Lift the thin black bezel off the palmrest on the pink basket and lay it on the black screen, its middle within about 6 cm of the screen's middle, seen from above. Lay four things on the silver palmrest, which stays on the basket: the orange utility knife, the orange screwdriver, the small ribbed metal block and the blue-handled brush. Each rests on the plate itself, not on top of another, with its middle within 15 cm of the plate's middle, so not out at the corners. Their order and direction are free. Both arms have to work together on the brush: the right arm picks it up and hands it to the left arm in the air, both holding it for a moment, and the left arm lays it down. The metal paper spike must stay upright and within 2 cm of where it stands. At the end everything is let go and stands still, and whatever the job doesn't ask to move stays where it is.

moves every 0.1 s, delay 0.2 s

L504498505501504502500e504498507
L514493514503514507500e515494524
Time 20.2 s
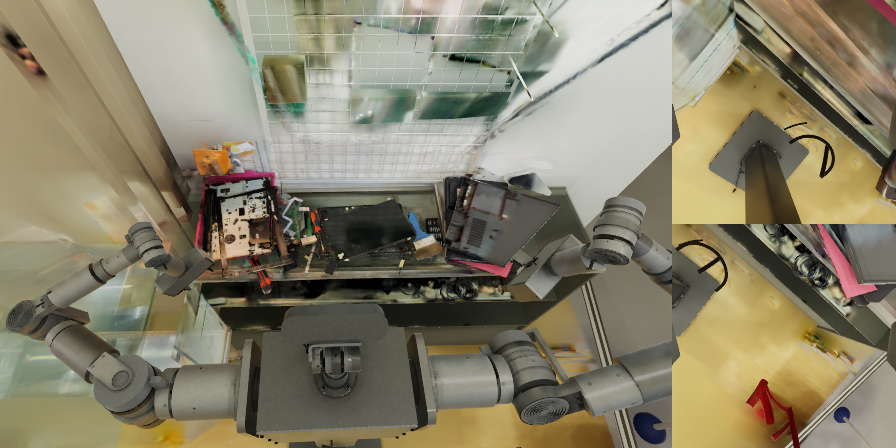C557 R615704342498595531574480565081e686661298 L397770370500596527572481566080e327711318

L525485526505524513500e527488542
L532479531507528516500e536482550
L532478528507526515500e536480543
L523485518505517511500e526485528
L511494507502507505500e512493512
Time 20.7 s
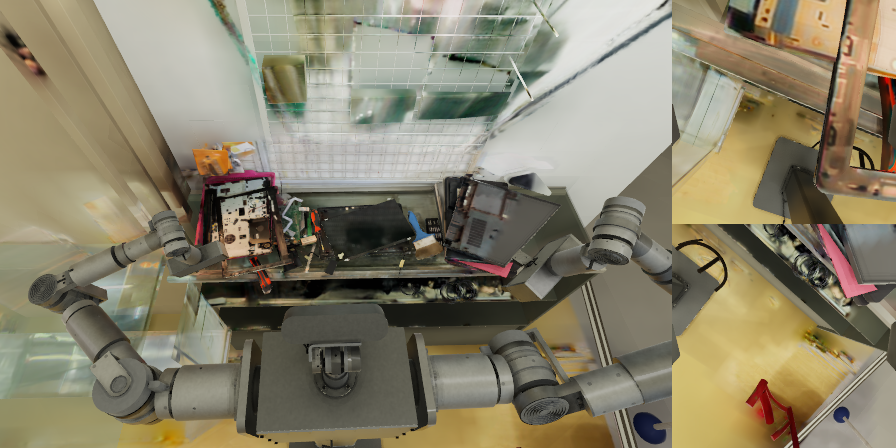C557 R615704342499595531574480565081e686661298 L406763382492593536593494536080e336706332

L503500500
L500501498
L500501498
L500502498
L500502498
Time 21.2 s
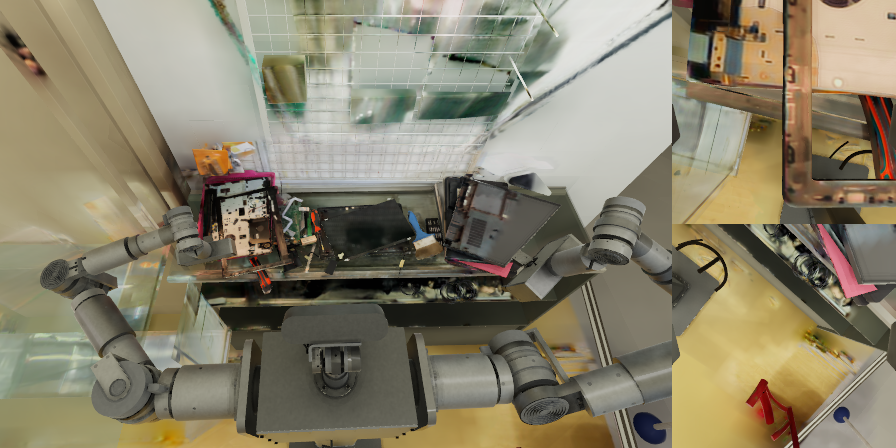C557 R615704342499595531574480565081e686661298 L410760386490591540597500526080e341702339

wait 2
L502505499500500499466
L503510498499500499466
L504512496499500500485
L504512497
L504512497
L503512497
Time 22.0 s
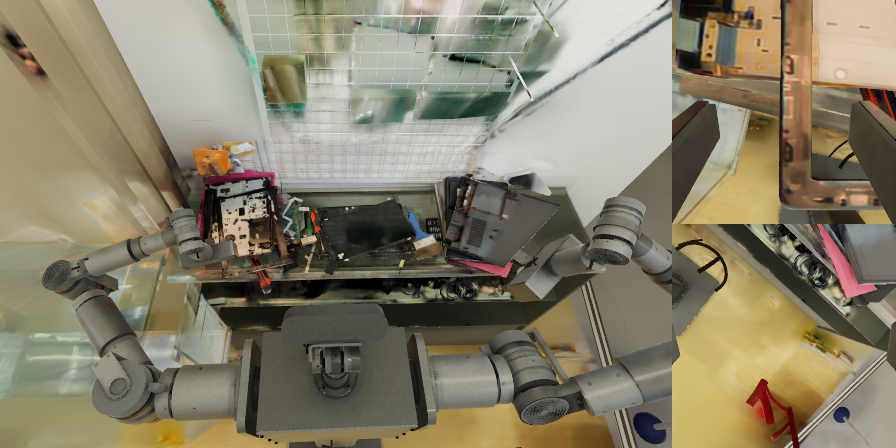C557 R615704342499595531574480565081e686661298 L411764385490591540597500526048e342705339

L503512498e502515500
L502513498e501516499
L502514497
L500513498
L500511499
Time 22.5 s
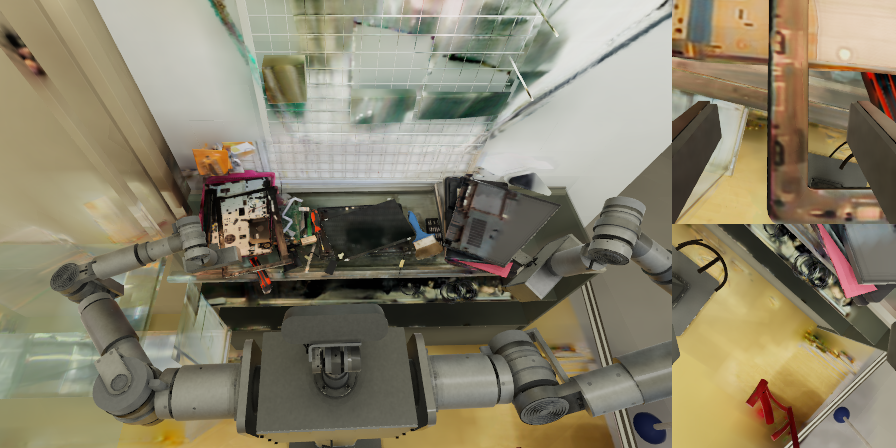C557 R615704342499595531574480565081e686661298 L412770384490591540597500526048e343709340

L500508499
L500505499
L500504500e500510498
L500502500500501500460e500509498
L501502498499501500460
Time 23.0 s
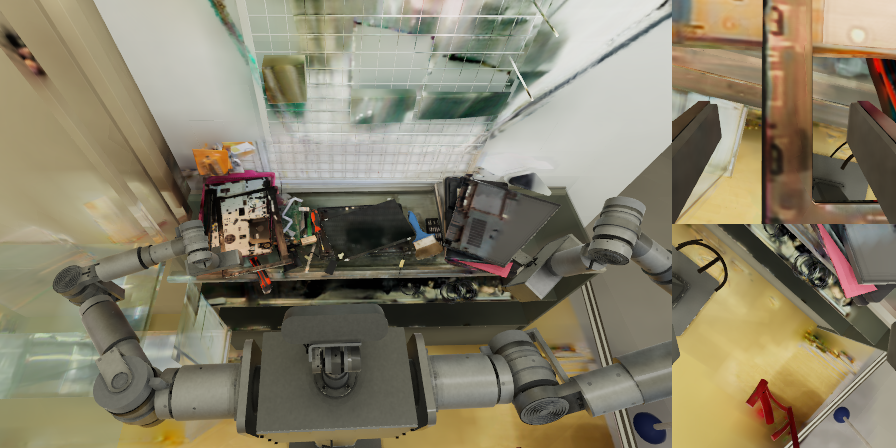C557 R615704342499595531574480565081e686661298 L412774384490591540597500526048e343712339

L500500499500500500473
L500500500500500500483
L500500500500500500483
L500500500500500500483
L508491496
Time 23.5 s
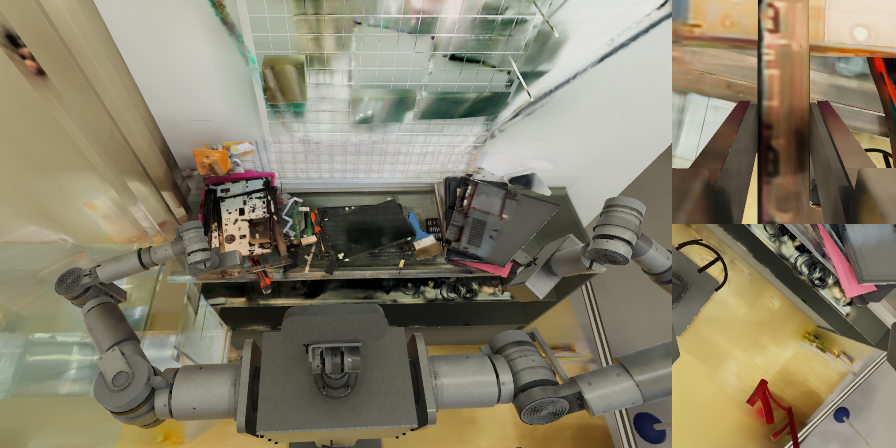C557 R615704342499595531574480565081e686661298 L412774384490591540597500525018e344712340

L517482492
L521467489501503499490
L521456487501504499490
L519453487502504499490
L519452487502504499490e521477517
L518451486502504500490e523475516
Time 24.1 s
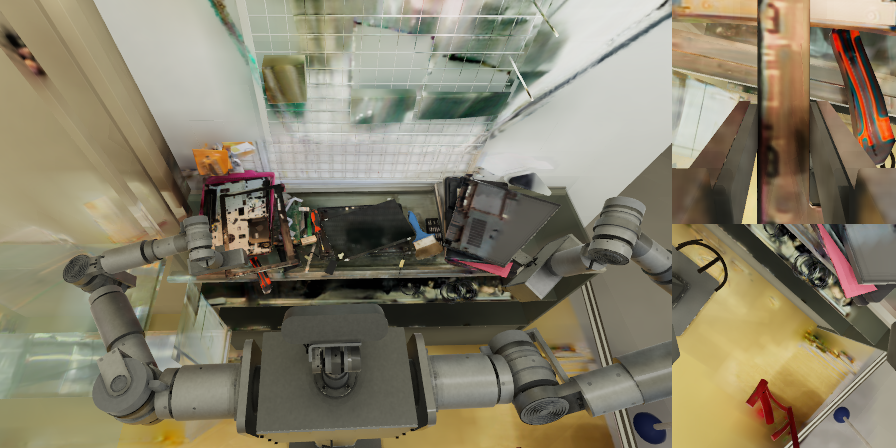C557 R615704342499595531574480565081e686661298 L420761378492592539597499523018e350706346

L520451486502505499490
L520450486502504499490
L519451487502504500490
L519451487502504500490
L519451486502504499490
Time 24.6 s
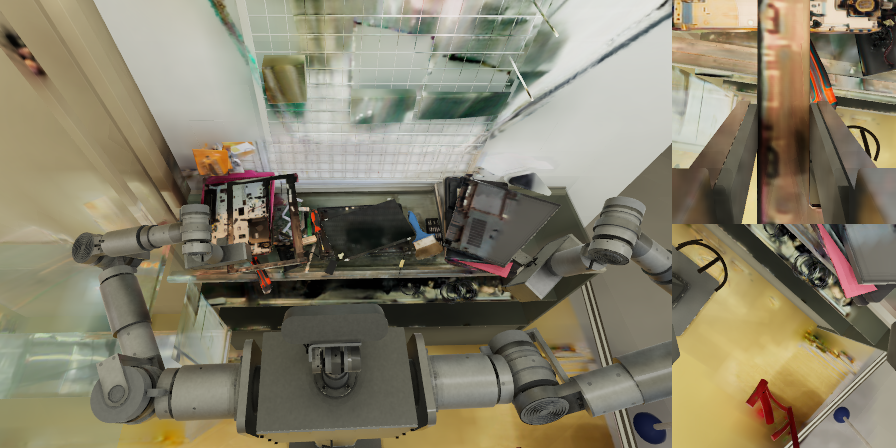C557 R615704342498595531574480565081e686661298 L429736370495591541599498516018e360691353

L516458488502504499490
L514464489501503500490
L508480494e512487502
L503493499
hold
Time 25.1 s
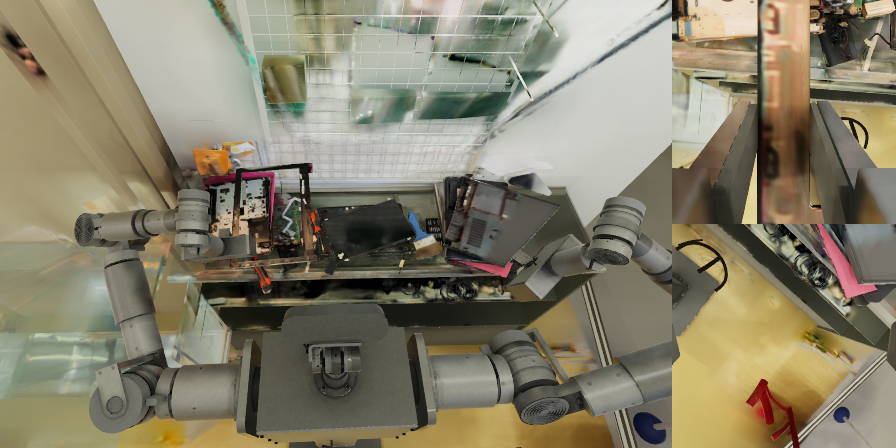C557 R615704342498595531574480565081e686661298 L437715364498591542600498510018e370675356

hold
hold
L507504504499499499490e504503502
L528515513496499498490e517509508
L552533524493498497490e534517515
L572553534492497497490e550526520
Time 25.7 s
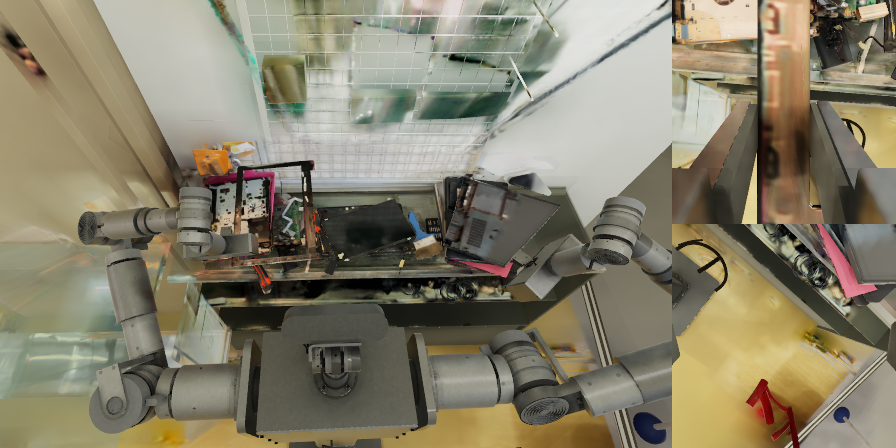C557 R615704342498595531574480565081e686661298 L441715365499591542599497511018e374676357

L583572540492497499490e562535519
L586590541495498501490e571542515
L584601539499499502490e574546508
L575603532502501503490e573547500
L565597523505503504490e569545492
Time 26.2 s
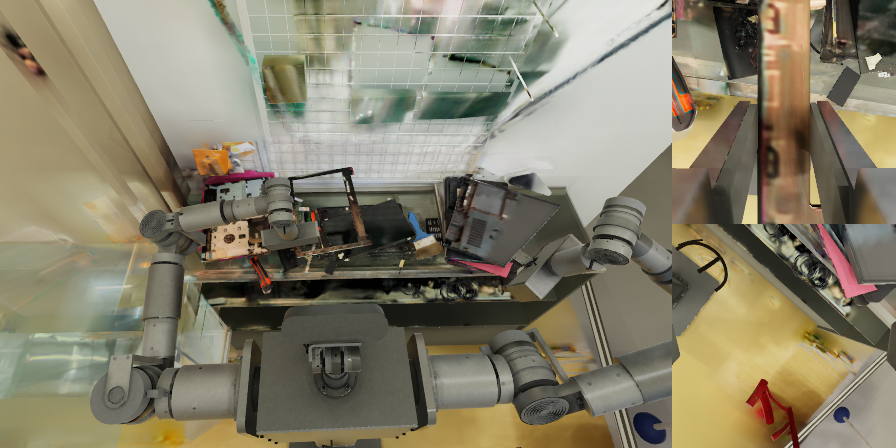C557 R615704342498595531574480565081e686661298 L480749389501594534598493517018e401690366

L553582516507505504490e560539488
L540560508506505503490e546529487
L524535502504503502490e528517490
L510513499e512507495
L503503499
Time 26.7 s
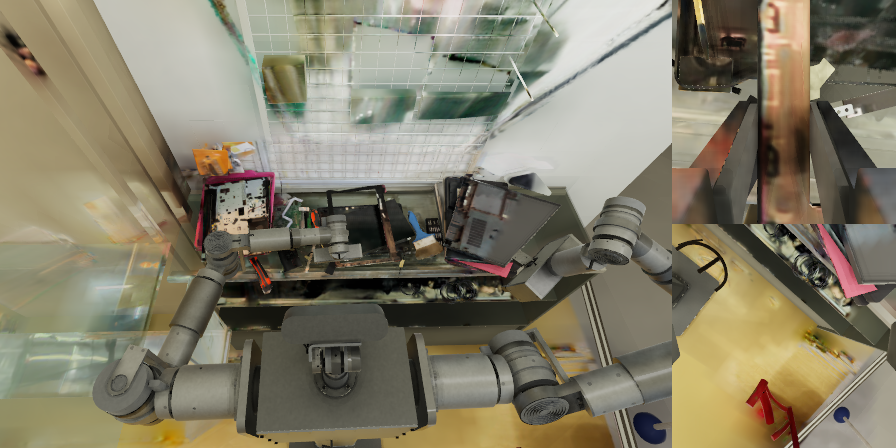C557 R615704342498595531574480565081e686661298 L507790401498590543599497511018e429709364

hold
hold
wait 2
L500505500
L500510500499501501490
L500512499
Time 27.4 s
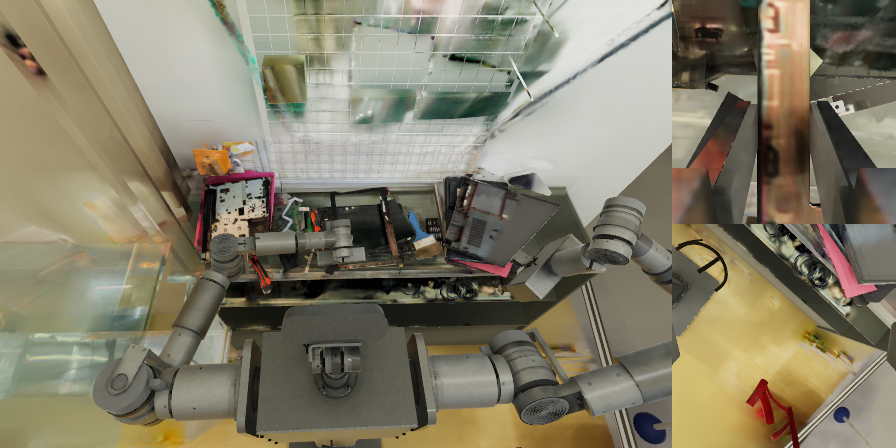C557 R615704342498595531574480565081e686661298 L509792402498590544599498510018e432711363

L500512499
L500510499
L500508499
L500505499
L500504500
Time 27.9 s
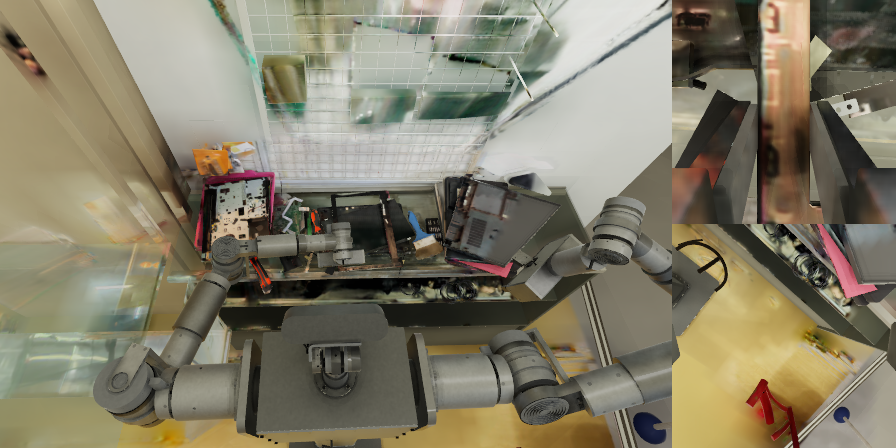C557 R615704342498595531574480565081e686661298 L509797402498590543600498509018e433714363

L500502500500500500514
L500501500500500500514
L500500500500500500507
hold
hold
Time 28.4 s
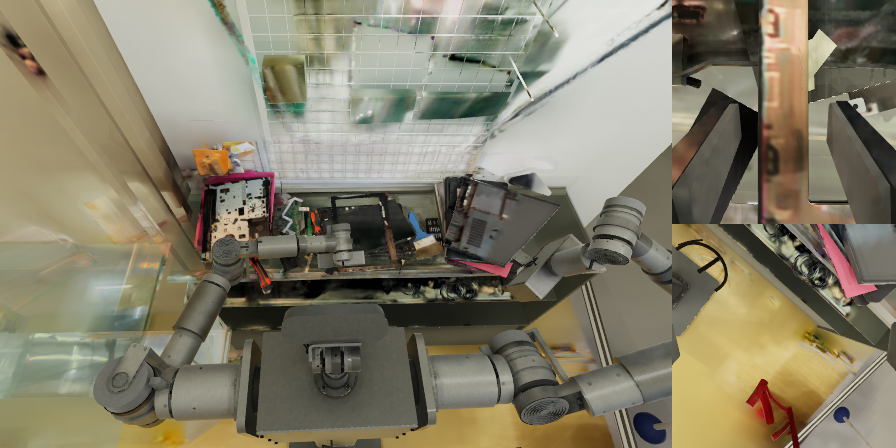C557 R615704342498595531574480565081e686661298 L509798402498590543600498509032e433714363

hold
L500490499
L499480499
L491472498500500500525
L483468497500500500525
L480471498501500499508
L482476498
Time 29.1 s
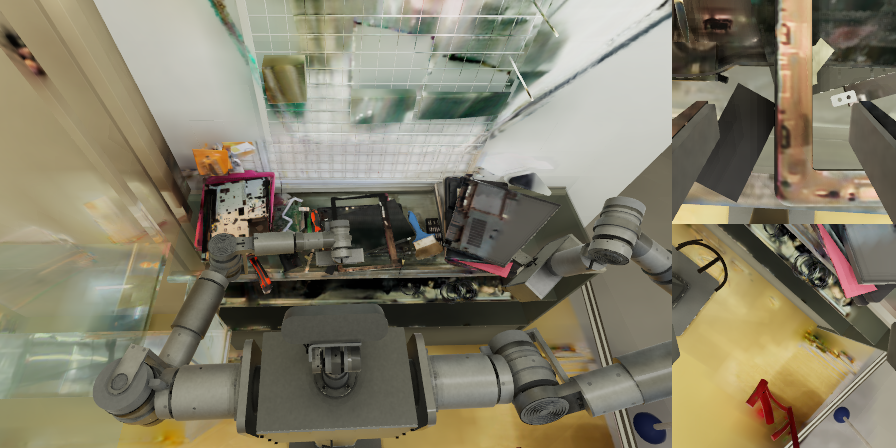C557 R615704342498595531574480565081e686661298 L506790400497591542600499509053e431711364

L489487499
L497496501
hold
hold
L492501500499498500500e494501501
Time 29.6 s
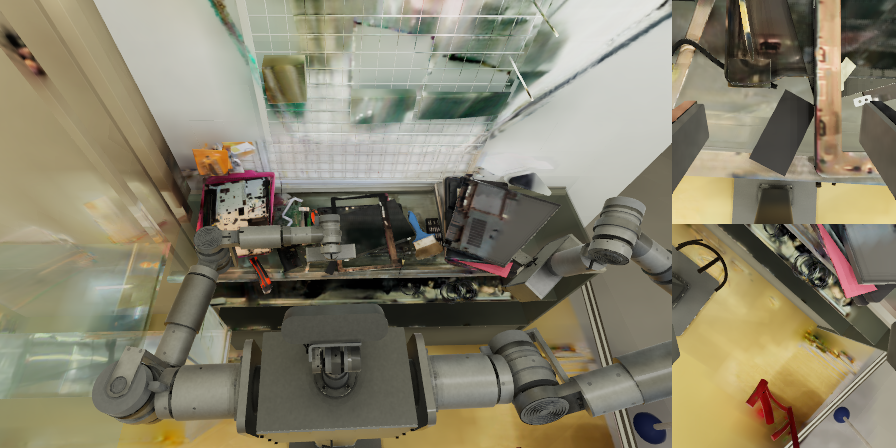C557 R615704342498595531574480565081e686661298 L501782399498590543600498509057e422706366

L470505496496494500500e475506504
L443508492494490499500e451511506
L421510486492485498500e431515504
L409509480492483499500e422517498
L406508476493483500500e419517490
L416505474495485500500e427515485
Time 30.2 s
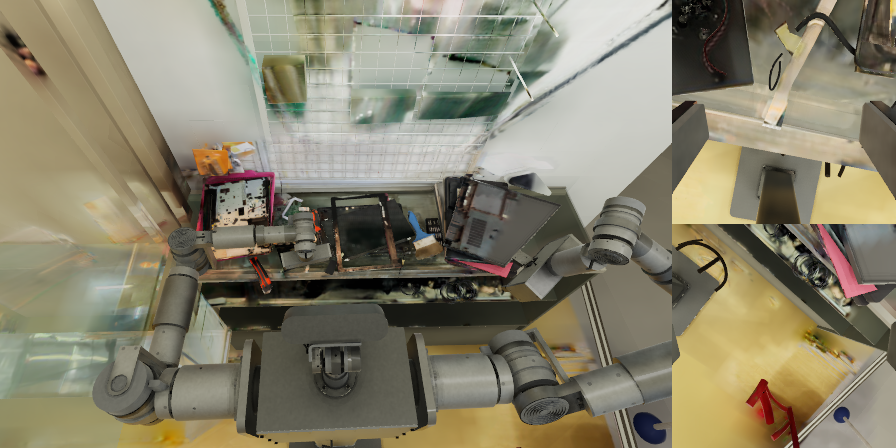C557 R615704342498595531574480565081e686661298 L475785393493594534596497527057e403710366

L431503476496488500500e440511483
L456502484497492500500e462506487
L482501494499497500500e484503494
L497501499
hold
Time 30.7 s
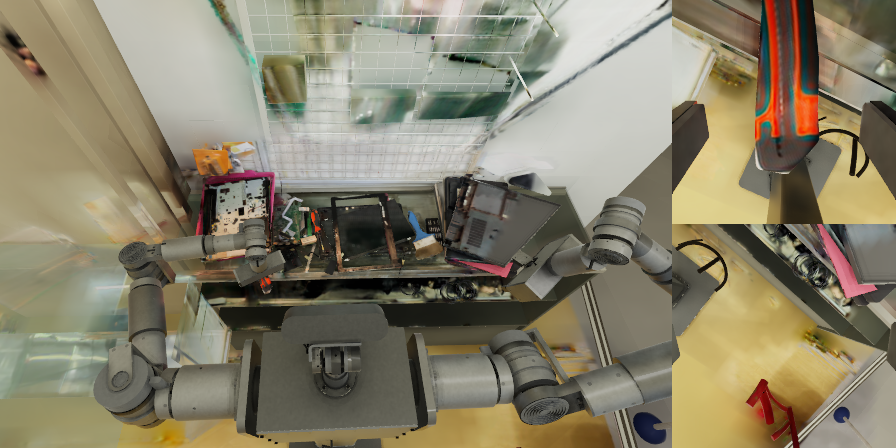C557 R615704342498595531574480565081e686661298 L442787380487596525589500546057e374716359

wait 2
L501505500
L502509501
L503512501
L502512501
L501512500
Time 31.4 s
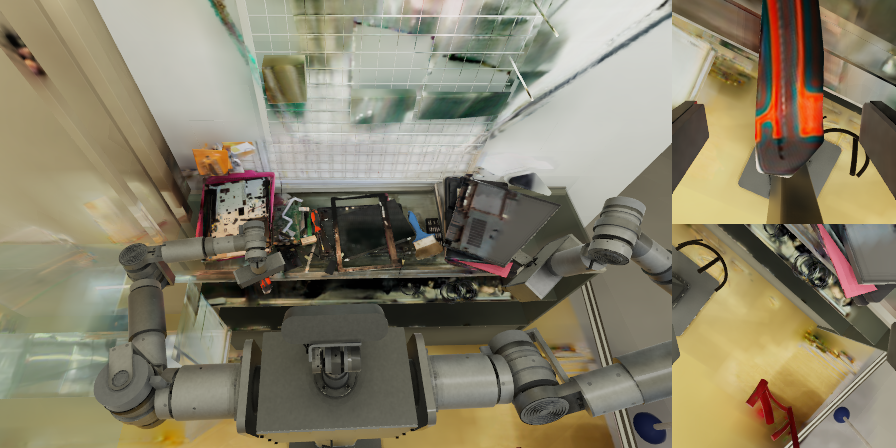C557 R615704342498595531574480565081e686661298 L443789380487596525589500546057e374717359

L501512500
L501513499
L500513499
L500510499
L500507499
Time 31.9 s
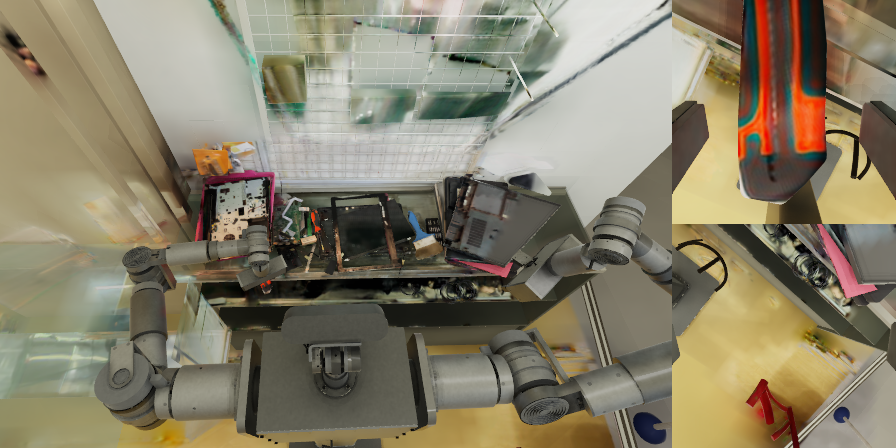C557 R615704342498595531574480565081e686661298 L443796381487596525589500546057e374720358

L500505500
L500503500
L500502500500500500460
L500501500500500500460
L500500500500500500462
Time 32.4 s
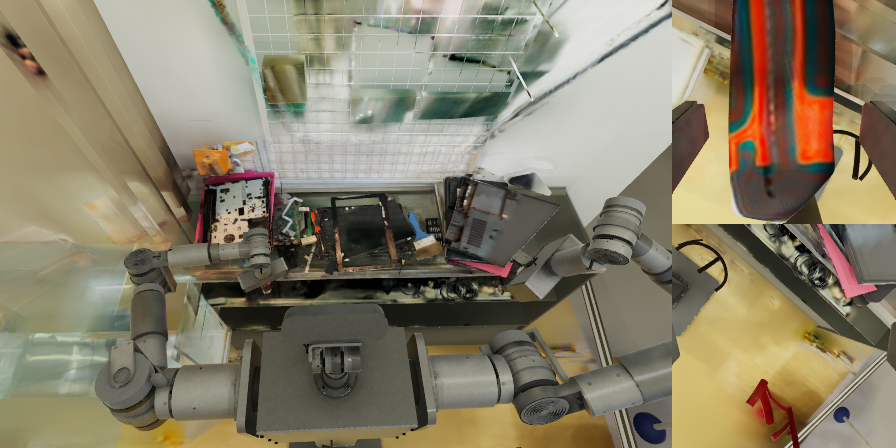C557 R615704342498595531574480565081e686661298 L443799381487596525589500546048e374722358

L500500500500500500465
L500500500500500500465
L500500500500500500465
L503487498499500499490
L505475496
L519469488494502496490
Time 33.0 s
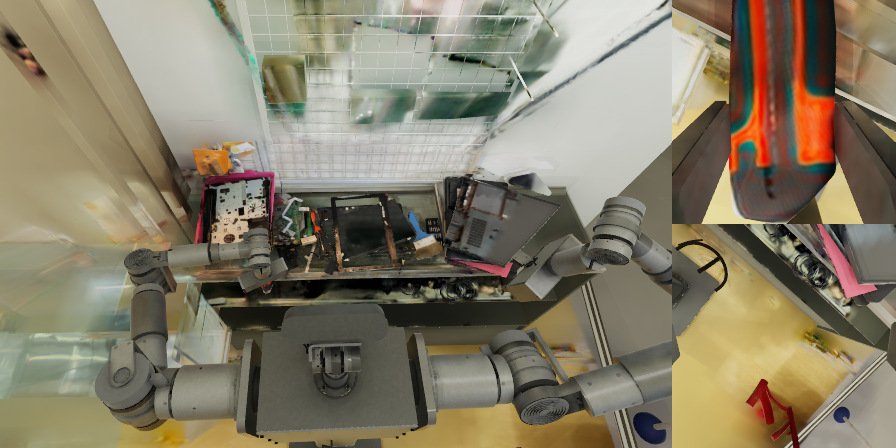C557 R615704342498595531574480565081e686661298 L443798379488597523588500547036e375721358

L532468478489504493490
L536467476488504493490
L536468476488503493490
L537465482490504494490
L536462488492505495490
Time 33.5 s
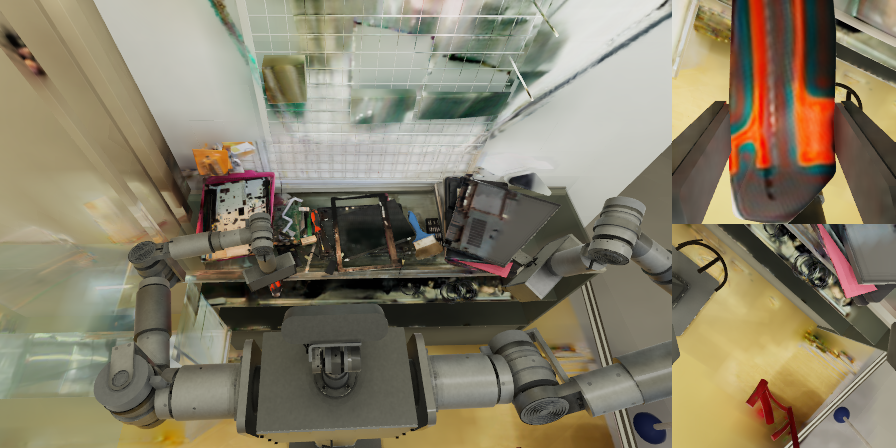C557 R615704342498595531574480565081e686661298 L458781369499600505590498543036e382715362

L531459506499505499490
L525459523506505503490
L520463526508505504490
L516470524508504504490
L509484513505502502490
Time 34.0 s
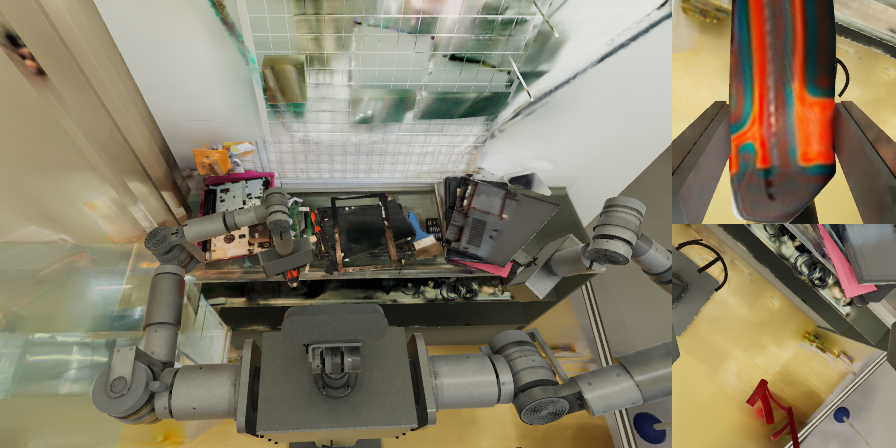C557 R615704342498595531574480565081e686661298 L472763373500600503594498535036e394705366

L504494503
hold
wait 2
L499501505e498500500
L496502518501501499490e494501500
L492504535502501499490e489501499
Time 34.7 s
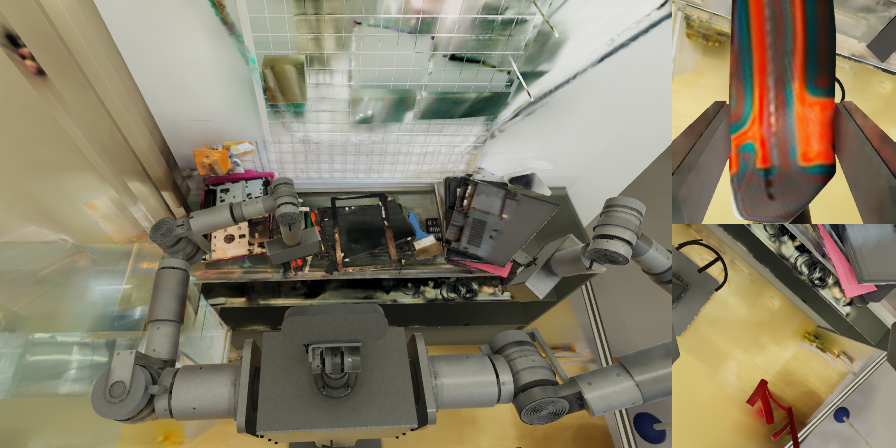C557 R615704342498595531574480565081e686661298 L475757378498600509595499532036e399698367

L485506550503501499490e484501499
L477508560505501499490e480501498
L467509568506501500490e478502497
L458509570506501501490e477502497
L452508567506501502490e478502496
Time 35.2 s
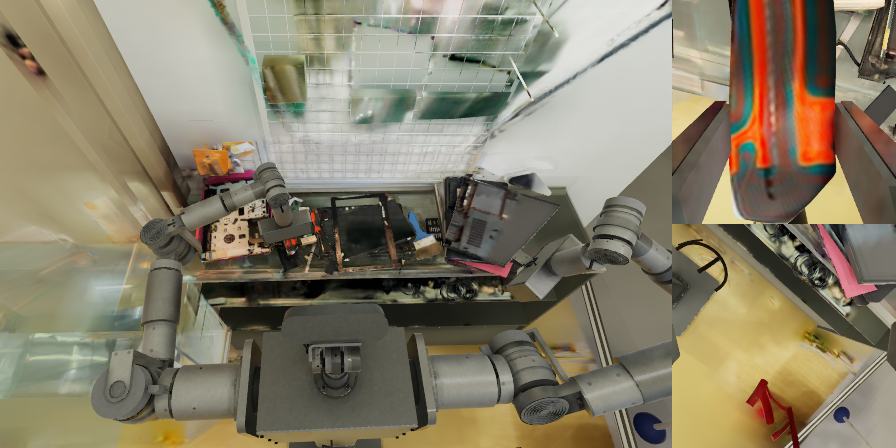C557 R615704342498595531574480565081e686661298 L464760405500598517596496527036e392698366

L448507561506501504490e480501496
L450506550505501504490e483501496
L459504537504500504490e486501497
L473503522503500503490e492501498
L490501507e496501499
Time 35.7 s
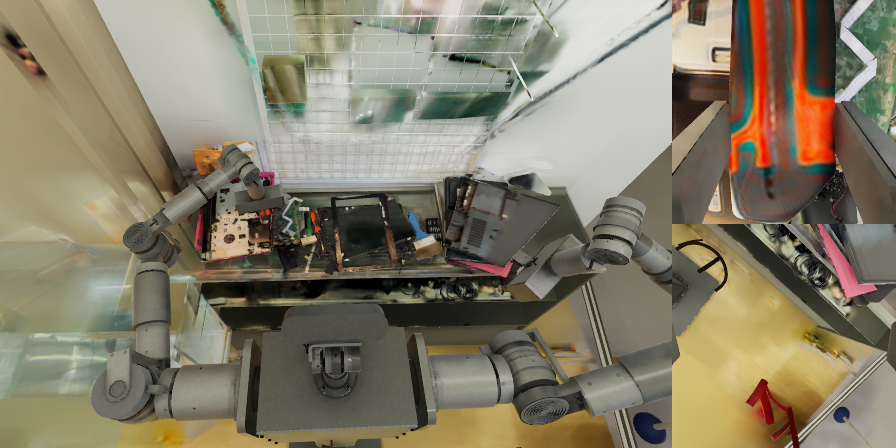C557 R615704342498595531574480565081e686661298 L438763434494596527597500524036e383699364

L497500501
hold
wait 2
L500506500499500499490
L500511500498500499490
L500513499
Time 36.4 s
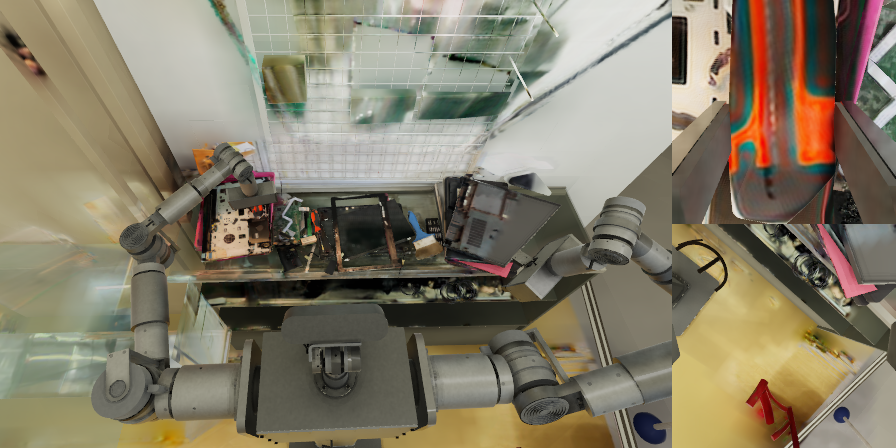C557 R615704342498595531574480565081e686661298 L436764436493596528597500523036e381700363

L500513500
L500511500
L500508499
L500505499
L500503500
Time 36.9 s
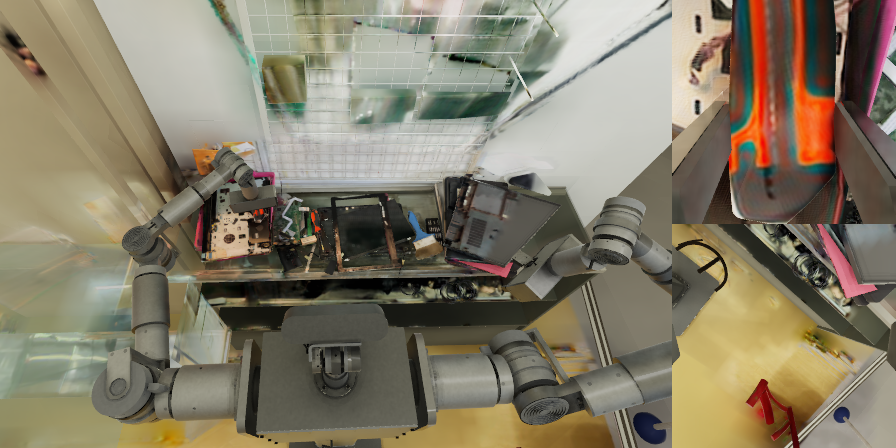C557 R615704342498595531574480565081e686661298 L436770436494596527597500523036e381702363

L500502500500500500514
L500501500500500500514
L500500500500500500510
hold
hold
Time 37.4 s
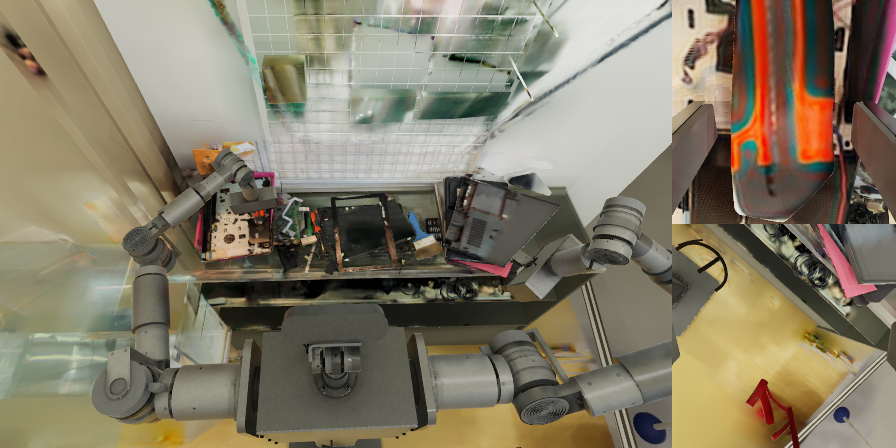C557 R615704342498595531574480565081e686661298 L436771436494596527597500523051e381702363

hold
L503487498499499500500
L505474496499498499500
L517466487499494497492
L527463478498489495492
L533463474497489494500
L534464473497489494500
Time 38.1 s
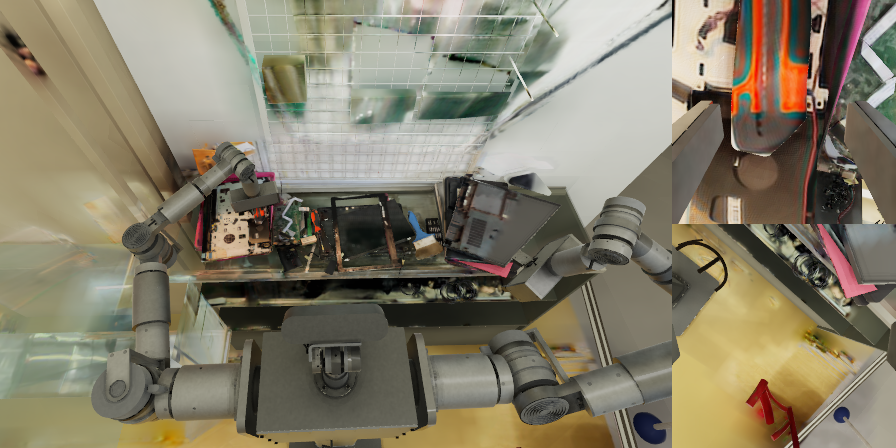C557 R615704342498595531574480565081e686661298 L440762431495597524595498531045e383698364

L530469476498490495500
L526473479498492495500
L513486490499496497500
L504496498
hold
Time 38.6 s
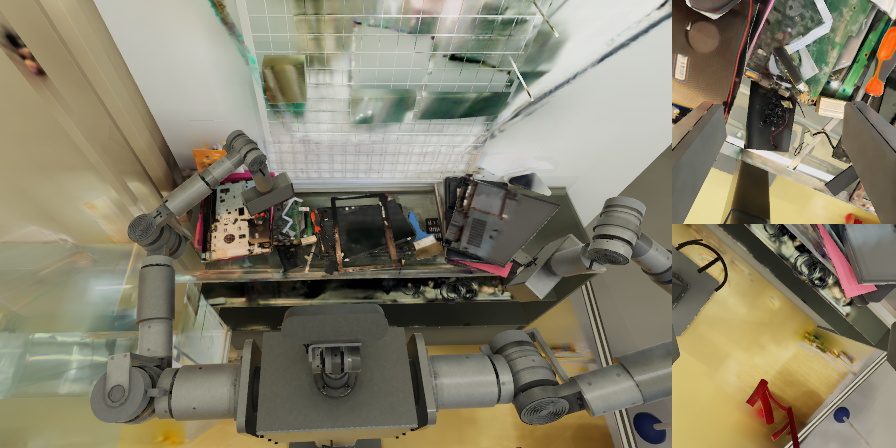C557 R615704342498595531574480565081e686661298 L455746419501598519587490549044e390691365

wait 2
L501501500e501501500
L503505501499496498500e500505500
L506511501499492495500e498510500
L509518501498488492500e495516500
L511523500497485490500e494521500
L512526500496482489500e494525499
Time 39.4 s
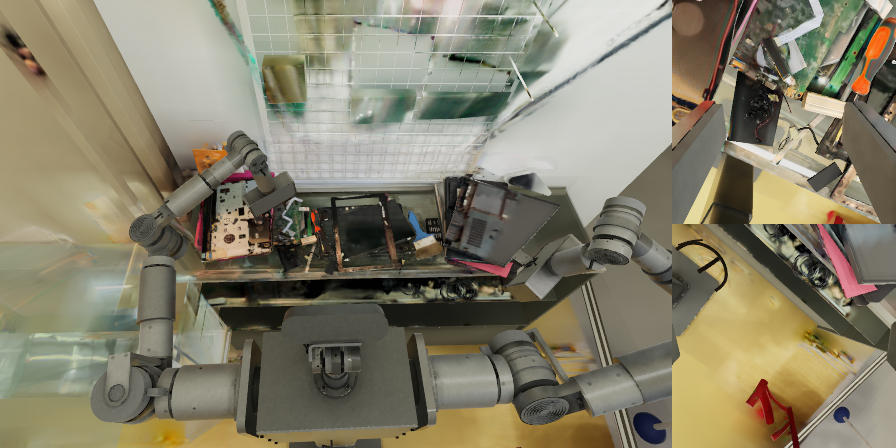C557 R615704342498595531574480565081e686661298 L458748420505598518581486556044e390693365

L513529500495479488500e493528499
L514531500494477486500e492531497
L514532499492476486500e492533496
L513532498491475486500e492533495
L513531498491475486500e492532493
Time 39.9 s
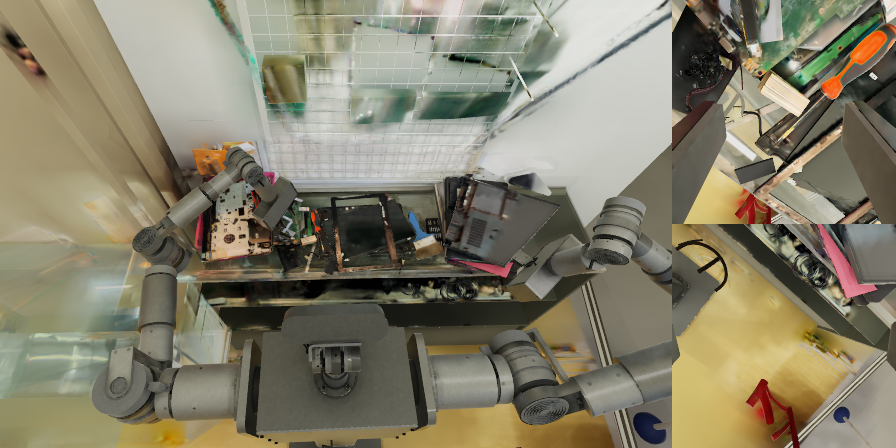C557 R615704342498595531574480565081e686661298 L466763421523596516544475586044e385708364

L511530498490476487500e492531492
L510528497489477488500e493530492
L509525498490478489500e493528491
L507523498490480490500e493526491
L505520497491483491500e493522491
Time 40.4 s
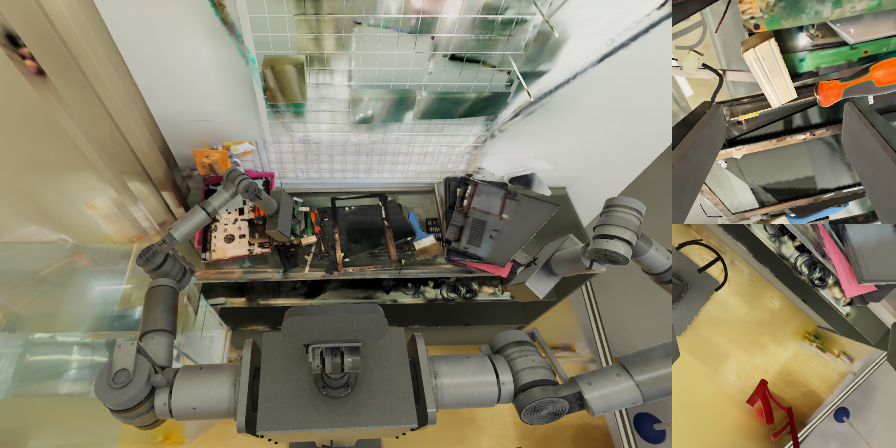C557 R615704342498595531574480565081e686661298 L472776421539591515499484599044e382722361

L504517498493485492500e494518492
L502512498495490495500e496513494
L500507499497494497500e498507497
L500503499e500502499
hold
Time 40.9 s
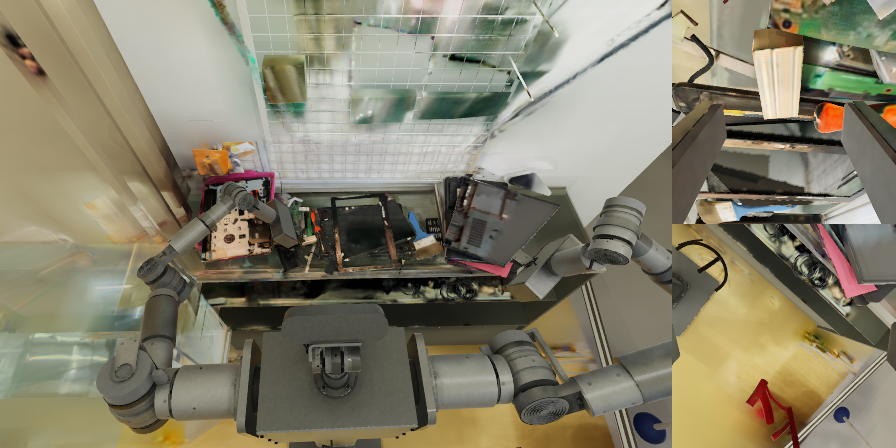C557 R615704342498595531574480565081e686661298 L474784421547587516471498596044e380731357

hold
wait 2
L503505501499501501500
L506509501
L508510501
L507511500
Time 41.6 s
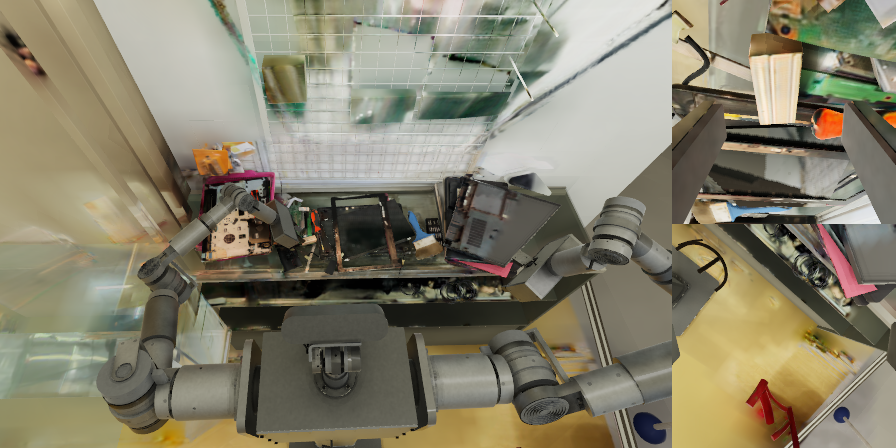C557 R615704342498595531574480565081e686661298 L475786421547587516470499595044e380732357

L507511500
L507511501
L507511501
L507511500
L505509500
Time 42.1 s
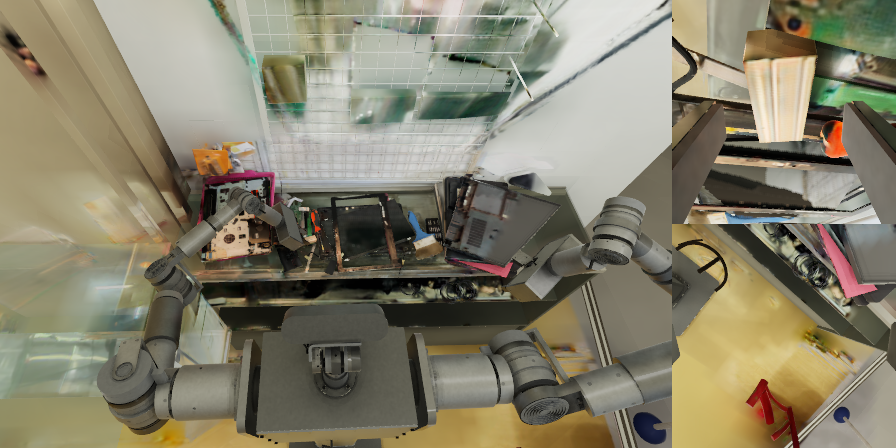C557 R615704342498595531574480565081e686661298 L479791422548587515470500595044e384734357

L504507500
L503504500
L502503500
L501501500500501500460
L500501500500501500460
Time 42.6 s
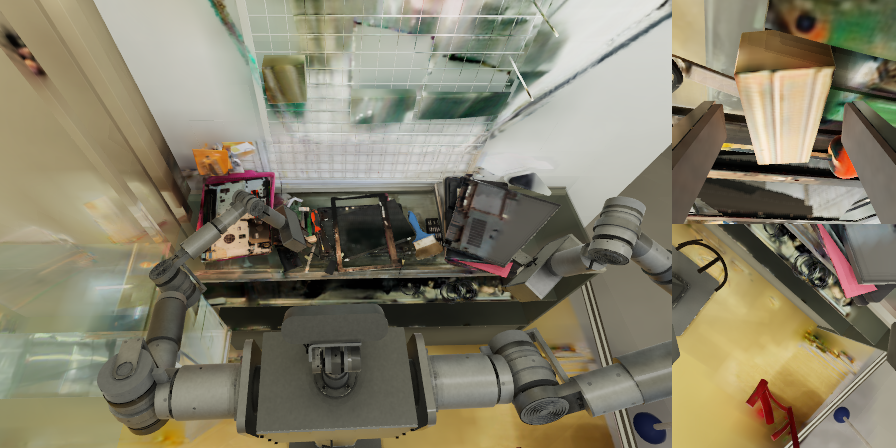C557 R615704342498595531574480565081e686661298 L481794422548587515470500595044e386736357

L500500500500500500477
L500500500500500500478
L500500500500500500478
L500500500500500500478
L500489498
L499479496500501500490
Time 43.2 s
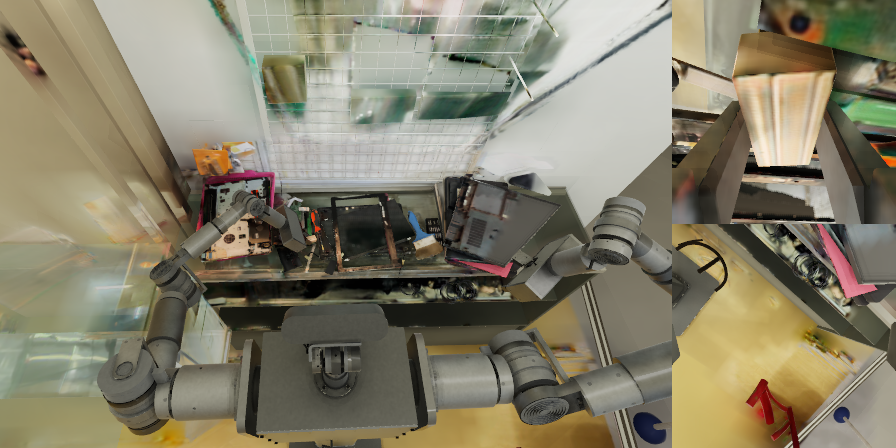C557 R615704342498595531574480565081e686661298 L481795422548587515471500596023e386735357

L496467496500504500490
L494458496501505500490
L494454498501504501490
L493454498501505501490
L494458499501505500490
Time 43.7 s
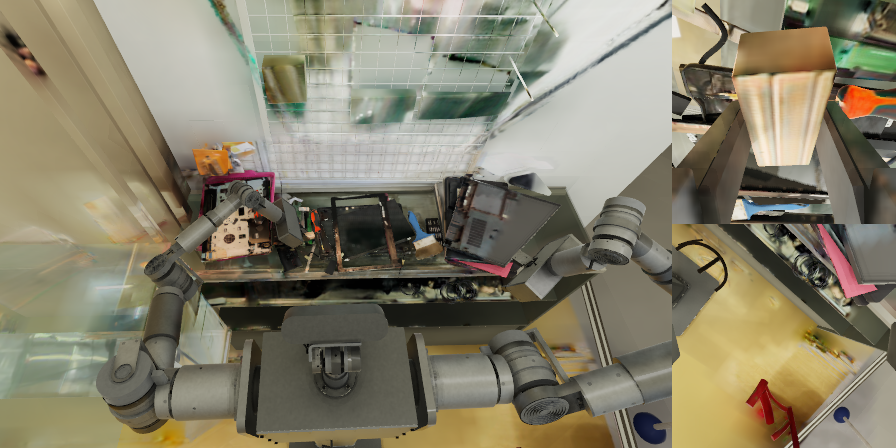C557 R615704342498595531574480565081e686661298 L479781419548587511476501597023e384730359

L495466499501503500490
L497481500
L499495501
hold
hold
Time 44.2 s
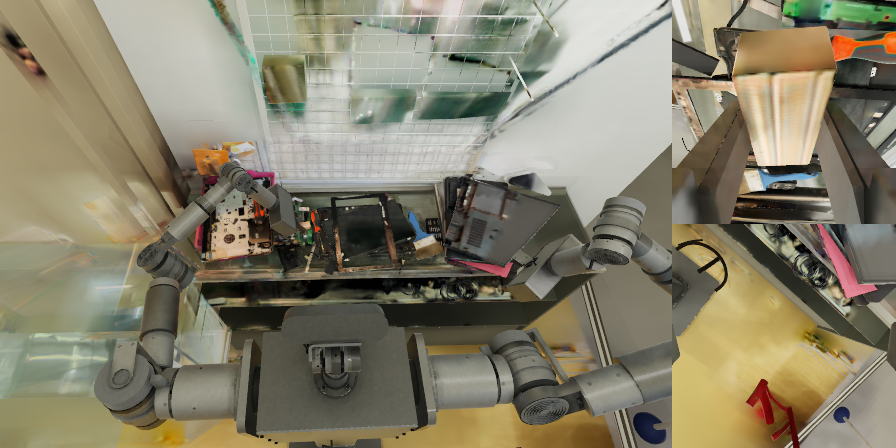C557 R615704342498595531574480565081e686661298 L477765418548587510481499598023e381721361

hold
L475500503e483502495
L420501506499501499490e446506481
L380500503499501499490e421508466
L396500499e435505467
L451500500e470502483
L488500501
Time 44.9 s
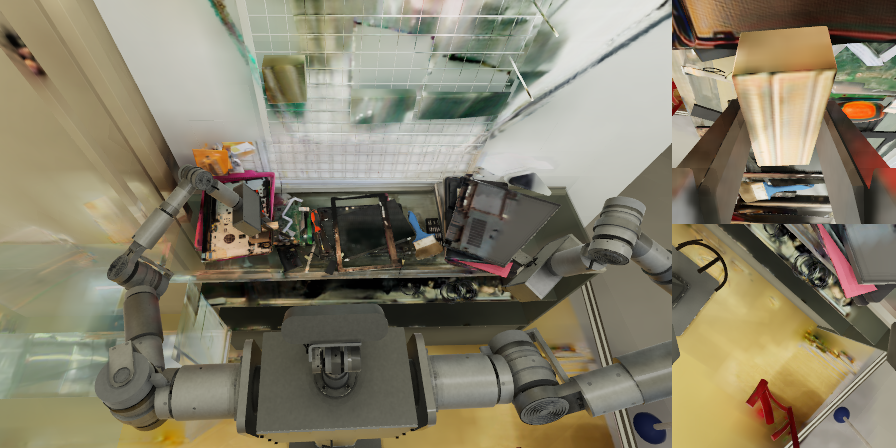C557 R615704342498595531574480565081e686661298 L445764417549587508484500599023e364723353

hold
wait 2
L500504500
L500509500499499499490
L500510499
L499511499
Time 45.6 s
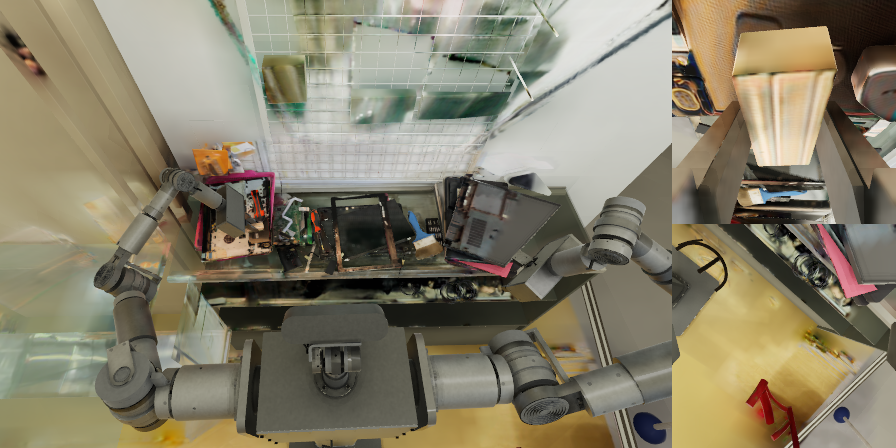C557 R615704342498595531574480565081e686661298 L437766417549587508483500599023e357724348

L500509500
L500508500
L500505499
L500503499
L500502500500500500514
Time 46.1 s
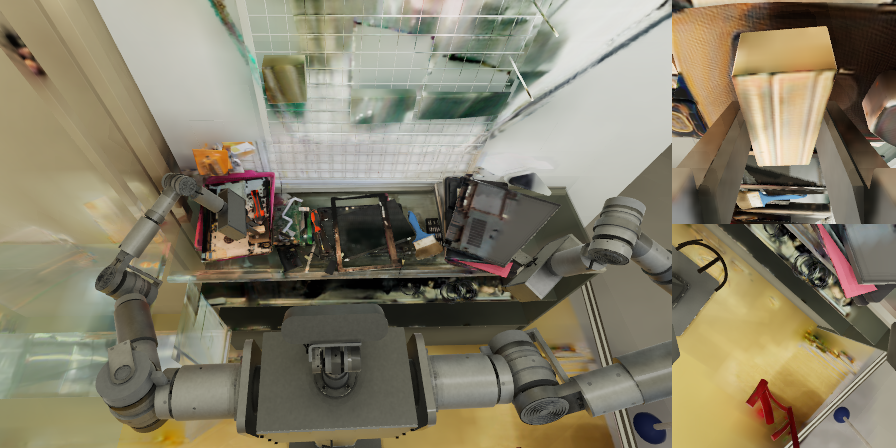C557 R615704342498595531574480565081e686661298 L437770417550587508482501598023e357726348

L500501500500499500514
L500500500500500500508
hold
hold
hold
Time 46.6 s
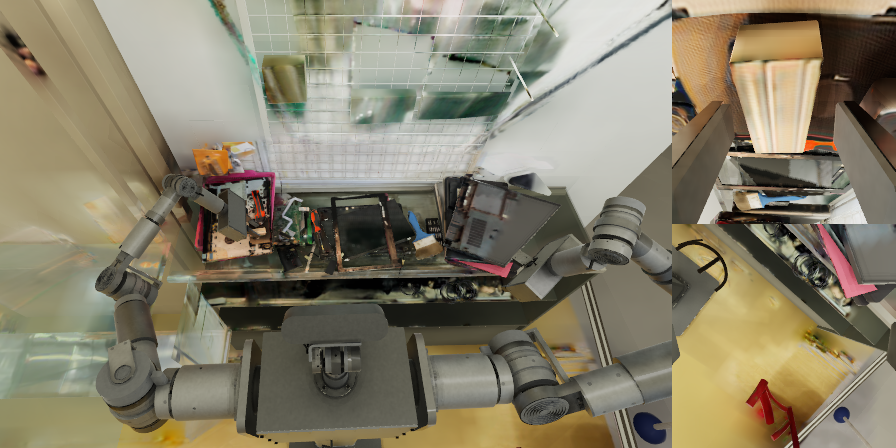C557 R615704342498595531574480565081e686661298 L437770417549587508482501598038e357726348

L502488503500500501500
L505476506501501501500
L516468517504506504505
L524466527506509507505
L527468527506509506500
L524474523505508505500
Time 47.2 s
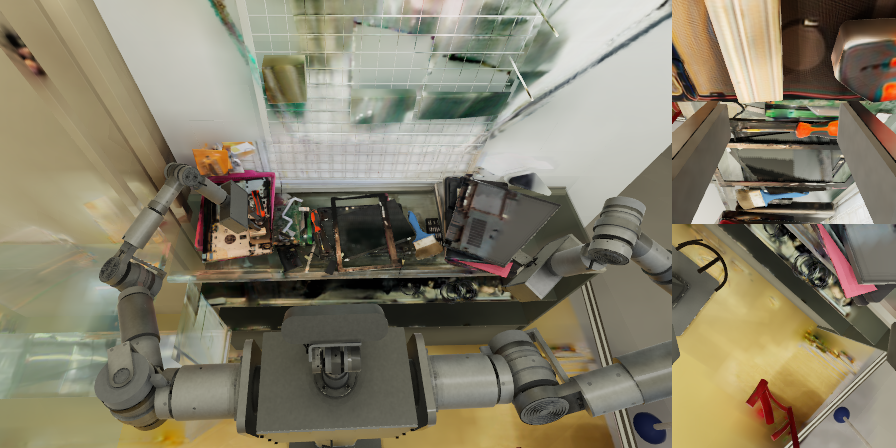C557 R615704342498595531574480565081e686661298 L440762421546589507487498599041e362720352

L515485512503504503500
L505494503
hold
hold
hold
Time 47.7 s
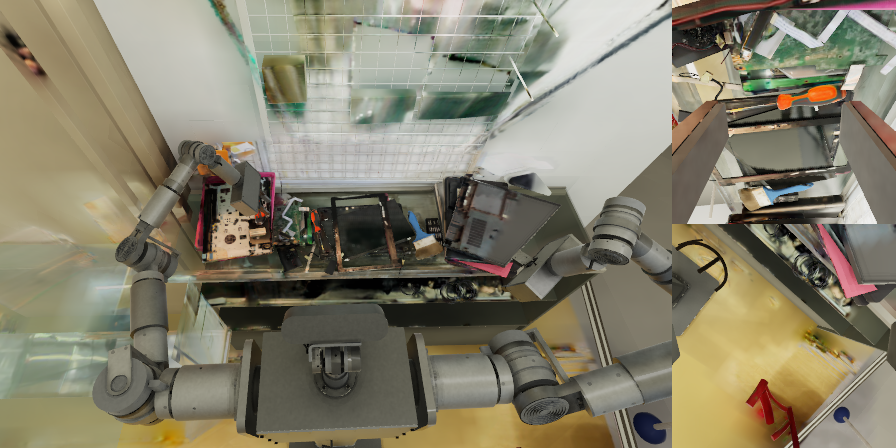C557 R615704342498595531574480565081e686661298 L448753429541591509497491600042e376709361

L504507502502503503500e506499502
L515524506508512512500e520498506
L528542510516523522500e539496511
L539551513522534530500e553496512
L547550514526543535500e564495510
L555541514527548537500e569495506
L558529512526548537500e567495501
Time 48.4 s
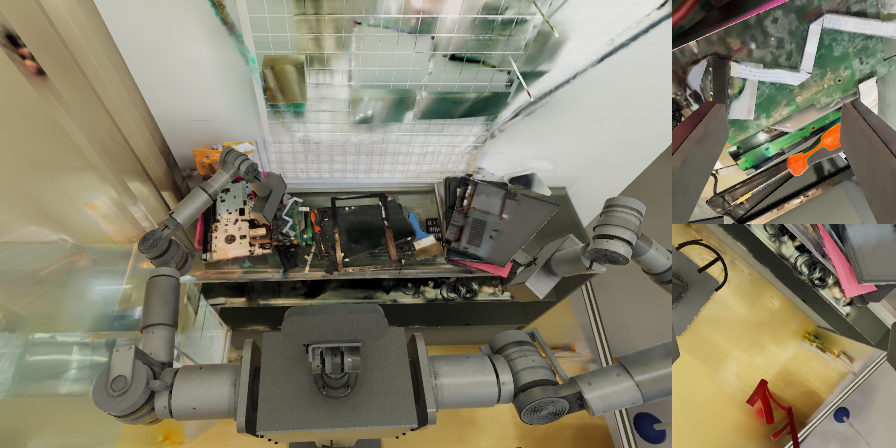C557 R615704342498595531574480565081e686661298 L458772436510597524542474587042e391708365

L557518508523545533500e561496497
L550511502517536527500e548497495
L533505499510522516500e530499495
L515501498504508506500e512499498
L503500500
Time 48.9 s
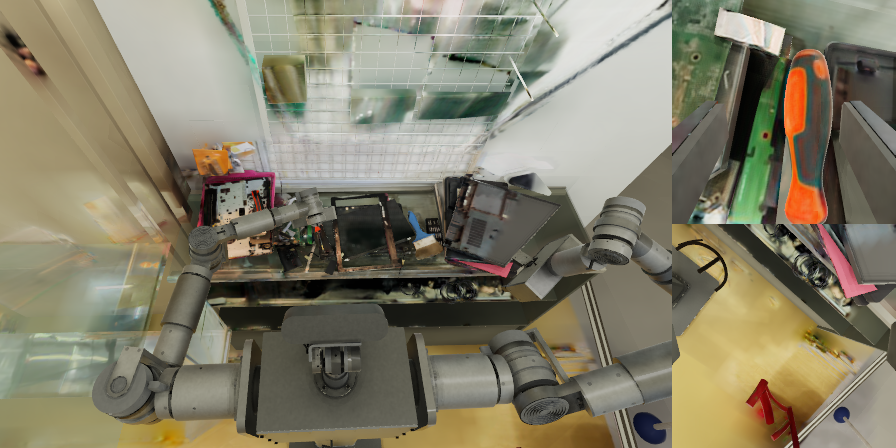C557 R615704342498595531574480565081e686661298 L484784442489578561598497521042e420706366

hold
hold
hold
L500504503
L499508506
L499511507499499500500
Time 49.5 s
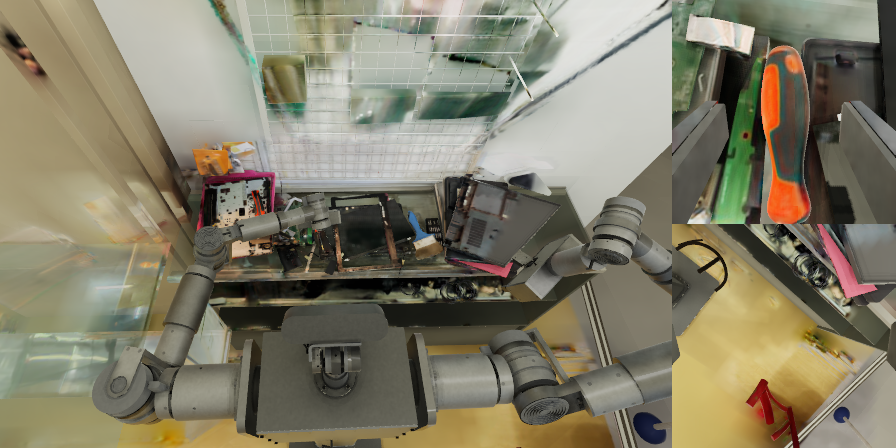C557 R615704342498595531574480565081e686661298 L486784443489576563599500517042e423707366

L499511507
L500512506
L500513505500499500500
L499512504
L500513503
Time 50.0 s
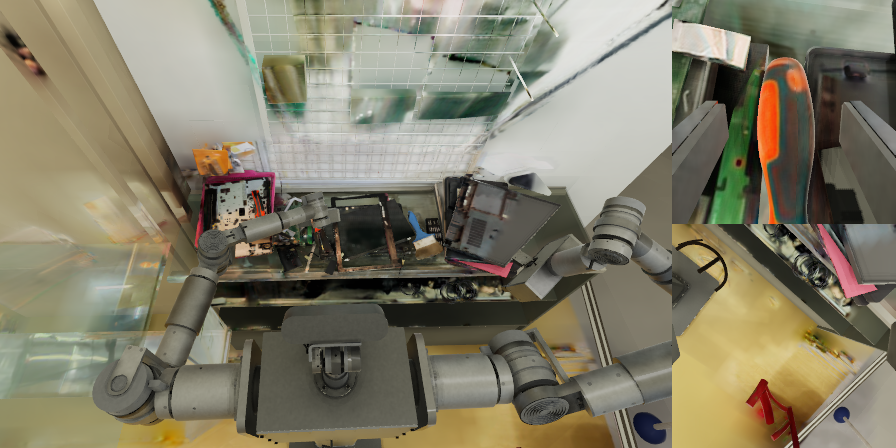C557 R615704342498595531574480565081e686661298 L485788447488577563598500519042e425709365

L500510503
L500508502
L500505501
L500503500
L500502500500500500460
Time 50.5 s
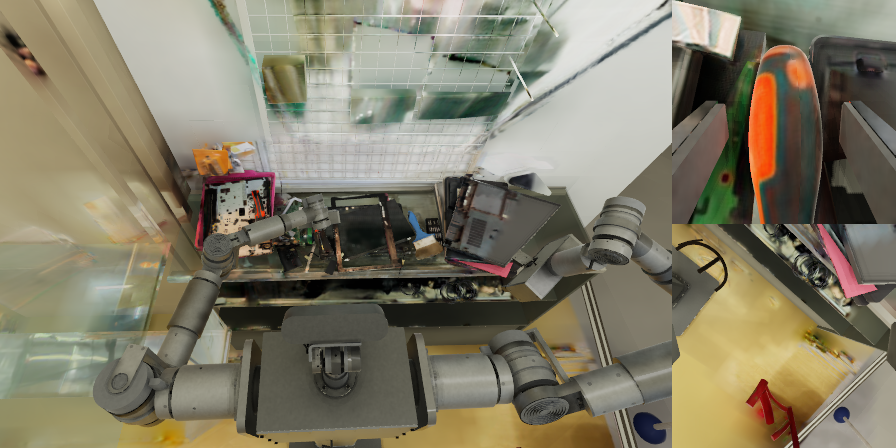C557 R615704342498595531574480565081e686661298 L485793449488577563598500519042e427713364

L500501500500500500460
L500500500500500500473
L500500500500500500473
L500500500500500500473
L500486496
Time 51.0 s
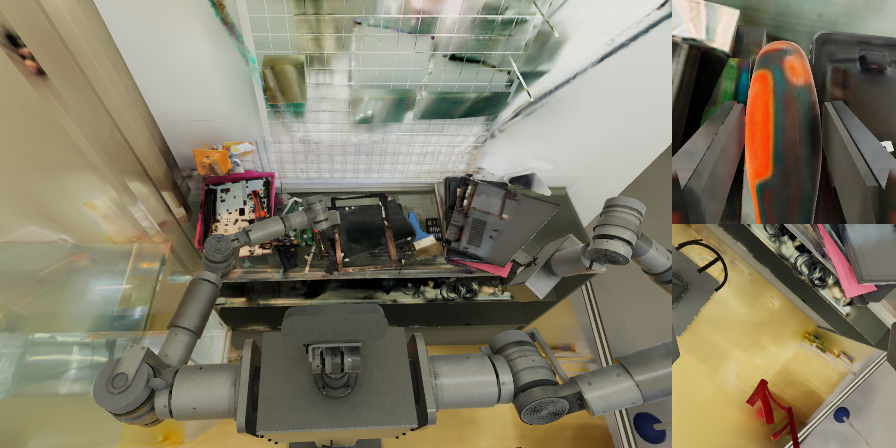C557 R615704342498595531574480565081e686661298 L485794449488577563598500519028e427713364

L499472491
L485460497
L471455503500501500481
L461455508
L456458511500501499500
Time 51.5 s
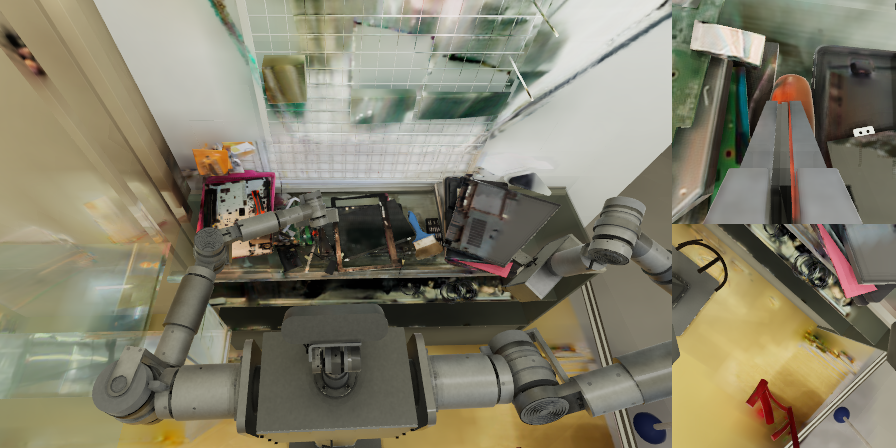C557 R615704342498595531574480565081e686661298 L482783445488577563598500518000e421707366

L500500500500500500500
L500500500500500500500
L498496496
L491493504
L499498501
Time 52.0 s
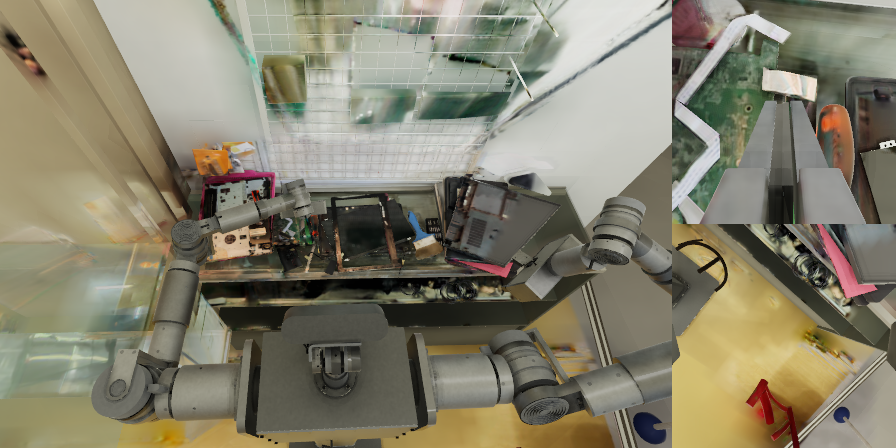C557 R615704342498595531574480565081e686661298 L473773446490578562599500516000e410700367

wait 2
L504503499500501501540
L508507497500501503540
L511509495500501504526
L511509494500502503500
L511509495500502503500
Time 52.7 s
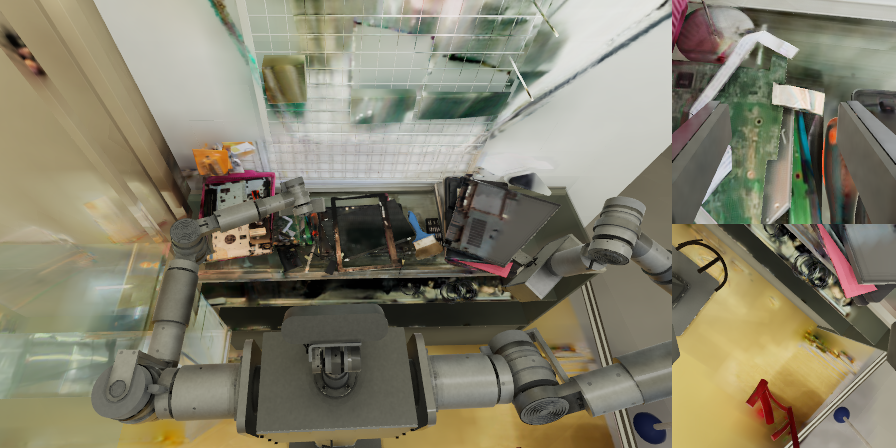C557 R615704342498595531574480565081e686661298 L473773446488577563599503516041e411700367

L510509495500502503500
L507505496
L505504497500501502500
L506505497500501503500
L507506497
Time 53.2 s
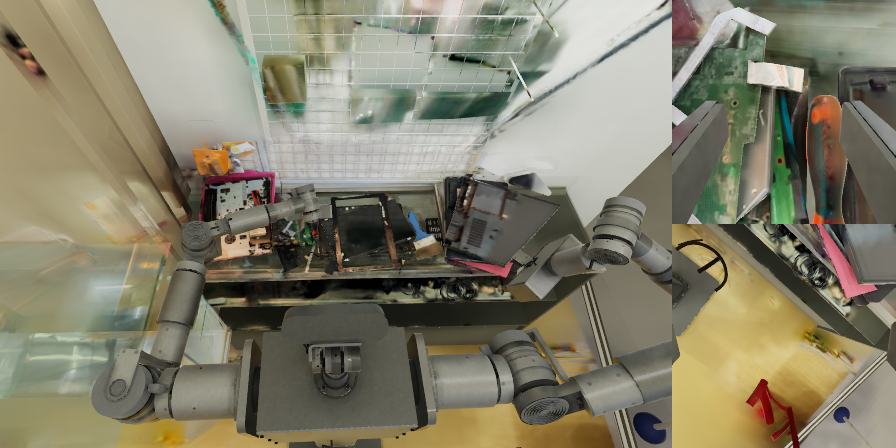C557 R615704342498595531574480565081e686661298 L478777444486577563599507513042e417701367

L507506497500501502500
L506505497
L506504497500501502500
L505504498
L505504498
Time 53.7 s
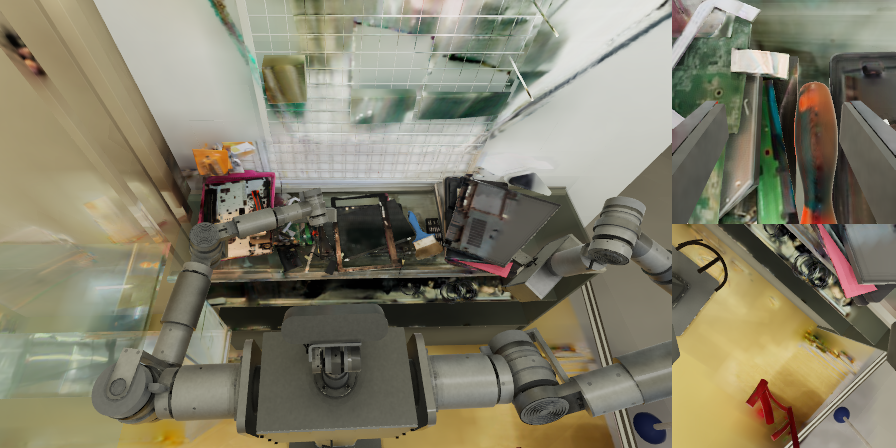C557 R615704342498595531574480565081e686661298 L481780443484576563599511511042e421703366

L504503498500501501500
L503503498
L503503498500500501500
L503503498500500502500
L503502499
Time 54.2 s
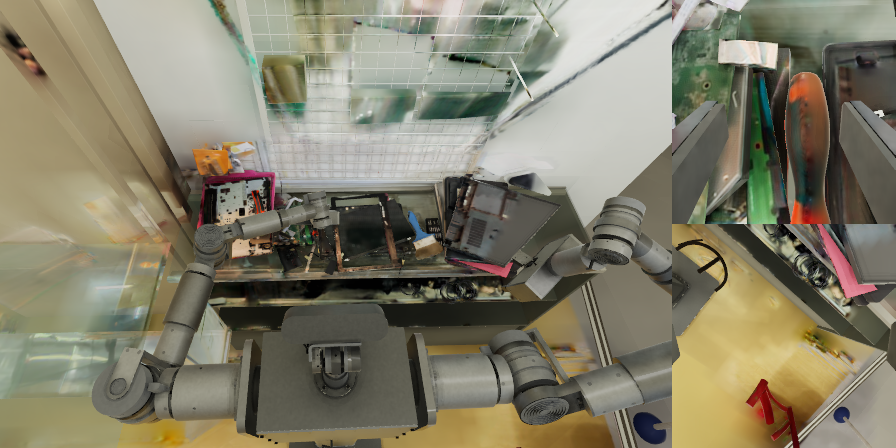C557 R615704342498595531574480565081e686661298 L483781442483576563599513510042e424703366

L503502499
L502502499
L502501499500501501500
L502501499
L502502499
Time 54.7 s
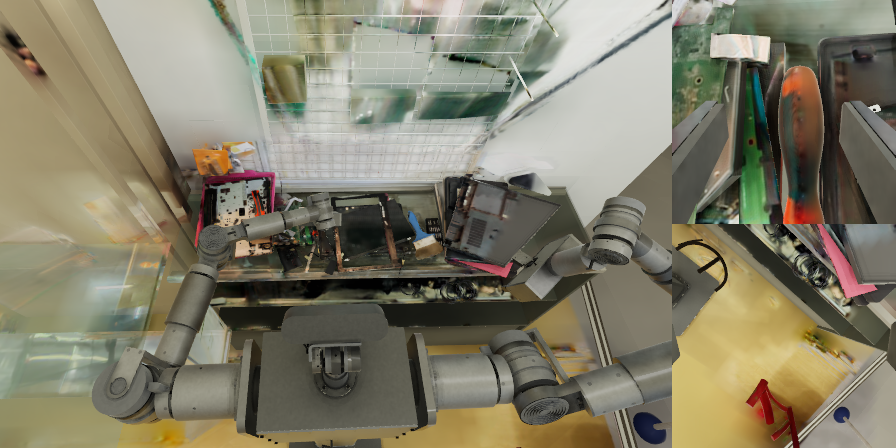C557 R615704342498595531574480565081e686661298 L484782442482576563598515510042e426704365

L502502499
L502502499
L502502499
L502501499500500501500
L502501499
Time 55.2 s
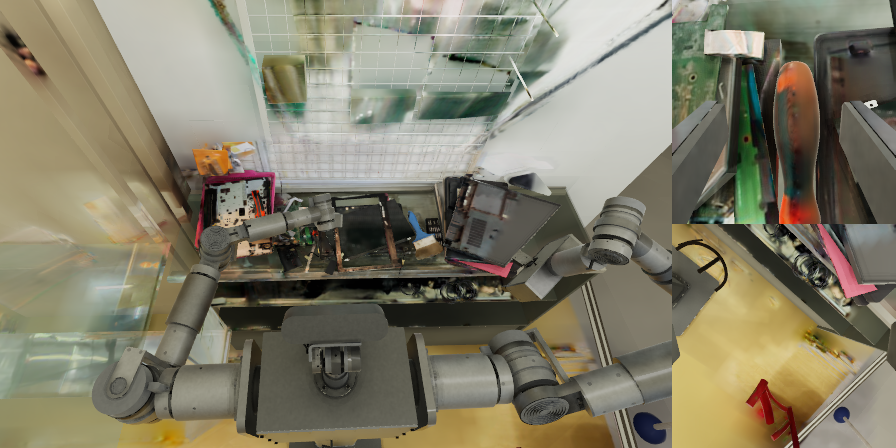C557 R615704342498595531574480565081e686661298 L485783441482575563598516509042e428705365

L502502499
L501502499500501501500
L501501499
hold
hold
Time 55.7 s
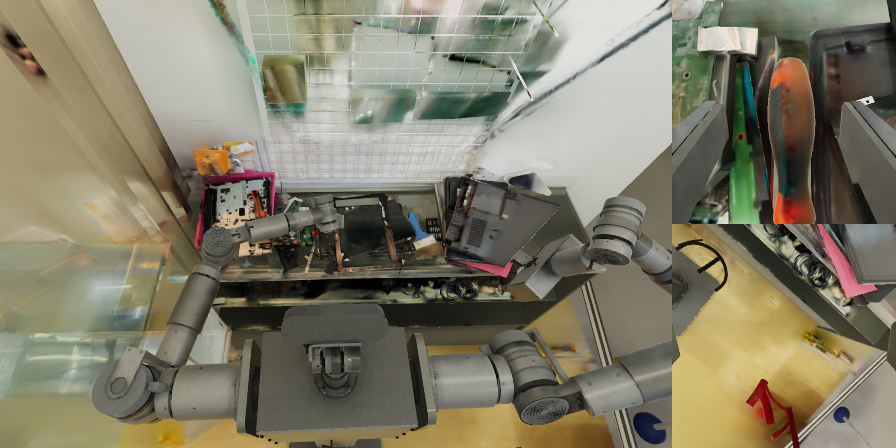C557 R615704342498595531574480565081e686661298 L486784441482575563598517509042e428706365

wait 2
L499510509501500496500e495507501
L497528524503500490500e484521502
L492533525503500490500e481524502
L493520510501500495500e489513501
L495506501
hold
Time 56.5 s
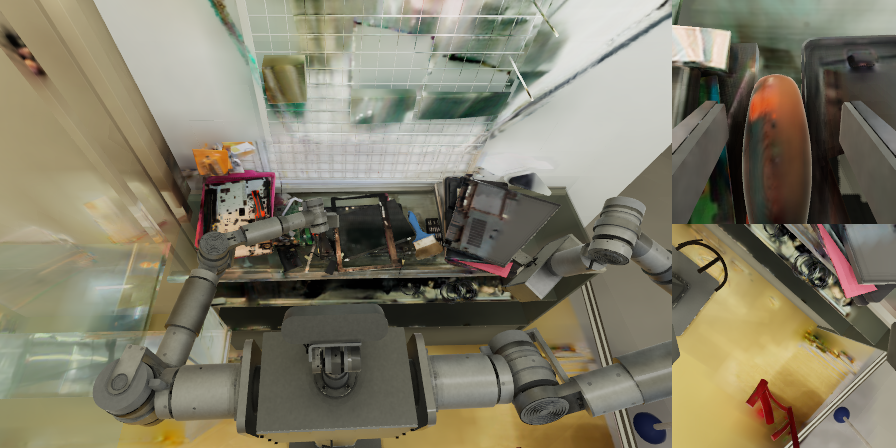C557 R615704342498595531574480565081e686661298 L485793449490574567599506508042e424711365

hold
hold
L500501501500500500494
L500502501500499500494
L500502500
L501502500
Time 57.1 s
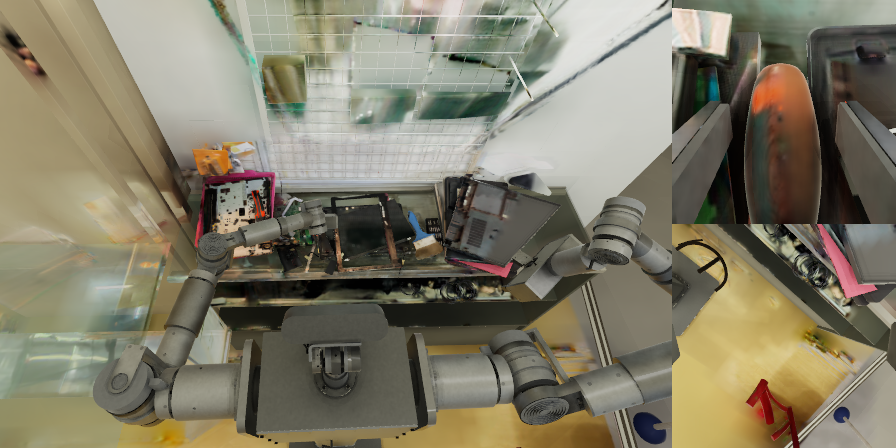C557 R615704342498595531574480565081e686661298 L484794449491574567600505508039e423712365

L500502500
L500502501
L500503500
hold
L500501501
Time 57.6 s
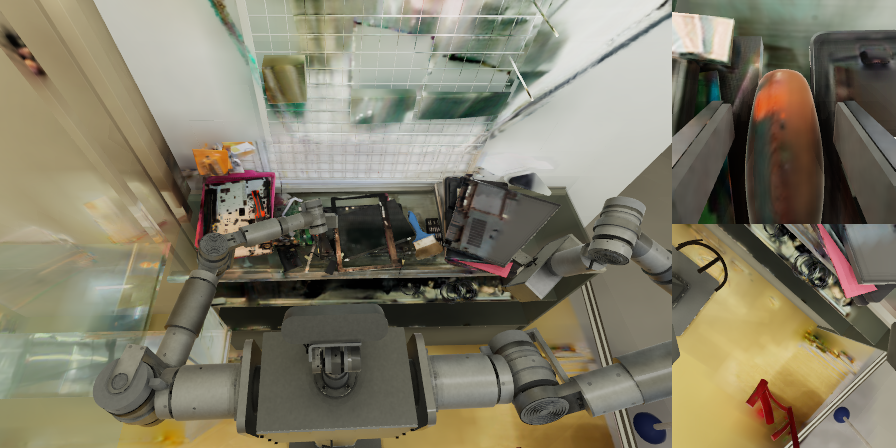C557 R615704342498595531574480565081e686661298 L484795449490574567599505509038e424713365

L500502501
L500502500
L500502500
L500502501
L500503500
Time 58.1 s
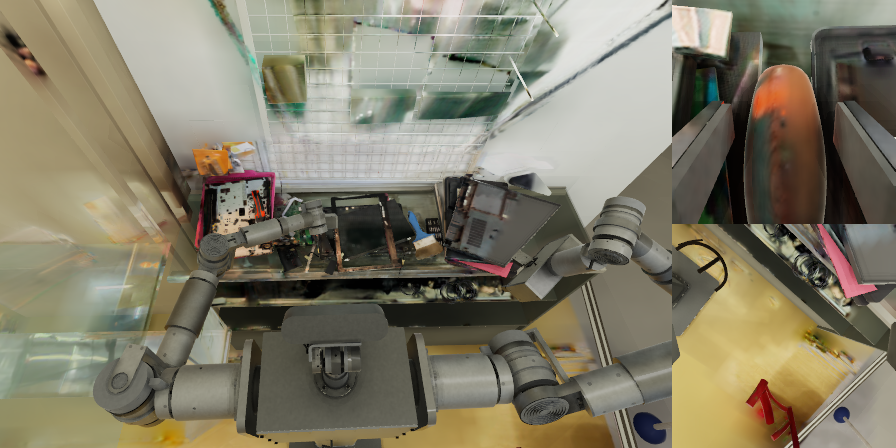C557 R615704342498595531574480565081e686661298 L484795449490574567599505509038e424713365

L500502500
hold
hold
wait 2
L501501500499500500463
L500500500499500500463
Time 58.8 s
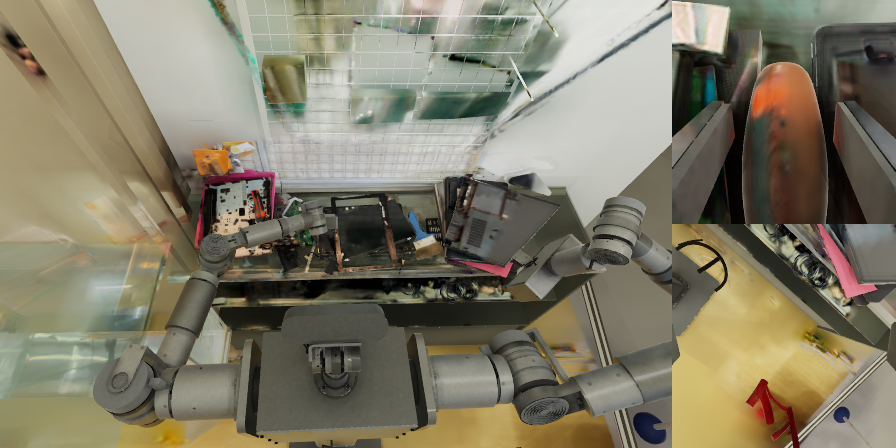C557 R615704342498595531574480565081e686661298 L484796449490574567599505509038e424714365

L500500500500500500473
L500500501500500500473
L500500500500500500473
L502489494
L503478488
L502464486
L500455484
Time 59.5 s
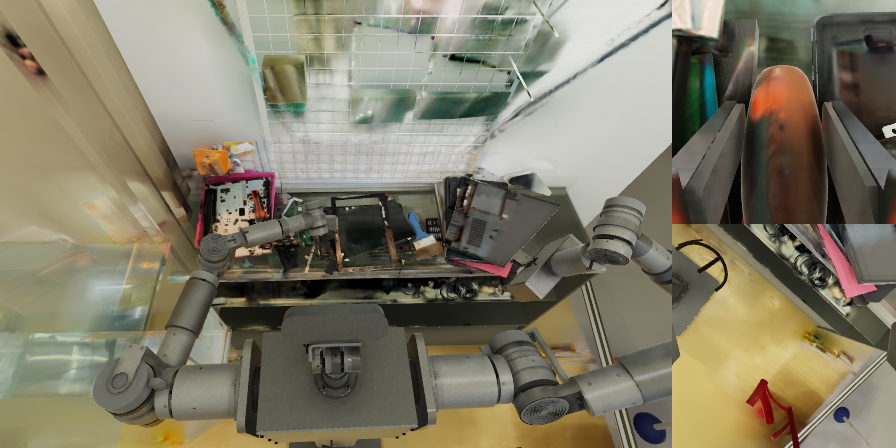C557 R615704342498595531574480565081e686661298 L485795447490575566599506509028e423712365

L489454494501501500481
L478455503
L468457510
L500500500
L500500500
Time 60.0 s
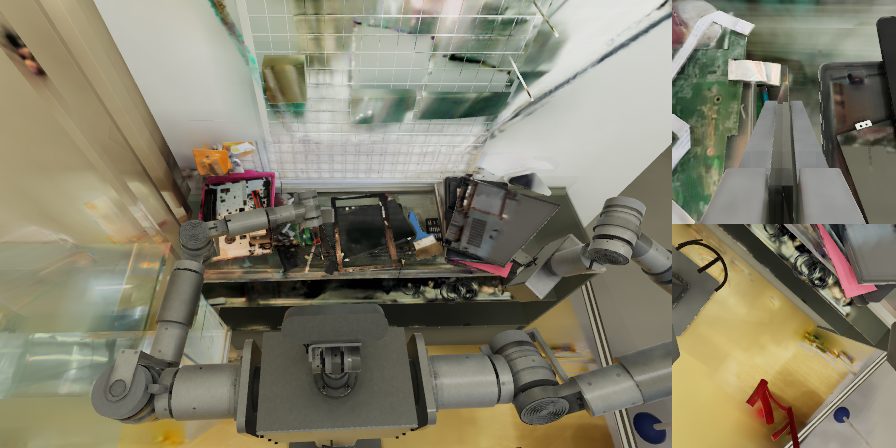C557 R615704342498595531574480565081e686661298 L479773442491574566600506508000e415700367

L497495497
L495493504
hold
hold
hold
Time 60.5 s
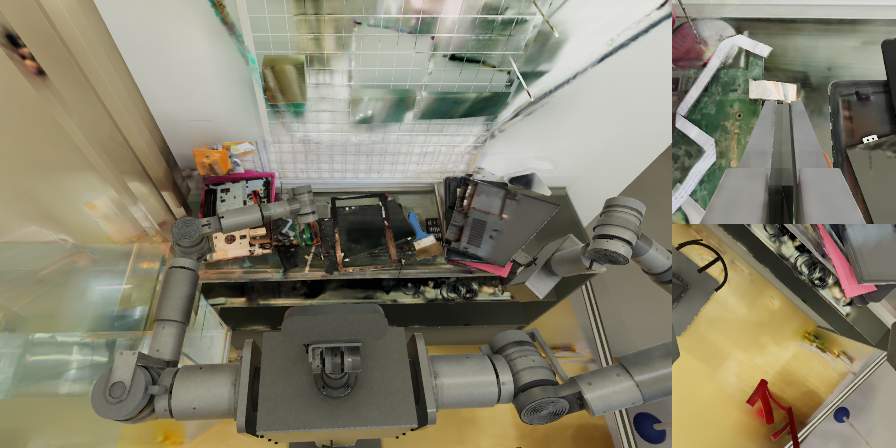C557 R615704342498595531574480565081e686661298 L478770443490574567599505509000e412697367

L500500500499501500528
L500500500499501500528
L500500500500500500513
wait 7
L504512486492495497500e504509500
L516537450473486490500e513529498
L532551417459482484500e519544495
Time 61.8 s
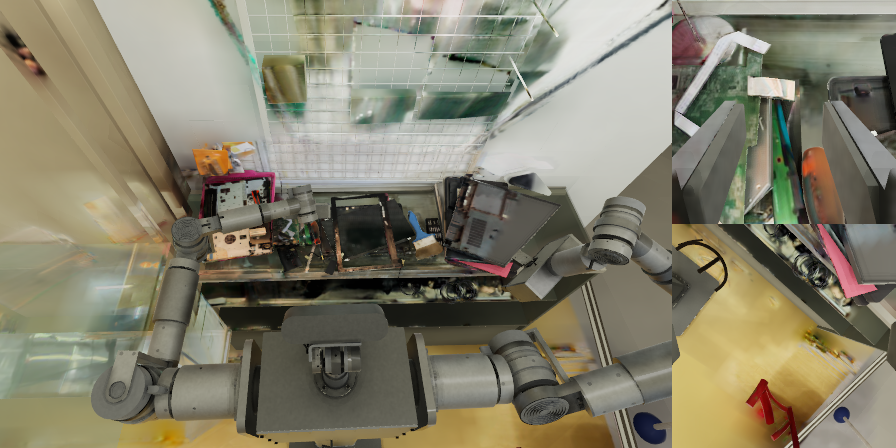C557 R615704342498595531574480565081e686661298 L478772441490577563599504511028e413700367

L533539425465487486500e516538494
L517517466484496494500e508518497
L504504493496499499500
hold
hold
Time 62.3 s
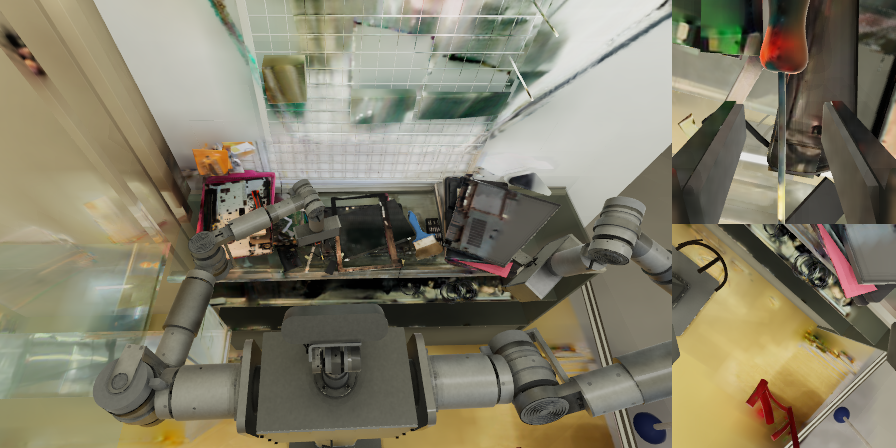C557 R615704342498595531574480565081e686661298 L489788415499598521595495529028e418712366

hold
hold
L500501500500500500492
L500502500500500500492
L500502500
L501503500
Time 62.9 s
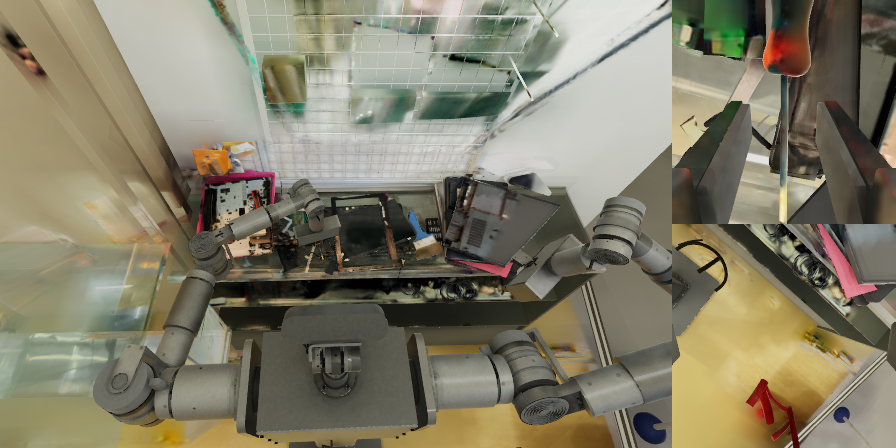C557 R615704342498595531574480565081e686661298 L489788415499598521595495530023e418712366

L501503500
L500503499
L500503499
L500502500
L500502500
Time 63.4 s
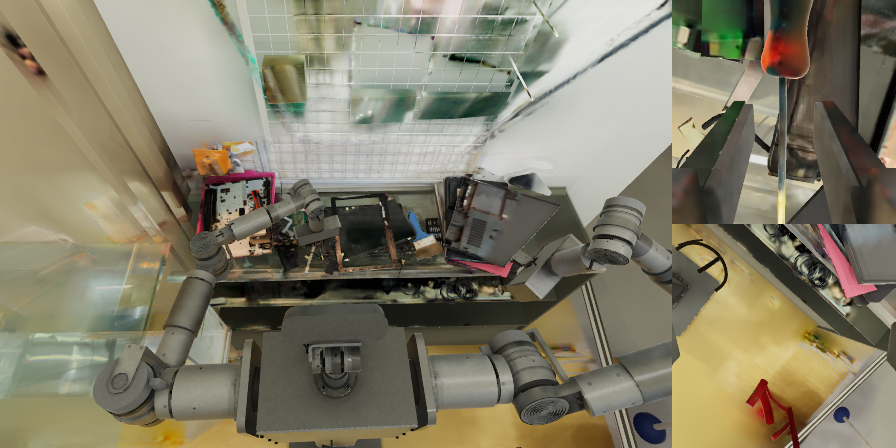C557 R615704342498595531574480565081e686661298 L489789415499598521595495530022e419713366

L500503500
L500503500
L500503499
L501503499e499496501
L500503500e499495501
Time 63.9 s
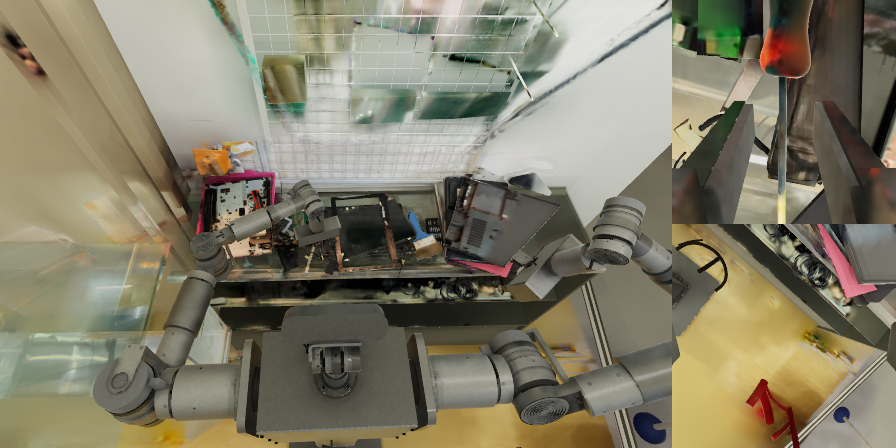C557 R615704342498595531574480565081e686661298 L489790415499598521595495530022e419713366

L498503501
L500502501
L500502500
L500503499
L500503500
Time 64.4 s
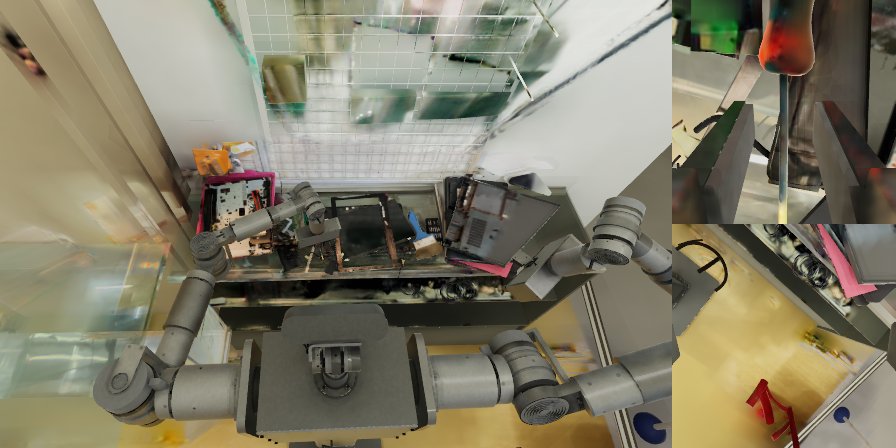C557 R615704342498595531574480565081e686661298 L490792415499598521595495530022e419713366

L500503500
L500503500
L501503500
L501503500
L500502499
L500502499
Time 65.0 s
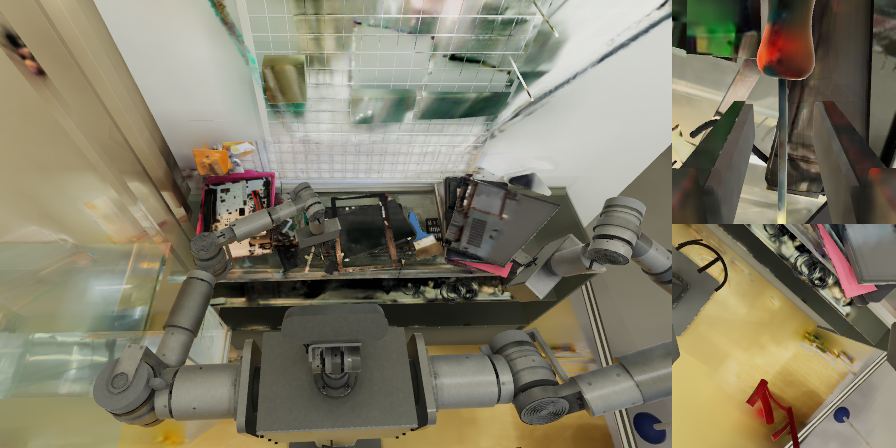C557 R615704342498595531574480565081e686661298 L490793415499598521595495530022e419713366

L500503500
L500503500
L500503500
L501503500
L501503499e500496501
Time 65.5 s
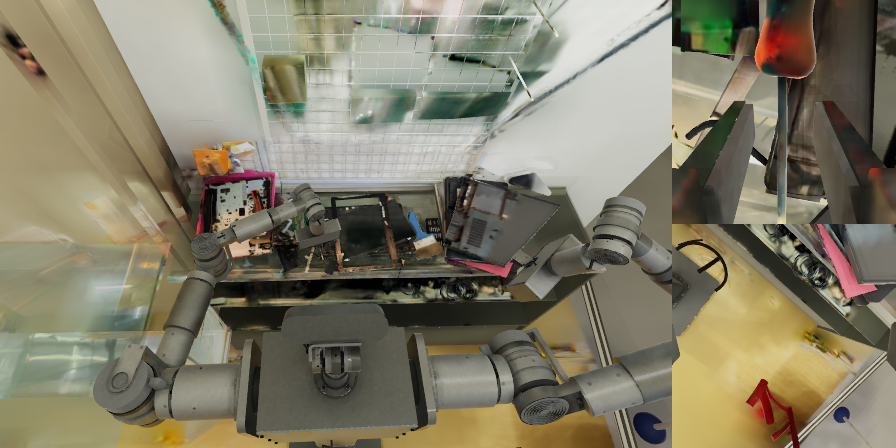C557 R615704342498595531574480565081e686661298 L490794415499598521595495530022e419714365

L500503499e499495501
L498502501
L500501501
L500502500
L500503500
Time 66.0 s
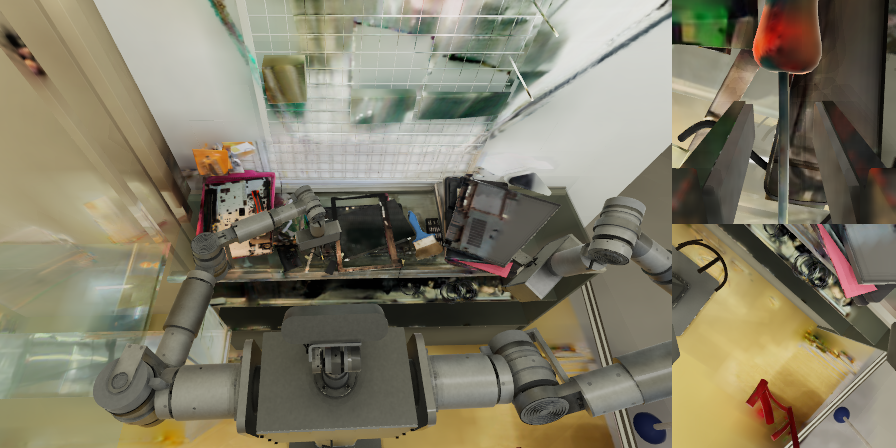C557 R615704342498595531574480565081e686661298 L490796415499598521595495530022e419713365

L500503500
L500503499
L500503500
hold
L501502499
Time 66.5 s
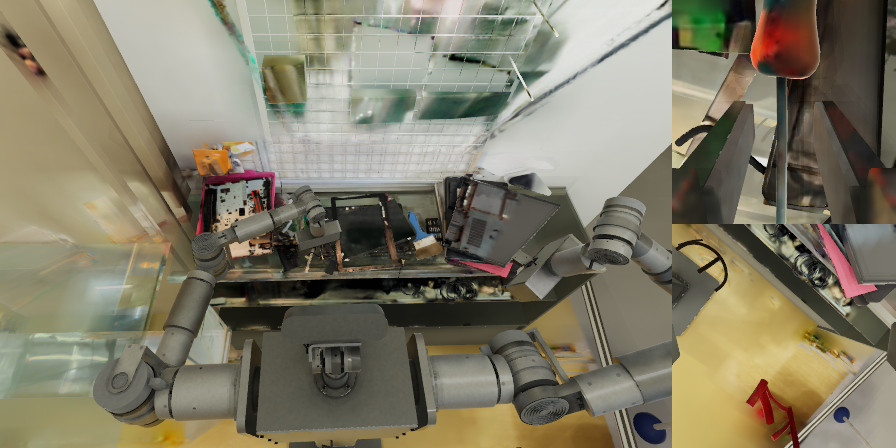C557 R615704342498595531574480565081e686661298 L490796415499598521595495530022e419713365

L501502499
L500503500
L500503500
hold
hold
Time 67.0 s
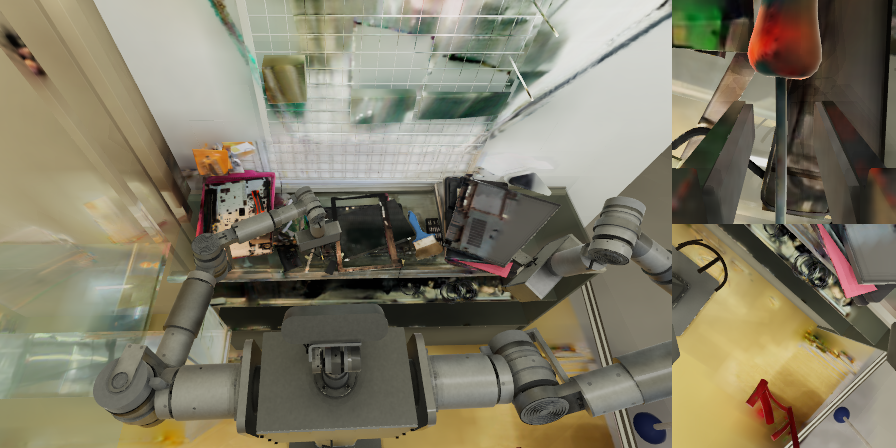C557 R615704342498595531574480565081e686661298 L490797415499598521595495530022e420714365

hold
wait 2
L500500500500500500479
L500500500500500500479
hold
hold
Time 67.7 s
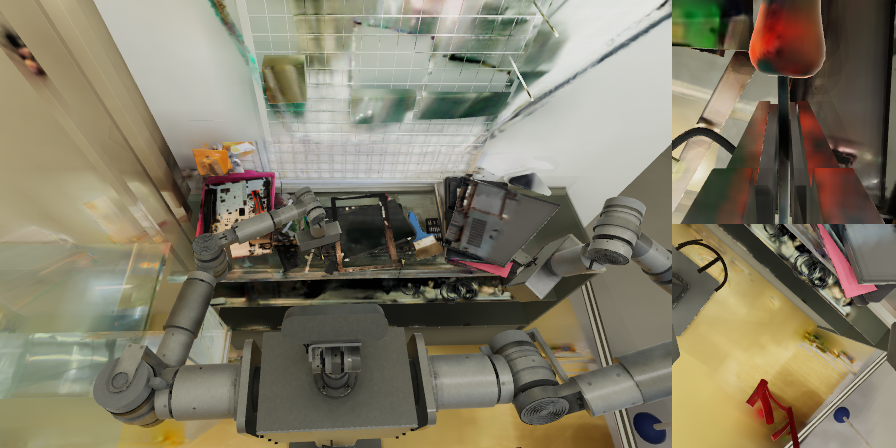C557 R615704342498595531574480565081e686661298 L490797415499598521595495530003e420714365

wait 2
L500496500
L500493500
L500490500
L500487500
L500492500
L500497500
hold
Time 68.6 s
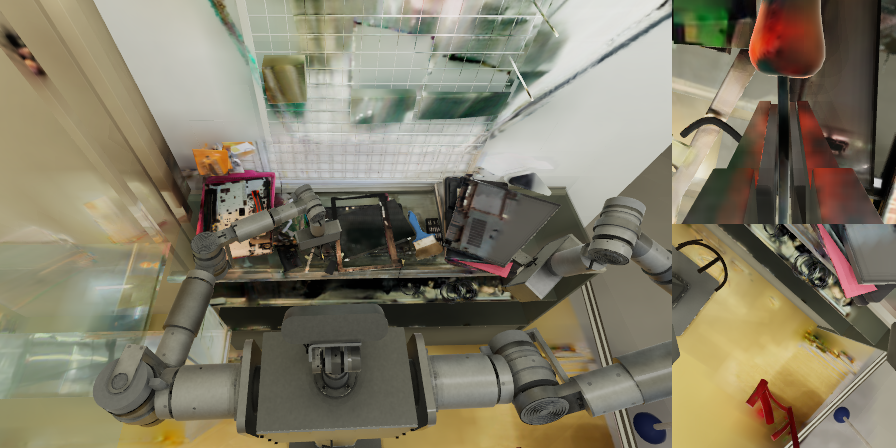C557 R615704342498595531574480565081e686661298 L490794415499598521595495530003e419712366

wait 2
L497488502
L494476502501501500498
L483467507502501500498
L472463511503501500498
L466461514503501500498
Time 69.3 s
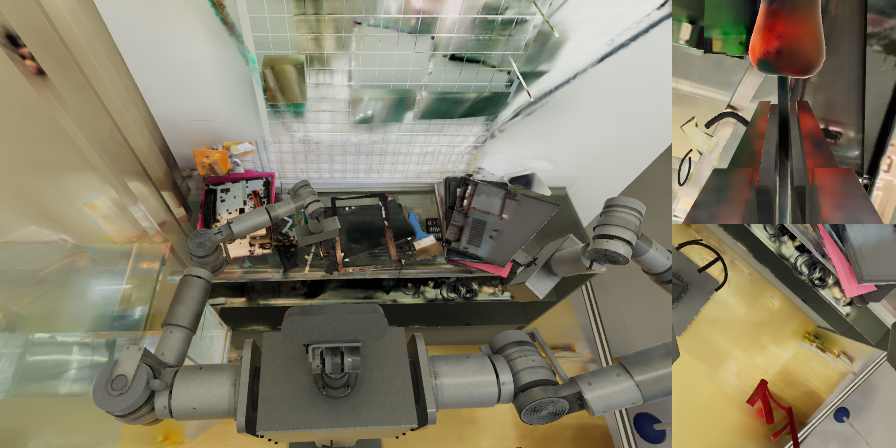C557 R615704342498595531574480565081e686661298 L488787415499598522596495529003e416709366

L465461514503501500498
L465461514504501499498
L465461514503501499498
L469467512502500500498
L475472511503500500498
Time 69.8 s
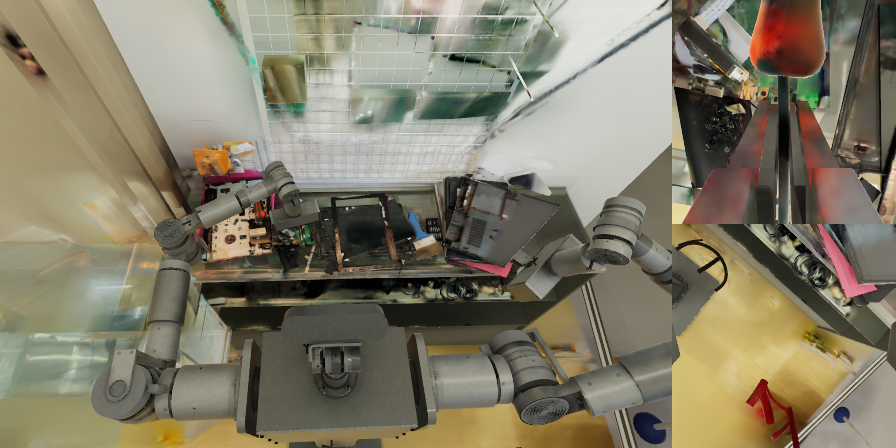C557 R615704342498595531574480565081e686661298 L471768420499596527596493526003e400699367

L487485506
L495496502
hold
hold
L489501505e493502499
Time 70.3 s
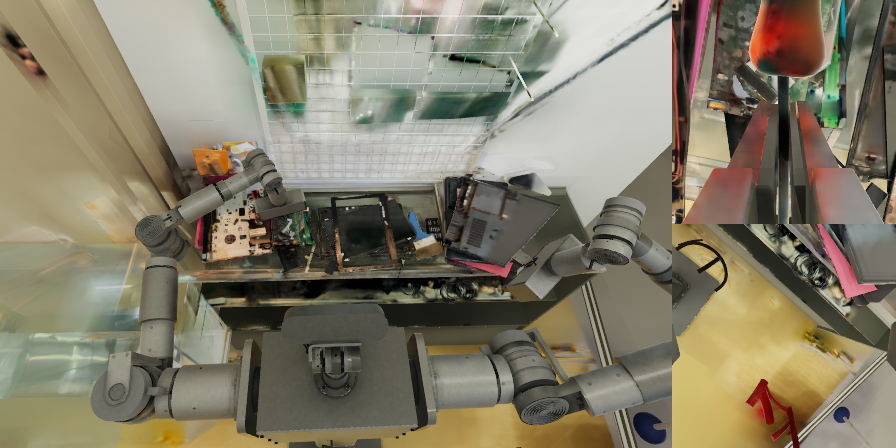C557 R615704342498595531574480565081e686661298 L463758423499595530596493525003e391694366

L461505518e473509496
L429511530499499499498e451517490
L410515531e441520484
L409515524e444519481
L436511513500498501498e463512485
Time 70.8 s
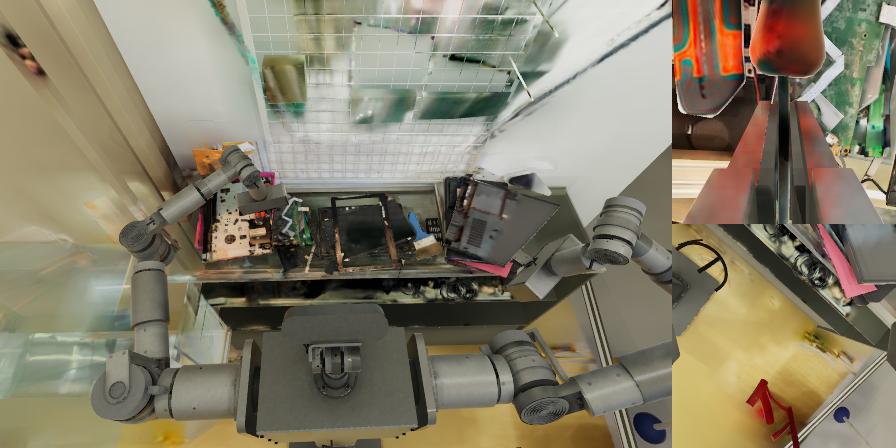C557 R615704342498595531574480565081e686661298 L443761430500596529597493524003e380697363

L471506505e485505493
L494502501
hold
hold
hold
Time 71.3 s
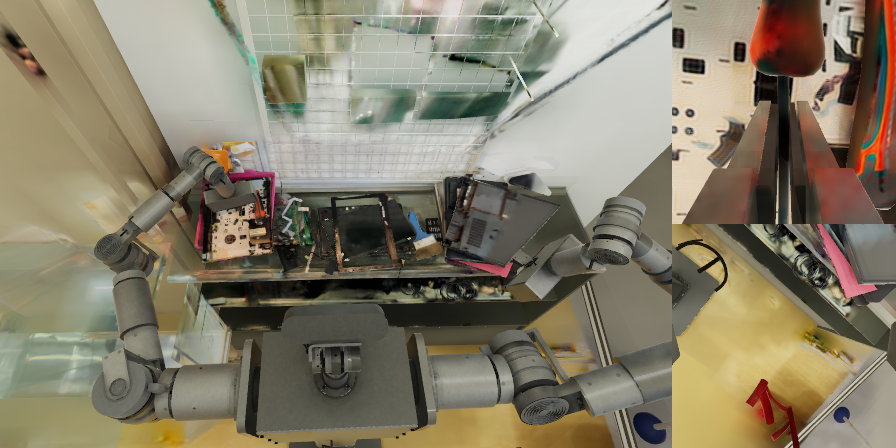C557 R615704342498595531574480565081e686661298 L421764435498596530596493526003e366702357

L501506499499501500498
L501511499
L500514500500501500498
L500514500
L499512499
L499508499
L500505500
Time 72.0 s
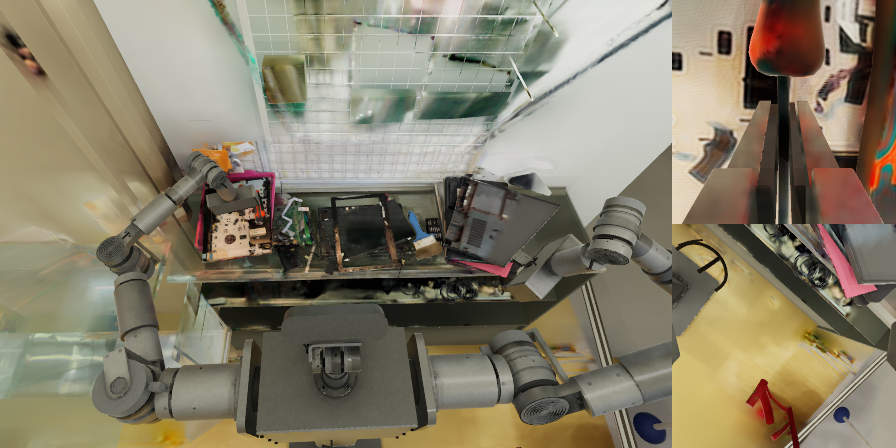C557 R615704342498595531574480565081e686661298 L421770435500596529597493524003e366705357

L500503500
L499502500500500500514
L500501500500500500514
L500500500500500500505
hold
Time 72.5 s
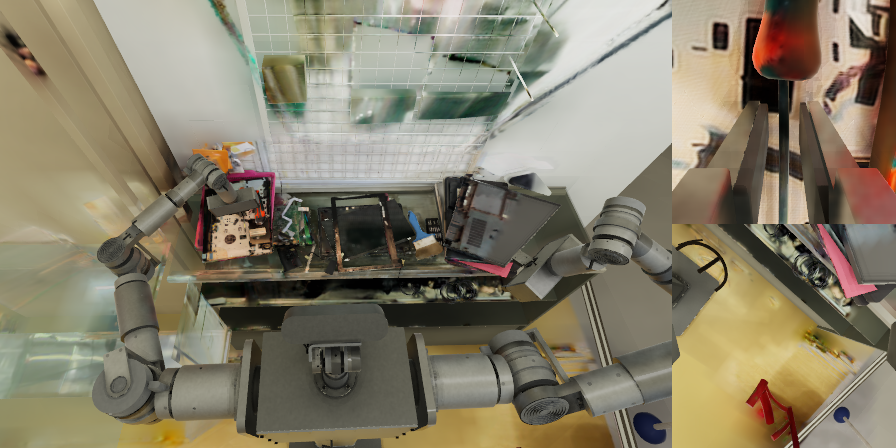C557 R615704342498595531574480565081e686661298 L421772435500596529597493524016e366706357

hold
hold
L500489498
L500477495
L499471497502503500530
L500468500504505500530
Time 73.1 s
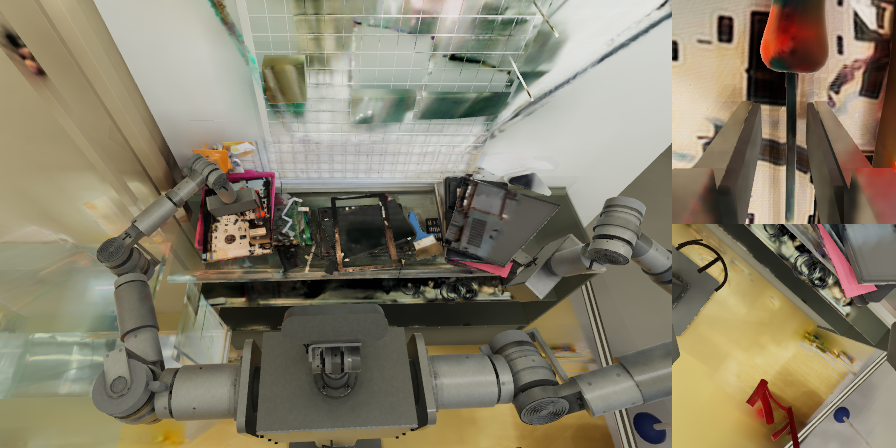C557 R615704342498595531574480565081e686661298 L421770434499596528597494524016e366705357

L499481500502502500511
L499493500
hold
hold
hold
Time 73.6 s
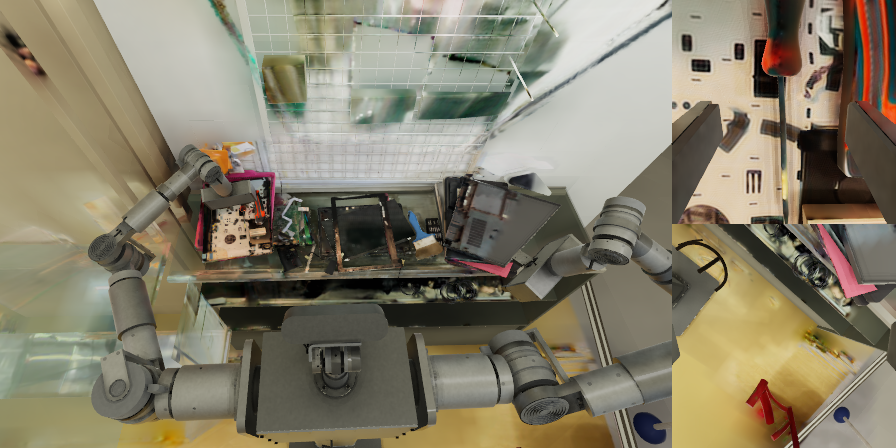C557 R615704342498595531574480565081e686661298 L421759434501595532598493520046e364700356

R498499504e499498502
R493497516499501502500e495493510
R486497532498503504500e491488520
R480499549497505505500e485484531
R476504566496506506500e479482543
R474514580496508505500e474485554
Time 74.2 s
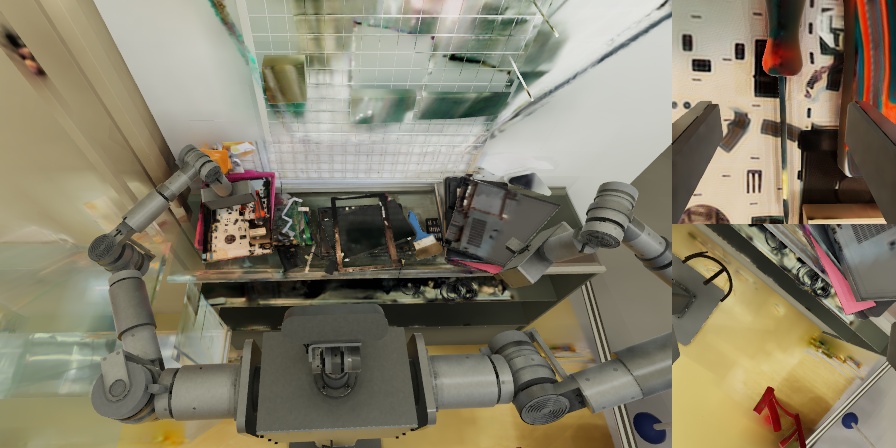C557 R610702352495595531577484562081e683658304 L421759434500595532598493520046e364700356

R474528591496509504500e468491563
R474544597496508502500e463500569
R477561599497508500500e459511572
R478577597498507498500e455523573
R480590589499506497500e452533569
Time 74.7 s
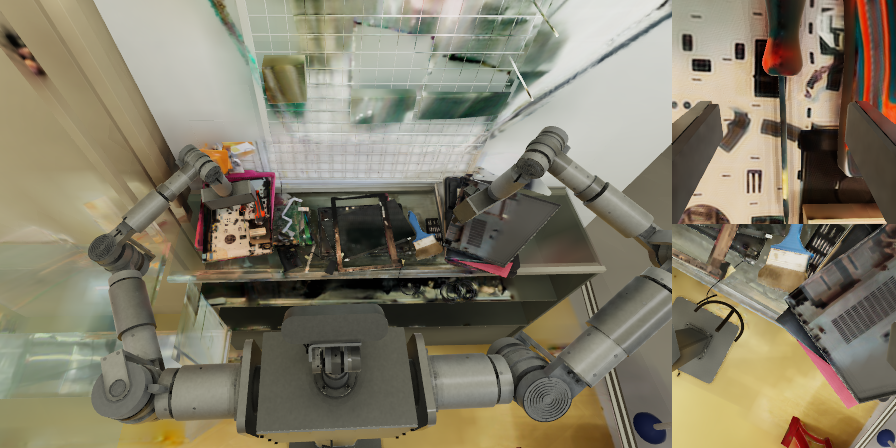C557 R595714398491595529587493549081e666654332 L421759434500595532598493520046e364700356

R482596576499504496500e452541561
R484600562500502494500e452548554
R484597548501501494500e455550544
R484588535500499494500e459549534
R487574523500499495500e465543525
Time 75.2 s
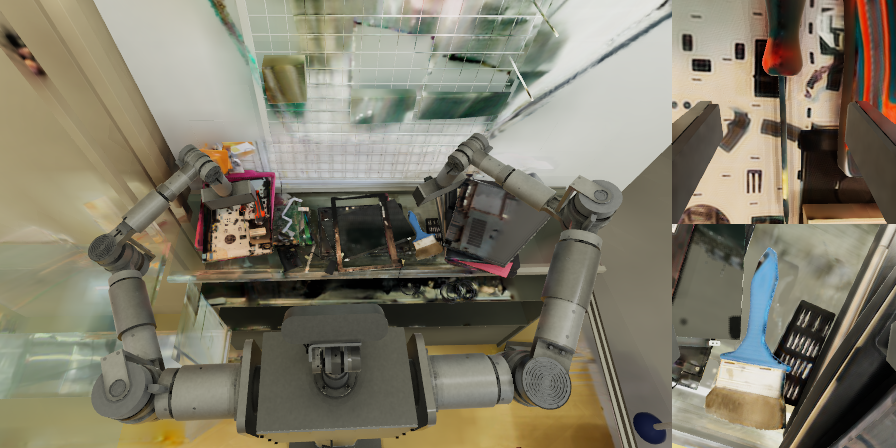C557 R585759441500595532590486541081e642672362 L421759434500595532598493520046e364700356

R488556513500499497500e474532516
R493534505e485520508
R497514501e494508503
R499503500
hold
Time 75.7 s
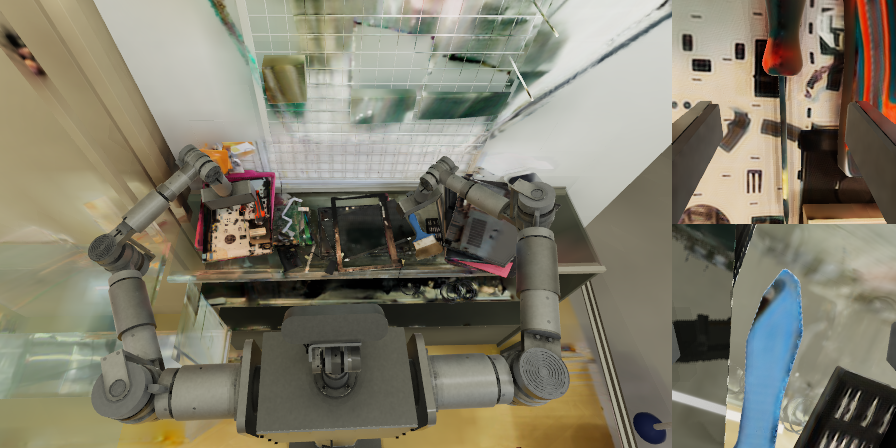C557 R580788451506594533589480542081e628689372 L421759434500595532598493520046e364700356

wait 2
R500500499e500499500
R500500497501502499500e501498500
R502501494502506499500e502498499
R502501491502508500500e503497499
R502501489503510500500e504497498
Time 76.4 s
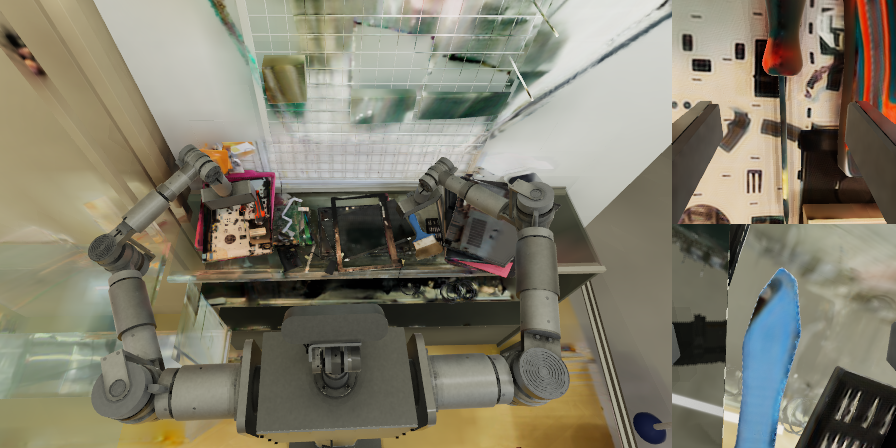C557 R580788450507594534590479539081e628689372 L421759434500595532598493520046e364700356

R503501488504511500500e505497498
R502500487505511501500e506496498
R503499487506512501500e506495497
R503498488507512502500e505495497
R502498488507511502500e505496497
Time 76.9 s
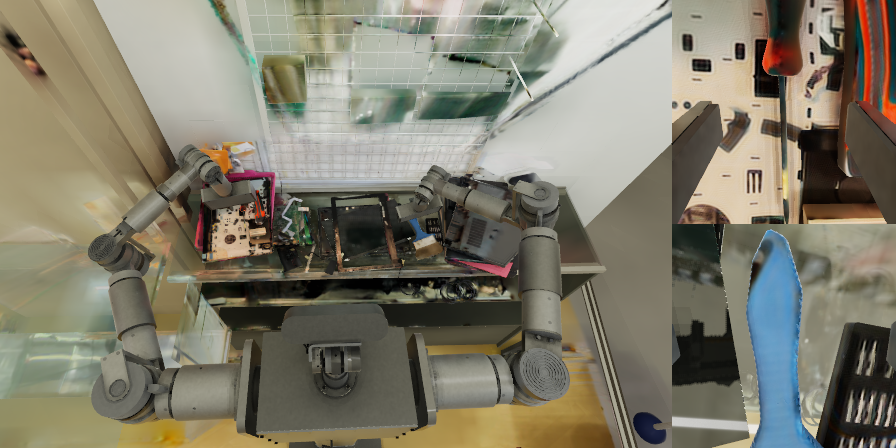C557 R582789444514591539596478518081e630687371 L421759434500595532598493520046e364700356

R502497489506510502500e505497498
R500497491506509503500e504497498
R500497493506508503500e504497498
R501498494504505502500e503498499
R501499496502502501500e502498499
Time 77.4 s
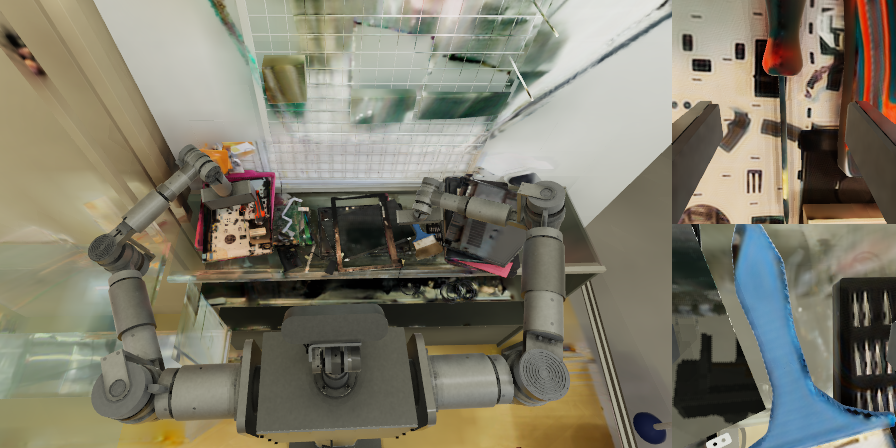C557 R583787439518587546598483495080e632686370 L421759434500595532598493520046e364700356

Re501499500
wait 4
R500500502e499501501
R499499506498499499500e497503502
R498499511496498499500e495506503
R497499515495497499500e493509504
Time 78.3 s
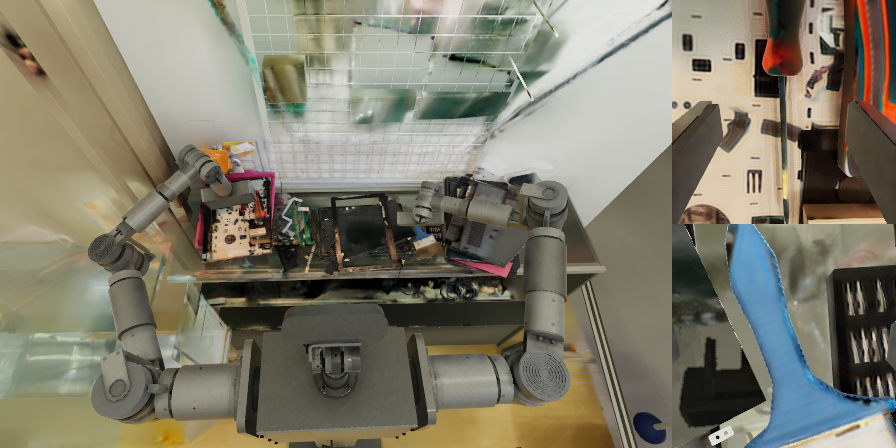C557 R583787439518586548598484492081e633685370 L421759433500595532598493520046e364700356

R497500517493496500500e491511505
R496501518492496501500e490512505
R497500517493496501500e489512505
R496501515493495502500e490512505
R496502512493495503500e490512504
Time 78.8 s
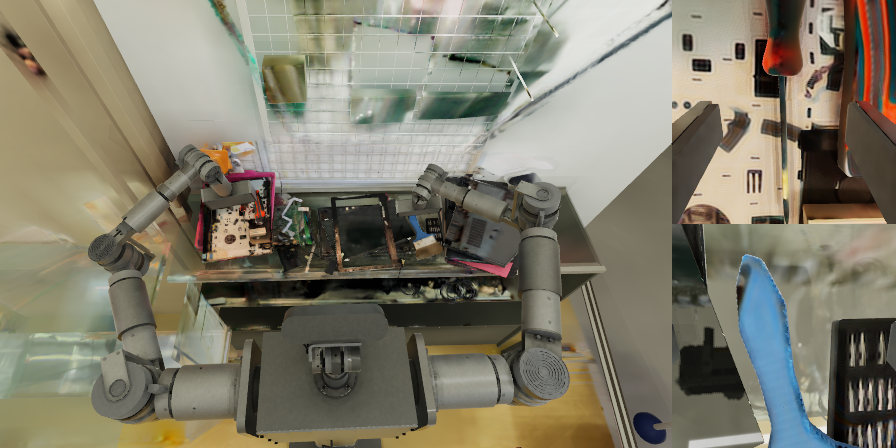C557 R582786448516591538598482503081e629690372 L421759433500595532598493520046e364700356

R497503510494496503500e491510503
R497503507495497502500e492508503
R499502504497499501500e495505502
R498501501e498502501
hold
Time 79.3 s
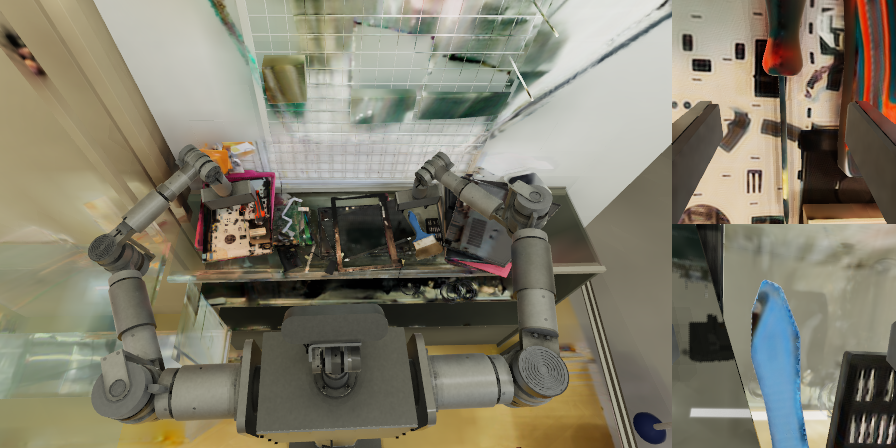C557 R580786452511595530598485512081e625694373 L421759433500595532598493520046e364700356

hold
hold
hold
R500500500500500500460
R500500500500500500460
R500500500500500500477
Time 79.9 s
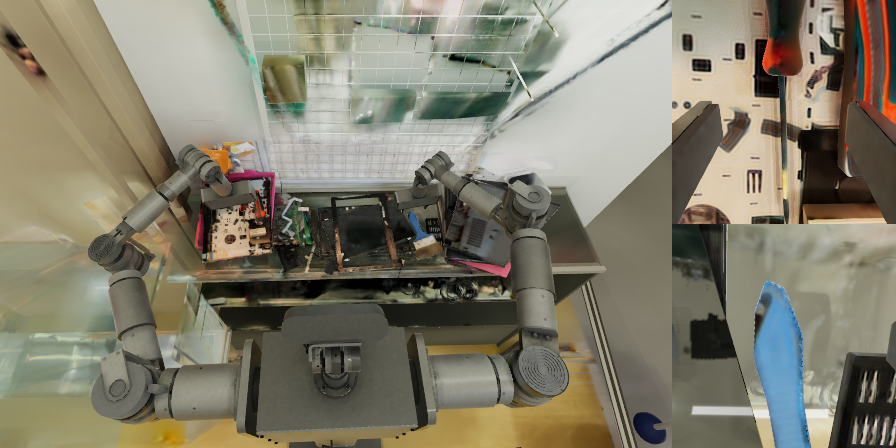C557 R580787453511595529598486512071e624695373 L421759433500595532598493520046e364700356

R500500500500500500492
hold
hold
hold
hold
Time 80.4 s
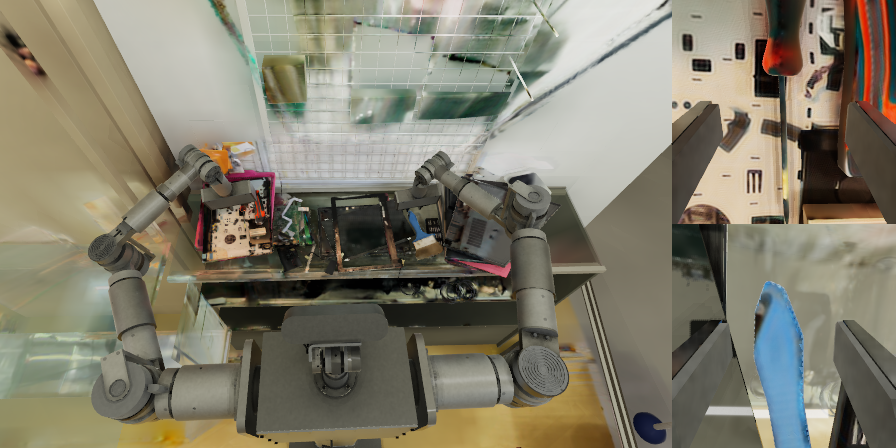C557 R580787453511595529598486512039e624696373 L421759433500595532598493520046e364700356

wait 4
R502510502500498500500e501506500
R505530505500495500500e501518500
R506534504500495500500e501521500
R504519499e501511500
R501506498
hold
hold
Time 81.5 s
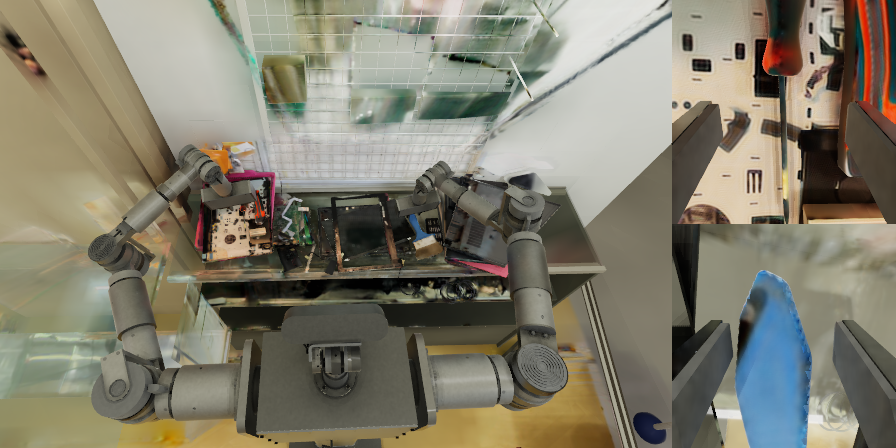C557 R582797453509595529597486518039e625701373 L421759433500595532598493520046e364700356

hold
R499501501
R499501501499501501500
R500501500
R500502501
R500502501
hold
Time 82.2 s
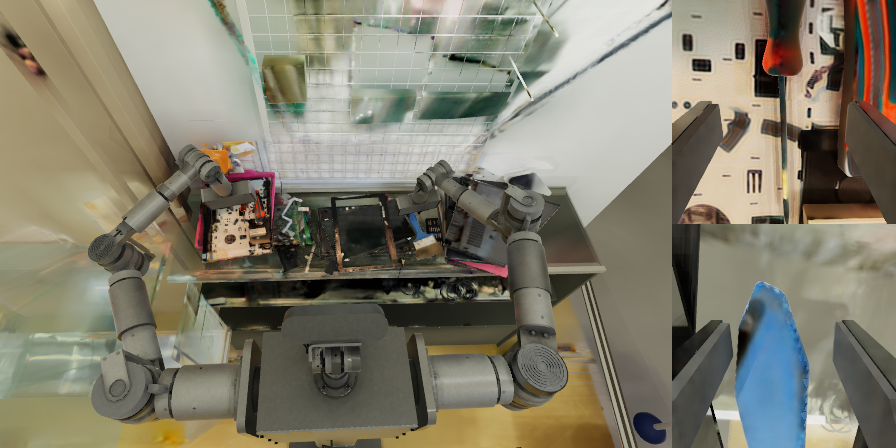C557 R582797454508595529598486517039e624701373 L421759433500595532598493520046e364700356

R499502500
R500502500
R500503500
R500502500
R500502499
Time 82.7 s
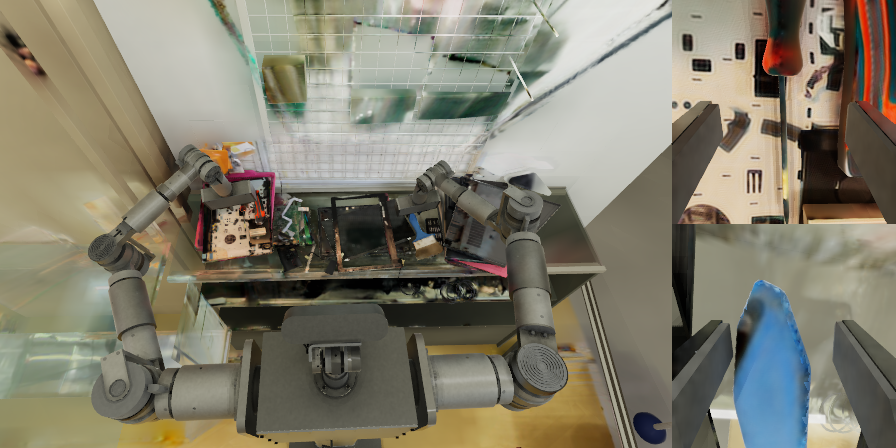C557 R582798454508595529598486516039e624702373 L421759433500595532598493520046e364700356

R499502500
R500502500
R500502500
R500502500
R500502500
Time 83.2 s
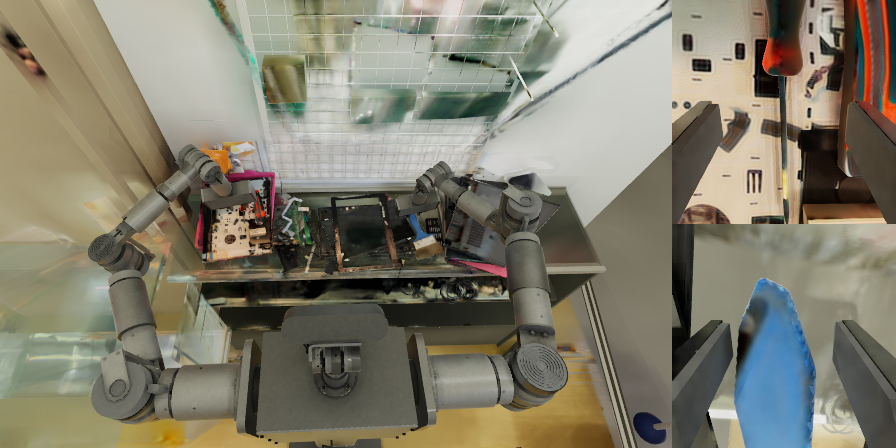C557 R581799454508595529598487517039e624702373 L421759433500595532598493520046e364700356

R500502500
R500502500
R500500500
hold
R500500500
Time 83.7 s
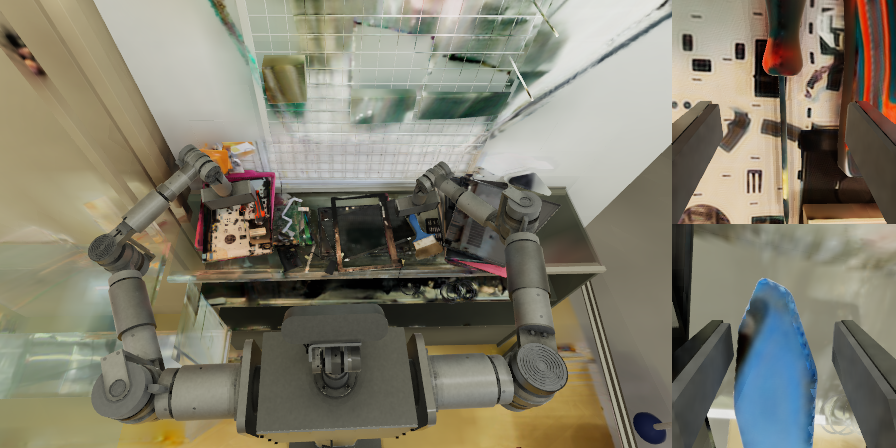C557 R581799454508595529598487517038e624703373 L421759433500595532598493520046e364700356

R500499499
R501498499
hold
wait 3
R500500500500500500462
R500501500500500500462
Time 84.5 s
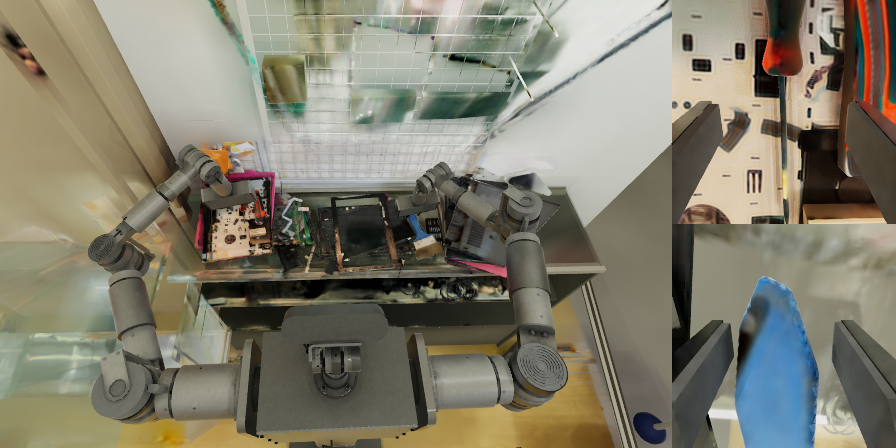C557 R581799454508595529598487517038e624703373 L421759433500595532598493520046e364700356

R500497500500500500472
R500492499500500500472
R500487500500500500472
R500484501
R500490501
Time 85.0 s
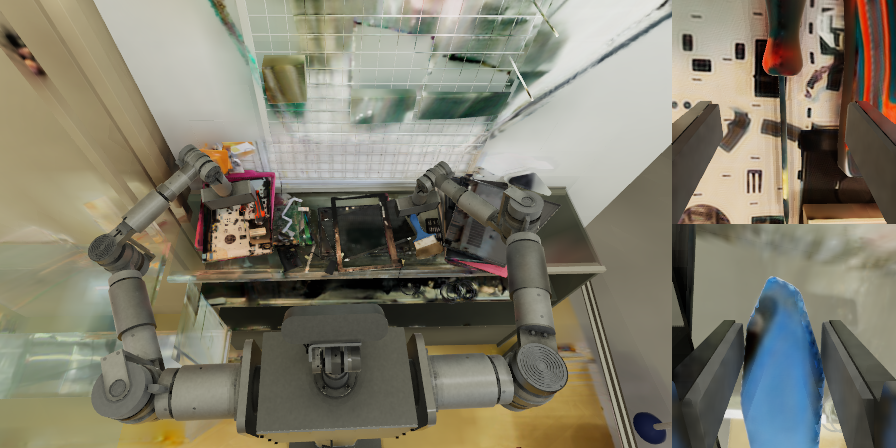C557 R582797454508595529598487517029e624702373 L421759433500595532598493520046e364700356

R500497501
hold
hold
R488490497501504502490
R477480495501509503490
R468471494502512504490
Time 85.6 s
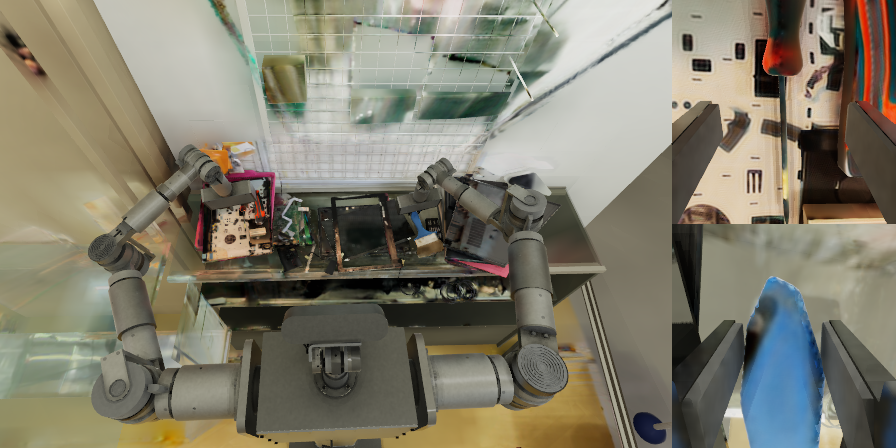C557 R581794453508595529598487515029e624699373 L421759433500595532598493520046e364700356

R460467492503514505490
R458468491503514505490
R458469491502514506490
R458470491502514506490
R458471491503515505490
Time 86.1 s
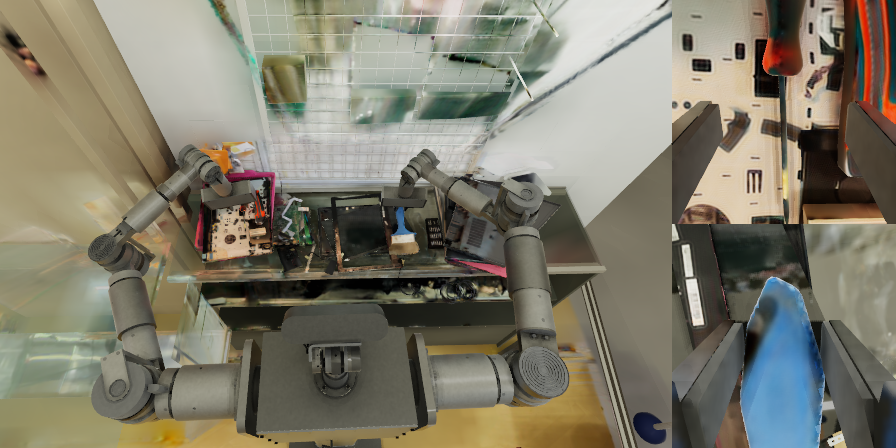C557 R564780448507595529599496488029e617692374 L421759433500595532598493520046e364700356

R457471490503514505490
R457471490502514506490
R457470489502515506490
R457470489503515505490
R460474491503513505490
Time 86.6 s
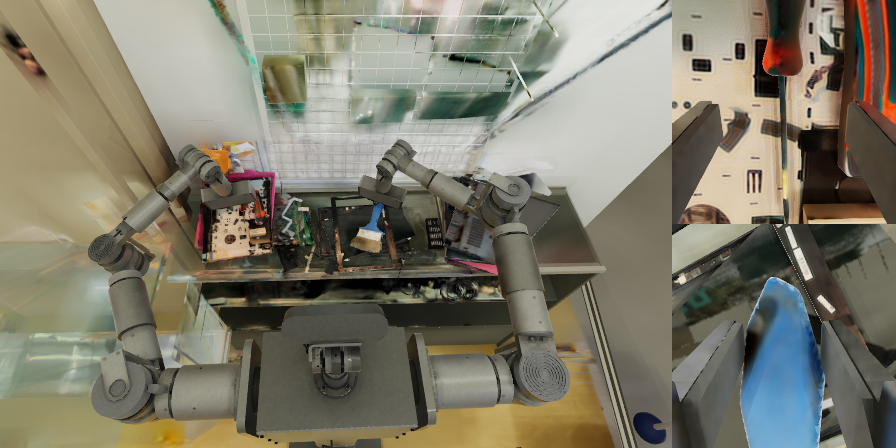C557 R543765442506595530591507459029e604684374 L421759433500595532598493520046e364700356

R465477492502511504490
R480487495501506502490
R492496498
hold
hold
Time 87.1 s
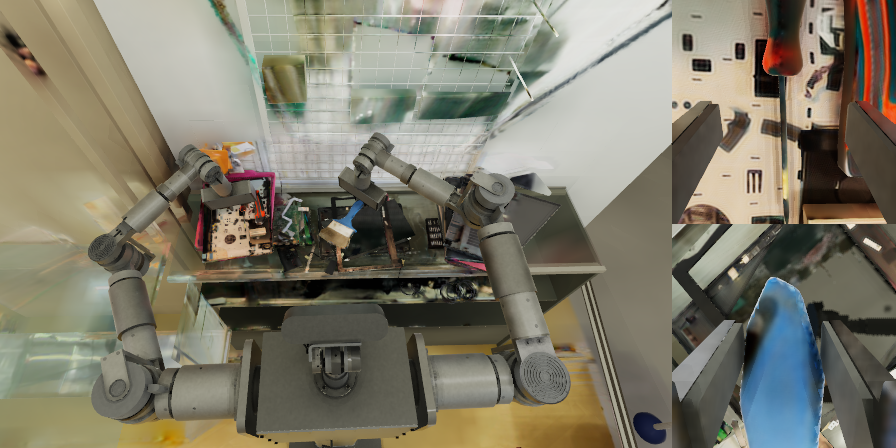C557 R527754437505595532581515443029e592679373 L421759433500595532598493520046e365700357

L519498503504505501500e509500504
L569492508513516502500e531499514
L630482503522529502500e558498522
L677472480528540500500e578498523
L612482479516525499500e549499512
L611480460515526497500e549499507
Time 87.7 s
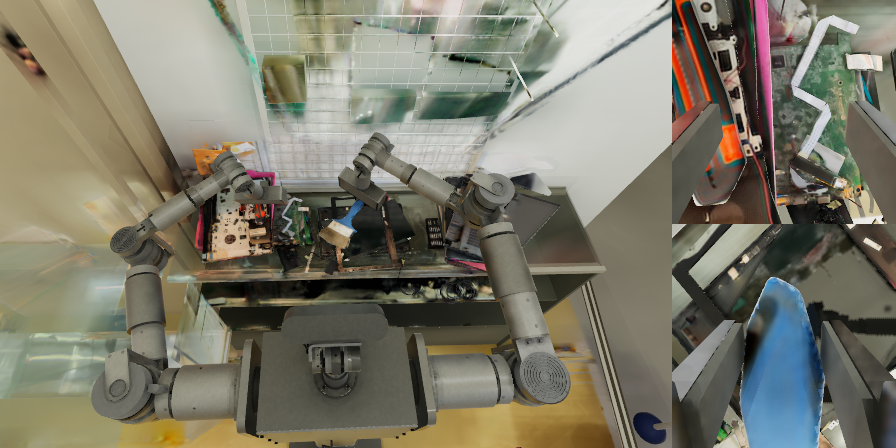C557 R527754437505595532581515443029e592679373 L458754437510585552599495489046e378700362

L631471445520532494500e557499505
L604479443513526495500e547499503
L543493471505511498500e522499500
L508499493
hold
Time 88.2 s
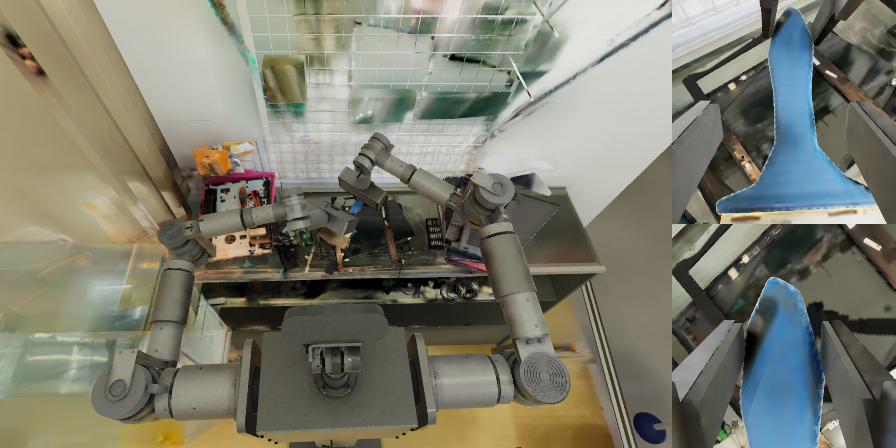C557 R527754437505595532581515443029e592679373 L515743418542567562583499445046e404700367

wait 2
L504512507502499502500e508504500
L510535518505499505500e520513499
L512539517505500506500e522515498
L507523506502500503500e513510499
L503506500
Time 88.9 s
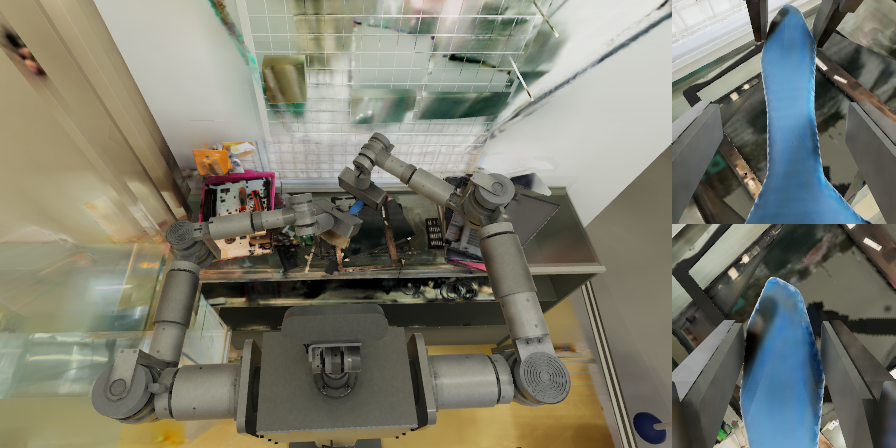C557 R527754437505595532581515443029e592679373 L518753424537565566583508445046e408702367

hold
hold
hold
L500500500500500500460
L500500500500500500460
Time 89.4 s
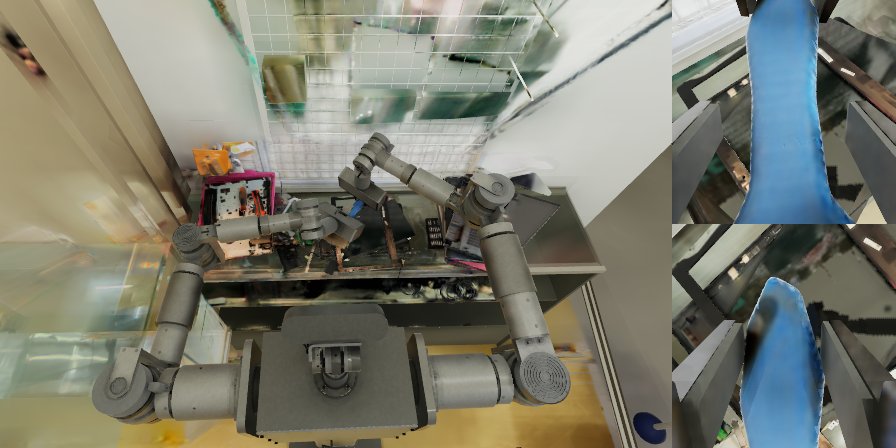C557 R527754437505595532581515443029e592679373 L518755424537565566583508445046e411704367

L500500500500500500474
L500500500500500500474
L500500500500500500474
hold
hold
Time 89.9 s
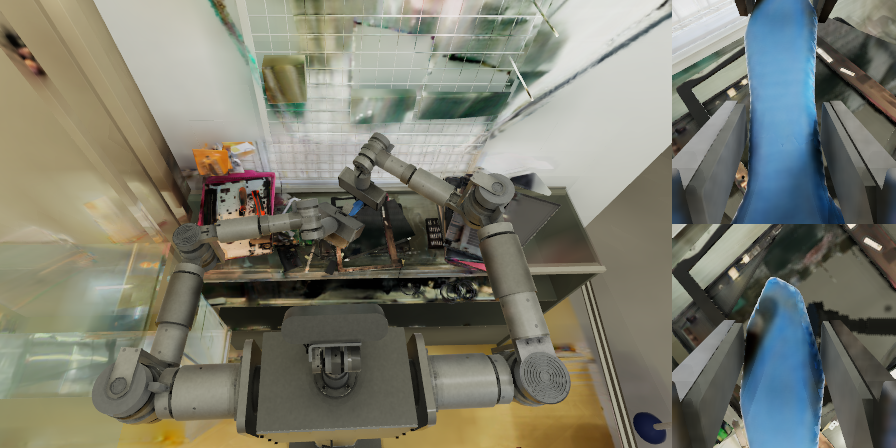C557 R527754437505595532581515443029e592679373 L519755424537565566583508445028e411704367

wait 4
R500500500500500500520
R500500500500500500520
R500500500500500500512
hold
hold
hold
R501488498
R501477496
R512468498
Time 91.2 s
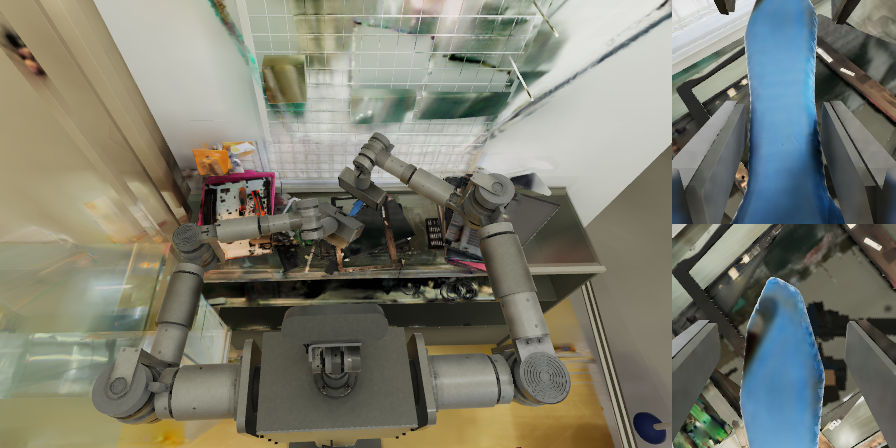C557 R528754437506595532580515442048e593678373 L519755424537565566583508445027e411704367

R522464500
R527469503
R525476504
R515487503
R504496502
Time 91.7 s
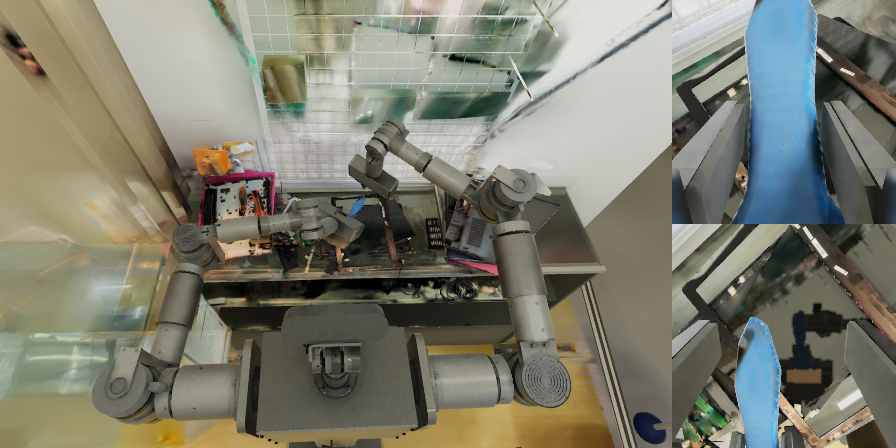C557 R536739437506595532580515442048e599671371 L519755424537565566583508445027e411704367

hold
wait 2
L492501504499498500490e495501500
L469502514498494499490e479504501
L438504525498488498490e457509500
L409507533498483497490e438514496
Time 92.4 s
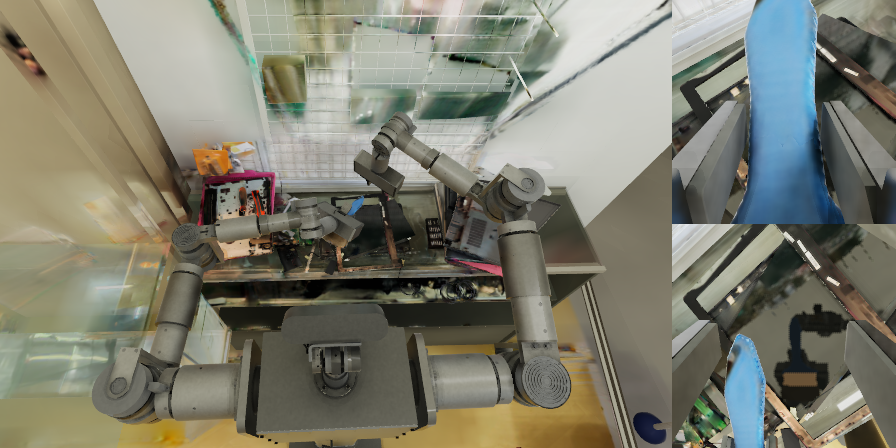C557 R539737437506594533580515442048e601669371 L516754425536565567584507447027e407705367

L387509533498479497490e423516489
L370511528498476497490e416517480
L362511519498475497490e414516470
L362509508499475498490e417514462
L372507498500477499490e427511458
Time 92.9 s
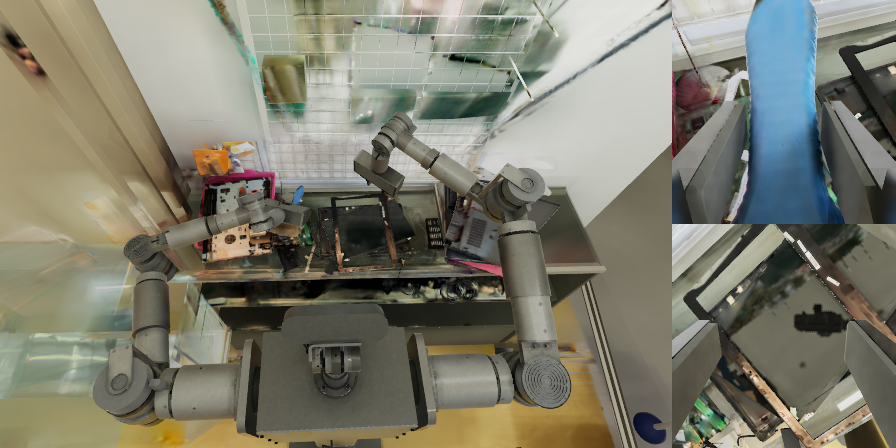C557 R539737437506594533580515442048e601669371 L462758437515566574598501479027e375711360

L391505491501481499490e439508459
L416503488501485500490e455504465
L448502491500490500490e474502478
L479501497500496500490e490501491
L495501500
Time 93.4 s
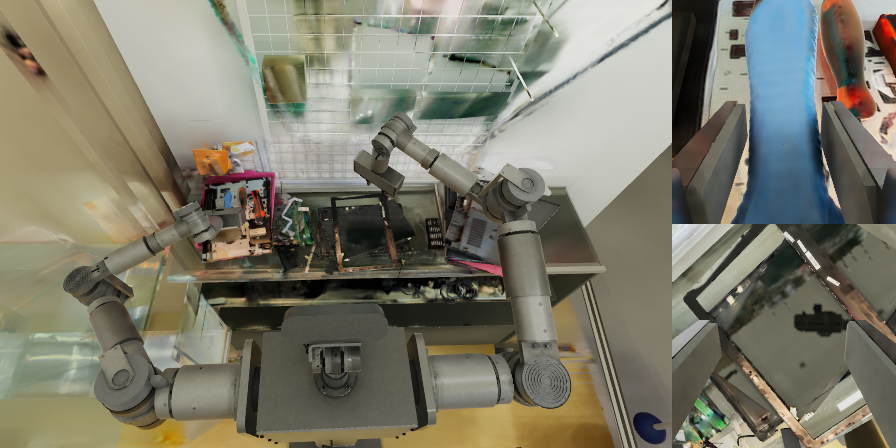C557 R539737437506594533580515442048e601669371 L408760432490565575599499513027e345716341

hold
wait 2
L500504500499500501490
L500509500498500502490
L501511500
L501511500498500501490
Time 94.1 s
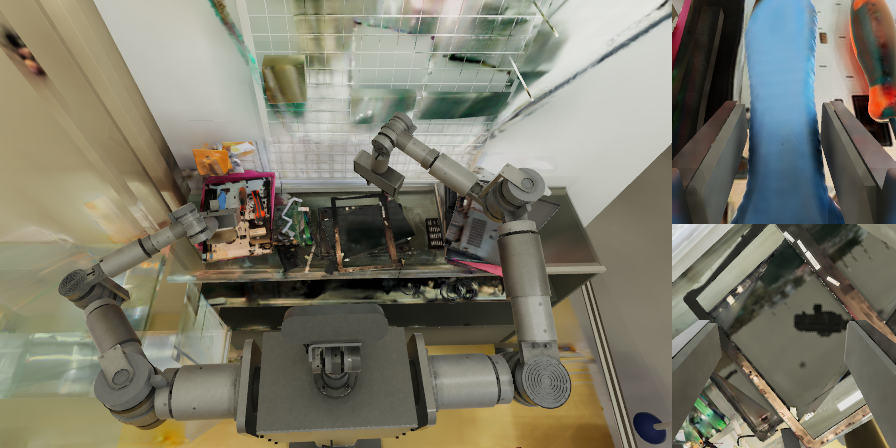C557 R539737437506594533580515442048e601669371 L405762432488566574599500515027e344717339

L500511499
L500511500
L500512499
L500512499
L500510500
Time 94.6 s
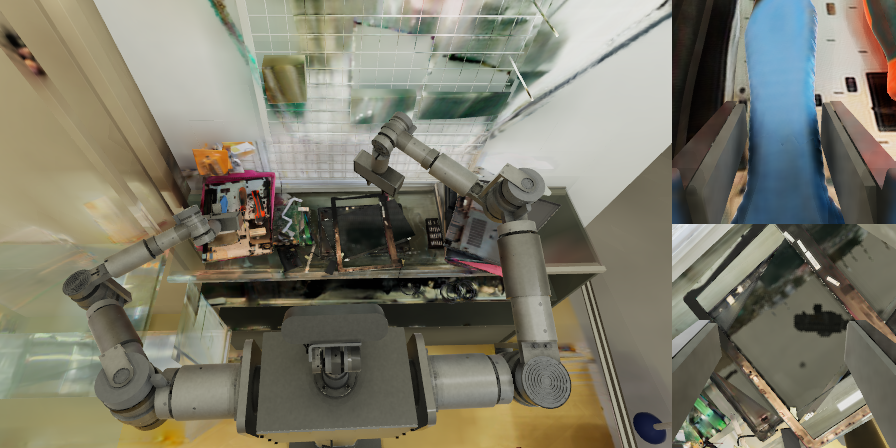C557 R539737437506594533580515442048e601669371 L405767431488567573599502515027e345718340

L500507500
L500505500
L500504500
L500502500500500500514
L500500500500500500514
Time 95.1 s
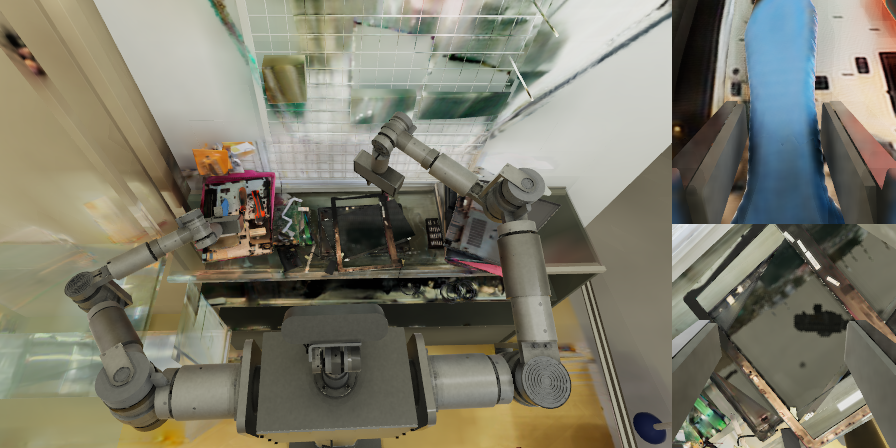C557 R539737437506594533580515442048e601669371 L405771431488567573599502515027e345720339

L500500500500500500509
hold
hold
hold
L500488499
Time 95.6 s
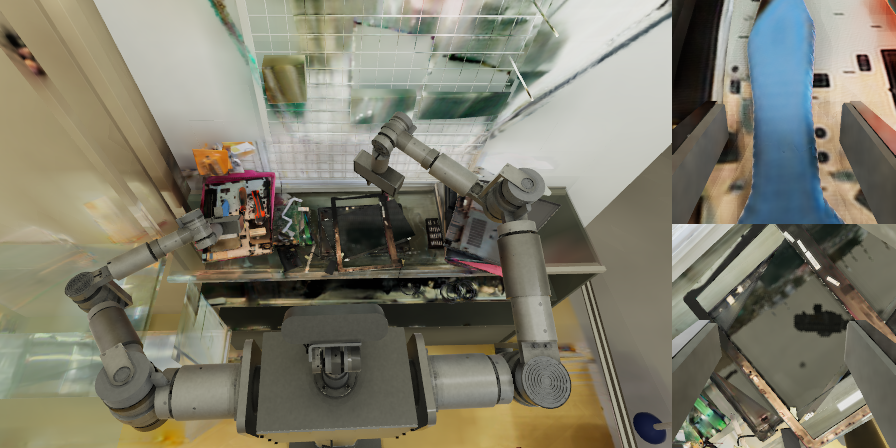C557 R539737437506594533580515442048e601669371 L405771431487567573599502515042e345720339

L500476498
L501464489
L501460479
L500463479
L500470482
L500483491
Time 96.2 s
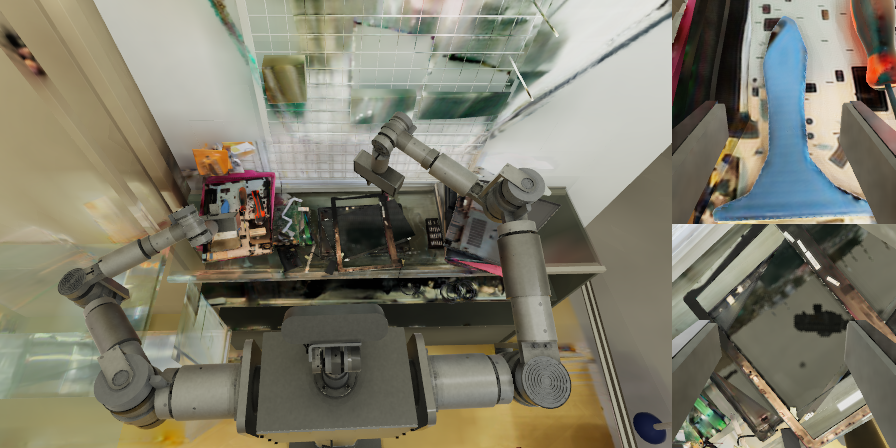C557 R539737437506594533580515442048e601669371 L406758425487568572599502516042e343715339

L500494499
hold
hold
hold
hold
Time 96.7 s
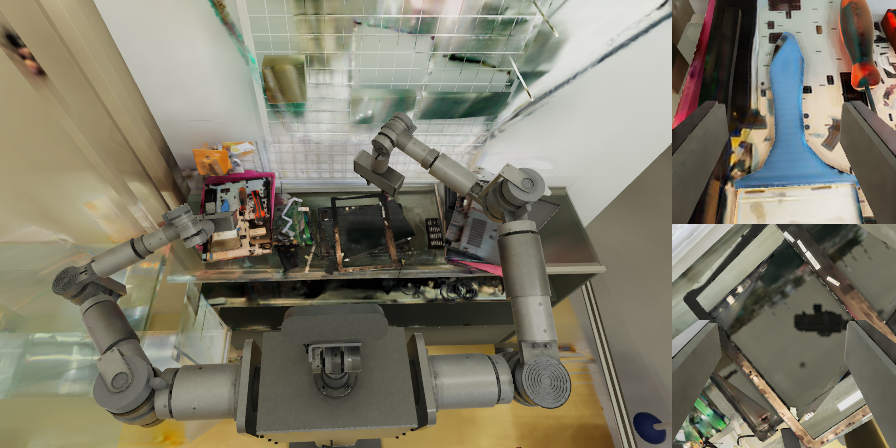C557 R539737437506594533580515442048e601669371 L406752421488567573599502515042e342712339

hold
hold
hold
hold
hold
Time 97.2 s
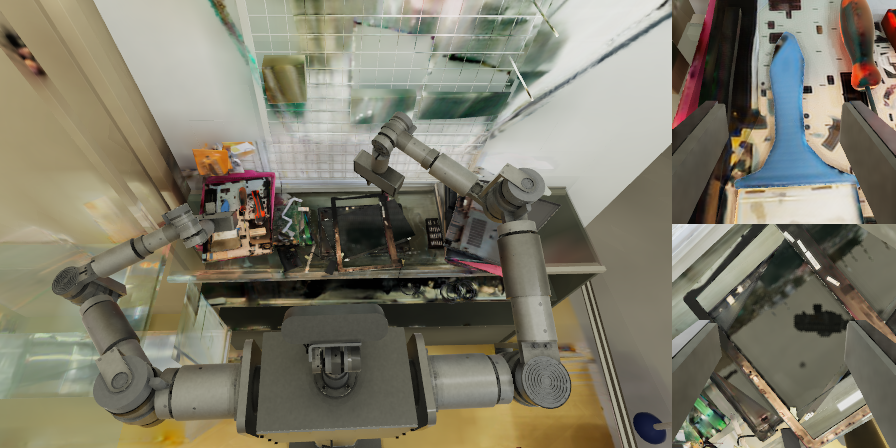C557 R539737437506594533580515442048e601669371 L406752421488567573599502515042e342712339

hold
hold
hold
hold
hold
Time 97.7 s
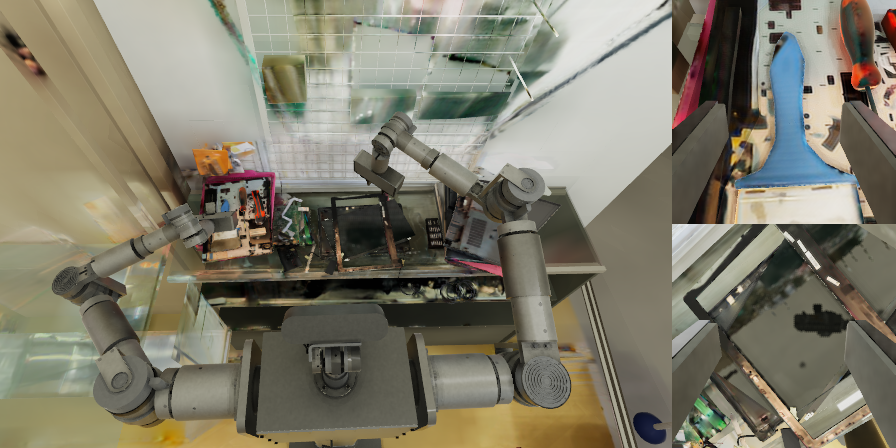C557 R539737437506594533580515442048e601669371 L406752421488567573599502515042e342712339

done
